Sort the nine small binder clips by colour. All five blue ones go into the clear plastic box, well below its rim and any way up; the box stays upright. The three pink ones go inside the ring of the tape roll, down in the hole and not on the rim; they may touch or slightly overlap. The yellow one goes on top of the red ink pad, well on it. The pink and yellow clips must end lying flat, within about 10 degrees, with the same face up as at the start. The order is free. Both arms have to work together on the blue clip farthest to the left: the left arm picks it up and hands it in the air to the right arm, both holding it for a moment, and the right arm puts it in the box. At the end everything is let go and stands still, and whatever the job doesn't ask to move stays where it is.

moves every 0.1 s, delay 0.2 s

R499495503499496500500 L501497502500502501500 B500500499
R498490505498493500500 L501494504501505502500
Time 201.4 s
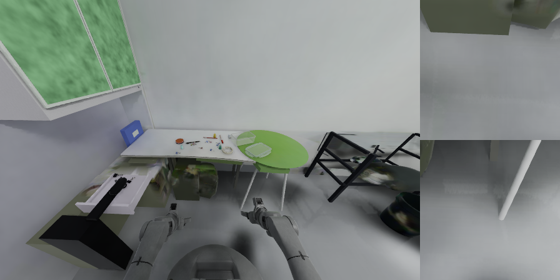C533 R568714352505585552600495499119e553612231 L450719343502588547600497501119e438611229 E500533

R498486508497492500500 L500493505501506502500
R498488507498493500500 L498495503501505502500
R498487507499493499493 L499495503500505502500
R497487506499492498493 L499493504501506502500
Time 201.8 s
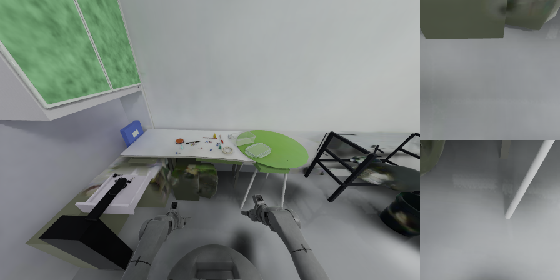C533 R567711353500587550600495507119e558613234 L451717344504588548600499495119e435611229 E500533

R497486508500491497500 L499492505501506503500
R499489507500493497500 L498494504501504503500
R501489505500493497500 L500492505500506502493
R499488506500492497500 L501488507500509503493
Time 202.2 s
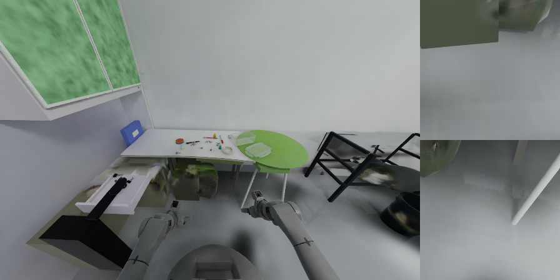C533 R566706355497587549598493518111e564613236 L451714346505587549599502487119e432610230 E500533

R500487507500492497500 L499486509500510504500
R500488506500492497500 L498488508500509503500
R500488506500492497493 L498487509500508503500
R500487506500492497493 L499486509500509504500
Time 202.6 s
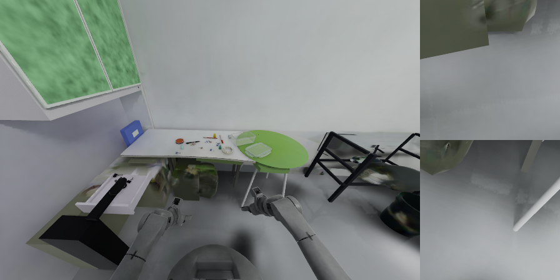C533 R565702357495588548595490529111e570612238 L453711348508588548597504475111e426609233 E500533

R501486507500492496500 L499486510500510504500
R501487506500493497500 L497487509501509503500
R500487506500493497500 L497487509501508503493
R499488506500492497500 L499486509501509504493
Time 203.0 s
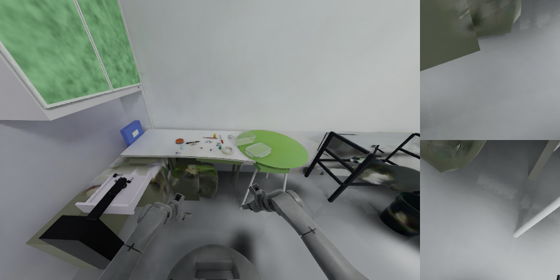C533 R565697359493588547591486539104e577611241 L454706350511588546593508463111e420607238 E500533

R499487507501491497500 L499485510501510504500
R501487506501492497500 L498487509501509503500
R499487506501492497493 L497487509501508504500
R498486507501492497493 L499486509501509504500
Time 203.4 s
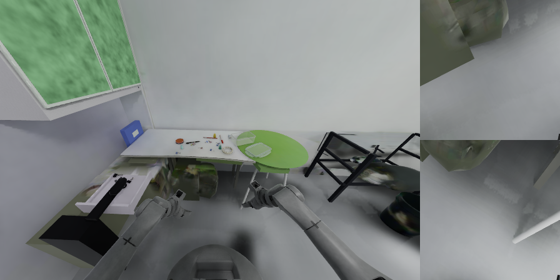C533 R564693361491588546585483549104e584609244 L455701353514588546587512451104e414604243 E500533

R499485507501492496500 L499485509501510504500
R500487506500493497500 L497486509501509503500
R501487505500493497500 L498486509501508503494
R500487505501492497500 L500485510502509504494
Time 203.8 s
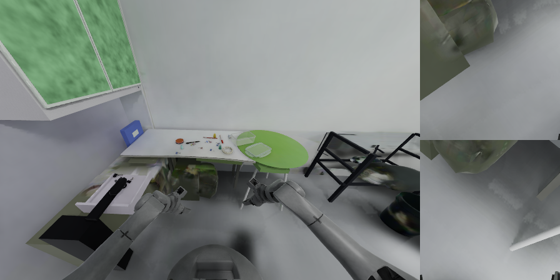C533 R563688363490588546579479558097e590607248 L455696355516588544579515440104e408600248 E500533

R499486505501491497500 L501484511502510504500
R499487506501492497500 L500485510502509503500
R499486507501492497493 L500484510502509503500
R498486506501492497493 L501484509502510503500
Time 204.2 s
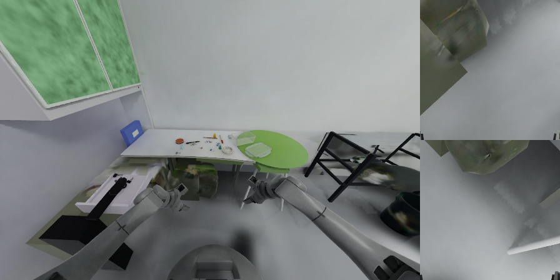C533 R563684364488589544571476566097e596604251 L456692357518589543570519431097e403596253 E500533

R498484506502491496500 L500483511503510504500
R498487505501492497500 L500486510502508503500
R499487505501492497500 L501486509502509503493
R498485506502492497500 L501484509502510503493
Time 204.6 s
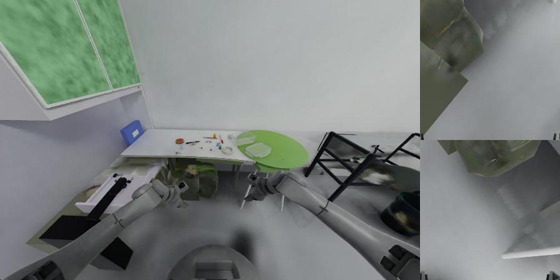C533 R562679365487589543562473574089e601600255 L457687359520589542560523423097e399590258 E500533

R497484505502491496500 L501483509503510504500
R498487504501492497500 L500485509503508503500
R499486505501493497493 L502486507502509503500
R498486504501492497493 L502485507502510504500
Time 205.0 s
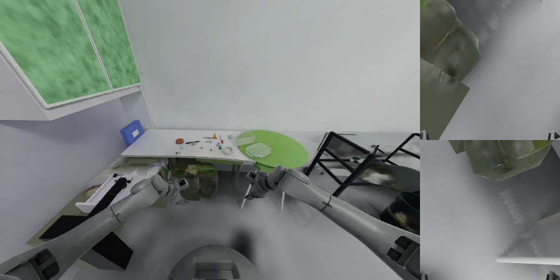C533 R561674366486589543552470580089e606596258 L458682361521589541548527417090e395585262 E500533

R497484504501491497500 L502482509503511504500
R499487504501492497500 L501485508503508503500
R498487504502492497500 L501486507502508503493
R497486502502491496500e506492505 L503485505502510504493
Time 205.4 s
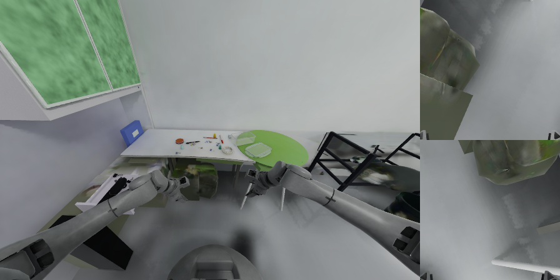C533 R560670367486590542542467585082e610591261 L458677363523589540536531412090e392580265 E500533

R497485502501491496500 L502482508503511504500
R497489501501493497500 L502486506503509503500
R498487502501493497493 L501486506503508503500
R497487500501491496493 L503485504502510504500
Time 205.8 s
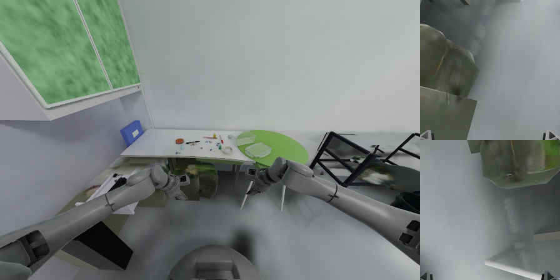C533 R560665368485590541530464588082e613588263 L459672364524589539522534409082e390575268 E500533

R497484502502490496500 L503483505502511504500
R497487501501493497500 L502486506503508503500
R498488501501493497500 L501486505503508503493
R497486500501491496500 L503486502502510504493
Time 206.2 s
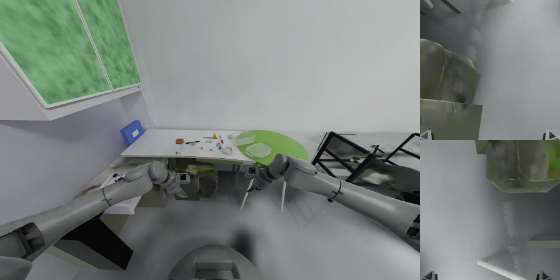C533 R559660367485590541519462591075e615584264 L460667365524589538509537408082e389571270 E500533

R497485499501490495500 L502483504503511505500
R498488501501493497500 L502486504502508503500
R498488501501493497493 L502487503502508503500
R497487498501491496493 L503486502503510505500
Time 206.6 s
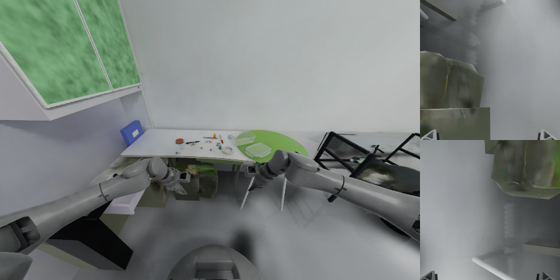C533 R558656367486591540506461592075e618580266 L461662366525589537495540408074e387567271 E500533

R497484498501490496500 L503483502503511505500
R498489499501493497500 L502487503502508503500
R498489499501493496500 L501487503502508504494
R497488496500491495500 L502486500502510505494
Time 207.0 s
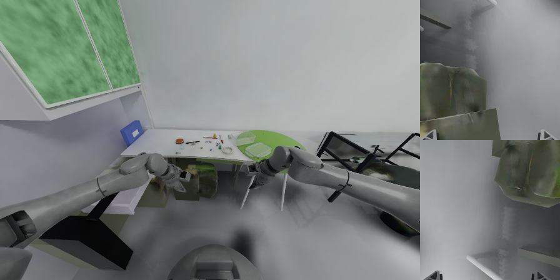C533 R557651367486591539494460591067e620576268 L462657366525590537482541411074e386563273 E500533

R497484497501490495500e506484507 L503483501503512505500
R498488499501493497500e506486506 L502488502502508503500
R498485501501493497493 L502488501502508503500
R497486497501491496493 L502486500503510505500
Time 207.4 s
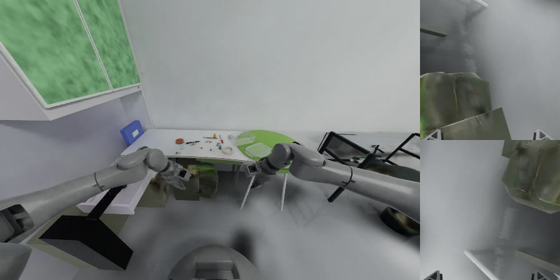C533 R556647365487592538482460590067e621573269 L463652366524590536468542415068e386560274 E500533

R497485496501490495500 L502484500503511506500
R498490497500493496500 L502488500502508504500e498487505
R497489497500493496500 L502488500502508503493e498485505
R497488495500492496500e504486506 L503482502503510504493
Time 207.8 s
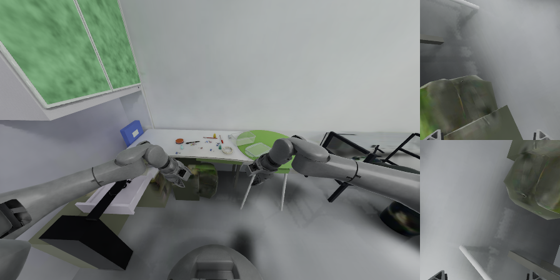C533 R556641364488592537470461587060e622569271 L464648365523591535455542421068e385557275 E500533

R496486495501490495500e505483506 L504482500503511505500
R498484501502493496500 L503487500502508504500
R498485499501493496493 L502488500502508504500
R498487495500491496493 L502486498502510505500
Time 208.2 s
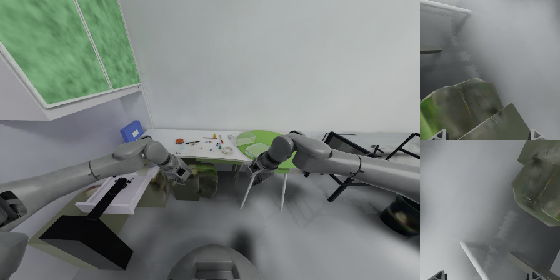C533 R555637362490593536459463583060e623565273 L465643365523591534443541428060e384552276 E500533

R497486494501490495500 L503484498502511505500
R498489495500493496500 L502487499502508504500e499486505
R498489495500493496500e502487506 L501488499502508504493e499485505
R498488494500492495500e503484506 L502482501503510505493
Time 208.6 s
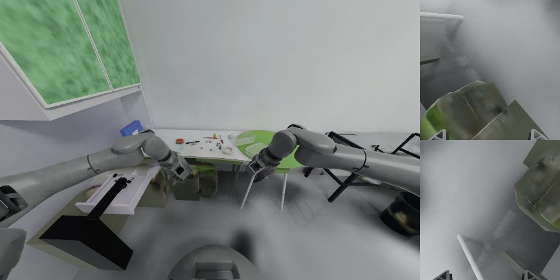C533 R554632360491593535448466578053e624562274 L465638363521592533432538437060e384550278 E500533

R497480498502491495500 L503483498502511505500
R498485498501492496500 L504487498502508504500
R498488496500492496493 L503487498502508504500
R498486495500492496493 L503486497502510505500e501487506
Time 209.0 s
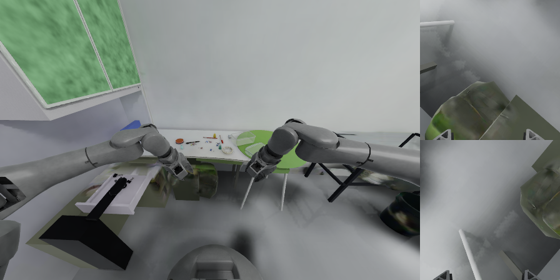C533 R553628358493594534438470572053e625557276 L466633362520592533423535447053e384545279 E500533

R498480497501491495500 L503485497502511505500e501484507
R498483498501493496500 L503483500502509504500
R497479501502493496500 L502484498502508504494
R497484495500491495500 L504486495501509505494
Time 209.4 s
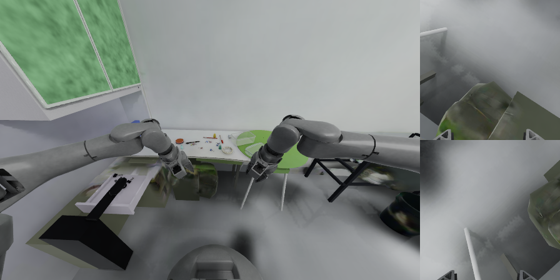C533 R553625354496595532428475565045e626550278 L467629361518593532415531458053e384542281 E500533

R496480498501490495500 L504486495501511505500
R497481499502492496500 L505487496501510504500e502484506
R497483497501492496493 L503488496501509504500e502482506
R496484494500492496493 L503479501503509504500
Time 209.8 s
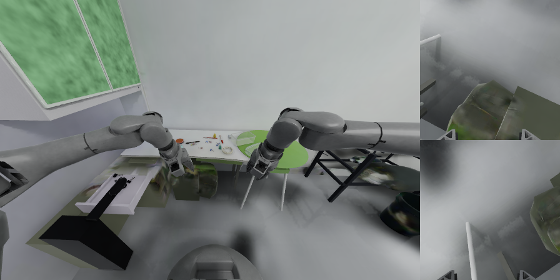C533 R552620352498595531420480557045e626541281 L468624359516594531408525470046e385539283 E500533

R496482496500491495500 L504481498502510505500
R497485496500492496500 L504487495501509505500
R498484497501492496500 L504483498502509504493
R499486494500492495500 L503482497502510504493
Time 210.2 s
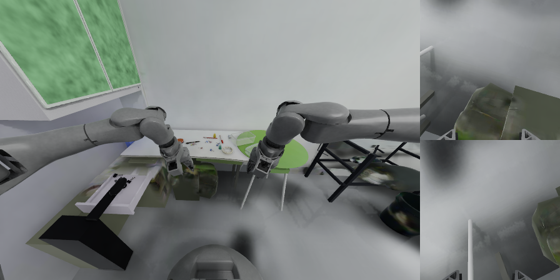C533 R551615349500595530413485548038e625534283 L468620357513594530404519482046e386533286 E500533

R497484494500491495500 L503482497502510505500
R497485495500492495500 L503484498502509505500e505477506
R498487494499492495493e495476504 L504481499502509504500
R498486494499491495493 L505480498502510504500
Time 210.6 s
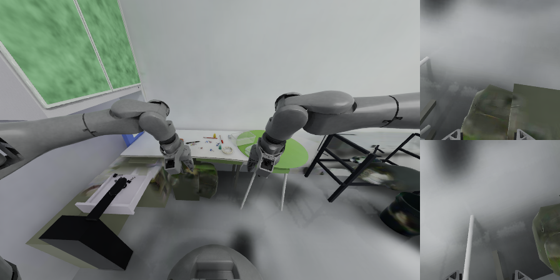C533 R550610347503595530408491538038e624526284 L469615355511595529401513494038e387526288 E500533

R497484496500491496500 L504483496501511505500
R499488494499493496500 L503483498501509505500
R500493497499496497500e496479500 L502486500502506503493
R501497500e497481499 L502489501502505502493
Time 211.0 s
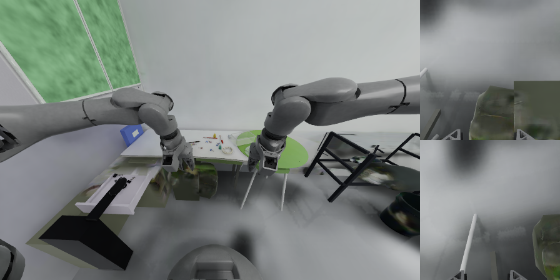C533 R549605344505596529404497527030e622518286 L471610352509595528401507508038e390519290 E500533

R499496503 L501494498500504502500e504485501
R499497501 L501496498500503502500e505482501
L503489503502503501500
Re497480496 L503491502501503501500
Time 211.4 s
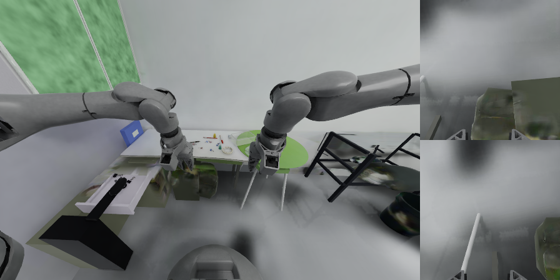C533 R549604343507596529403499525030e621512286 L470608351507596528401503514031e391514291 E500533

Re496475495 L502496498
R500493506 L501497498500502501500e504484498
L500497498e505480498
R502503499e495479496 L503489505502503500500
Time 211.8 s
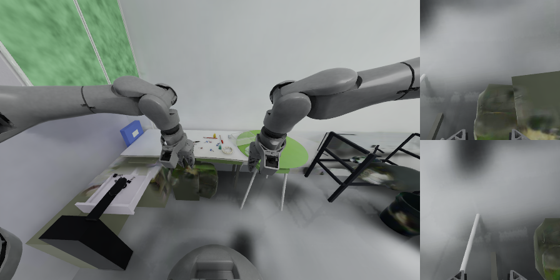C533 R548604343506596529403499524030e620507285 L471606351506596528401502517031e392510291 E500533

R502502499e493473495 L502492504502503500500
R501496504 L501496500501502501500
L501497500500502501500e507483499
R501502499e494479496 L501497499e508479499
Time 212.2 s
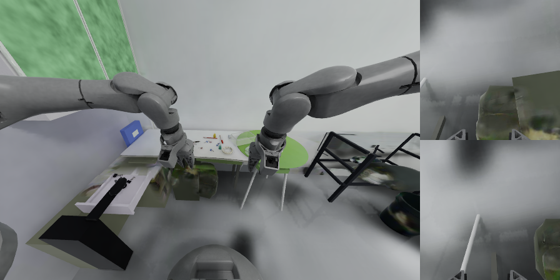C533 R549604343506596529403499524030e619503284 L471604351507596529402501520031e394505290 E500533

R501502499e492475495 L502489505502502501500
R501496504 L502492503502502501500
L501496500500502501500
R501502499 L501498499e505488498
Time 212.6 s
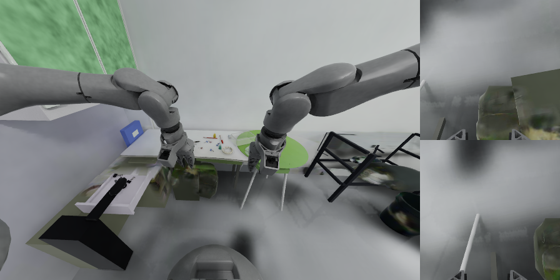C533 R549604343506596529403499524030e617498284 L471603351506596529402499522031e396500290 E500533

R501502498e495487497 Le504489498
Re496488497 L502495503
R500498502 L501497502
L501499501
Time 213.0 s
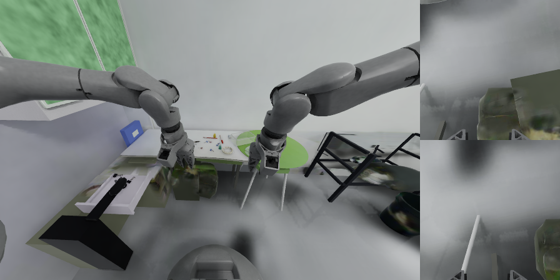C533 R549604343506596528403499525030e616496283 L471603350505596528403498524031e397497290 E500533

hold
hold
hold
hold
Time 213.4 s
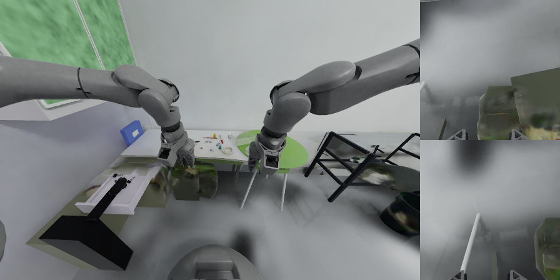C533 R549604343506596528403499525030e616495283 L472603351505596529403498524031e397497290 E500533

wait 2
B505500501
B510500502
B515500503
B519500504
B521500504
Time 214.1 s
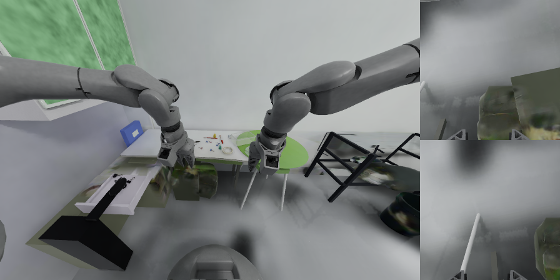C533 R549604344506596528403499525030e616494283 L472603351506596529403499524031e397497290 E500533

B521500505
B522499505
B522499505
B522499504
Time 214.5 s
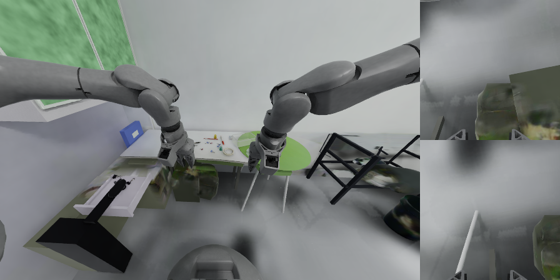C532 R550600341507596528403499526030e616491280 L473599349506596528403499525031e397493289 E500533

B522500504
B521500504
B521500505
B521499505
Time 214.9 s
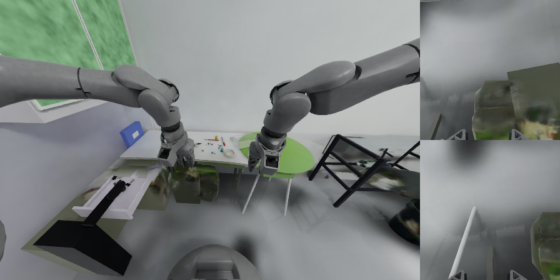C533 R552602343506596528403499525030e618493282 L475601350506596528403499524031e400495289 E500533

B522500505
B522500505
B522500504
B522500505
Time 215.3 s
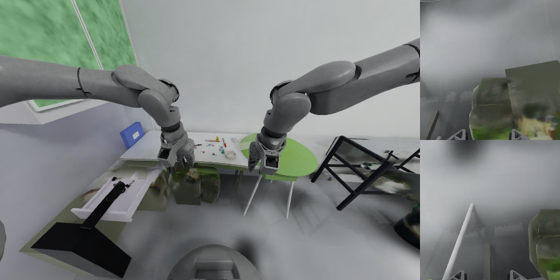C532 R548598348507596528403499525030e615488287 L471597355506596528403499524031e396491295 E500533

B522500505
B522500505
B522500504
B521500504
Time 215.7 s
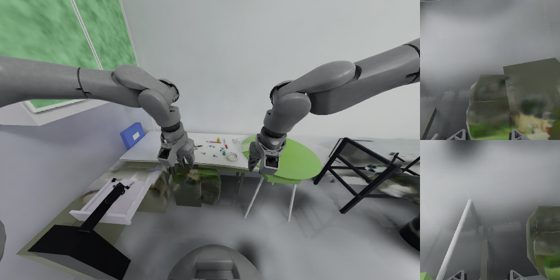C533 R552600343507596528403499526030e618491282 L475599351506596528403499525031e400493291 E500533

B521500505
B521500505
B521501505
B522501505
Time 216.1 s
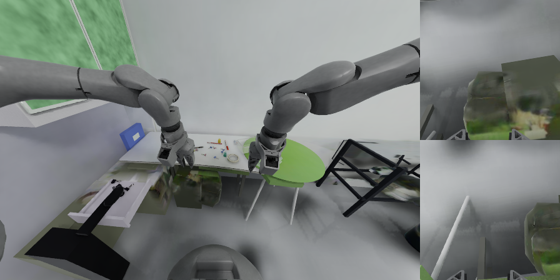C533 R550601344506596528403499525030e617492284 L473600351506596529403499524031e398494291 E500533

B522501504
B522501504
B522501505
B522502505
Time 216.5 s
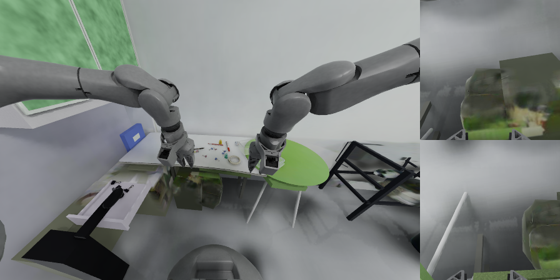C532 R550602340507596528403499526030e616493279 L473601349506596528403499525031e398495289 E500533

B522502505
B522502505
B522502505
B522502504
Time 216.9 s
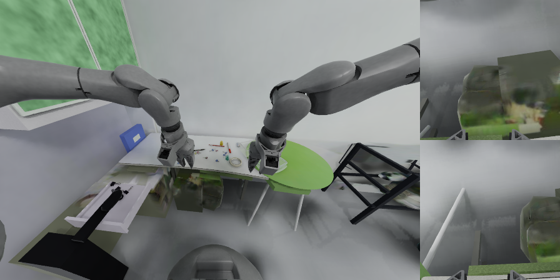C533 R548598344506596528403499525030e615489283 L471597351506596528403499524031e396491291 E500533

B522502504
B521502504
B521502505
B521502505
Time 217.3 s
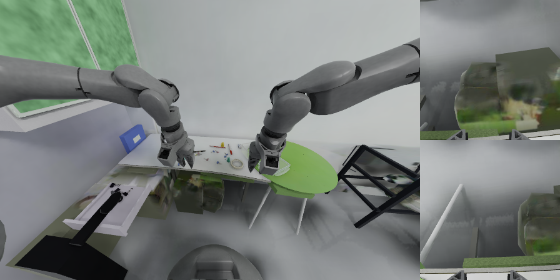C533 R551600348507596528403499526030e617491287 L474599356506596528403499525031e399493296 E500533

B522501505
B522501505
B522501504
B522502504
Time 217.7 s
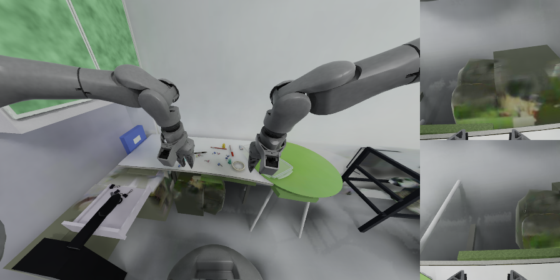C532 R549602348507596528403499525030e616492287 L472600355506596528403499524031e397495295 E500533

B522502505
B522502505
B522502505
B522502505
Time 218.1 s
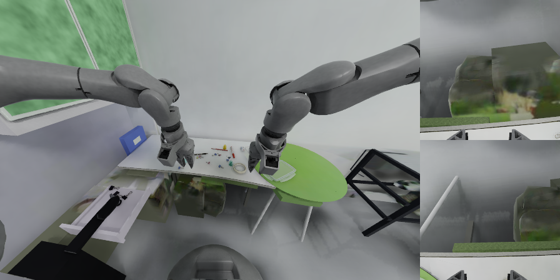C533 R549603345506596528403499525030e616493285 L472601352506596529403499524031e397496291 E500533

B522502505
B522502504
B522502504
B522502505
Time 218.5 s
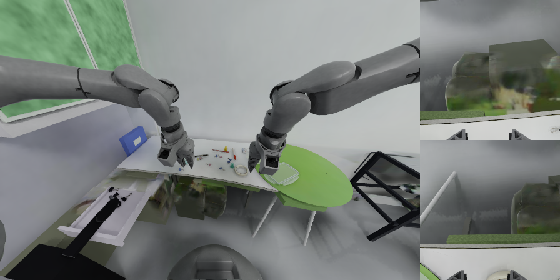C532 R549604347506596528403499525030e616495286 L472603354506596528403499524031e397497294 E500533

B522502505
B522501505
B522501505
B521501504
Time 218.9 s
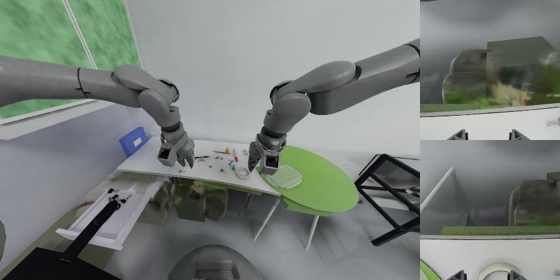C533 R552600343507596528403499525030e619490282 L475598351506596528403499524031e401493290 E500533

B521502504
B521502504
B522502505
B522502505
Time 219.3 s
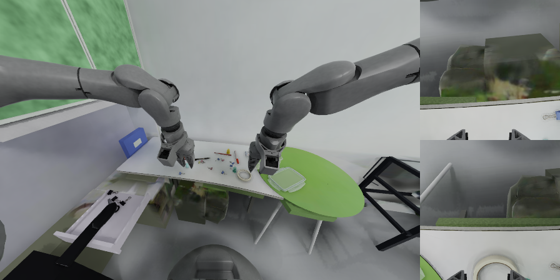C532 R551600345506596528403499525030e618491285 L474599352506596529403499524031e400493292 E500533

B522502505
B522502505
B522502505
B522502505
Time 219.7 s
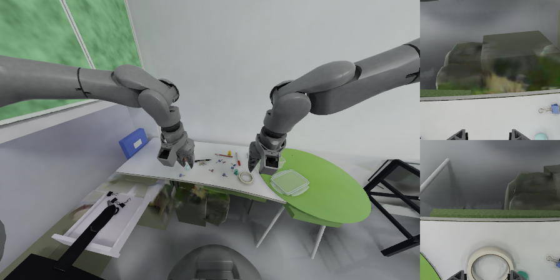C532 R549600343506596528403499525030e616491283 L472599351506596529403499524031e397493290 E500533

B522501505
B522501504
B522501504
B522502505
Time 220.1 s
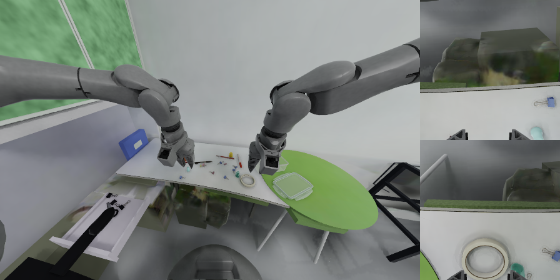C532 R551601343507596528403499525030e617491283 L474599351506596528403499524031e399494291 E500533

B522502505
B522502505
B522502505
B522502504
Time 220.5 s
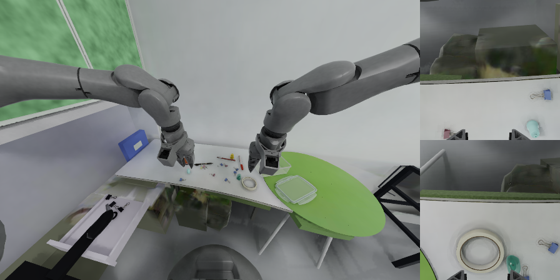C533 R552603344506596528403499524030e619493284 L475601351505596529403499523031e400496290 E500533

B522502504
B522502505
B522502505
B522501505
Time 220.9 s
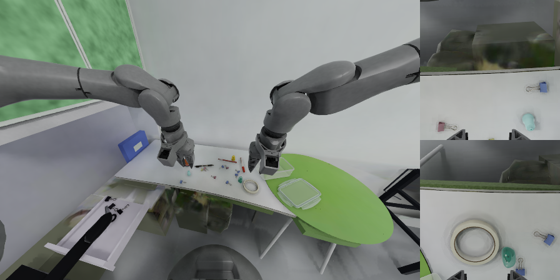C533 R552600342507596528403499526030e618490281 L475599351506596528403499525031e399493291 E500533

B522501504
B522501504
B522502504
B522502505
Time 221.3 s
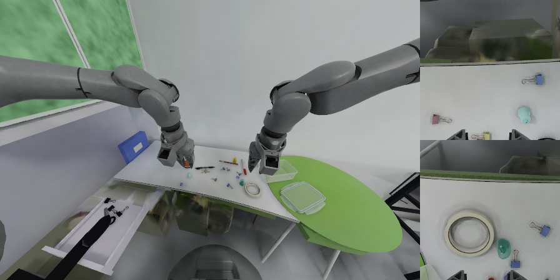C533 R548602343506596528403499524030e615492283 L471601350505596529403499523031e397495288 E500533

B522502505
B522502505
B522502505
B522501505
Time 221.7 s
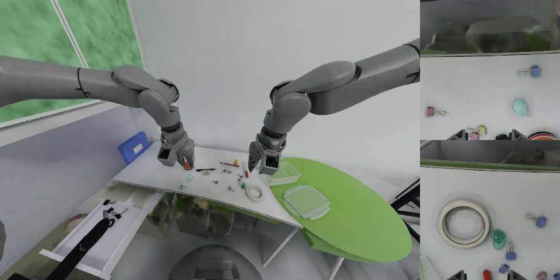C533 R551602343507596528403499526030e617493282 L474601351506596528403499525031e399495291 E500533

B522501505
B522501504
B522502504
B522502505
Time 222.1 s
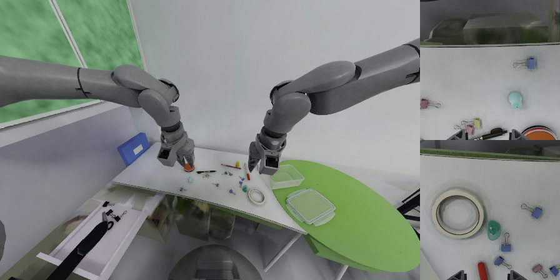C532 R550599344507596528403499526030e616490283 L473598352506596528403499524031e398492292 E500533

B522502505
B522502505
B522502505
B522501504
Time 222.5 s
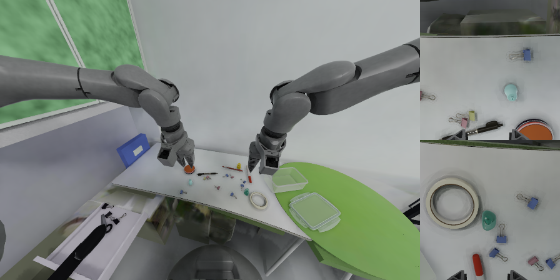C532 R548598349506596528403499525030e615489289 L471597356506596529403499524031e397491296 E500533

B522501504
B522501504
B522502505
B522502505
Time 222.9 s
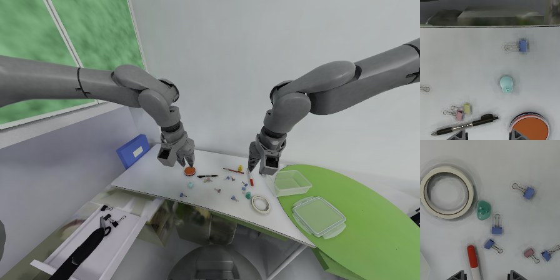C532 R551602344506596528403499525030e617492284 L473601352505596529403499524031e399495291 E500533

B522502505
B522502505
B522502505
B517501503
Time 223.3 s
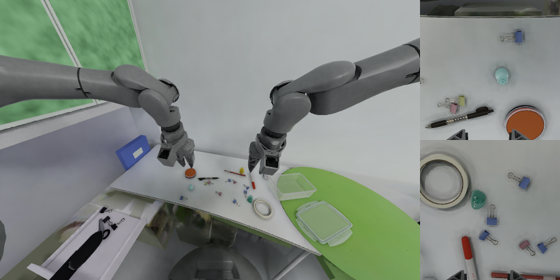C532 R554601346507596528403499525030e620492285 L477600354506596528403499524031e402494294 E500533

B512501502
B507501501
hold
hold
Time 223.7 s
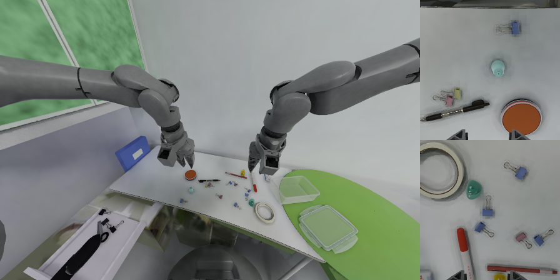C533 R549604340507596528403499525030e616494279 L472602348506596528403499524031e397497288 E500533

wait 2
L501500500e499501500
L505503499499497497500e500501501
L511506496497493495500e500502502
L517507495495490493500e502504504
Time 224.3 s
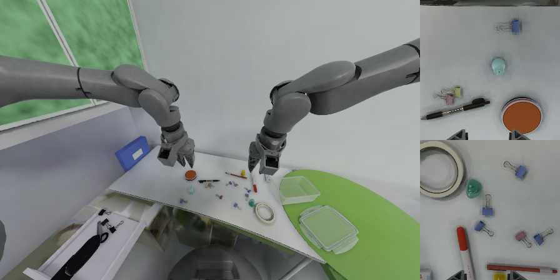C533 R549604340507596528403499525031e616494279 L473603348506596528403499524031e397497288 E500533

L520510494493487491500e502505506
L522513495492484489500e502506507
L521515498491481489500e503507508
L520516500491478489500e504508509
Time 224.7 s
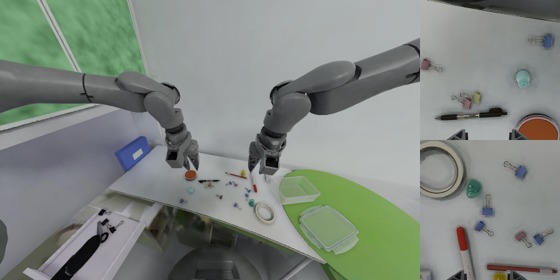C533 R549604340507596528403499525031e616494279 L479606346513597523401511508031e398498289 E500533

L517519503490476490500e504509509
L513521504490474491500e504510510
L506524506490472492500e504510510
L499527507490471494500e504510509
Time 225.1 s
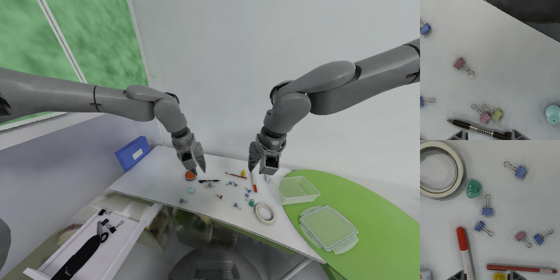C533 R549604340507596528403499525031e616494279 L487612346521596515407525474031e399501292 E500533

L492530508490471497500e505511510
L484534506491471499500e505512510
L477536502491472501500e504512509
L471536498491473503500e504511508
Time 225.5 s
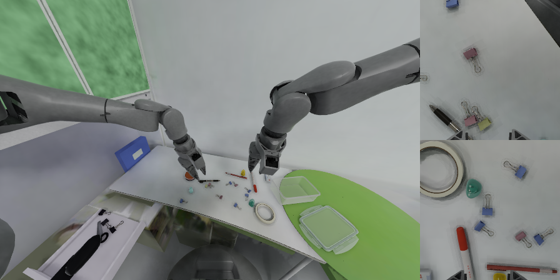C533 R549604340507596528403499525031e616494279 L486623348523597511427525436031e401505296 E500533

L466536495492474505500e504511508
L463534491492476507500e504511507
L463530487492479508500e504510507
L464527485493481508500e503509506
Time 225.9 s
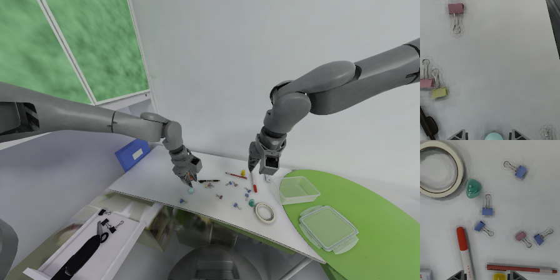C533 R549604340507596528403499525031e616494279 L474637347515599507456513411031e402509299 E500533

L467523484495484507500e502508504
L472518485496488506500e501506503
L480512488496492505500e502505503
L489507492497495503500e502503502
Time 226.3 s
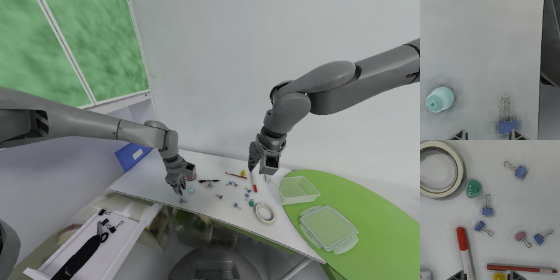C533 R549604340507596528403499525031e616494279 L460647342503600501479502402031e403512301 E500533

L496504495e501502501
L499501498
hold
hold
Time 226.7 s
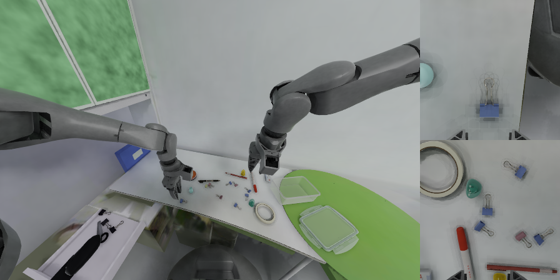C533 R549604340507596528403499525031e616494279 L456649339499600498485498401031e404514301 E500533

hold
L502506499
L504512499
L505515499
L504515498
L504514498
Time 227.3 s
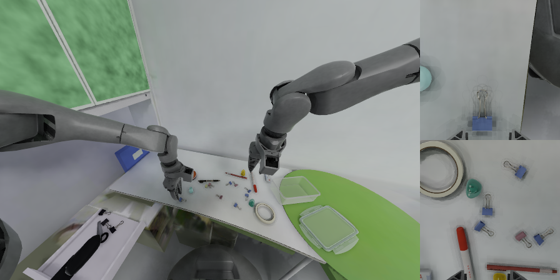C533 R549604340507596528403499525031e616494279 L457652339500600498485498401031e404515302 E500533

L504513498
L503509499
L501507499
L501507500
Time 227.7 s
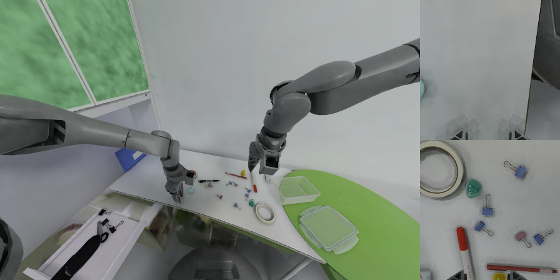C533 R549604340507596528403499525031e616494279 L458657339499600498485498401031e406518304 E500533

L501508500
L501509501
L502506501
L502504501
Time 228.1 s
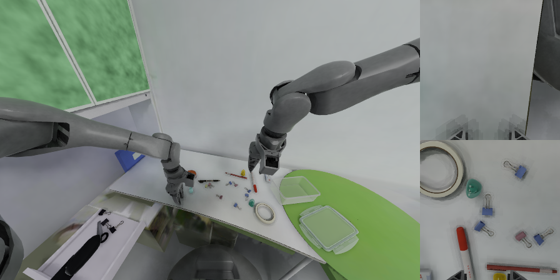C533 R549604340507596528403499525031e616494279 L458660338499600498486498401031e407520305 E500533

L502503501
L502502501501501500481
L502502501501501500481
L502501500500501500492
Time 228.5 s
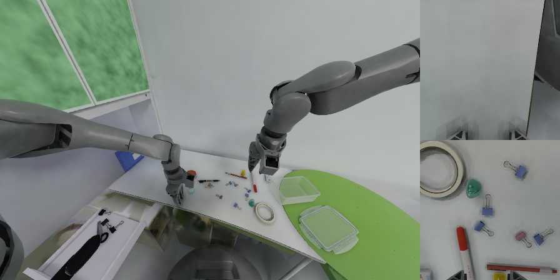C533 R549604340507596528403499525031e616494279 L458661338499600498486498401025e407521305 E500533

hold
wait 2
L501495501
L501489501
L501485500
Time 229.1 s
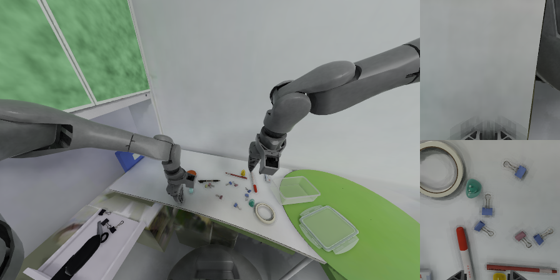C533 R549604340507596528403499525031e616494279 L458661338499600498485498401010e407521305 E500533

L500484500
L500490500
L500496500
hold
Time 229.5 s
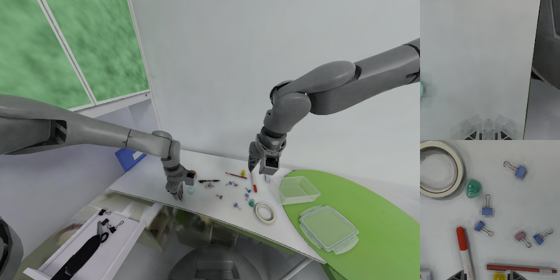C533 R549604340507596528403499525031e616494279 L458656339499600499485498401010e406518304 E500533

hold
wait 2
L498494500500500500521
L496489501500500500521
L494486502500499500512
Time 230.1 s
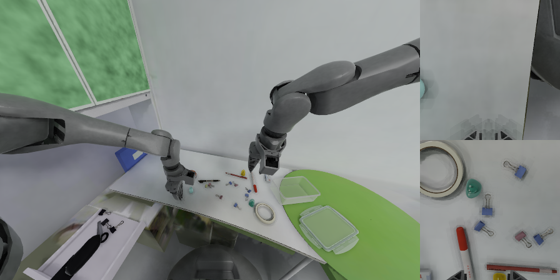C533 R549604340507596528403499525031e616494279 L458655338499600498485498401015e406517304 E500533

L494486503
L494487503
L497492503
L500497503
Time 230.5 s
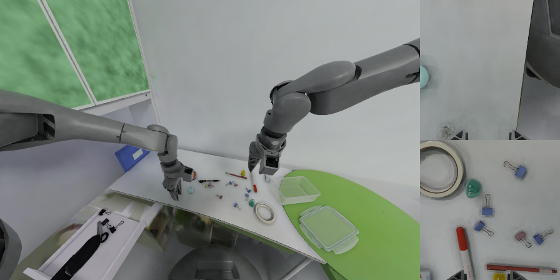C533 R549604340507596528403499525031e616494279 L456650338499600497486497401031e404514302 E500533

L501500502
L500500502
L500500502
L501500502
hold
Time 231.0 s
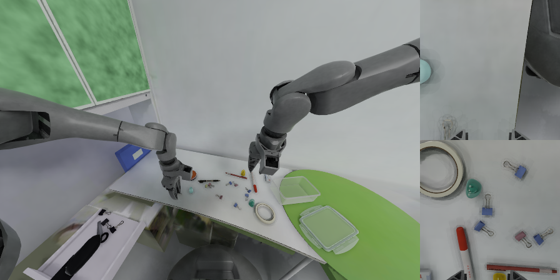C533 R549604340507596528403499525031e616494279 L455649339499600498486498401031e403513301 E500533

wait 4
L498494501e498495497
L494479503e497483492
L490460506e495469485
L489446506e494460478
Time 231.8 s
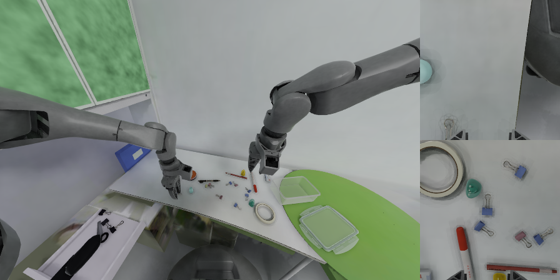C533 R549604340507596528403499525031e616494279 L455647339499600498485498401031e403511300 E500533

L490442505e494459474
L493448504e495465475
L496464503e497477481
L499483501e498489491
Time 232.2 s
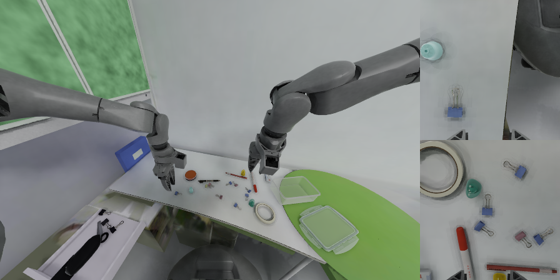C533 R549604340507596528403499525031e616494279 L450628339499600497485497401031e401499293 E500533

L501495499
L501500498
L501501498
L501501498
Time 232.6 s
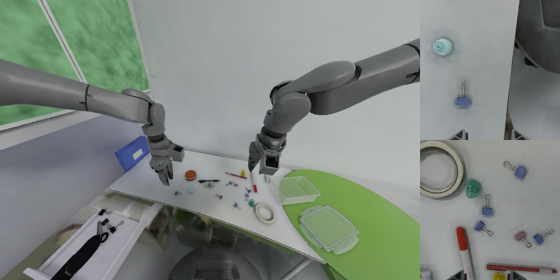C533 R549604340507596528403499525031e616494279 L449622340499600499485499401031e401493289 E500533

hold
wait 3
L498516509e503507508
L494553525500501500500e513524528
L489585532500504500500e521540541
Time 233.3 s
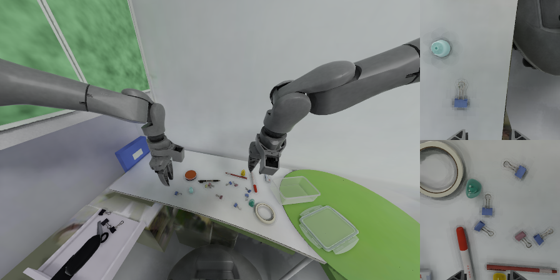C533 R549604340507596528403499525031e616494279 L449623340499600498486498401031e401495290 E500533

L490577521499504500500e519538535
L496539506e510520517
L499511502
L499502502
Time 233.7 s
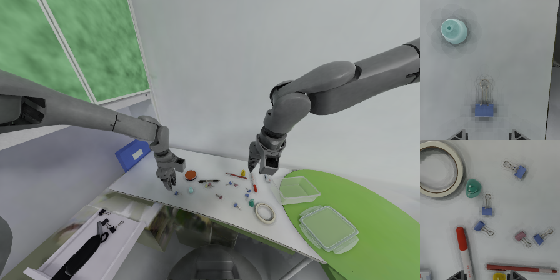C533 R549604340507596528403499525031e616494279 L446648350500600498483498401031e407505301 E500533

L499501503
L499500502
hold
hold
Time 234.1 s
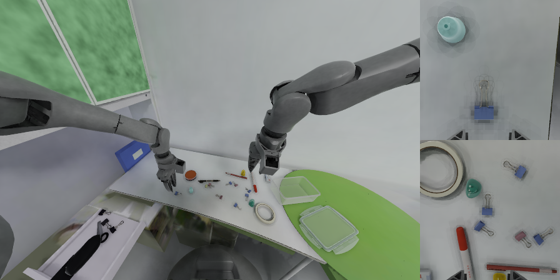C533 R549604340507596528403499525031e616494279 L446649350500600498482498402031e408507302 E500533

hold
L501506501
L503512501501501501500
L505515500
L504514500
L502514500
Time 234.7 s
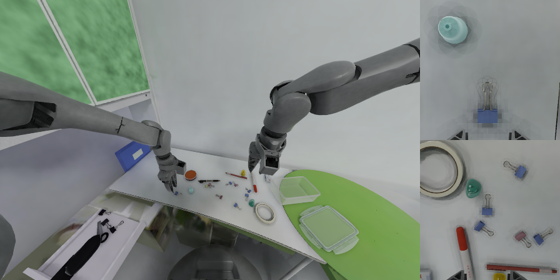C533 R549604340507596528403499525031e616494279 L447652350500600499481499402031e409508303 E500533

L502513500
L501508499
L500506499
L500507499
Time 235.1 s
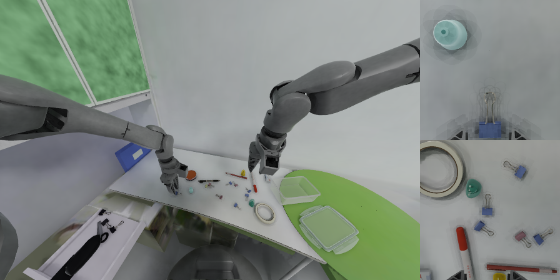C533 R549604340507596528403499525031e616494279 L448657351499600499481499402031e410511305 E500533

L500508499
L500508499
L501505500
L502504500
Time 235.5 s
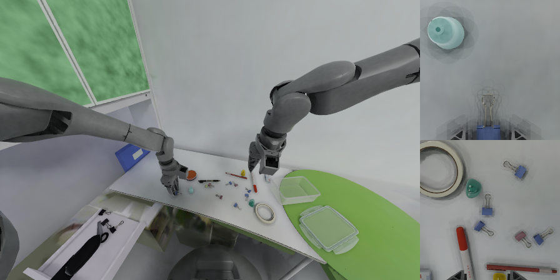C533 R549604340507596528403499525031e616494279 L448660351499600499481499402031e411513306 E500533

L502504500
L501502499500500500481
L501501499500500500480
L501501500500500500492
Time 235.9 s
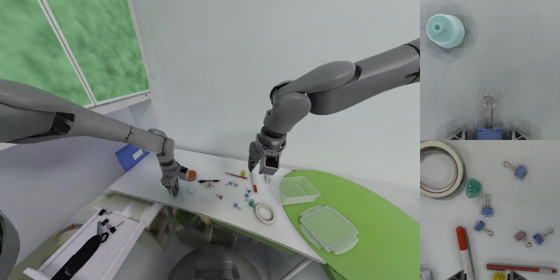C533 R549604340507596528403499525031e616494279 L448661351499600499481499402026e411514307 E500533

L501500499500500500495
L501500498500500500495
L500500499500500500495
L500494499499500500505
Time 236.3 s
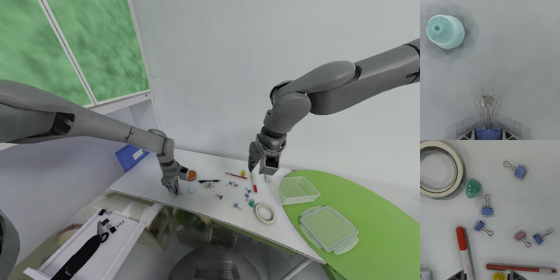C533 R549604340507596528403499525031e616494279 L448661351499600499481499402017e412514307 E500533

L500488499
L500485500
L500484500
L499490499
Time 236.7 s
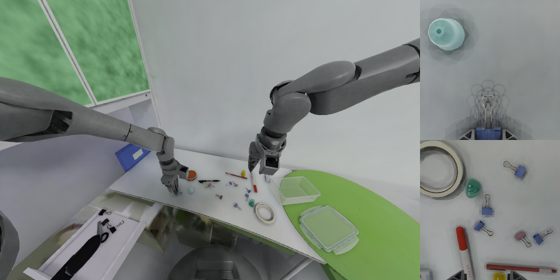C533 R549604340507596528403499525031e616494279 L448658351499600499481499402017e411513306 E500533

L499496499
L499500498
L499500498
L499500498
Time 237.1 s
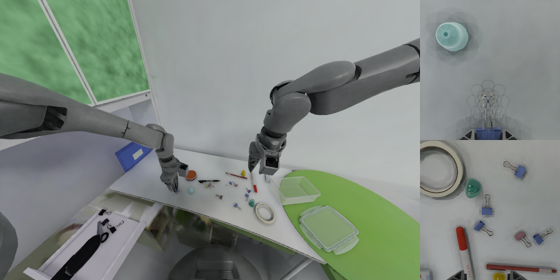C533 R549604340507596528403499525031e616494279 L449655351499600499480499402017e410510305 E500533

L499500498
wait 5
L512499493499499495500e495500497
L545493476497498483500e484499488
L587477462495496468500e472498478
L615451460496492458500e465499470
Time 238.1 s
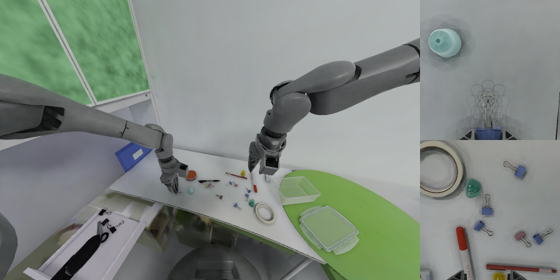C533 R549604340507596528403499525031e616494279 L452655347505600497482498402017e408510303 E500533

L618425472498489455500e465501466
L598416486499489460500e471503469
L561436499500492473500e481503479
L524470503501496489500e492502491
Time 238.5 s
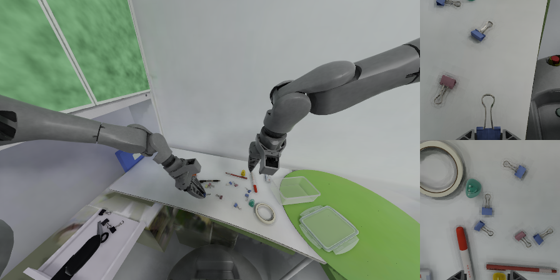C533 R549604340507596528403499525031e616494279 L495634332557582494493497400017e397510293 E500533

L506492503501499497500
L502498503
L501499503
L501499503
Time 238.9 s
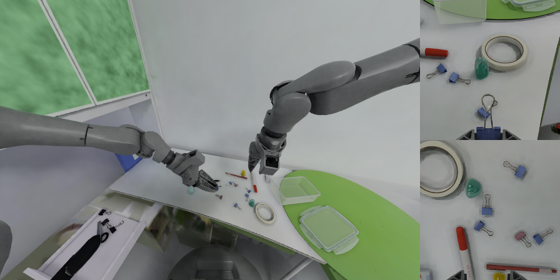C533 R549604340507596528403499525031e616494279 L505622331570571497498498400017e392511289 E500533

L501499503
hold
hold
hold
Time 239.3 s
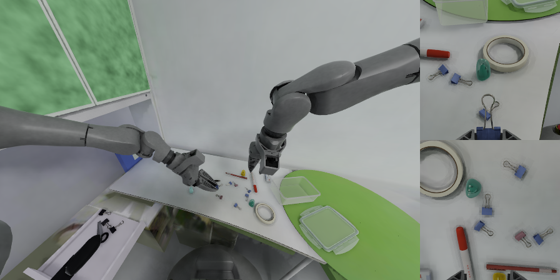C533 R549604340507596528403499525031e616494279 L505622332571571497498498400017e392511289 E500533

hold
R497501502500499502500e501502500
R488503506500497505500e504506499
R476505512501494510500e506511500
R467508514500491514500e509516500
R463508512498490517500e510520499
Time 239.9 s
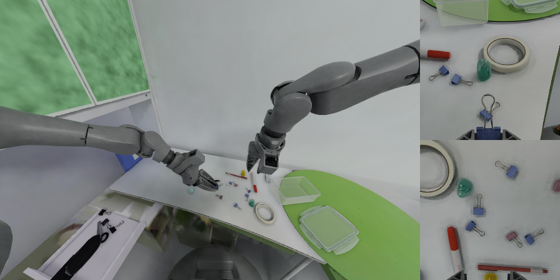C533 R546604342501596529403494522031e617496279 L506622332571571497498498400017e393511289 E500533

R463508508497489520500e512524498
R466508502496488521500e513526495
R472506494495489521500e513527494
R479505487493490521500e512528493
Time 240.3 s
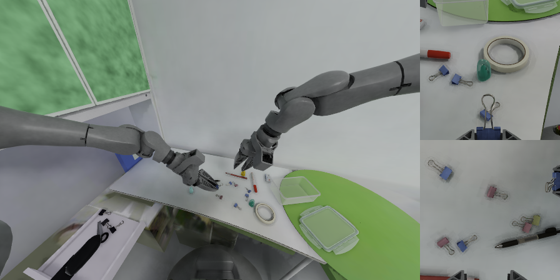C533 R530606347472592526405469507031e621503278 L506622332571571497498498400017e393511289 E500533

R486504481492491520500e511527492
R494504476491493518500e510525492
R499502474491495515500e508522492
R502501476491496512500e506518493
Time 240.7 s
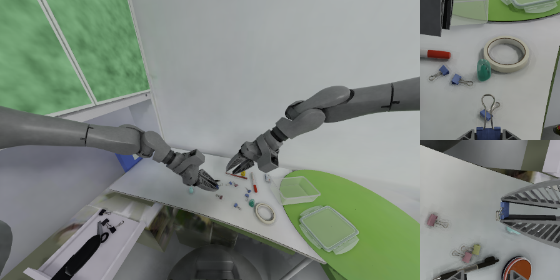C533 R521606342443581513418443498031e625513275 L506622332571571497498498400017e393511289 E500533

R503501480493497510500e504514495
R503501487496498506500e503509496
R502501494498499502500e501504498
hold
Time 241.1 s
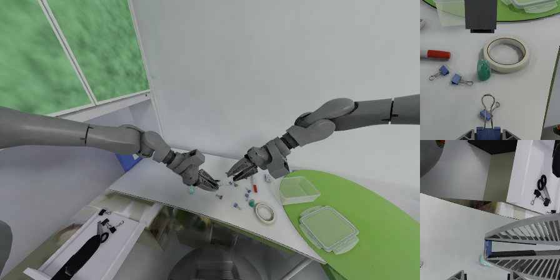C533 R521606333430571502429430500031e628520272 L506622332571571497498498400017e393511289 E500533

hold
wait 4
R496505501
R492509501
R490511502
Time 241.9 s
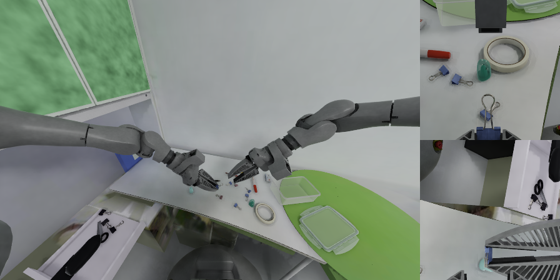C533 R521607332429570500430429500031e628521272 L506622332571571497498498400017e393511289 E500533

R489510500
R490510500
R494507500
R495506500
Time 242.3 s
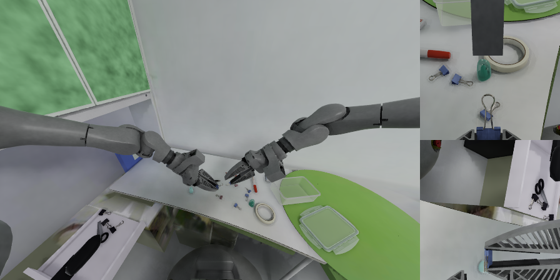C533 R518610333429570500430429500031e627521275 L506622332571571497498498400017e393511289 E500533

R493506501
R492507501
R493506500
R494506500
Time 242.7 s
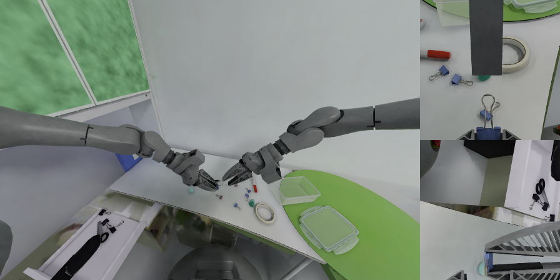C533 R516612333429570500430429500031e626521277 L506622332571571497498498400017e393511289 E500533

R495505501500501500500
R495505501
R495504500
R495504500
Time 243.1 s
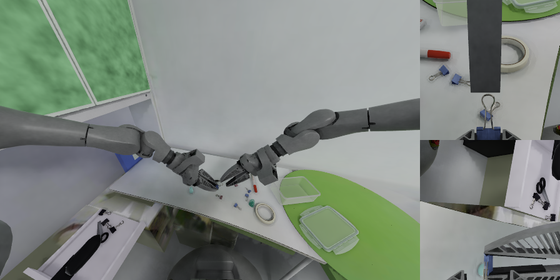C533 R514614333429570501430429501031e625521278 L506622332571571497498498400017e393511289 E500533

R496503500
R496503500
R496501500
R496501500
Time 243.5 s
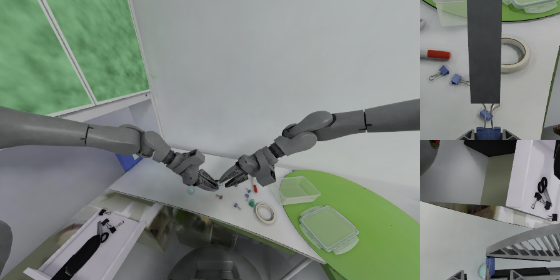C533 R513616333429571501429429501031e625522279 L506622332571571497498498400017e393511289 E500533

R496502501
R496502500
R496502500
R496502501
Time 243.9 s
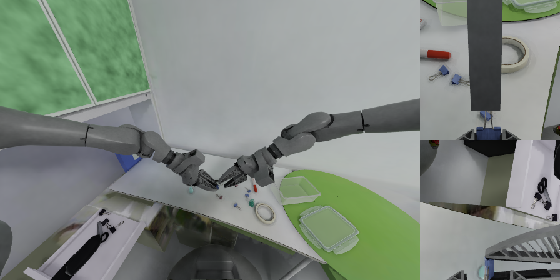C533 R512617333429571501429429501031e624522280 L506622332571571497498498400017e393511289 E500533

R496502501
R497502501
R497502501
R497502501
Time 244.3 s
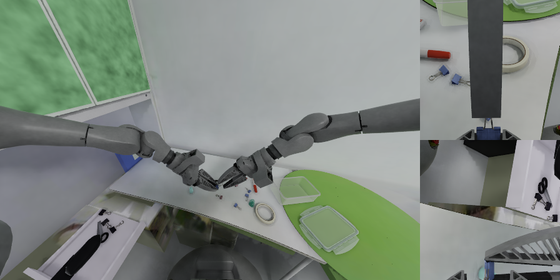C533 R511618333429571501429429501031e624522280 L506622332571571497498498400017e393511289 E500533

R496502501
R497501500500500500470
R498500500500500500470
R498500500500500500490
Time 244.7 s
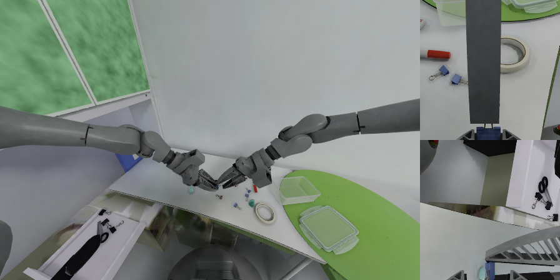C533 R510618333429571501429429501021e624522281 L506622332571571497498498400017e393511289 E500533

R498499500
hold
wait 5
L500500499500500500515
L500500499500500500515
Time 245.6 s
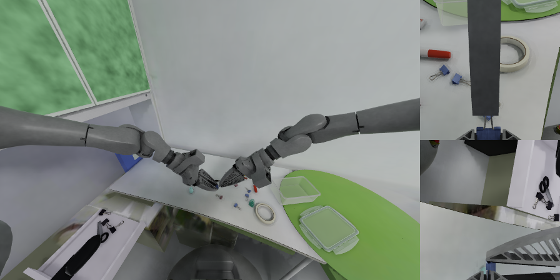C533 R510619333430571501429430501001e623522281 L505622332571571498498498400017e393511289 E500533

L500500500500500500510
hold
hold
hold
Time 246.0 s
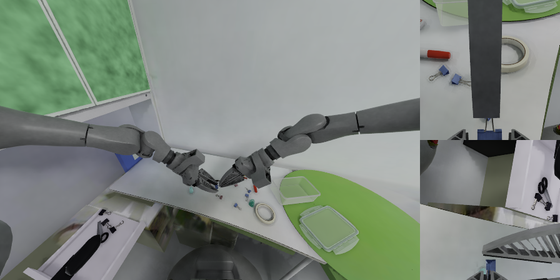C533 R510618333429571501429429501002e623522281 L506622332571571497498498400030e392511289 E500533

hold
L496496500
L491492500
L489490500
L488490501
L488490500
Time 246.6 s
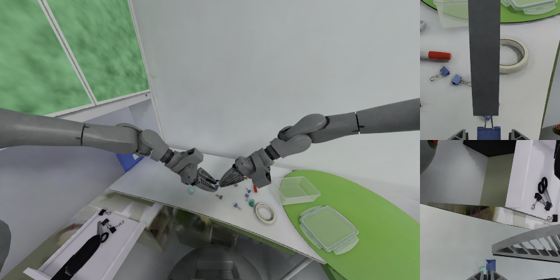C533 R510618333429571501429429501002e623522281 L504620332571570497498498400030e391510287 E500533

L493494500
L497498501
hold
hold
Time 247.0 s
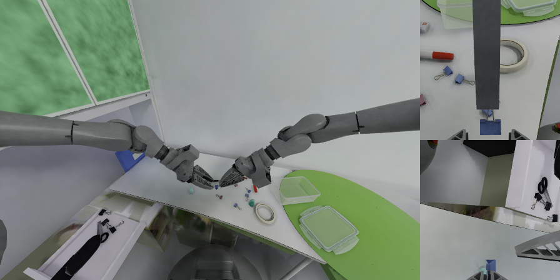C533 R510618333429571501429429501002e623522281 L501616332571570498498499400030e389510283 E500533

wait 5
R506503505500502499499e501501499
R521510519500506495499e502501497
R545518538499512490499e503500496
R568522551498518486499e504500494
R589524555497522482499e505499492
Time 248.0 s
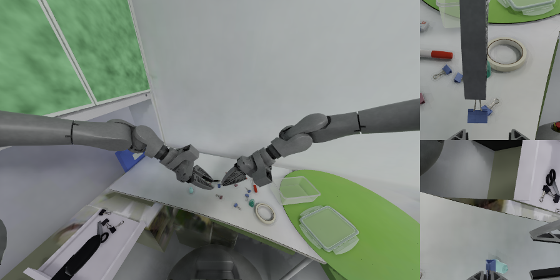C533 R516621338433574504426433505002e624522281 L500616332571571497498498400030e389510283 E500533

R606522553496524480499e505499491
R620516545494526480499e505500490
R627510530492528481499e506500489
R626504512490528482499e506500488
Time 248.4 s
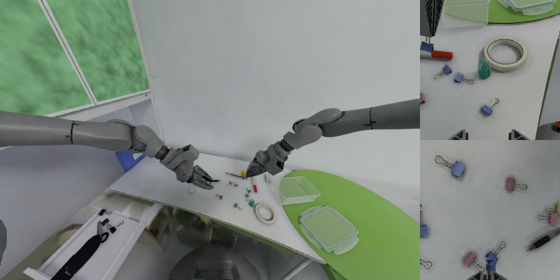C533 R554630358458589517417455533002e625522278 L500616332571571498498498400030e389510283 E500533

R619498498489527484499e505501489
R607494486489525487499e505501489
R590491478490522490499e504501490
R571490476491519492499e504501492
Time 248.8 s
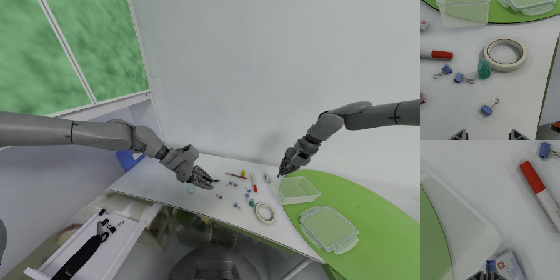C533 R604632360487598512429482568002e627522273 L500616332571571498498498400030e389510283 E500533

R550491479493514495499e502501494
R529495485495509497499e502501497
R511498493498504499499e501501498
R502500498
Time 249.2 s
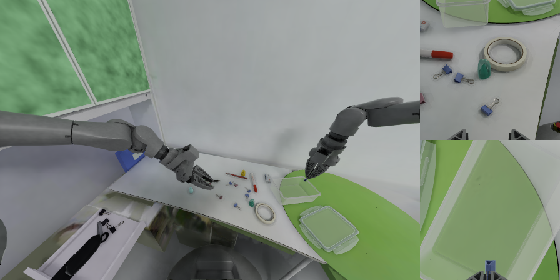C533 R630629351499600502446498584002e628522270 L500616332571571498498498400030e389510283 E500533

hold
R500501498
R500501498
R500501498
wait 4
R500506500
R499512500
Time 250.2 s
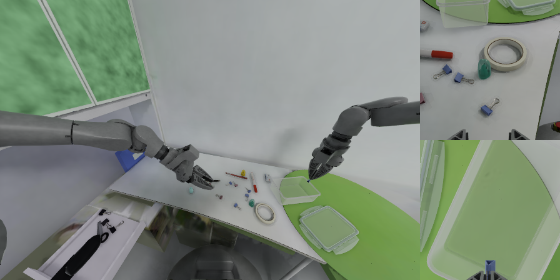C533 R632628350500600501448499585002e629522270 L500616332571571498498498400030e389510283 E500533

R499516500
R501517500
R500517500
R501516500
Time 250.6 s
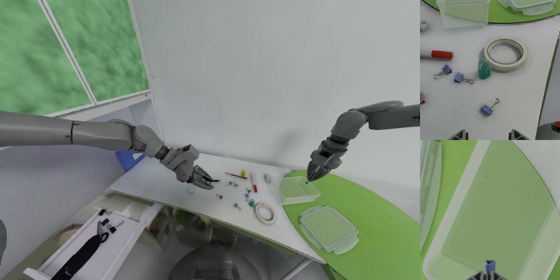C533 R631633350499600501448499586001e629523270 L500616332571571498498498400030e389510283 E500533

R501515501
R501515502
R501515502
R501516501
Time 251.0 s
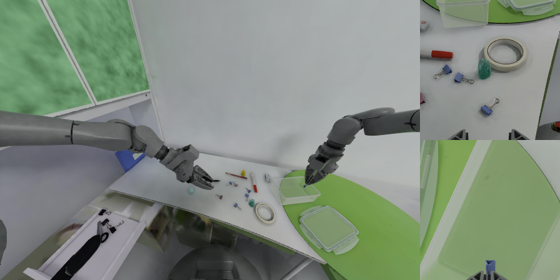C533 R631639350499600501448499585001e628525271 L500616332571571498498498400030e389510283 E500533

R501516501
R501516501
R501515501
R501515501
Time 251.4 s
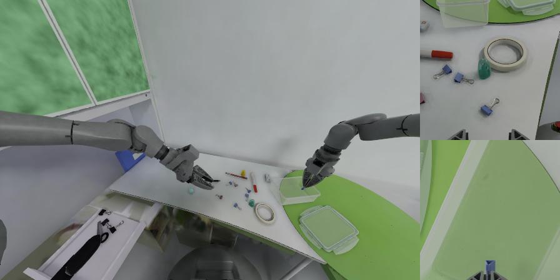C533 R630645350499600501448499586001e628527273 L500616332571571498498498400030e389510283 E500533

R501516502e498511504
R501516502e498511505
R503514497
R503509499
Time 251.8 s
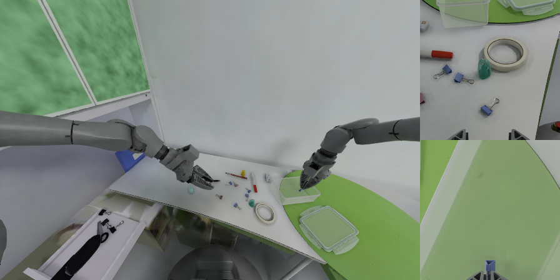C533 R630650350499600501448498585001e627529274 L500616332571571498498498400030e389510283 E500533

R502504502500499499530
R502502502500499499530
R501500502500499500520
R501500502
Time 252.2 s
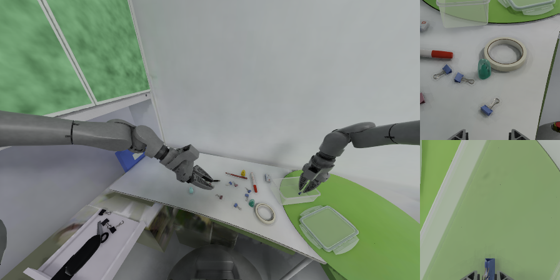C533 R630653349499600500448499585019e627531275 L500616332571571498498498400030e389510283 E500533

hold
hold
hold
R500494501
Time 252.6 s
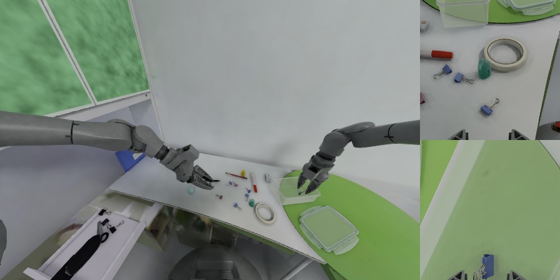C533 R631653350499600500448499585030e627531275 L500616332571571498498498400030e389510283 E500533

R500488500
R500485500
R500485499
R500485499
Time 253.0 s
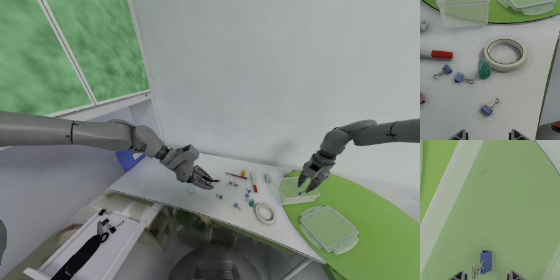C533 R631650350500600501447499585030e627530275 L500616332571571498498498400030e389510283 E500533

R499489499
R498489499
R498487498
R498485499
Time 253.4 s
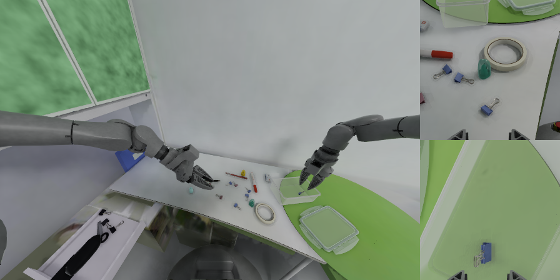C533 R631645350500600501447499585030e628528273 L500616332571571498498498400030e389510283 E500533

R498485499
R498485499
R498489499
R498495499
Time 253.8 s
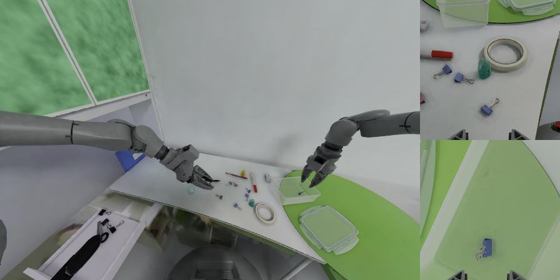C533 R631639350500600501447499585030e628527272 L500616332571571498498498400030e389510283 E500533

R499499498
R499500497
R499500497
R499500498
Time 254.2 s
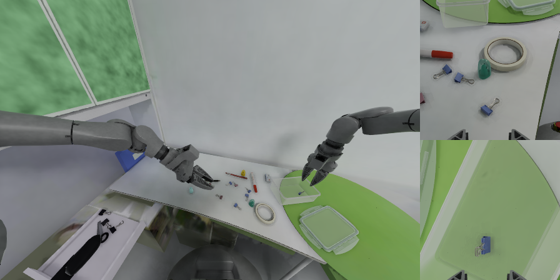C533 R631637351500600501447499585030e628526272 L500616332571571498498498400030e389510283 E500533

R499500498
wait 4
L498504501500500502500e502499503
L491514504500501506500e508496510
L483527510500503511500e516493521
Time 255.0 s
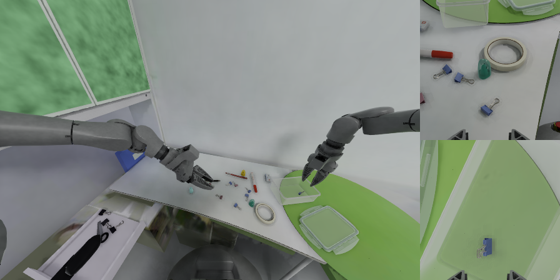C533 R631637350499600501447499585030e628526271 L500617332570571497498498400030e389509284 E500533

L475537516499505516500e526491531
L471543519499507520500e535491538
L470544523500508523500e544492541
L473541527500508524500e551495541
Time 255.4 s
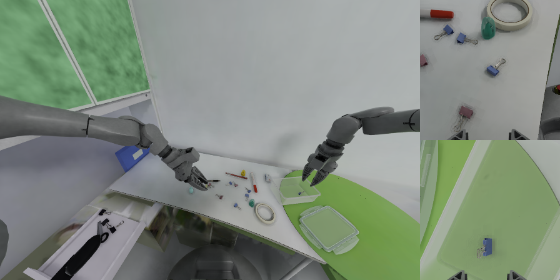C533 R631637350499600501447499585030e628526271 L492627337557582495494498400030e397507292 E500533

L480536530501508523500e557499539
L490531531503509521500e561502535
L500524529504509519500e562505529
L509517526504508517500e561508523
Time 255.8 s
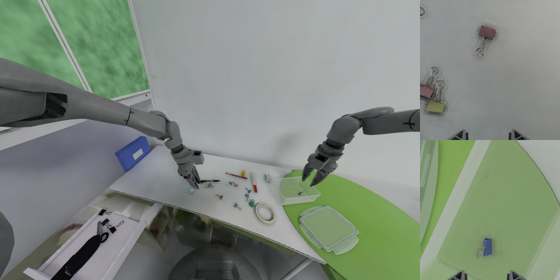C533 R631637350499600501447499585030e628526271 L482642350527596492485497401030e417505306 E500533

L516513521503507514500e556510517
L519510516503506511500e548511511
L517508510502504508500e536509507
L512506504501503505500e522506503
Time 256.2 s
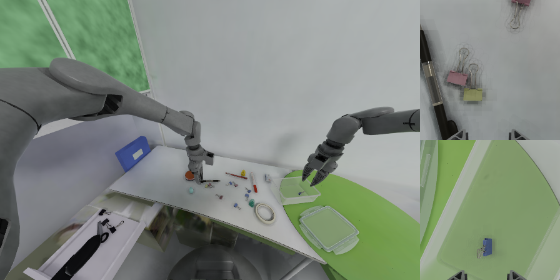C533 R631637350499600501447499585030e628526271 L486647361505600497476498403030e438507314 E500533

L506504501e510503501
L502502499
hold
L501501498
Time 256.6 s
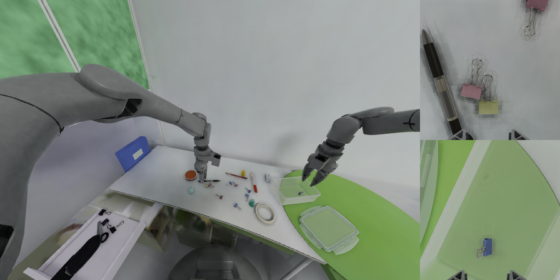C533 R631637350499600501447499585030e628526271 L489649364499600499473498404030e447509316 E500533

L501501498
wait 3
L502507499500499500500
L504512498
L505515499
L505515499500498499500
L505514500
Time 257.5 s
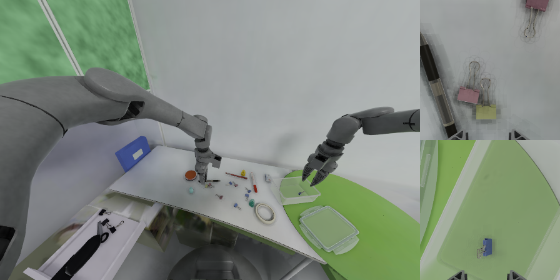C533 R631637350499600501447499585030e628526271 L490652363499600499473498404030e448511316 E500533

L505512499
L504508499
L502507500
L501507501
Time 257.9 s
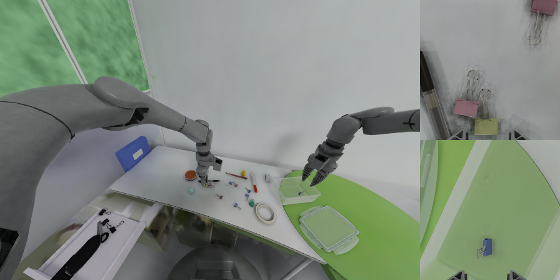C533 R631637350499600501447499585030e628526271 L491657362499600499474498403030e450515317 E500533

L501508501
L501509502
L501506502
L501504502
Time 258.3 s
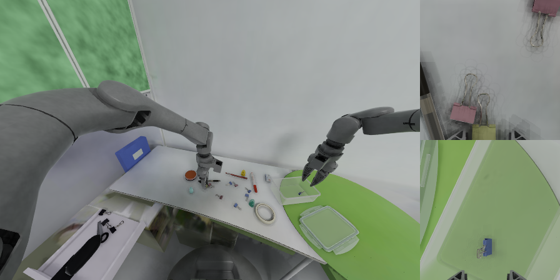C533 R631637350499600501447499585030e628526271 L492660362499600498475498403030e450516317 E500533

L502504502
L501503502500500499481
L501501502500500499481
L501501501500500500492
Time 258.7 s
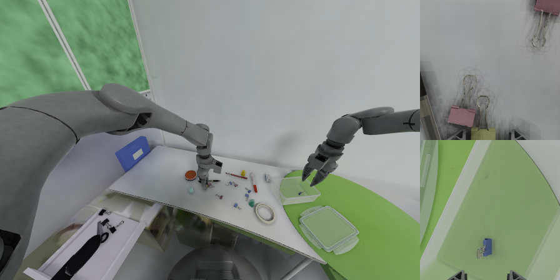C533 R631637350499600501447499585030e628526271 L492661362499600498475498403025e451518317 E500533

L500501501500500500495
L500501501500500500495
L500501500500500500495
L500495500500500500505
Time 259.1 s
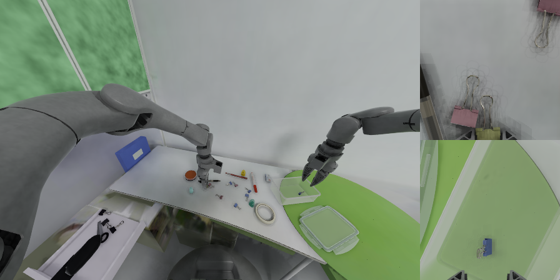C533 R631637350499600501447499585030e628526271 L492661362499600498475498403017e451518317 E500533

L500489501
L500485501
L500483501
L500489500
L500495500
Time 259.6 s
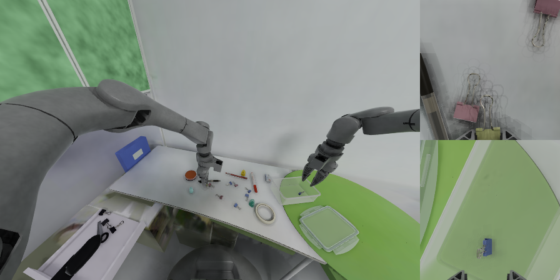C533 R631637350499600501447499585030e628526271 L492658362499600499475498403017e450515317 E500533

hold
hold
hold
L483496515500494500500e493500500
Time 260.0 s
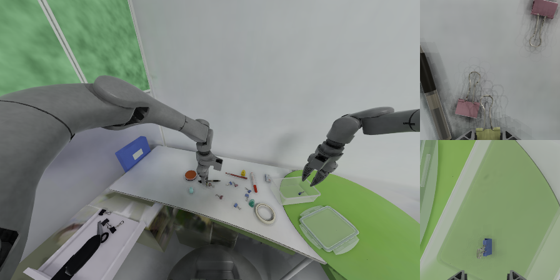C533 R631637350499600501447499585030e628526271 L492656362499600499475498403017e449514317 E500533

L440487546500483500500e479503500
L402480565500475500500e468505500
L410482553501479500500e472505499
L455492524501490500500e486502499
L489499505
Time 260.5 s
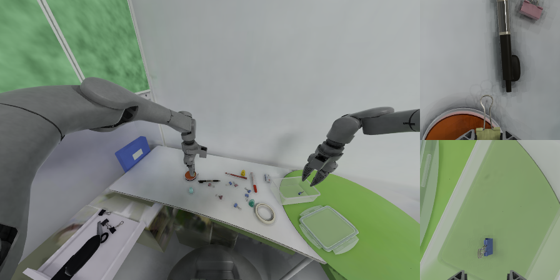C533 R631637350499600501447499585030e628526272 L467650379499600498498498400017e443515317 E500533

hold
hold
hold
hold
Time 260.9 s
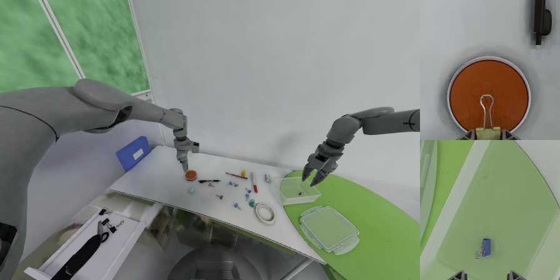C533 R631637350499600501447499585030e628526271 L460648383499600498504498400017e440515317 E500533

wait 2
L502507500
L504512500
L505514501501501499500
L506514503
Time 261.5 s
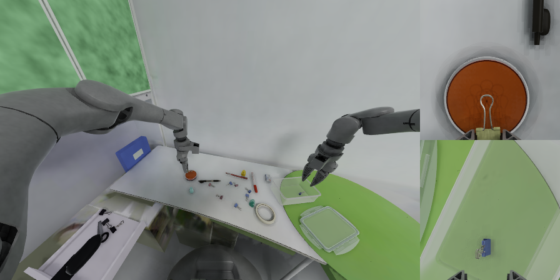C533 R631637350499600501447499585030e628526271 L460650383499600498504498400017e440516317 E500533

L504509502
L502507502
L502507503
L502507503
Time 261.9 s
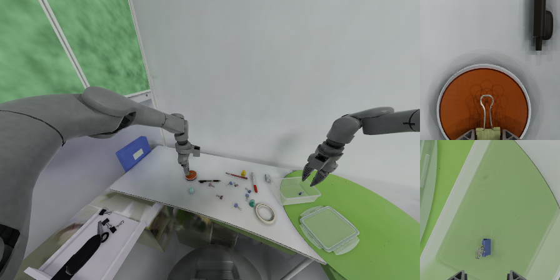C533 R631637350499600501447499585030e628526271 L462655382500600498503498400017e441520317 E500533

L502505503
L501502503500500500515
L501500504500500500515
L501500502501500500510
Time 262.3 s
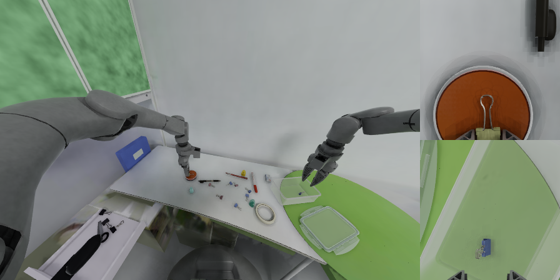C533 R631637350499600501447499585030e628526271 L462657382500600498503498400019e441521318 E500533

hold
hold
hold
L501494501
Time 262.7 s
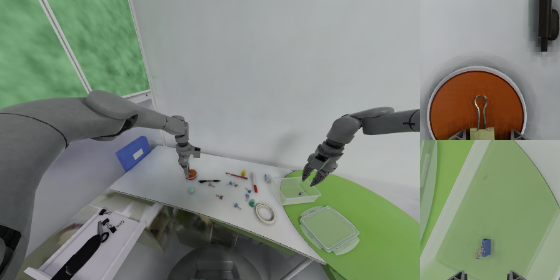C533 R631637350499600501447499585030e628526271 L462657383500600499502499400030e441521318 E500533

L501488501
L500488502
L497487502
L495486501
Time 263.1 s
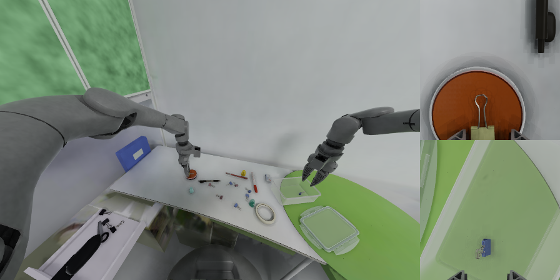C533 R631637350499600501447499585030e628526271 L462655383500600499502499400030e441519317 E500533

L493485501
L493485501
L495490501
L498496501
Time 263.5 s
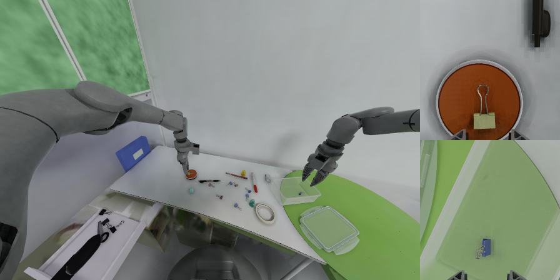C533 R631637350499600501447499585030e628526271 L461650383500600499502499400030e439516317 E500533

hold
hold
hold
hold
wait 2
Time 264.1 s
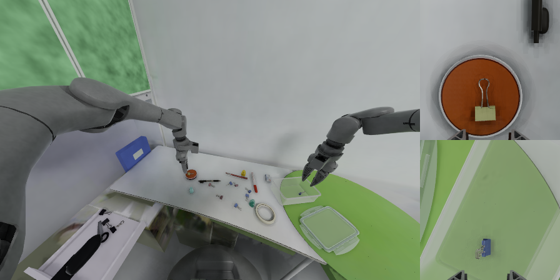C533 R631637350499600501447499585030e628526271 L460648383500600499502499400030e438515316 E500533

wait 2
L493497499e497497499
L476490494500500502500e485488495
L459480488500500503500e469478488
L446474479501499503500e457471480
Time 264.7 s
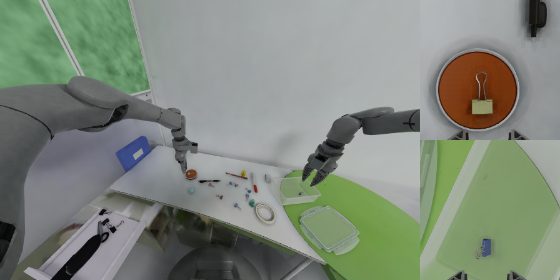C533 R631637350499600500447499585030e628526271 L457647382499600498503498400030e436513315 E500533

L446471470e450467472
L458471466501500499500e450470466
L473475466501500497500e455477465
L485482471501501497500e464484470
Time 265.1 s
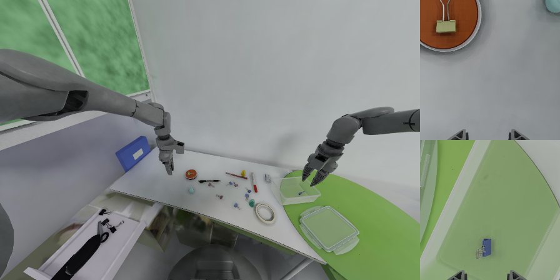C533 R631637350499600500447499585030e628526271 L438639370496600497503498400030e421503308 E500533

L494488483e478491480
L498494495e490496491
L498498501
L498500502
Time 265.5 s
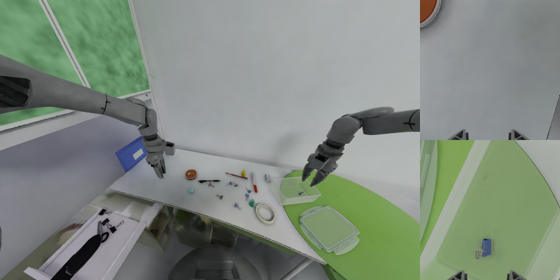C533 R631637350499600500447499585030e628526271 L432633360499600498502498400030e408497298 E500533

L499500502
L499500502
L499500502
hold
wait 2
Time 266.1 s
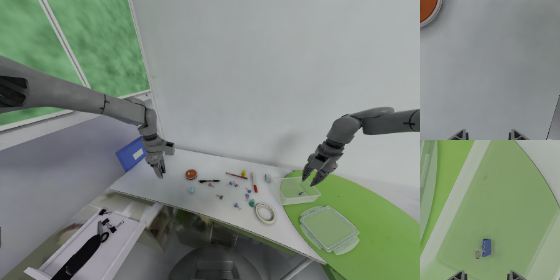C533 R631637350499600500447499585030e628526272 L432633360499600498502498400030e408497298 E500533

R485499507501496499500e498497505
R444498521501485498500e490490521
R394499531502472498500e478485541
R356507516500463498500e466484553
R344516487498460499500e459488554
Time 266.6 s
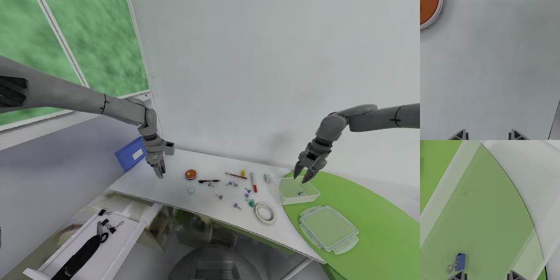C533 R615636356500600502436499577030e625523277 L432633360499600498502498400030e408497297 E500533

R363520465498464500500e460494546
R412517464498476501500e472498529
R464509482499490500500e487500513
R492503498
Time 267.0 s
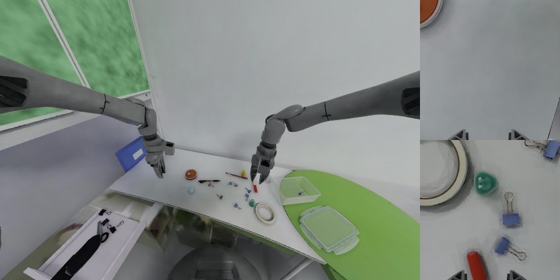C533 R559640352499600501407499537030e612519295 L432633360499600498502498400030e408497297 E500533

R499501502
hold
hold
hold
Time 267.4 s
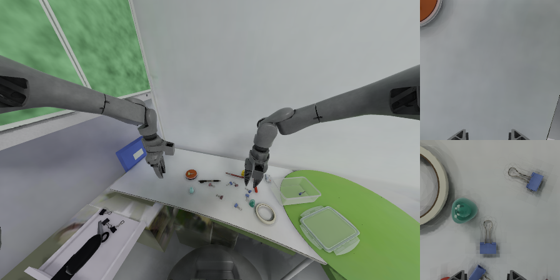C533 R553642349499600501405499532030e610519298 L432633360499600498502498400030e408497298 E500533

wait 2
R500507499
R500513499
R498515498
R499516498
R500516499
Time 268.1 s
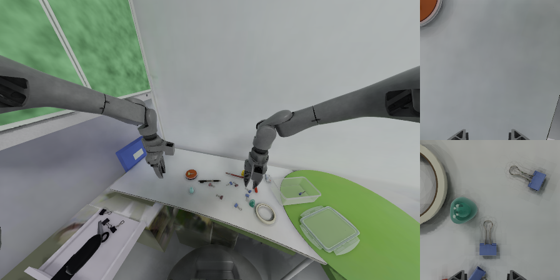C533 R553644349500600501405499531030e609520298 L432633360499600498502498400030e408497298 E500533

R501515499
R501515499
R500516499
R500516499
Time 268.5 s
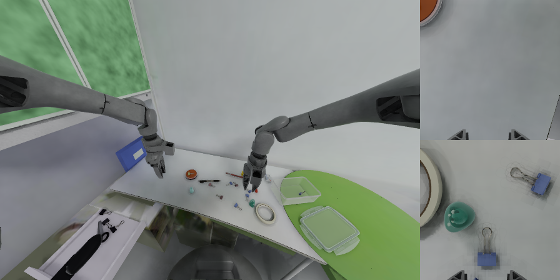C533 R553650348499600501405499531030e609523299 L432633360499600498502498400030e408497298 E500533

R500516499
R500517499
R501516499
R501513499
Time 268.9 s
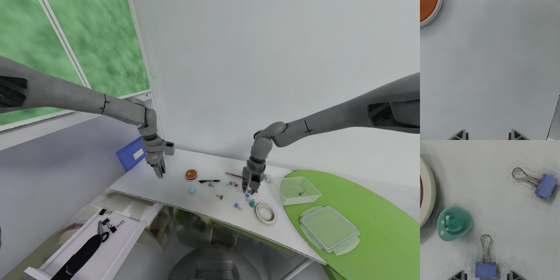C533 R552656348499600501405499531030e608526300 L432633360499600498502498400030e408497298 E500533

R501510500
R501509501
R501509501
R501508501
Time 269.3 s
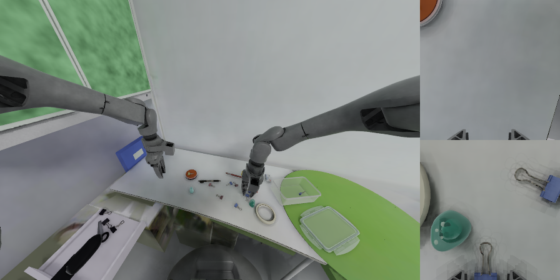C533 R552660347499600501405499531030e607528301 L432633360499600498502498400030e408497298 E500533

R501506501
R501504501500500500481
R501502501500500500481
R502500500499500500492
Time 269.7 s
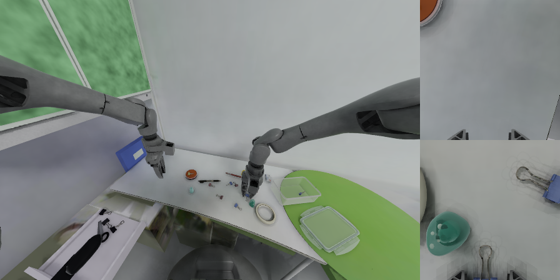C533 R552663347499600501405499531025e606529302 L432633360499600498502498400030e408497298 E500533

R502499500499500500495
R501500500500501501495
R500500499500501501495
R500494500500500500505
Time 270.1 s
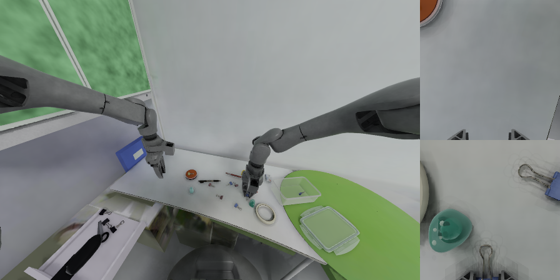C533 R553663348500600501405499531017e606529302 L432633360499600498502498400030e408497298 E500533

R500488501
R500484500
R499484500
R499484500
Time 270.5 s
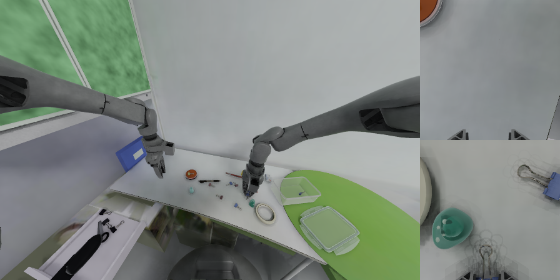C533 R553660348500600501405500531017e607528301 L432633360499600498502498400030e408497298 E500533

R499486499
R499491499
R499496499
R499498499
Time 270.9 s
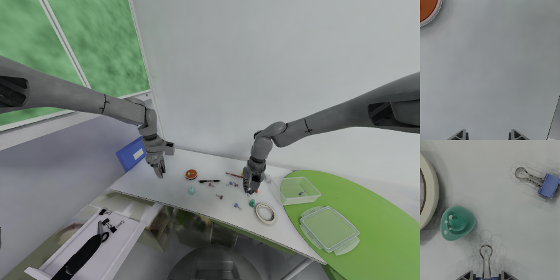C533 R553655348500600501405500531017e608525300 L432633360499600498502498400030e408497298 E500533

R499499499
hold
hold
hold
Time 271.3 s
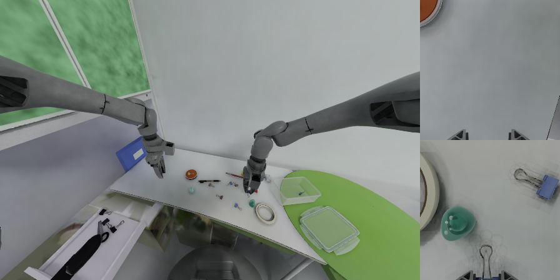C533 R553654348500600501405500531017e608525300 L432633360499600498502498400030e408497298 E500533

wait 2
R504498503e502499498
R514492511501499501500e506496495
R529485521503498501500e512493489
R545478527504497500500e516490484
R557472525503497500500e518489481
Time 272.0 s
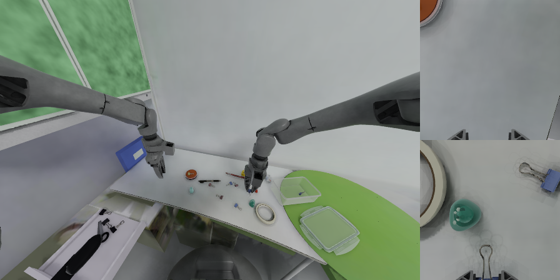C533 R556652350499600501405498530017e610524298 L432633360499600498502498400030e408497298 E500533

R566469519502497500500e520489477
R571468510501497500500e520490475
R571469499500497500500e519492475
R566472490499499500500e517495476
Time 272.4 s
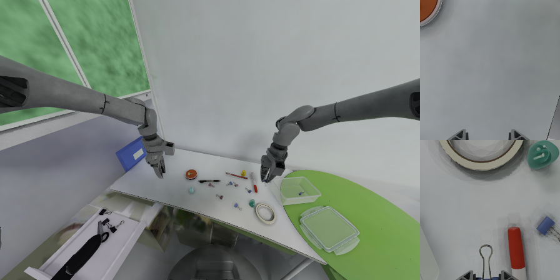C533 R580641358499600504403498525017e617520290 L432633360499600498502498400030e408497298 E500533

R556476484498500500500e513497479
R543482484497500500500e509499485
R526490489e505500492
R511497495e502500496
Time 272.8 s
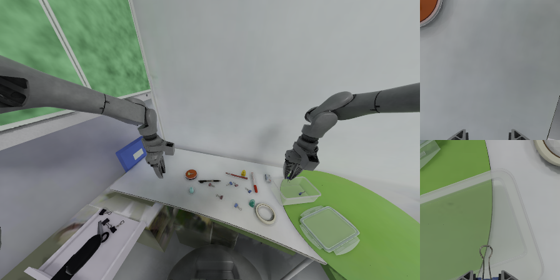C533 R605631353499600502403499523017e623518282 L432633360499600498502498400030e408497298 E500533

R503500499
hold
hold
hold
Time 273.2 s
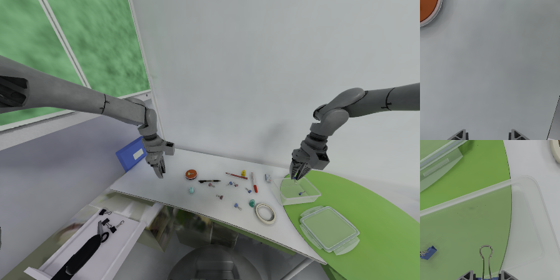C533 R609629351499600501403499524017e624517280 L432633360499600498502498400030e408497298 E500533

hold
R501501499
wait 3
R500506500
R500512500
R499516500
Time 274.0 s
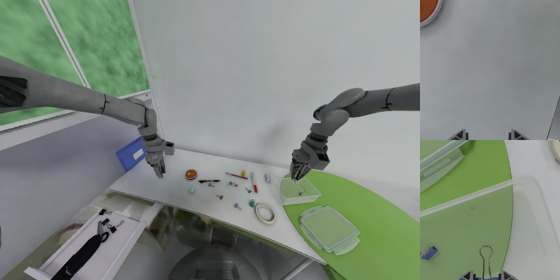C533 R610629350499600500403499523017e624518280 L432633360499600498502498400030e408497298 E500533

R498517501
R498517501
R498517500
R498512501
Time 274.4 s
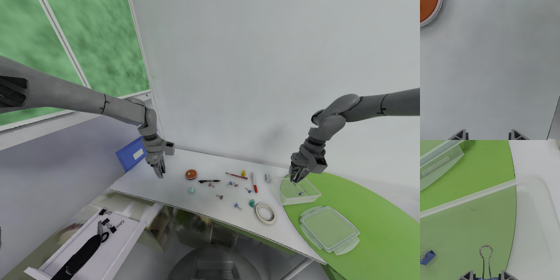C533 R610635350499600500403499523017e624520280 L432633360499600498502498400030e408497298 E500533

R498512501
R498514502
R499516501
R499516501
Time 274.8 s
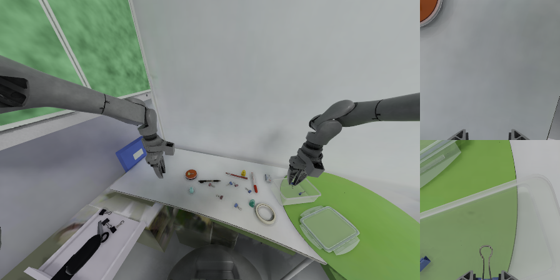C533 R609640350499600500403499523017e624522281 L432633360499600498502498400030e408497298 E500533

R499516502
R499516502
R500512502
R500512502
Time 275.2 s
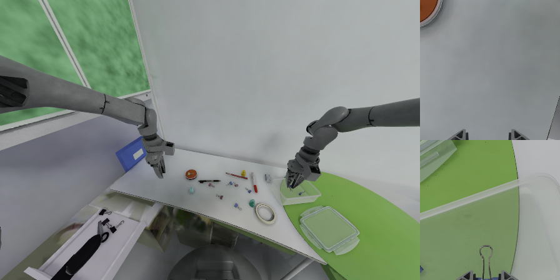C533 R609646350499600500403499523017e623524282 L432633360499600498502498400030e408497298 E500533

R499513503
R499515502
R500516502
R500516502
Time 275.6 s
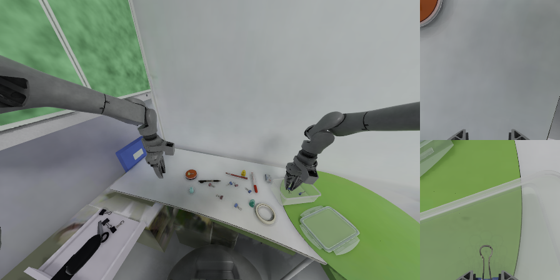C533 R609651350499600500403499523017e623526283 L432633360499600498502498400030e408497298 E500533

R499516502
R499512502
R500506502500500500515
R500502503501500500515
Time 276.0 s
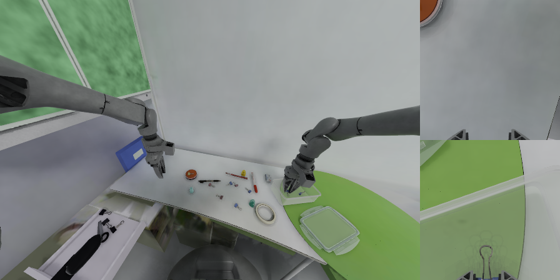C533 R609657350499600500403499523017e622529284 L432633360499600498502498400030e408497298 E500533

R500501502501500500510
R499500501
R499500502
R499500503
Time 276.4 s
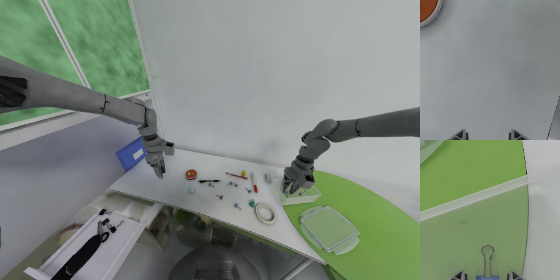C533 R609658350499600500403499523030e622529285 L432633360499600498502498400030e408497298 E500533

hold
R499494501
R499488500
R499485500
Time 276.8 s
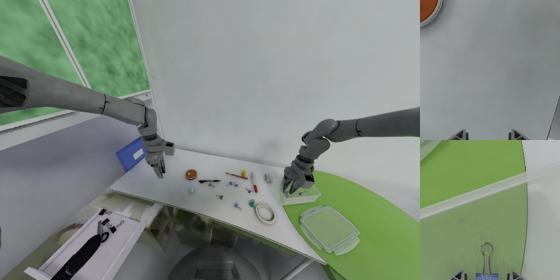C533 R609657351499600501403499523030e622529284 L432633360499600498502498400030e408497298 E500533

R499485498
R500485497
R500485497
R500485498
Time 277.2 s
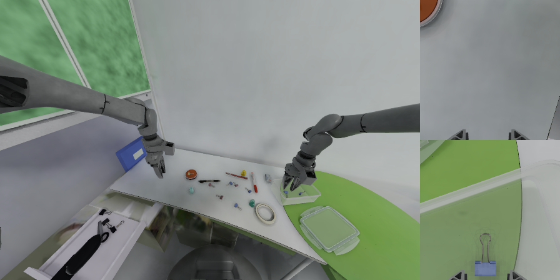C533 R609652351499600501403499523030e623527283 L432633360499600498502498400030e408497298 E500533

R499489498
R499489498
R499487497
R500485497
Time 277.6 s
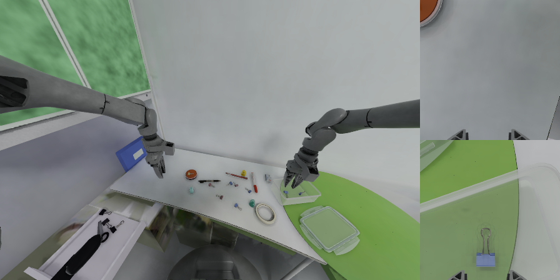C533 R609646352499600502403499523030e623525282 L432633360499600498502498400030e408497298 E500533

R500485497
R499485498
R499485498
R500485498
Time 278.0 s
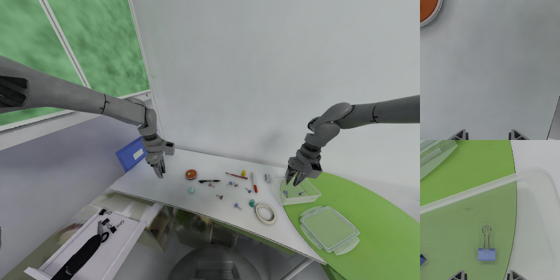C533 R609641351499600501403499523030e624522281 L432633360499600498502498400030e408497298 E500533

R500490498
R500496498
R500499497
R500500497
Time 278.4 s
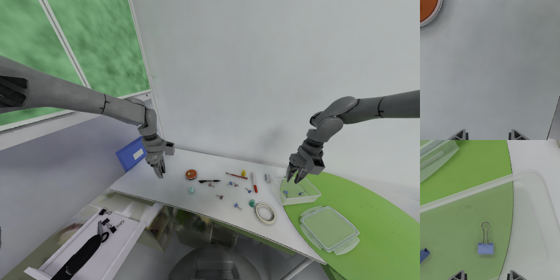C533 R609636352499600502403499523030e624520280 L432633360499600498502498400030e408497298 E500533

R500500497
R500500498
hold
hold
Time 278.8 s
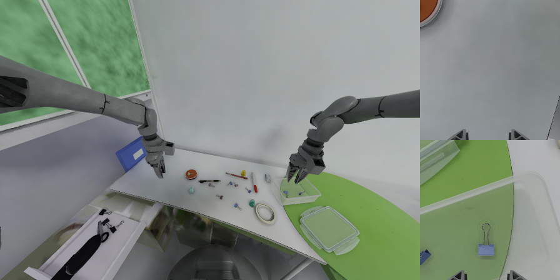C533 R609636351499600501403499523030e624520281 L432633360499600498502498400030e408497298 E500533

hold
R495501504500497500500e497499505
R480502514501488498500e489495516
R459504524503476497500e479492529
R435509524502467498500e469491538
R418514517500461498500e461494543
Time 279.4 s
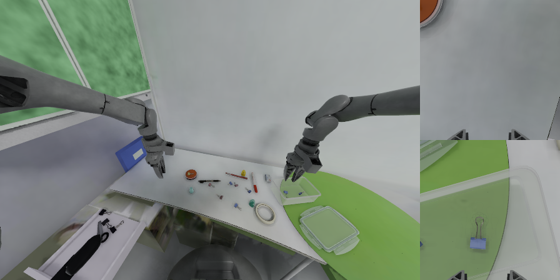C533 R604636355501600503401500512030e620519285 L432633360499600498502498400030e408497298 E500533

R410520504498459499500e456498542
R412523489496461500500e456501536
R427520482495468501500e462503527
R452514485496480501500e475503517
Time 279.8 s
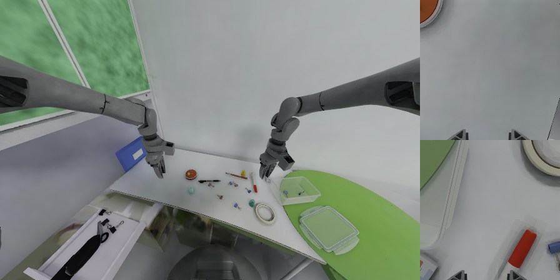C533 R572640361501600504409502460030e607517300 L432633360499600498502498400030e408497298 E500533

R479508492498492500500e489502507
R493504497
R497501500
R497501500
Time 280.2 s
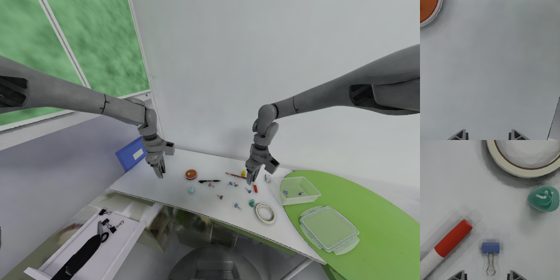C533 R557645356500600499420499439030e597517306 L432633360499600498502498400030e408497298 E500533

R497501500
R497501500
R498501501
hold
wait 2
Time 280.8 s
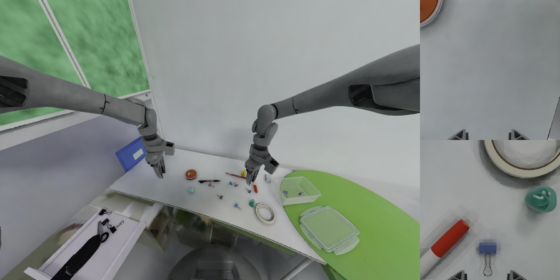C533 R556645356500600499421499439030e597518307 L432633360499600498502498400030e408497298 E500533

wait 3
R500506500
R500512499
R501515498
R503516499
R504515499501500500500
R504515498
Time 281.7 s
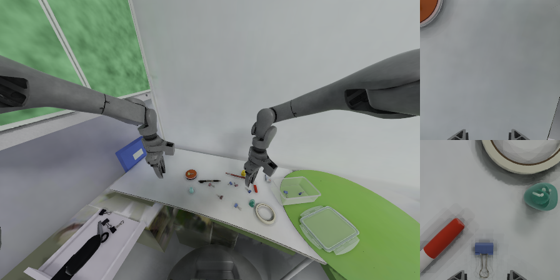C533 R555649356499600499421499439030e597520307 L432633360499600498502498400030e408497298 E500533

R504515497
R504516497
R504517497
R504515498
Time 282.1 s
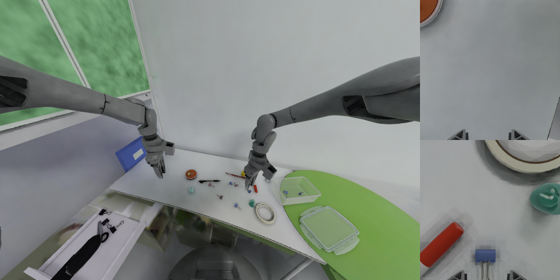C533 R556655356498600500421499439030e598523307 L432633360499600498502498400030e408497298 E500533

R503512499
R503510500
R503509500
R503509499
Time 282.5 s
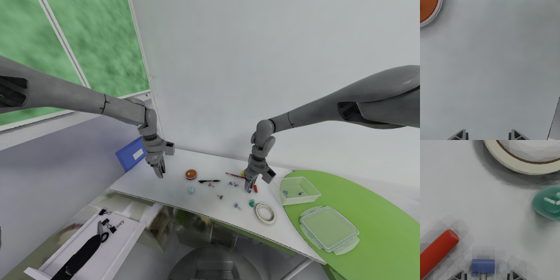C533 R556660355498600500421499439030e598526307 L432633360499600498502498400030e408497298 E500533

R504508499
R505506498
R505503498500501500481
R504502499500501500481
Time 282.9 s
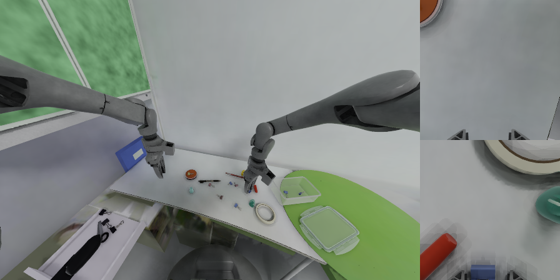C533 R556662355498600500421499439030e597527308 L432633360499600498502498400030e408497298 E500533

R502502498500501499492
R502501498500500499495
R502501498499500500495
R502501498499500500495
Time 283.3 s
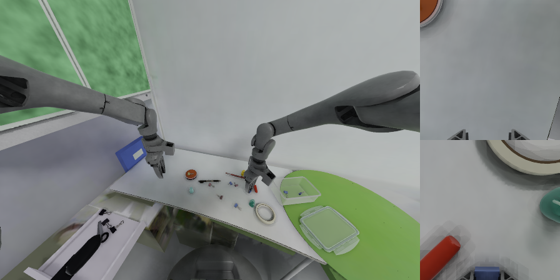C533 R557663355498600501420499440017e598528307 L432633360499600498502498400030e408497298 E500533

R502495498500500499505
R502489498
R501485498
R502484499
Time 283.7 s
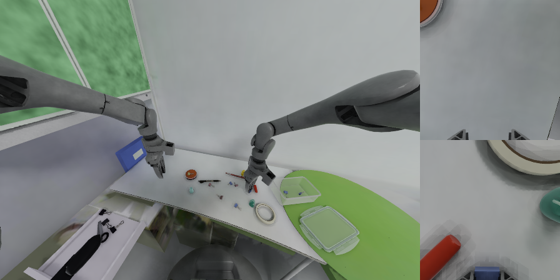C533 R556662355499600501421500439017e598527307 L432633360499600498502498400030e408497298 E500533

R502484498
R501484499
R501488499
R501488499
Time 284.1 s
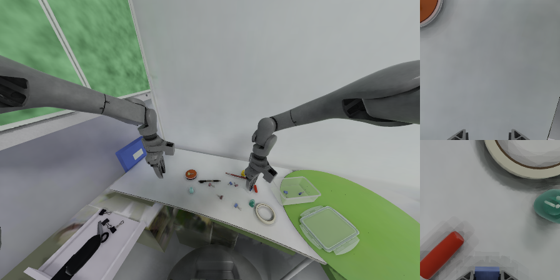C533 R557656355499600501421500439017e599523307 L432633360499600498502498400030e408497298 E500533

R500486498
R500483499
R500483500
R501483500
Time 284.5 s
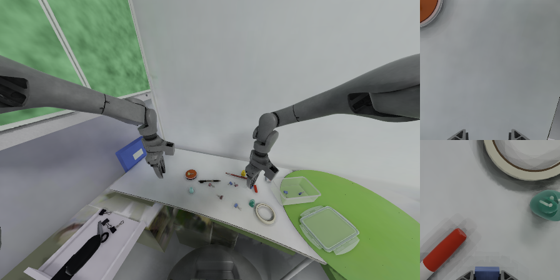C533 R557651355499600501421500439017e599520306 L432633360499600498502498400030e408497298 E500533

R500483499
R499488498
R499495498
R500498497
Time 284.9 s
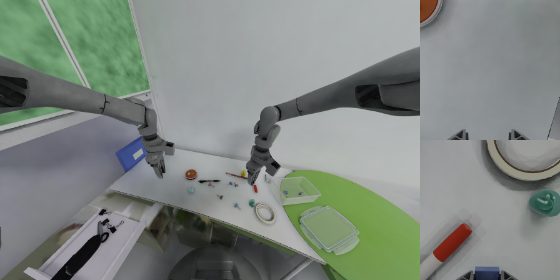C533 R557645355500600501421500439017e600517305 L432633360499600498502498400030e408497298 E500533

R500499497
R499499497
R499499497
R500499498
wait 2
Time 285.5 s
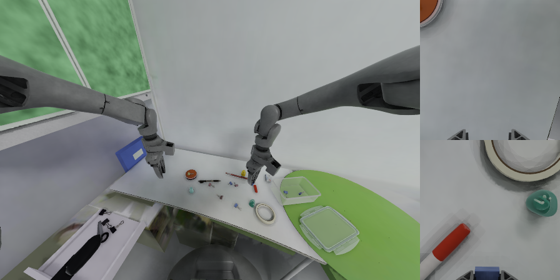C533 R557645355499600501421500439017e600517305 L432633360499600498502498400030e408497298 E500533

hold
R510497504500504500500e505500497
R539490511502514499500e517498488
R576482518503527497500e533496475
R603477513504536497500e542498464
R611477499503540499500e547501454
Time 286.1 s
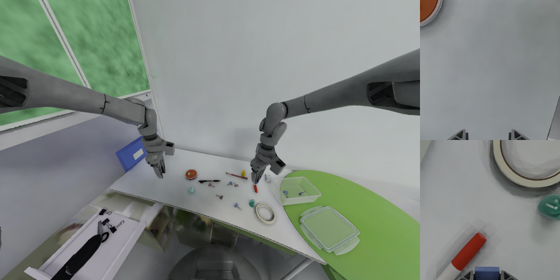C533 R567642357500600501413501450017e605516301 L432633360499600498502498400030e408497298 E500533

R603481482501540501500e543507451
R585488472499536503500e535511453
R561495470499528504500e525513461
R536499479499517503500e515510475
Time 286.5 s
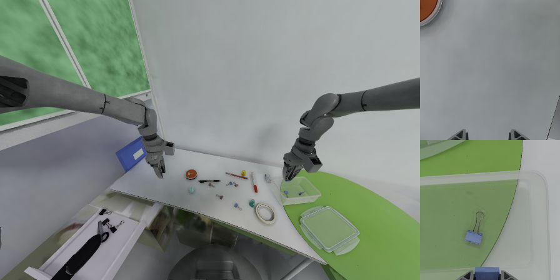C533 R608635352502600502400502502017e621517285 L432633360499600498502498400030e408497298 E500533

R514499492500507501500e506505490
R505500498
R503501500
R503501500
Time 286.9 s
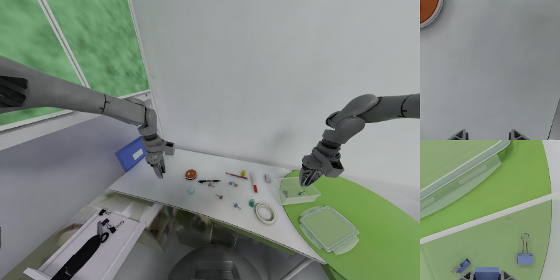C533 R620634345499600500403499523017e626520275 L432633360499600498502498400030e408497298 E500533

R503501500
R503501500
R502501501
hold
hold
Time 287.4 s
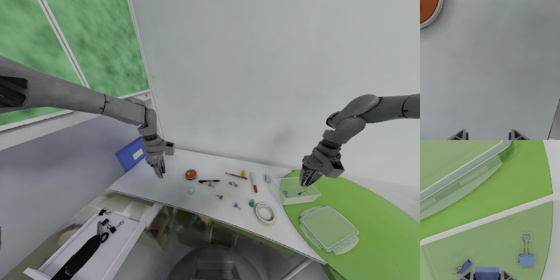C533 R620634345499600501403499523017e627521275 L432633360499600498502498400030e408497298 E500533

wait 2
R501506500
R501512500
R500516501
R499516502
R500515502
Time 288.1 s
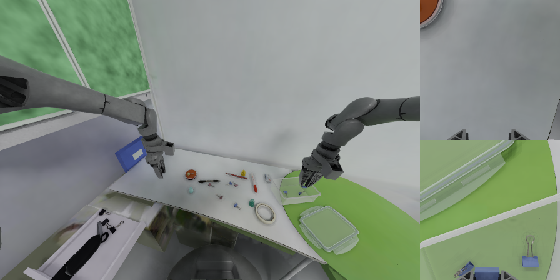C533 R621637345500600500403499523017e627522275 L432633360499600498502498400030e408497298 E500533

R501515502
R501515502
R500514502
R500514502
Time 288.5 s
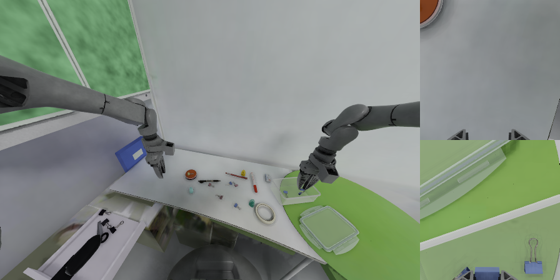C533 R621643345500600500403499523017e626524276 L432633360499600498502498400030e408497298 E500533

R500515502
R500515502
R500515502
R501515502
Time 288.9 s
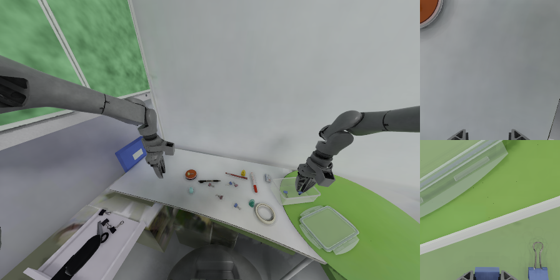C533 R621649346499600500403499523017e626526278 L432633360499600498502498400030e408497298 E500533

R501515502500501500500
R500515502
R499514502
R499508502500500501515
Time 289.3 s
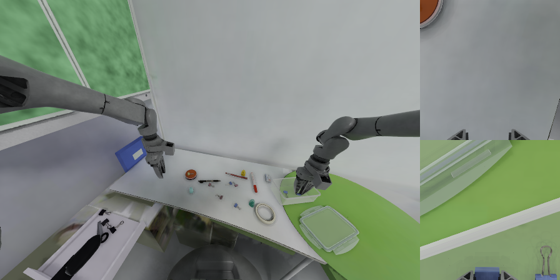C533 R622655346500600500403500524017e625528279 L432633360499600498502498400030e408497298 E500533

R500503501500500501515
R500500501500499500510
hold
hold
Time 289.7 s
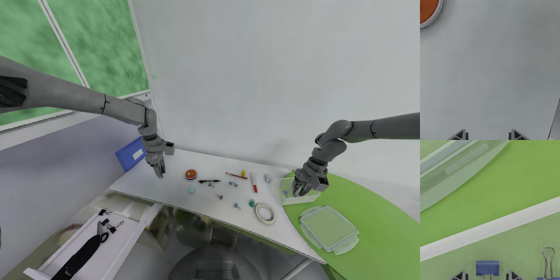C533 R622658347499600500403499524029e624530281 L432633360499600498502498400030e408497298 E500533

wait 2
R499494500
R499489500
R500485500
R499484500
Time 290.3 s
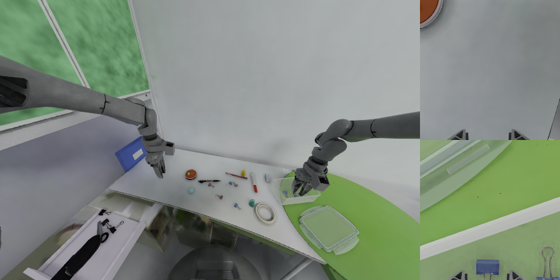C533 R621656347499600500403499523030e624529280 L432633360499600498502498400030e408497298 E500533

R499484500
R500484500
R500485499
R500485499
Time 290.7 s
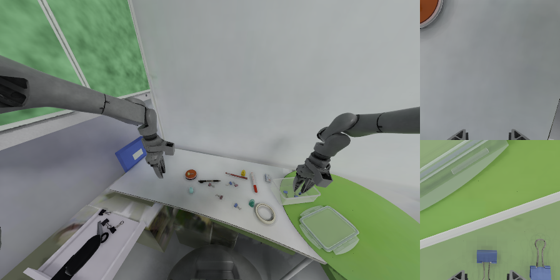C533 R621650347499600500403499523030e625527279 L432633360499600498502498400030e408497298 E500533

R499485499
R499485500
R500485500
R500485499
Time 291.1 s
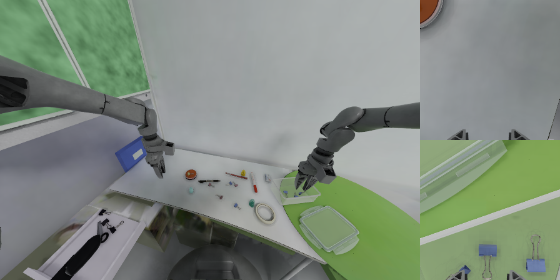C533 R621644347499600500403499523030e625524278 L432633360499600498502498400030e408497298 E500533

R500484499
R500484500
R500484500
R500485500
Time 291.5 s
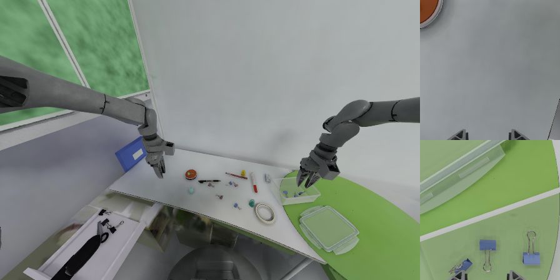C533 R621638347499600500403499523030e626522277 L432633360499600498502498400030e408497298 E500533

R500491500
R501497500
hold
hold
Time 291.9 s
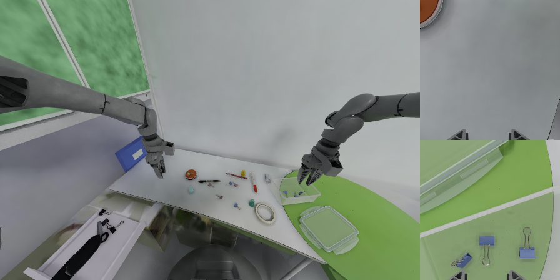C533 R621634347499600501403499523030e626520277 L432633360499600498502498400030e408497298 E500533

R492500504500497499500e497498506
R467502514500486497500e489494520
R429508524500472495500e476492537
R392519519500461494500e462493550
R364532499499454496500e451498555
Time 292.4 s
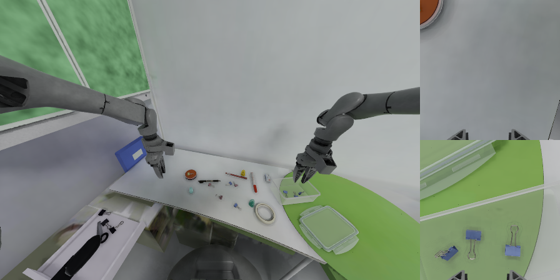C533 R612634351502600501400502510030e622519282 L432633360499600498502498400030e408497298 E500533

R351538472497451500500e444505553
R356539447495454503500e443512546
R383533437495463504500e450514533
R427522450496476504500e468511519
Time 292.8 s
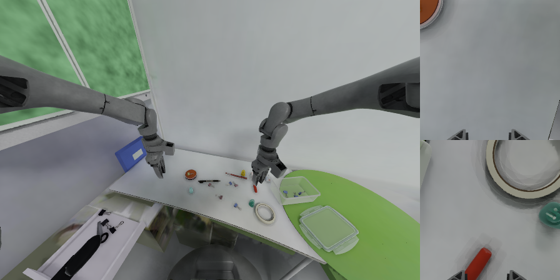C533 R558644350504600503414505449030e605518302 L432633360499600498502498400030e408497297 E500533

R470510476498490502500e487506507
R492503494
R498501500
R498501500
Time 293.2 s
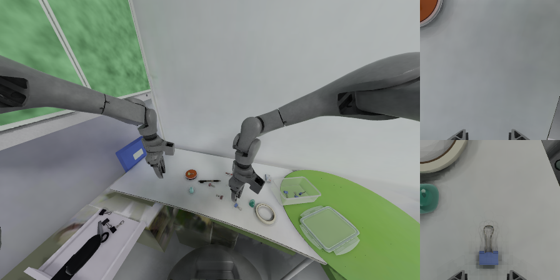C533 R532651334500600499432499427030e593522310 L432633360499600498502498400030e408497298 E500533

R498501500
R498500501
hold
hold
hold
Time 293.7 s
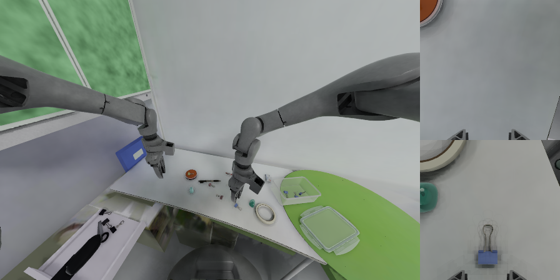C533 R532651334499600499432499427030e593522310 L432633360499600498502498400030e408497298 E500533

R500506499
R502512498
R504515497
R505516497
R504516497
R504513497
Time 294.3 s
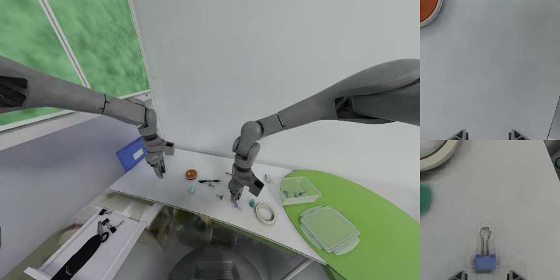C533 R532655334499600499432499427030e593524310 L432633360499600498502498400030e408497298 E500533

R503510499
R503509501
R503510501
R502510501
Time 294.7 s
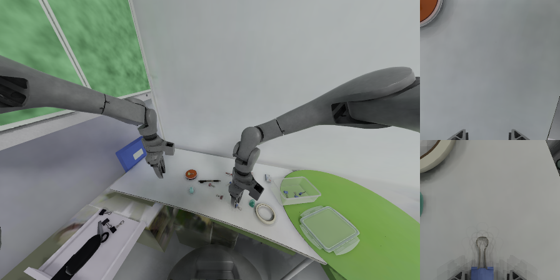C533 R532659333499600499432499427030e593527310 L432633360499600498502498400030e408497298 E500533

R502508501
R502506501
R501504500501500500482
R501502500501500500482
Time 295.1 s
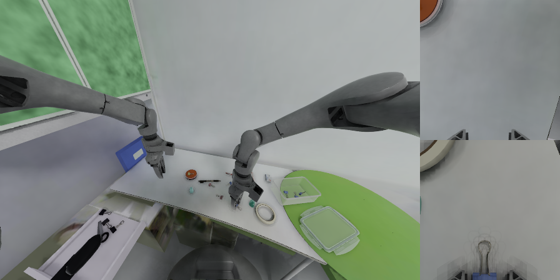C533 R533662333499600499432499427030e593529310 L432633360499600498502498400030e408497298 E500533

R501502499500500500491
R503501499499500500495
R502500500500500500495
R502501500500500500495
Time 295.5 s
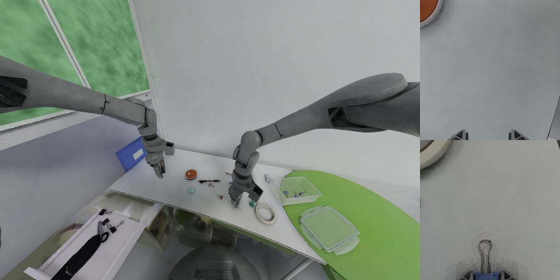C533 R532663333499600500432499427017e593529310 L432633360499600498502498400030e408497298 E500533

R503495500500500499505
R502489500
R502485500
R502484501
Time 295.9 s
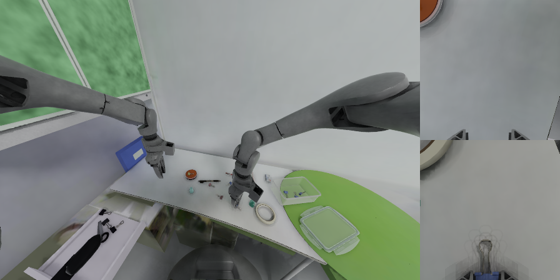C533 R532662333499600500432499427017e593529310 L432633360499600498502498400030e408497298 E500533

R502486501
R502487500
R502485500
R502484501
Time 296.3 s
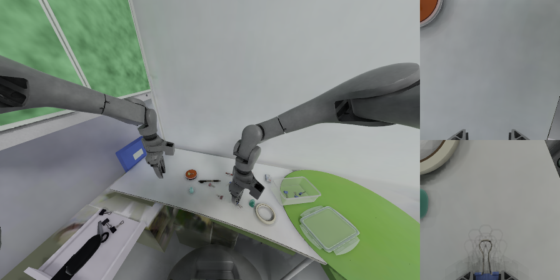C533 R532656333499600500432500427017e594525309 L432633360499600498502498400030e408497298 E500533

R502484501
R502487500
R502493500
R503497500
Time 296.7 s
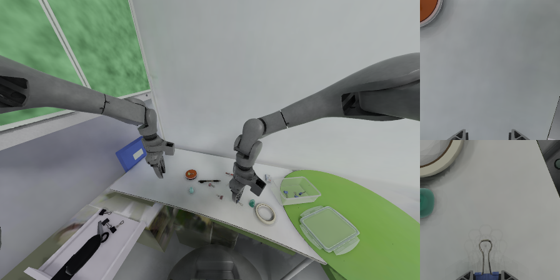C533 R532651333499600500432500427017e594522309 L432633360499600498502498400030e408497298 E500533

R502499499
R502499499
R502499500
R502499500
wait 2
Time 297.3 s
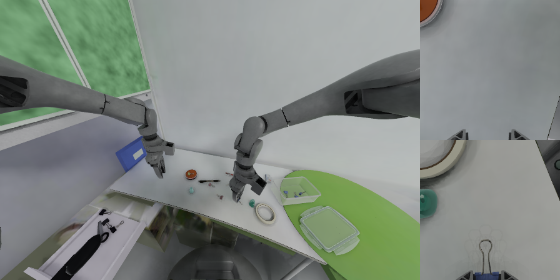C533 R533650333499600500432500427017e595521308 L432633360499600498502498400030e408497298 E500533

hold
R503499503e503499499
R512498513501501501500e508497496
R527495526503502501500e515493491
R542491535503504501500e521489486
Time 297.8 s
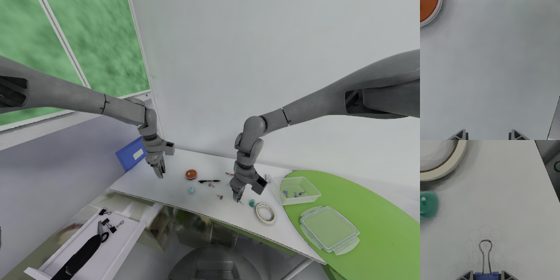C533 R534649334499600500432499427017e596520308 L432633360499600498502498400030e408497298 E500533

R554486540503505501500e525488482
R567482540504505500500e529488477
R576479534503506500500e531488473
R581477525501508500500e530490471
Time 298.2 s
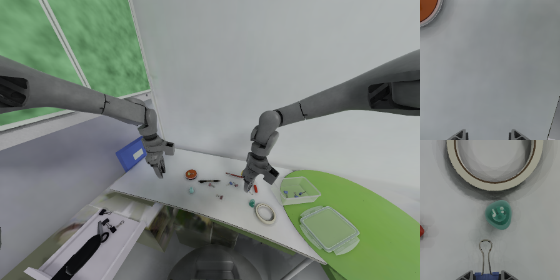C533 R552646347498600504429501430017e604516302 L432633360499600498502498400030e408497298 E500533

R584477515500509499500e528493470
R582479504499509499500e527495469
R575482495498509500500e524498470
R565485490498509501500e520500472
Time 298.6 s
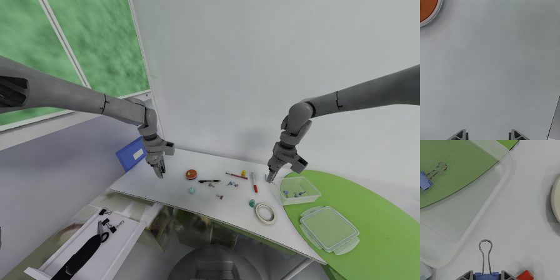C533 R585638354500600504422502437017e615513290 L432633360499600498502498400030e408497298 E500533

R553488487498508501500e516502476
R538491488498506500500e511502483
R522495492499504500500e506502490
R510498497e503501495
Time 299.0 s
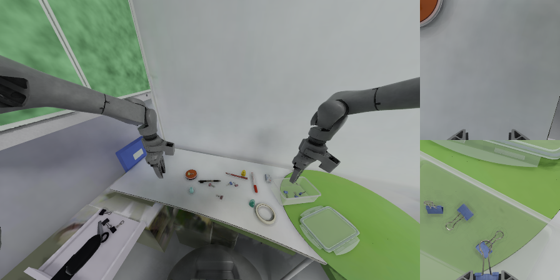C533 R610633349499600500416500446017e622513280 L432633360499600498502498400030e408497298 E500533

R504499500
R502500500
R502501500
R502501500
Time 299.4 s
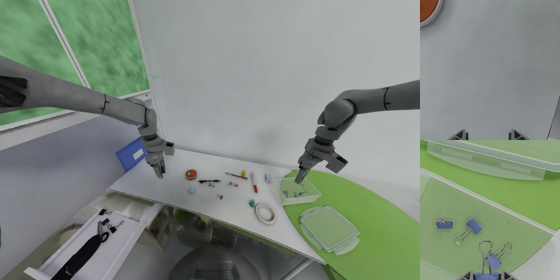C533 R613631347499600500415499448017e624513278 L432633360499600498502498400030e408497298 E500533

R502500500
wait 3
R500507499
R500513499
R499516500
R497516501
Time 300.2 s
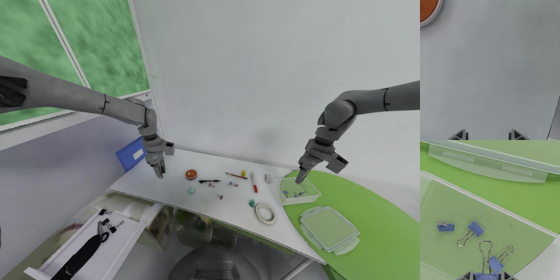C533 R614633347500600500415500448017e624514278 L432633360499600498502498400030e408497298 E500533

R496516501
R496515501
R497515501
R497515502
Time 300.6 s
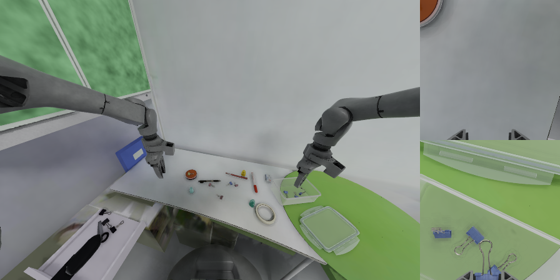C533 R615639346500600499415500448017e624517279 L432633360499600498502498400030e408497298 E500533

R497516502
R497516501
R496516501
R496515501
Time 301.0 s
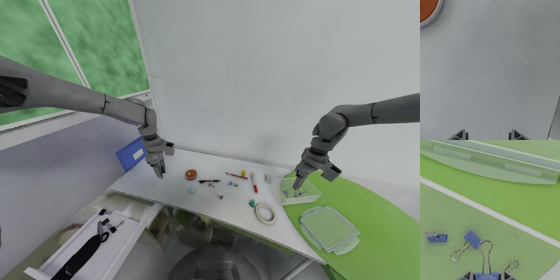C533 R615645346500600499415500448017e624519280 L432633360499600498502498400030e408497298 E500533

R497515501
R497515502
R496516502
R496516501
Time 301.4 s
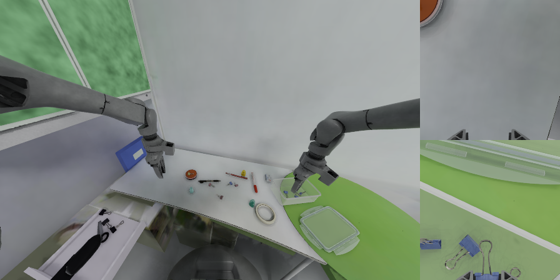C533 R614650346500600499415500448017e624522281 L432633360499600498502498400030e408497298 E500533

R497516501
R497514502
R497509502500500501515
R497503502500500501515
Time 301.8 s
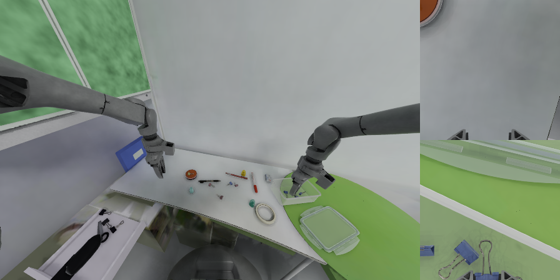C533 R614656346500600499415500448017e623525282 L432633360499600498502498400030e408497298 E500533

R496501502500499501510
R496500502
R497501503
R498501502
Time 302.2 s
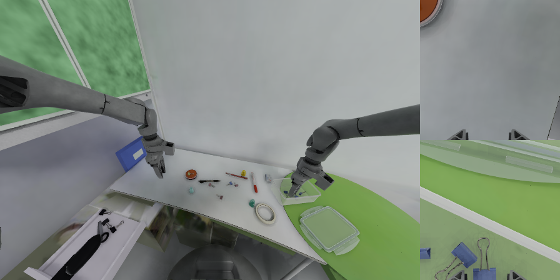C533 R614657346499600499415499448030e623525283 L432633360499600498502498400030e408497298 E500533

R498500502
R498494501
R499488501
R500485499
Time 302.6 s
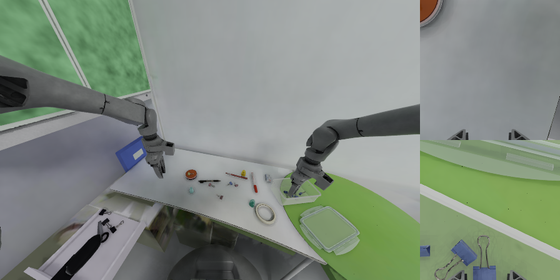C533 R614657346499600499415499447030e623525283 L432633360499600498502498400030e408497298 E500533

R501485498
R501484498
R501485498
R501485498
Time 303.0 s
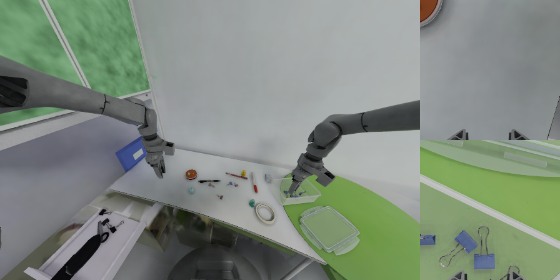C533 R613652347499600500415499447030e623523282 L432633360499600498502498400030e408497298 E500533

R501485498
R501485498
R501485498
R501485498
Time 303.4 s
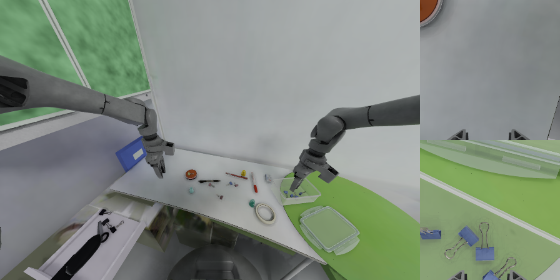C533 R613646347499600500415499447030e624520281 L432633360499600498502498400030e408497298 E500533

R501485498
R501491498
R501497498
R501500497
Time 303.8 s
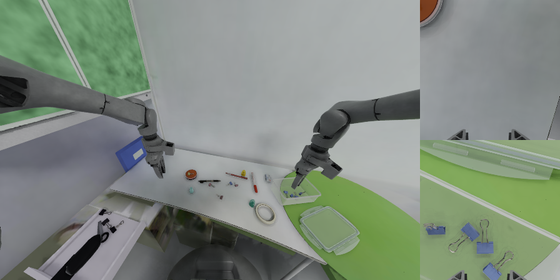C533 R613640347499600500415499447030e624517279 L432633360499600498502498400030e408497298 E500533

R501500497
hold
hold
hold
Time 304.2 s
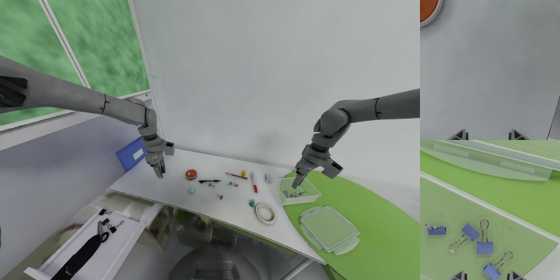C533 R613640347499600499415499447030e623517280 L432633360499600498502498400030e408497298 E500533

R499500505501498499500e499499502
R493498521503492498500e493496511
R480495542505484497500e484492523
R462494556506475497500e474490534
R442498560506467496500e465491540
R418503555504461497500e456495544
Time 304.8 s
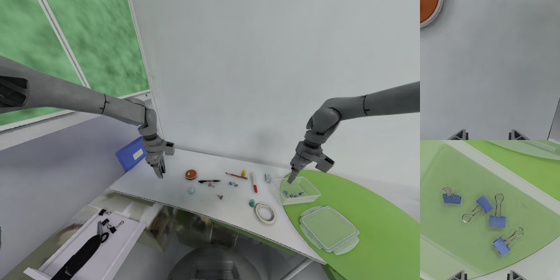C533 R609638357502600504424504435030e619515286 L432633360499600498502498400030e408497298 E500533

R398511540501457498500e448500545
R387520519498455499500e444506542
R383526498495455499500e442511536
R390528480493457499500e443514529
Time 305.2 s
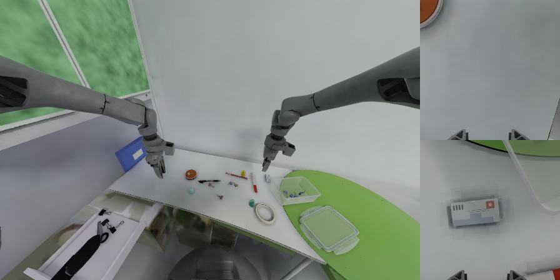C533 R576639377502599510471510405030e602513302 L432633360499600498502498400030e408497298 E500533

R407528469492463499500e450515522
R430523468493472500500e461513514
R456515477496483500500e476509508
R480506490498493500500e490504503
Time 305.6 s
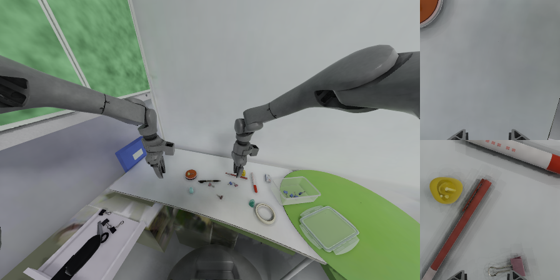C533 R537648370501600502525502403030e583517313 L432633360499600498502498400030e408497298 E500533

R493502496
R496501500
R497501499
R497501499
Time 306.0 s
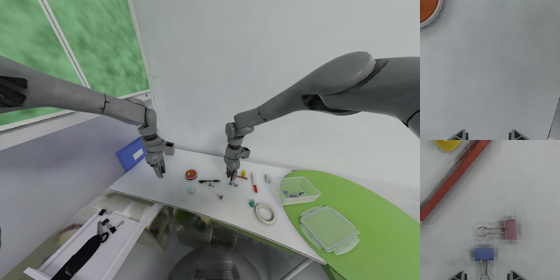C533 R530651366501600499535499406030e577519314 L432633360499600498502498400030e408497298 E500533

R496501499
R497501500
R498501500
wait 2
R500506501
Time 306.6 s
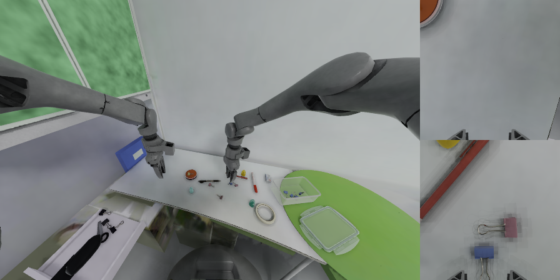C533 R529651366501600499535499406030e577520315 L432633360499600498502498400030e408497298 E500533

R502512502501499501500
R504515503
R506515502
R505514503
R505513504500499500500
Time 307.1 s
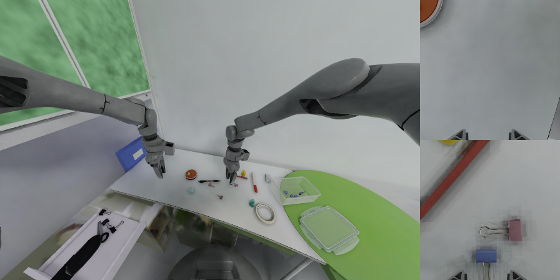C533 R529655366500600500536500407030e578522315 L432633360499600498502498400030e408497298 E500533

R504508502
R503507501
R503508501
R502509501
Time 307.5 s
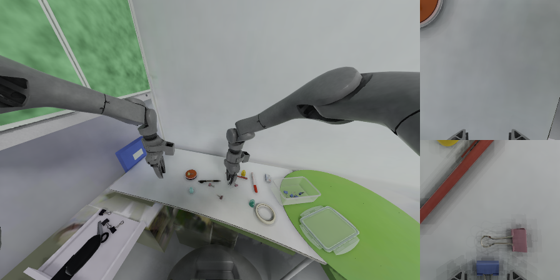C533 R530659367499600499537500407030e578525315 L432633360499600498502498400030e408497298 E500533

R502509501
R502506501
R502505501e496499501
R502504502e496499501
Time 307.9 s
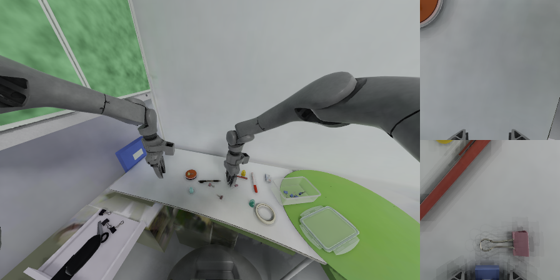C533 R530662367499600499537500407030e577527315 L432633360499600498502498400030e408497298 E500533

R500502502501500500481
R501502502501500500481
R502501500500500500492
R502501500499500500495
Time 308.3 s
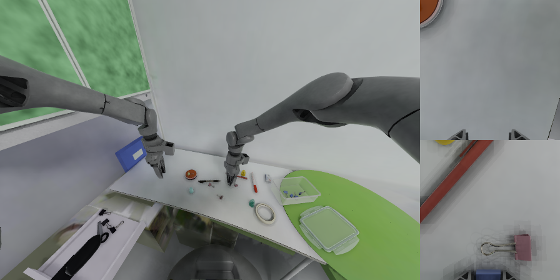C533 R530663368499600500537500407018e576527315 L432633360499600498502498400030e408497298 E500533

R502501500500500499495
R503501500500500499495
R502495500500500500505
R502489500
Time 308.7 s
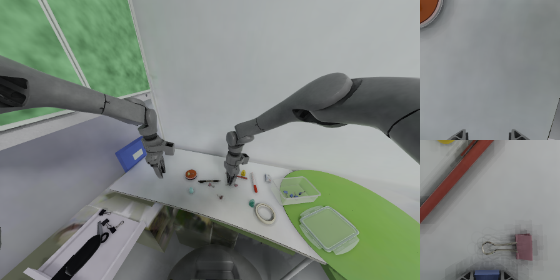C533 R530663368499600500537500407017e576527315 L432633360499600498502498400030e408497298 E500533

R501485500
R500484500
R500489500
R500495501
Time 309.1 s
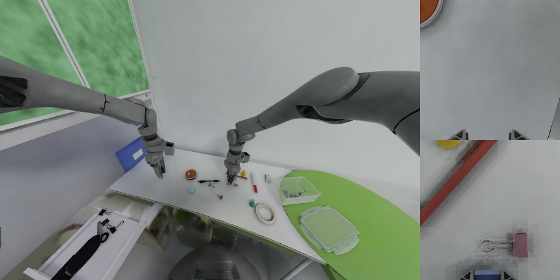C533 R531659367499600500538500407017e577524315 L432633360499600498502498400030e408497298 E500533

hold
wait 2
R505497504500503500500e502498500
R518491514503510501500e512494497
R539484527507520502500e526488492
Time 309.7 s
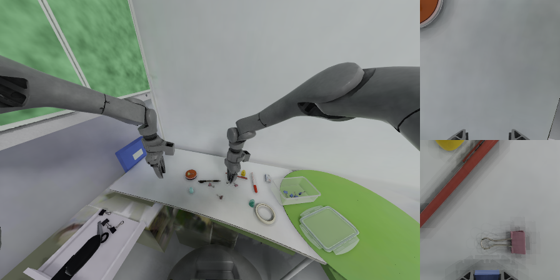C533 R531657367499600500537500407017e579522315 L432633360499600498502498400030e408497298 E500533

R559477534509528503500e539484486
R577471534510534503500e547482479
R592468526511539503500e553482472
R601469510509541502500e556485464
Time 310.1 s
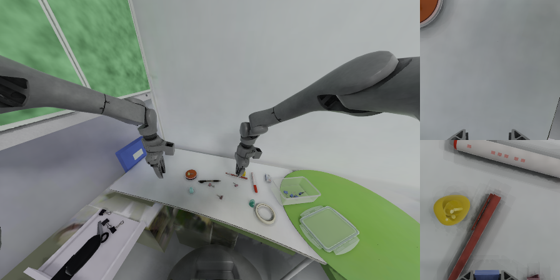C533 R547650377497599510507510401017e589518310 L432633360499600498502498400030e408497298 E500533

R601473490506541502500e555490458
R593481470504540502500e552496453
R578488453501536503500e547502451
R558495442497531504500e539508453
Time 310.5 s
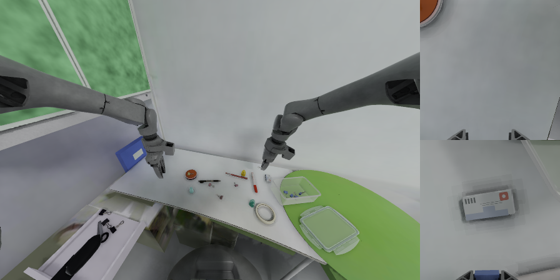C533 R586640378503598521452520415017e609513296 L432633360499600498502498400030e408497298 E500533

R538499441495526504500e530512458
R522502446495519503500e522513465
R511503457496513503500e516512473
R504501475497507503500e509508483
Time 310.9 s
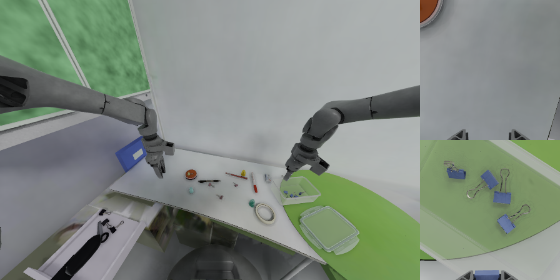C533 R607639355506599514421514441017e624516279 L432633360499600498502498400030e408497298 E500533

R502500491499503501500e504504493
R501500498
hold
hold
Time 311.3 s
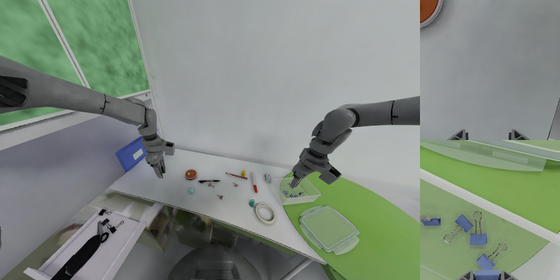C533 R609639346505599510415509448017e627519272 L432633360499600498502498400030e408497298 E500533

hold
R501506501
R500512502
R500516504
R501516505
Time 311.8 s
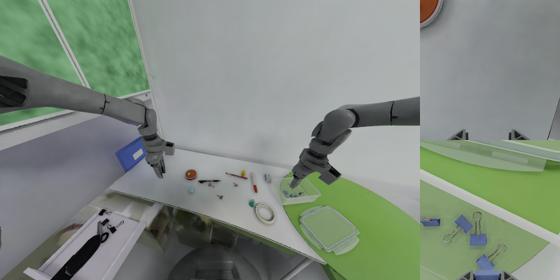C533 R609640346505599510415510448017e627519273 L432633360499600498502498400030e408497298 E500533

R501516504
R501516504
R502510503
R502511503
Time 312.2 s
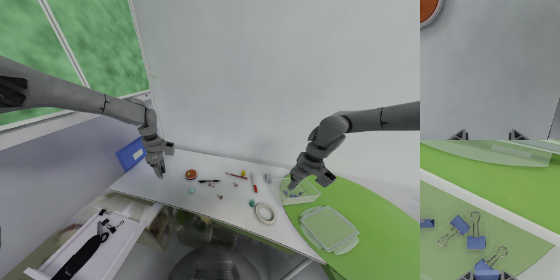C533 R609646347505599510415509448017e627521275 L432633360499600498502498400030e408497298 E500533

R502513505
R502516505
R502516505
R502516505
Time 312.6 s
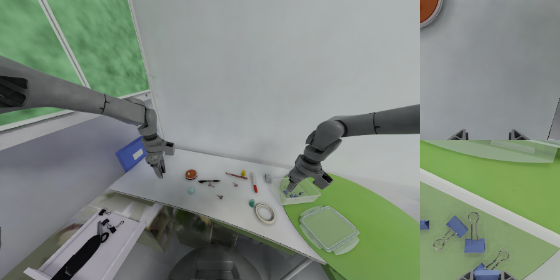C533 R609651348504599510415509449017e626523277 L432633360499600498502498400030e408497298 E500533

R502516505
R502511504
R502505502501499499515
R502501503501499500515
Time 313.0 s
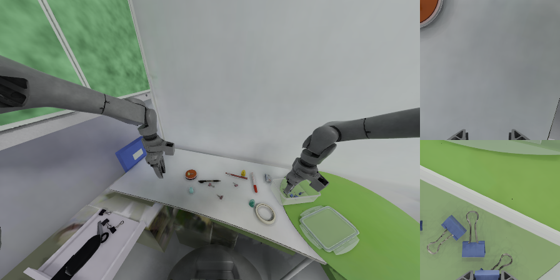C533 R609656349504599510415509449017e625525279 L432633360499600498502498400030e408497298 E500533

R501501502501500500510
hold
hold
hold
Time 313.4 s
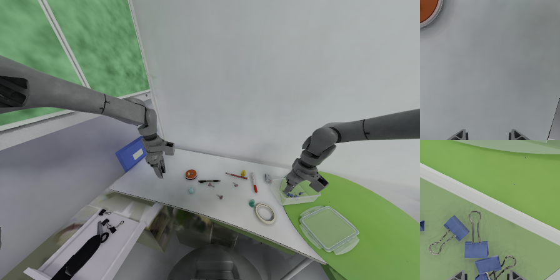C533 R610657349505599511415510448030e625525279 L432633360499600498502498400030e408497298 E500533

hold
R499494499
R499488499
R500485498
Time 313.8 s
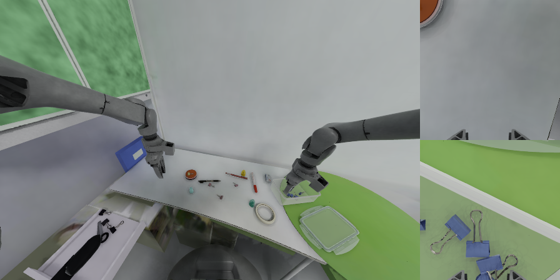C533 R609657350505599511415510448030e625525278 L432633360499600498502498400030e408497298 E500533

R500485497
R500485498
R500484498
R500484497
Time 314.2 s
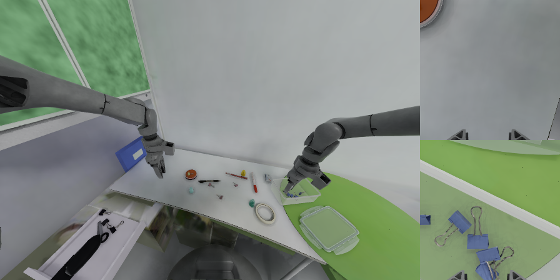C533 R609651349505599512415510448030e626523277 L432633360499600498502498400030e408497298 E500533

R499490497
R499490497
R500488496
R500485497
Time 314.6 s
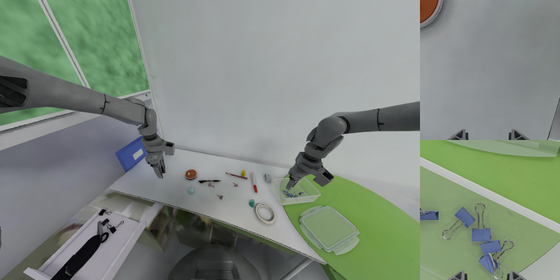C533 R609646349505599512415511448030e626521275 L432633360499600498502498400030e408497298 E500533

R499485497
R498485497
R499485497
R499485496
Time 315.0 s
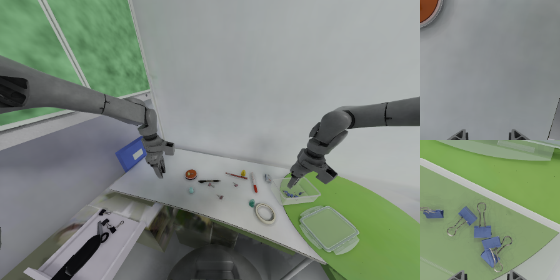C533 R609640348505599512415511448030e627519274 L432633360499600498502498400030e408497298 E500533

R499490497
R499496498
R500499498
R500500497
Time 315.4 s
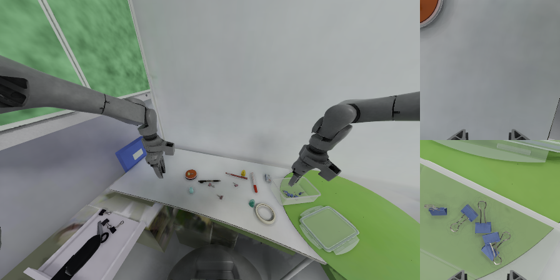C533 R608636348505599512415511448030e627517273 L432633360499600498502498400030e408497298 E500533

R500500498
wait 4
R500500501e498498504
R500499507498502499500e493494514
R496498518498504497500e484491528
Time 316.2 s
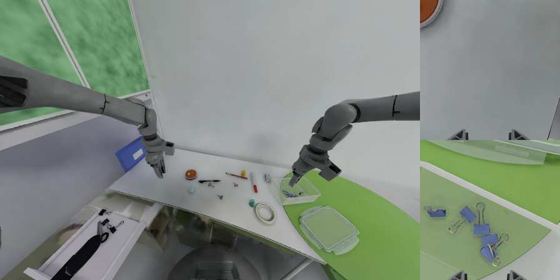C533 R608636347505599511415510448030e626517274 L432633360499600498502498400030e408497298 E500533

R489501524497504496500e475490539
R477505529497504495500e466492547
R458510535498503496500e456497552
R437517536499502498500e448506553
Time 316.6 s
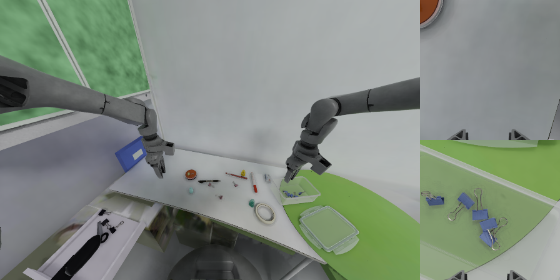C533 R604635354508599507412510453030e619514285 L432633360499600498502498400030e408497298 E500533

R419524531499501501500e442514550
R406529521498500503500e439522544
R401530511497500504500e440527536
R406529501497499505500e446527526
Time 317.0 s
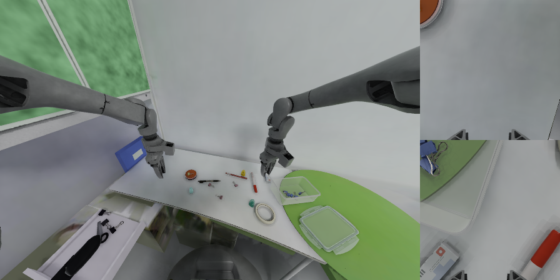C533 R575641367507600504410508457030e600516304 L432633360499600498502498400030e408497298 E500533

R425524495497499504500e458523517
R453516495498500503500e473515509
R482508498e489507503
R497503502
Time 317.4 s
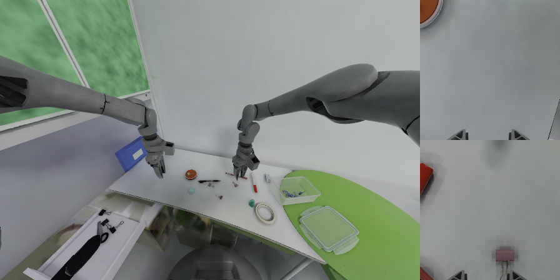C533 R541650367499600500410499457030e581525314 L432633360499600498502498400030e408497298 E500533

R501501503
R501501503
R501501503
R500501502
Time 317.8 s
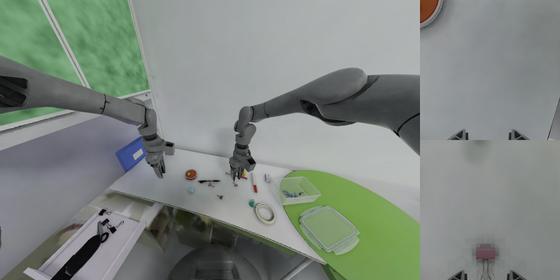C533 R538651367499600499410498457030e579526315 L432633360499600498502498400030e408497298 E500533

hold
hold
hold
hold
R501506499
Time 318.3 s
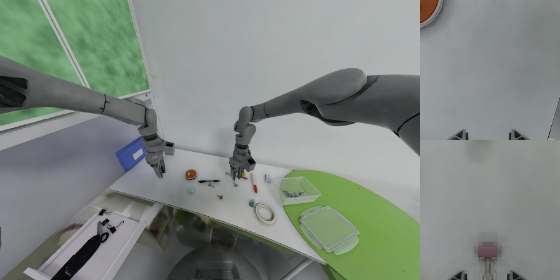C533 R538651368499600500410499457030e579526315 L432633360499600498502498400030e408497298 E500533

R501512497
R502515496
R504515496500499499500
R505515497
R504514497
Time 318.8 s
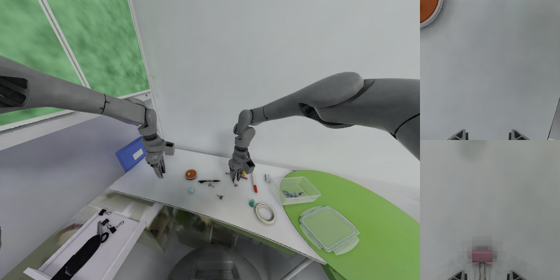C533 R538655367499600500410499457030e579528315 L432633360499600498502498400030e408497298 E500533

R504509498
R503507499
R503508500
R503509500
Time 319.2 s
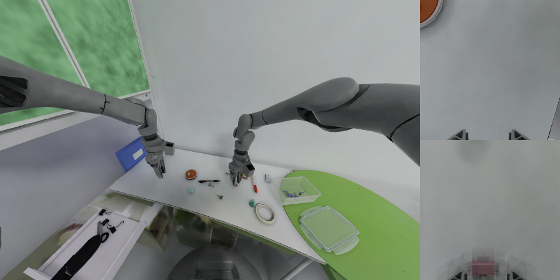C533 R538659366499600500410499457030e579531315 L432633360499600498502498400030e408497298 E500533

R502509501
R502506501
R502504500
R502504501
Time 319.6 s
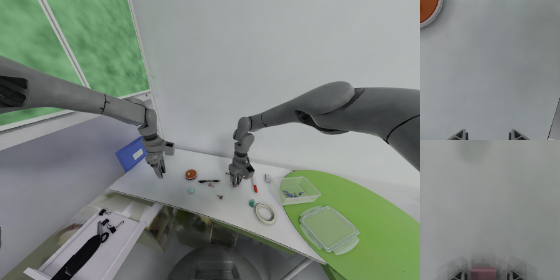C533 R538662365499600500410499456030e579532315 L432633360499600498502498400030e408497298 E500533

R502503501501500500481
R502502501501500500481
R503502500500500500491
R503500500500500500495
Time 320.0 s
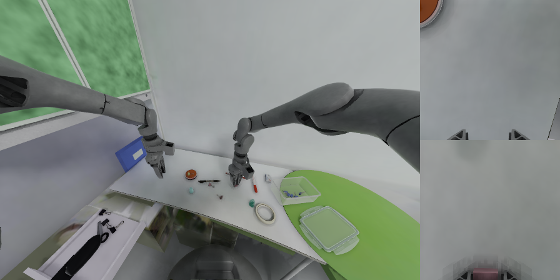C533 R538662366499600500410499456019e579533315 L432633360499600498502498400030e408497298 E500533

R502499500500500500495
R502499501500500500495
R502494501500500500505
R502488501
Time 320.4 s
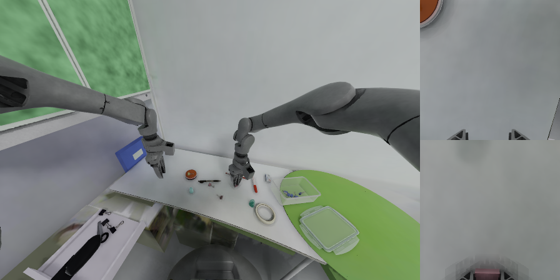C533 R538662365499600500410499456017e579532315 L432633360499600498502498400030e408497298 E500533

R502484500
R502483500
R501489500
R501495499
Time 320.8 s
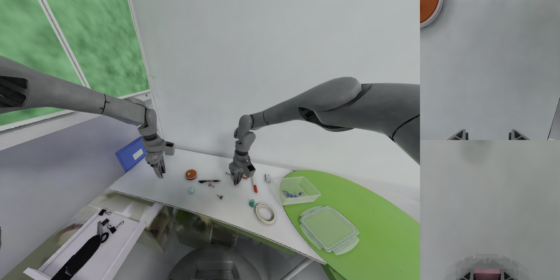C533 R539658366499600500410499456017e580530315 L432633360499600498502498400030e408497298 E500533

R501499498
hold
hold
hold
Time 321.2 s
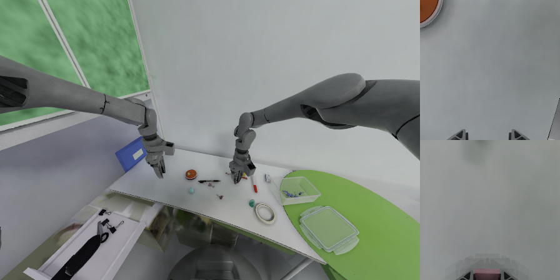C533 R539657366499600500410499456017e581528314 L432633360499600498502498400030e408497298 E500533

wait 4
R505500498e503499500
R518499493499498498500e511495497
R535499486499495496500e521491494
R547498476499493496500e531487489
R550497468498491497500e539485483
R546494465498490498500e541485479
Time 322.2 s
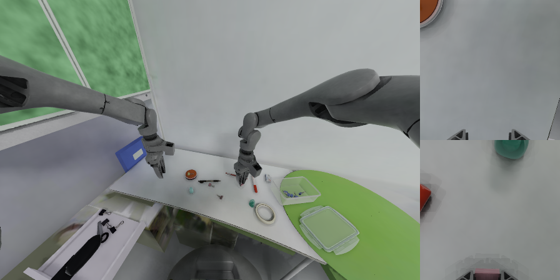C533 R549656361503600499412502452017e586526312 L432633360499600498502498400030e408497298 E500533

R539494460498489500500e542487475
R529493456499487502500e542489471
R516493457500487503500e539492469
R503492462501488505500e533495470
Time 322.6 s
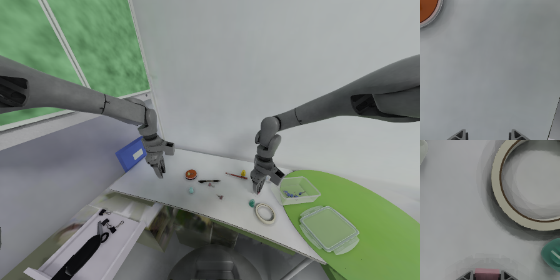C533 R567654345507600497422503438017e602520304 L432633360499600498502498400030e408497298 E500533

R497493470501490506500e527498474
R492494478501492505500e520500479
R493496487501495503500e511501487
R497499494e505500494
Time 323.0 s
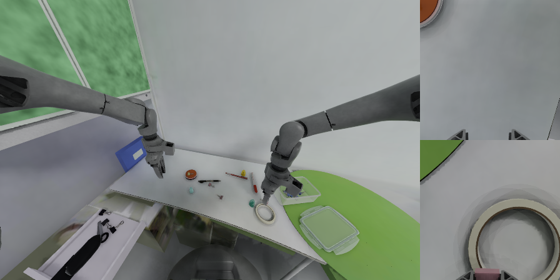C533 R569652330502600499433500426017e615518293 L432633360499600498502498400030e408497298 E500533

hold
hold
hold
hold
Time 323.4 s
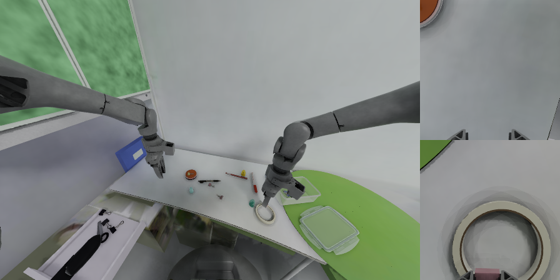C533 R567651328500600499435499424017e617518290 L432633360499600498502498400030e408497298 E500533

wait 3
R503505498
R506509496500501501500
R505512493
R505513492500502501500
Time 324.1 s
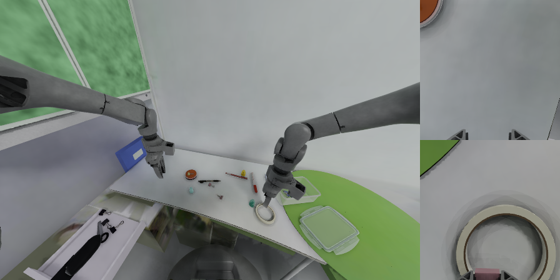C533 R569652328500600500435500424017e617519289 L432633360499600498502498400030e408497298 E500533

R505513493
R504509496
R501508498
R499509499
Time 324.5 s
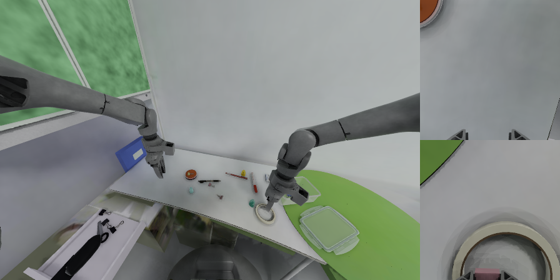C533 R571656325499600500434499425017e620522287 L432633360499600498502498400030e408497298 E500533

R500510500
R501510501
R499507502
R498505503
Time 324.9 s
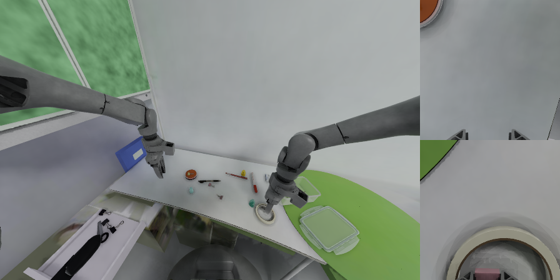C533 R571659325499600500434499425017e620523287 L432633360499600498502498400030e408497298 E500533

R498502503500500500514
R499501502500501500508
R499501502
hold
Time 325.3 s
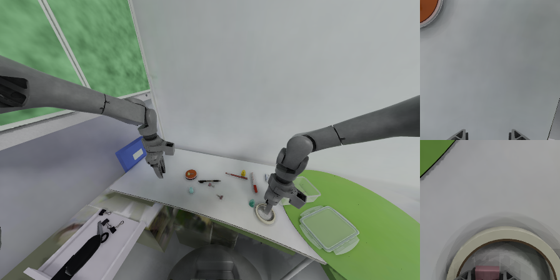C533 R571661325499600500434499425023e619524288 L432633360499600498502498400030e408497298 E500533

hold
hold
hold
hold
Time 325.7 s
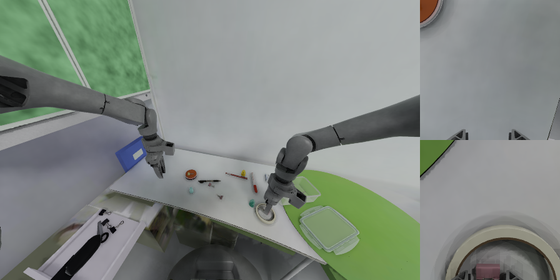C533 R571661325499600500434499425025e619524288 L432633360499600498502498400030e408497298 E500533

R500494500
R500488500
R498485501500499500507
R497485502500499500507
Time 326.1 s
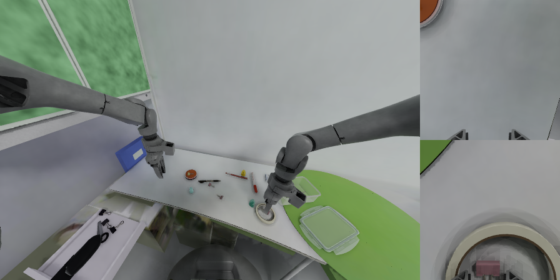C533 R571660326499600500433499426025e619523288 L432633360499600498502498400030e408497298 E500533

R495485503
R495486502
R497491501
R497490501
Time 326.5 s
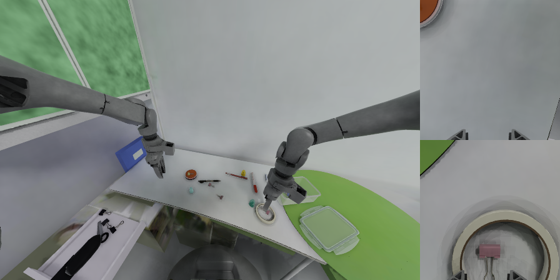C533 R569654328499600501434500425030e619521288 L432633360499600498502498400030e408497298 E500533

R496488501
R496486503
R496486504
R498490503
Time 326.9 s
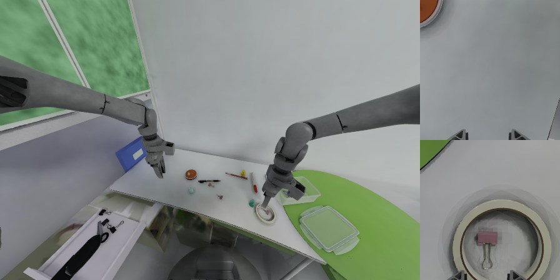C533 R567650329499600500434499425030e618519289 L432633360499600498502498400030e408497298 E500533

R500496500
R501499498
R501499498
R501499498
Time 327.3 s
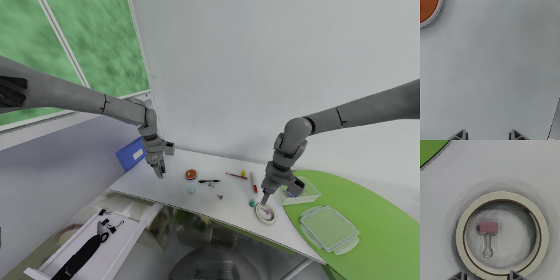C533 R566647330499600500434500425030e617517290 L432633360499600498502498400030e408497298 E500533

R501499498
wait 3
R499500502e497499504
R497500511500499498500e489498512
R491500524501497496500e477497524
R481502531501495495500e465499533
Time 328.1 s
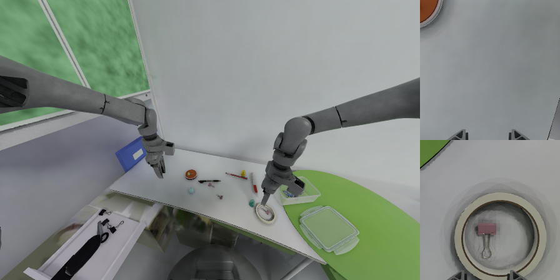C533 R566647330499600500434499425030e615516291 L432633360499600498502498400030e408497298 E500533

R467504532500494495500e455502538
R450506529500492497500e446506539
R435509523500491499500e441511535
R424511513499491500500e438515530
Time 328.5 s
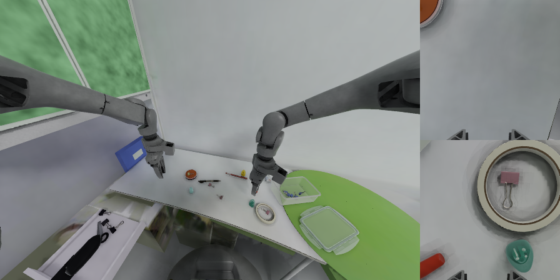C533 R555646343504600502439504421030e601516303 L432633360499600498502498400030e408497298 E500533

R420512501498492502500e439518523
R425512492497492503500e447518516
R439510489498494503500e458515509
R462507491498496502500e474511505
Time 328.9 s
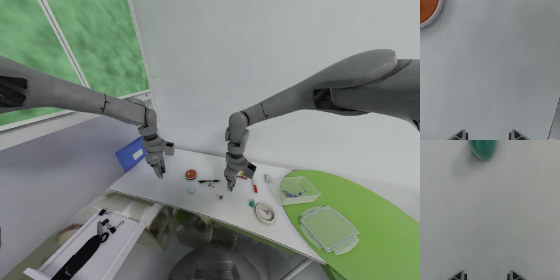C533 R525649349502600501448502414030e580520314 L432633360499600498502498400030e408497298 E500533

R484504497e488506502
R497503500
R500502501
R501502501
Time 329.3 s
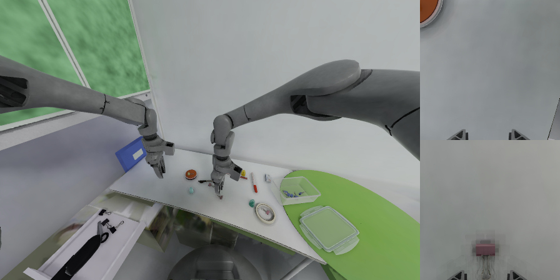C533 R511651346499600499452498412030e570524316 L432633360499600498502498400030e408497298 E500533

R501501501
R501501502
R501501502
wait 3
R502506500
R503512499
R503515498501500500500
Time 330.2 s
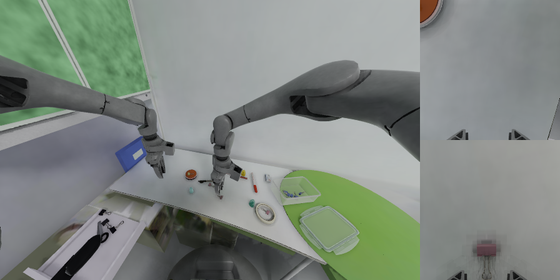C533 R511651346499600499453499412030e570524316 L432633360499600498502498400030e408497298 E500533

R503515499
R503515497
R503513498
R501511499
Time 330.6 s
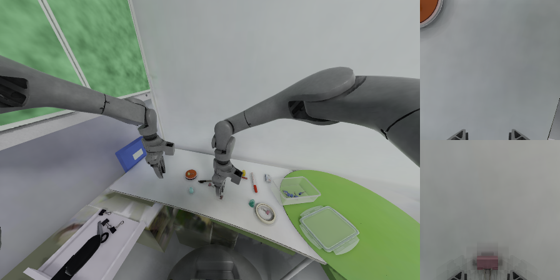C533 R513656345500600500453499412030e570527316 L432633360499600498502498400030e408497298 E500533

R500509500
R499509501
R499509502
R499507501
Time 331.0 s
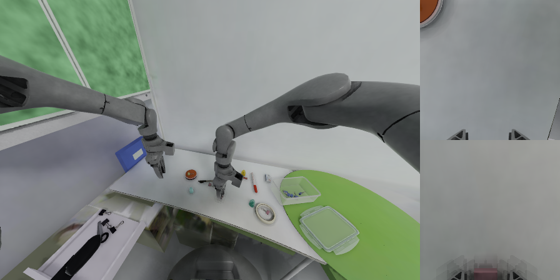C533 R514660344500600499453499412030e571530316 L432633360499600498502498400030e408497298 E500533

R499505501
R499503502501500500481
R499502502501500500481
R499501501500500500492
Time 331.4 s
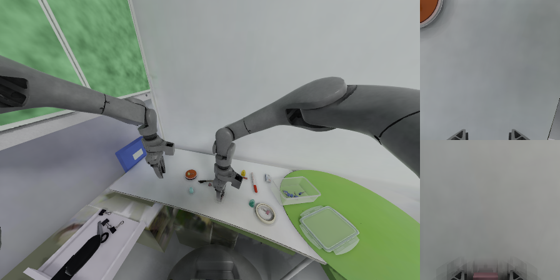C533 R514663345500600499453499412025e570531317 L432633360499600498502498400030e408497298 E500533

R499501500500500500495
R499501500500500500495
R500501500500500500495
R500495500500500500505
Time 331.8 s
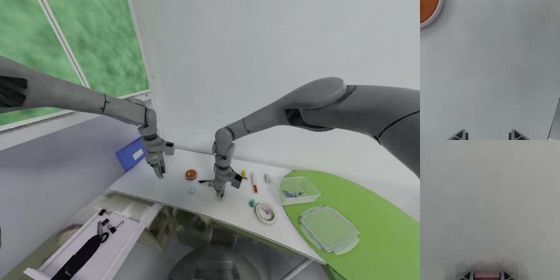C533 R513663345500600500453500412017e570531317 L432633360499600498502498400030e408497298 E500533

R500489500
R500485500
R500483500
R500482500
R500484500
R500491501
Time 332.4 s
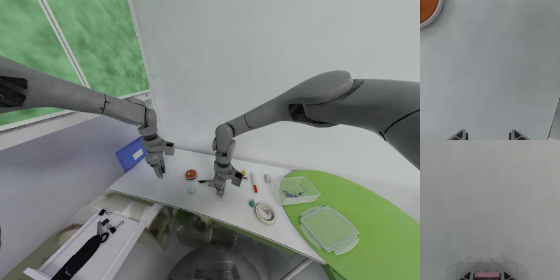C533 R514658345500600500453500412017e571528316 L432633360499600498502498400030e408497298 E500533

R500496500
R499498499
R499498500
R499498500
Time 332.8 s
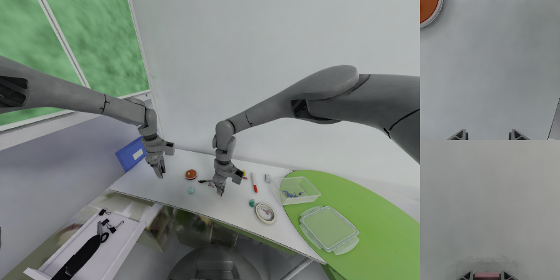C533 R514655345500600500453500412017e571526316 L432633360499600498502498400030e408497298 E500533

R499498499
R499498500
hold
hold
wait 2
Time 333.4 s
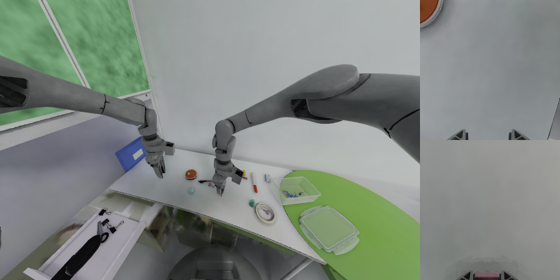C533 R513655345500600500453500412017e572526316 L432633360499600498502498400030e408497298 E500533

Re502500500
R496500500500502503500e506498499
R493500500500506506500e511497499
R489498502500509508500e517495497
R487496506501512510500e520494496
R486493510502516512500e525493494
R486490514502519514500e529492492
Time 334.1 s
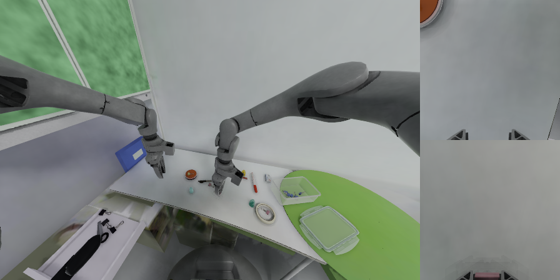C533 R510654345491600500445495417017e576524315 L432633360499600498502498400030e408497298 E500533

R488486520502523514500e532492490
R493482526503527514500e533492488
R500480531503530514500e536492485
R510479535502534513500e537493482
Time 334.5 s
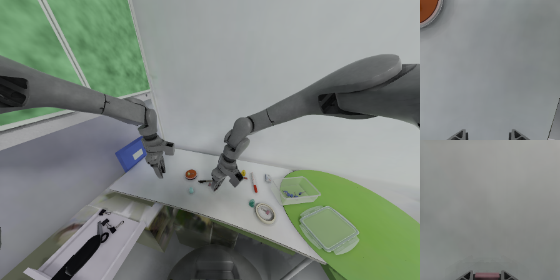C533 R504649350474596507425484436017e587521312 L432633360499600498502498400030e408497298 E500533

R523480537501537512500e537495479
R536482536501539510500e537496477
R548486531499541508500e535497475
R559491521497542506500e534499473
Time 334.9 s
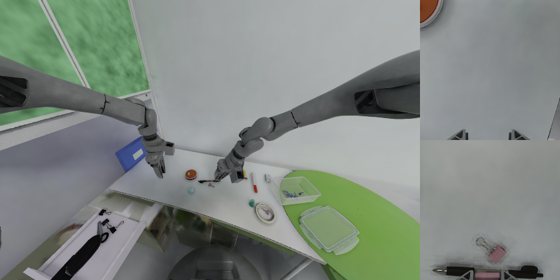C533 R510642363465591524407470479017e601519304 L432633360499600498502498400030e408497298 E500533

R567498509495542505500e532501471
R571504494492542503500e530503470
R571508480490540501500e526505471
R567512465488538501500e524507471
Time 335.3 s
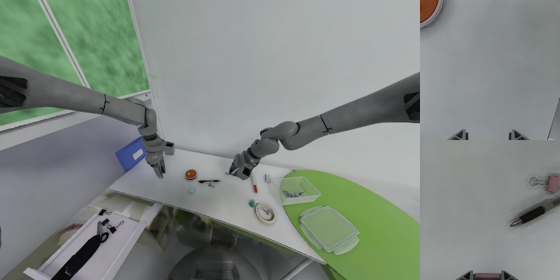C533 R535640369477590536414464536017e614519293 L432633360499600498502498400030e408497298 E500533

R559515452486535500500e521508471
R550514444485531499500e518508474
R541513439485527499500e515508475
R531511440486524499500e513508477
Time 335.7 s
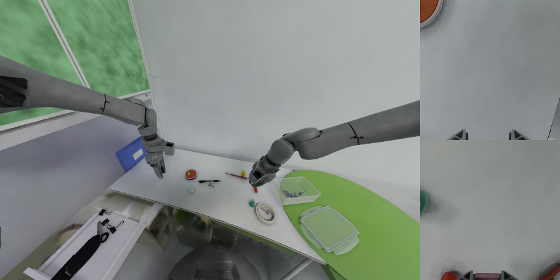C533 R561646352493596526446475580017e623521282 L432633360499600498502498400030e408497298 E500533

R522508444488520499500e510508481
R516506451489515499500e508506484
R510503463492511500500e505504488
R505502478495506500500e503503493
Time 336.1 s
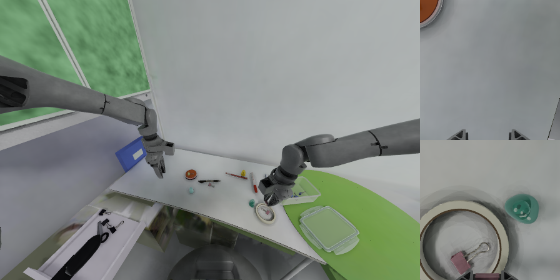C533 R572650328499600507474493596017e627524274 L432633360499600498502498400030e408497298 E500533

R502500493e501502497
R501500498
R501501498
R501501498
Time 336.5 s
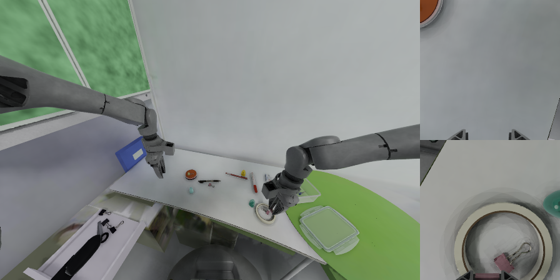C533 R574651320499600501481499598017e628525272 L432633360499600498502498400030e408497298 E500533

R502501498
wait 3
R496505499500503500500
R492509500500505500500
R490512497500506500500
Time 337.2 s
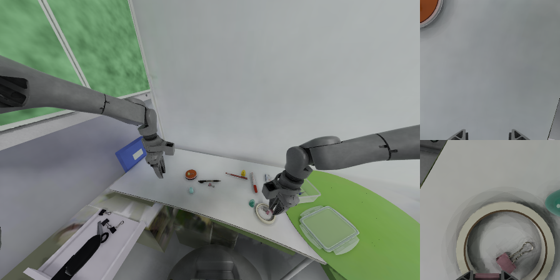C533 R574651320500600501482499598017e628526272 L432633360499600498502498400030e408497298 E500533

R490513495499506499500
R490513495499506499500
R492513495499505499500
R497512496499503500500
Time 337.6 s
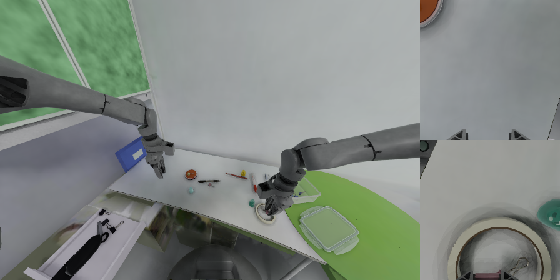C533 R570654321500600502491498600017e626529277 L432633360499600498502498400030e408497298 E500533

R500511498
R500510501
R499510501
R500507502
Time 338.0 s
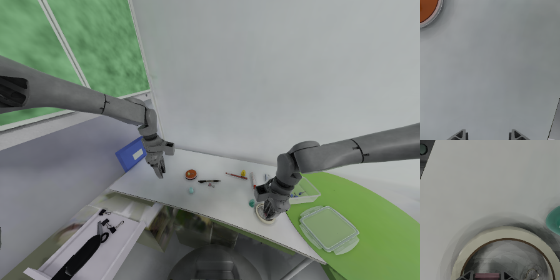C533 R569659319501600501494499600017e625532279 L432633360499600498502498400030e408497298 E500533

R501504502
R501502502500500500514
R500501502500500500507
hold
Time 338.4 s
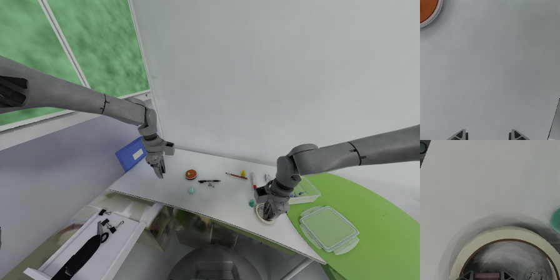C533 R569661319501600501494499600019e625533279 L432633360499600498502498400030e408497298 E500533

hold
hold
hold
hold
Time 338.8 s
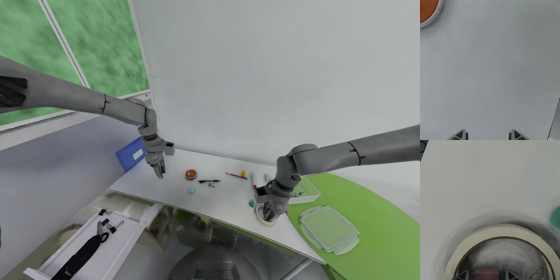C533 R570661319501600501494499600024e625533279 L432633360499600498502498400030e408497298 E500533

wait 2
R499494500
R500488500
R504486501500500500508
R510488501501500500508
R511488504501500500505
R509487504
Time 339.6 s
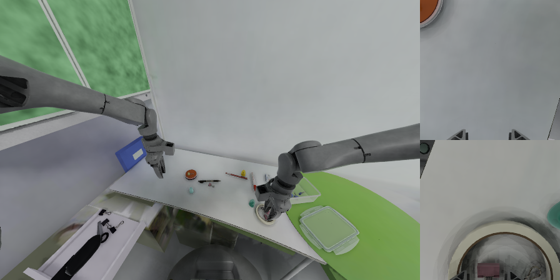C533 R571658319501600500494500600028e626531278 L432633360499600498502498400030e408497298 E500533

R509487505
R508489504
R504493503
R501497502
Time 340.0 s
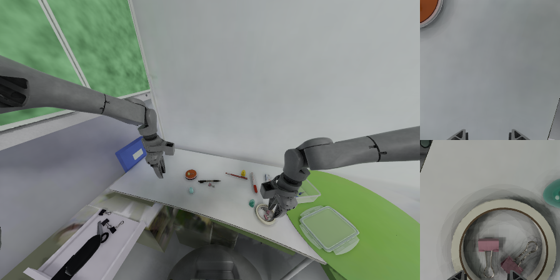C533 R575653319501600500495500600030e628529273 L432633360499600498502498400030e408497298 E500533

hold
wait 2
R501500502e500499501
R504501507500502499500e497497506
R510501516501504497500e494494514
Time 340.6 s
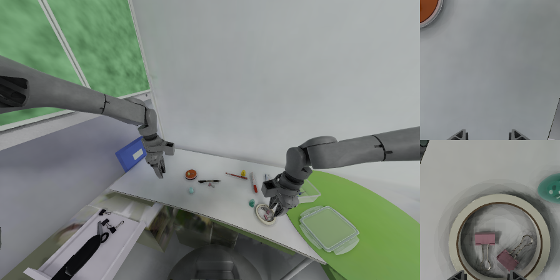C533 R575652320500600501494499600030e628528272 L432633360499600498502498400030e408497298 E500533

R513502525502506495500e489492522
R514502533502508494500e484491530
R512502539502508494500e479491535
R506501545503509494500e474492538
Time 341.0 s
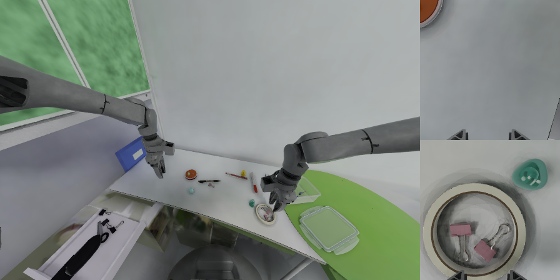C533 R578652327504600502501498600030e625526278 L432633360499600498502498400030e408497298 E500533

R495500549504510495500e467494541
R484499550505510496500e461496542
R471499550505510497500e456499541
R457499546505509499500e451503539
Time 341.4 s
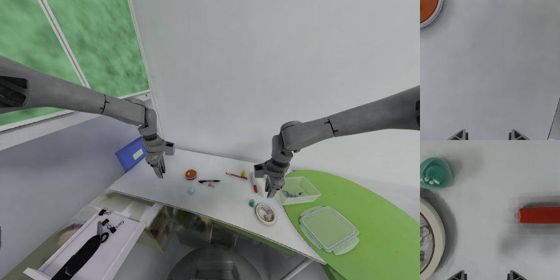C533 R577652345510599505515493599030e614523293 L432633360499600498502498400030e408497298 E500533

R445500539504509500500e448507535
R434501531503509502500e446510531
R426503521503508504500e446512525
R422503511502507505500e447513519
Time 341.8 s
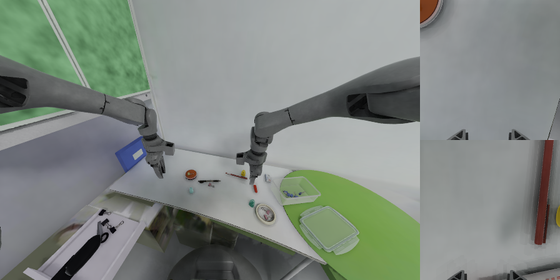C533 R557650364510599510530487595030e596523308 L432633360499600498502498400030e408497298 E500533

R422503502500506505500e449514514
R426503495499506505500e452514510
R433503489498505505500e459513506
R445502488497504505500e467511503
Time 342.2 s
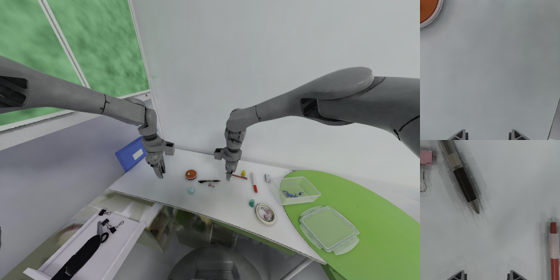C533 R525650368502599512541488590030e576528315 L432633360499600498502498400030e408497298 E500533

R459502488498503503500e476509501
R477502492499501501500e485506500
R492502495e494503500
R499501498
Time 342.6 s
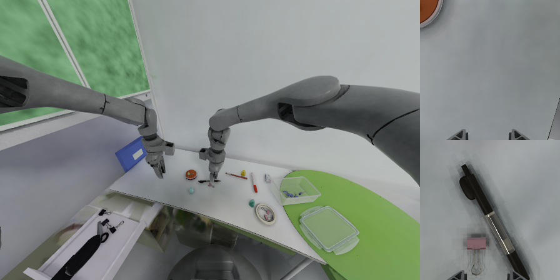C533 R504650365496599510546493588030e564531317 L432633360499600498502498400030e408497298 E500533

hold
R501501498
R501501498
R501501498
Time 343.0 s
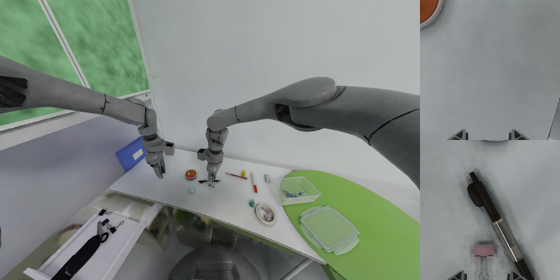C533 R503651364496600509546494589030e562532317 L432633360499600498502498400030e408497298 E500533

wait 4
R499506501500501500495
R497512502500501500495
R496515502
R496515502
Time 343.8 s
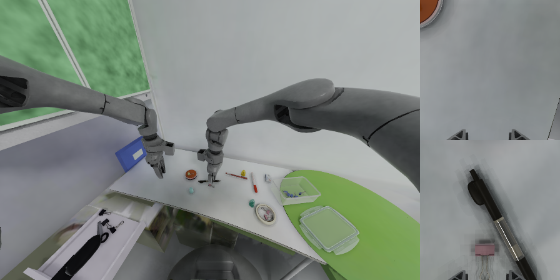C533 R503652364497600509547494588027e562533317 L432633360499600498502498400030e408497298 E500533

R495514502
R495512502
R497510501
R498509501
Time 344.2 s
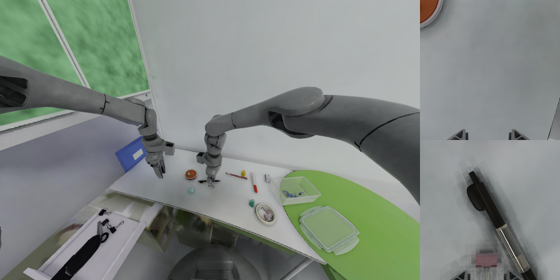C533 R502657365497600509547494588025e559537317 L432633360499600498502498400030e408497298 E500533

R499509502
R499509502
R496508503e495501500
R494506504e492500499
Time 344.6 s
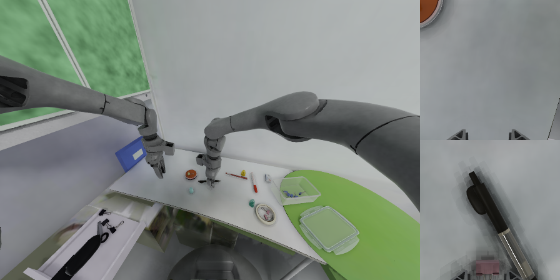C533 R501661365497600509547494588025e558539316 L432633360499600498502498400030e408497298 E500533

R493501503
R494501503500500502486
R494501503500500502486
R498501502500500501495
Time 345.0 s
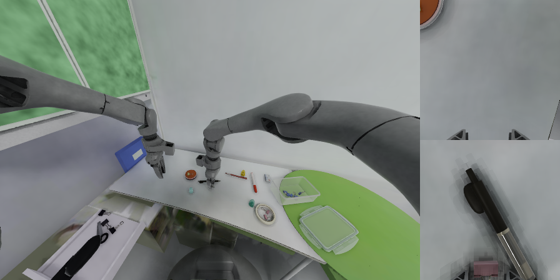C533 R501662365498600508547494588021e556540316 L432633360499600498502498400030e408497298 E500533

R499501502
R499501502501499500495
R500501501501500500505
R500495500
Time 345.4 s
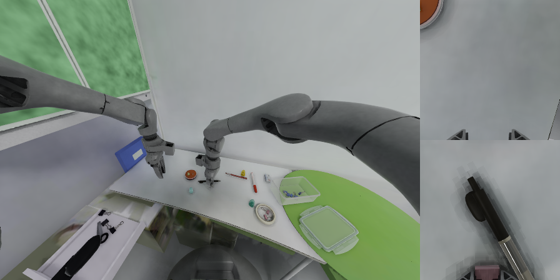C533 R500662366496600508547494588016e556539316 L432633360499600498502498400030e408497298 E500533

R501489500
R500484500
R501484500
R501490500
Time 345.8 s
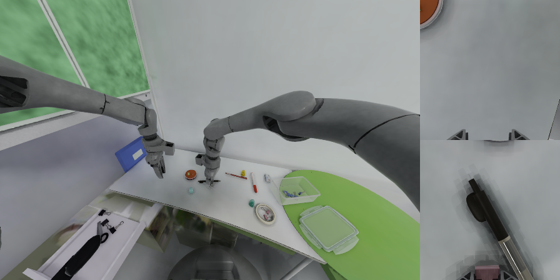C533 R500660366496600509547494588016e557538316 L432633360499600498502498400030e408497298 E500533

R501496500
R501498499
R501499499
hold
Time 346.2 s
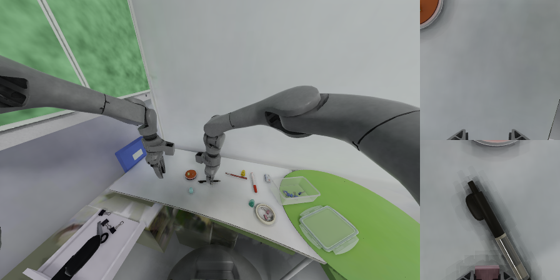C533 R500657366496600509547494588016e558536317 L432633360499600498502498400030e408497298 E500533

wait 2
R502500501e501499501
R509499505501501500500e508494501
R518497510503503501500e519488502
R527495515505506502500e530482501
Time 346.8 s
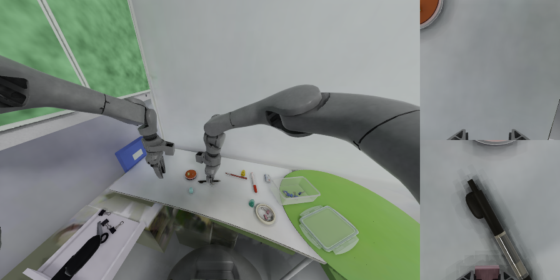C533 R501656366497600509547494588016e559534317 L432633360499600498502498400030e408497297 E500533

R536493516506509503500e539477499
R544490514506513504500e546473495
R550487509506517505500e551470490
R555485503506520505500e554470484
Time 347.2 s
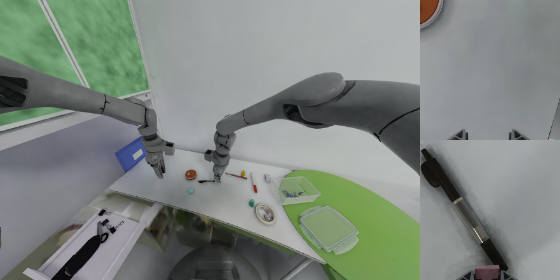C533 R514655369496599515556490582016e571527316 L432633360499600498502498400030e408497298 E500533

R557483494506524505500e555471478
R558483483504528504500e555474472
R556484471502530504500e553478467
R551487460500531504500e550483463
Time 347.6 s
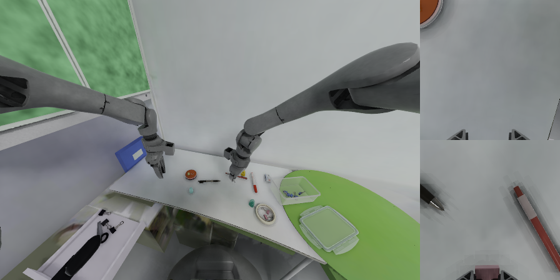C533 R538651366497597523579488560016e592516309 L432633360499600498502498400030e408497298 E500533

R543488450498531504500e546488461
R534489443496529503500e540493461
R525491439495527502500e534498463
R515492440494523502500e528502467
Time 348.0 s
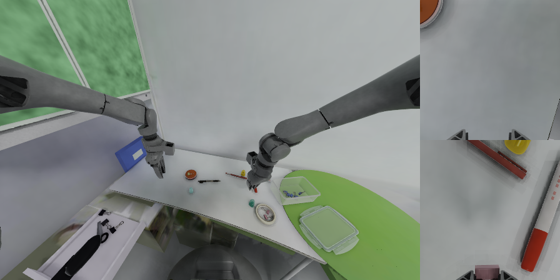C533 R558647345504598520597492521016e611510294 L432633360499600498502498400030e408497298 E500533

R508493447494518502500e521503473
R503495460495513501500e514504480
R501496478497508501500e508503489
R500499492499504501500e503502495
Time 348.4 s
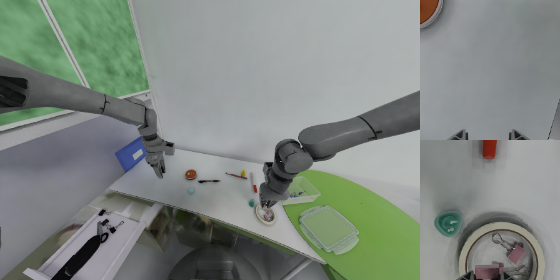C533 R565644321507599509599494492016e621510282 L432633360499600498502498400030e408497298 E500533

hold
hold
hold
hold
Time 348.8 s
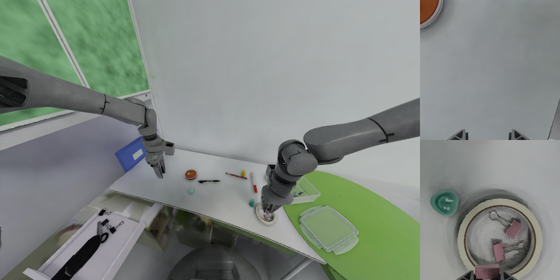C533 R564643317506600507599495487016e623511279 L432633360499600498502498400030e408497298 E500533

hold
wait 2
R501506503500499500500
R501511505
R501514507500498500500
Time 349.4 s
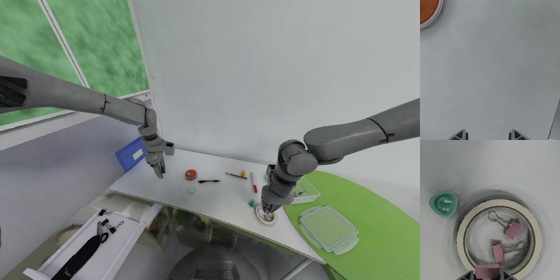C533 R565644317507600507599494487016e623511279 L432633360499600498502498400030e408497298 E500533

R500515508
R501514507500498500500
R501514507499498500500
R500514508499498500500
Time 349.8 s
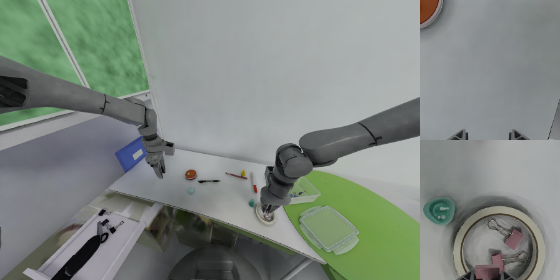C533 R565649319507600507599494488016e621513282 L432633360499600498502498400030e408497298 E500533

R500515506500497500500
R500515506
R500515506500498500500
R500513505
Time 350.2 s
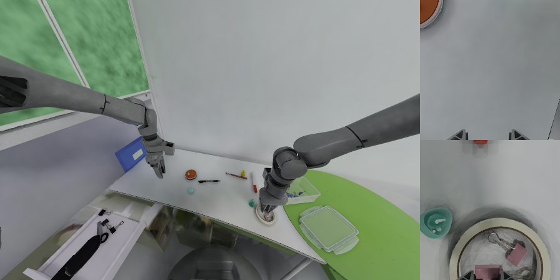C533 R566654321507600507599494490016e620515285 L432633360499600498502498400030e408497298 E500533

R499511502
R498510503
R498510503
R499507501
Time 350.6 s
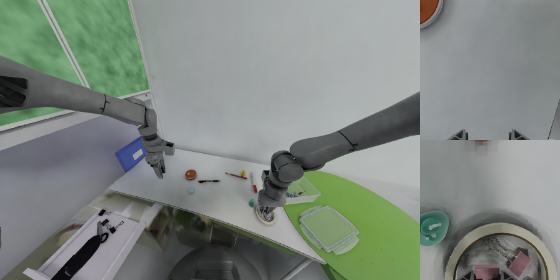C533 R566658322507600506599494491016e619517288 L432633360499600498502498400030e408497298 E500533

R499504499
R498502500500500500514
R498502499500500500508
Re502505499
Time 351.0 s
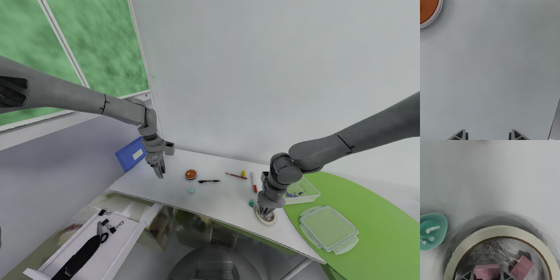C533 R566660322507600507599493491018e618519288 L432633360499600498502498400030e408497298 E500533

hold
hold
hold
hold
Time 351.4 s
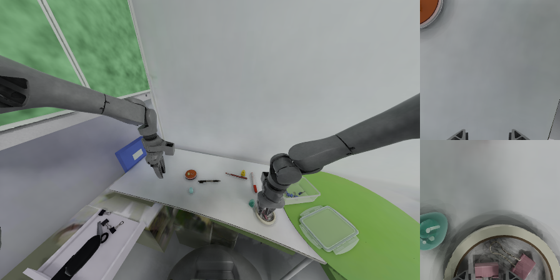C533 R566661322507600507599493490024e619520288 L432633360499600498502498400030e408497298 E500533

hold
R499494500
R500488500
R501485499500500500507
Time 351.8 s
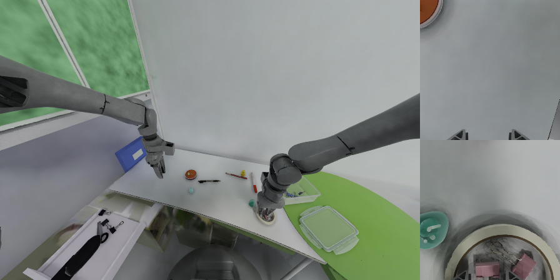C533 R566661322507600507599493491024e619519288 L432633360499600498502498400030e408497298 E500533

R501485497499500500507
R500485495499500500505
R501485495
R501486495
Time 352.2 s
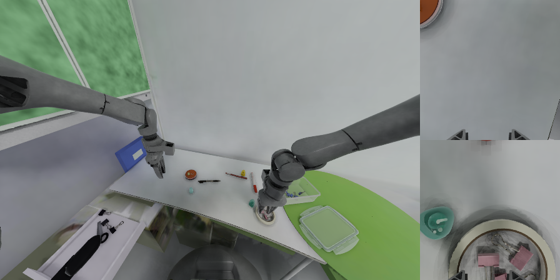C533 R565655321507600506600494492029e620517286 L432633360499600498502498400030e408497298 E500533

R501488497
R500488496
R500487495
R500486495
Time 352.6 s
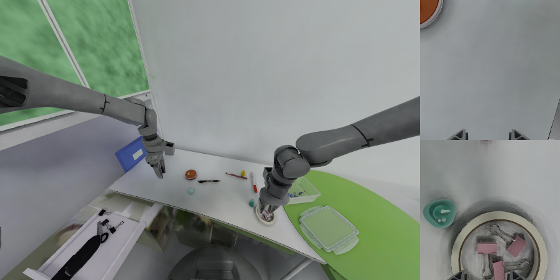C533 R565650319507600506600494493030e621514283 L432633360499600498502498400030e408497298 E500533

R501485495
R501485495
R500487496
R500493498
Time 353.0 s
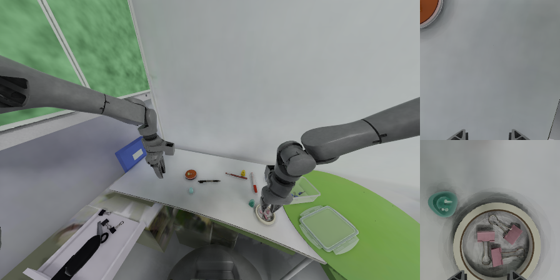C533 R565645317507600506600494493030e622512280 L432633360499600498502498400030e408497298 E500533

R501498499e499495500
Re499495501
hold
hold
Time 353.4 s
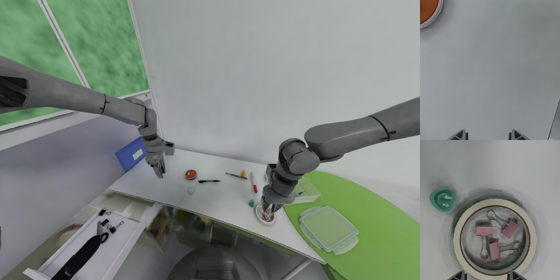C533 R565642316507600506600493493030e623510278 L432633360499600498502498400030e408497298 E500533

hold
hold
hold
hold
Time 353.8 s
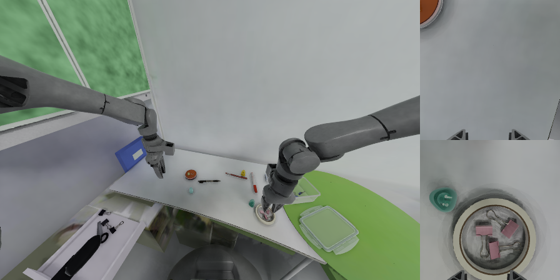C533 R565642316507600506600493493030e623509279 L432633360499600498502498400030e408497298 E500533

hold
hold
hold
hold
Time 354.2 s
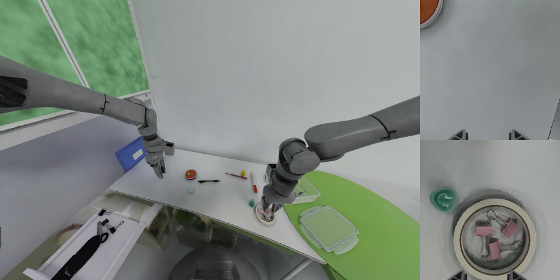C533 R565642316507600506599494492030e623509279 L432633360499600498502498400030e408497298 E500533

hold
hold
hold
hold
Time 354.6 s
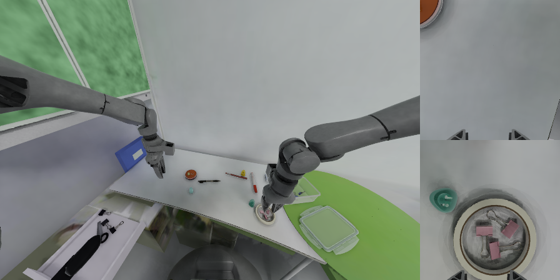C533 R565642316507600506599494492030e623509279 L432633360499600498502498400030e408497298 E500533

hold
hold
hold
hold
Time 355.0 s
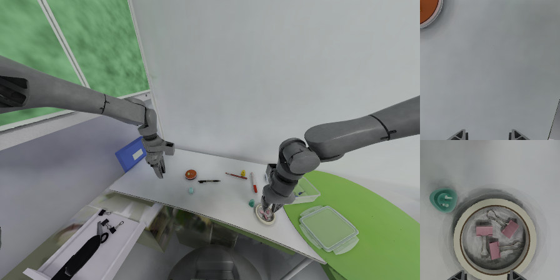C533 R565642316507600506599494492030e623509279 L432633360499600498502498400030e408497298 E500533

done
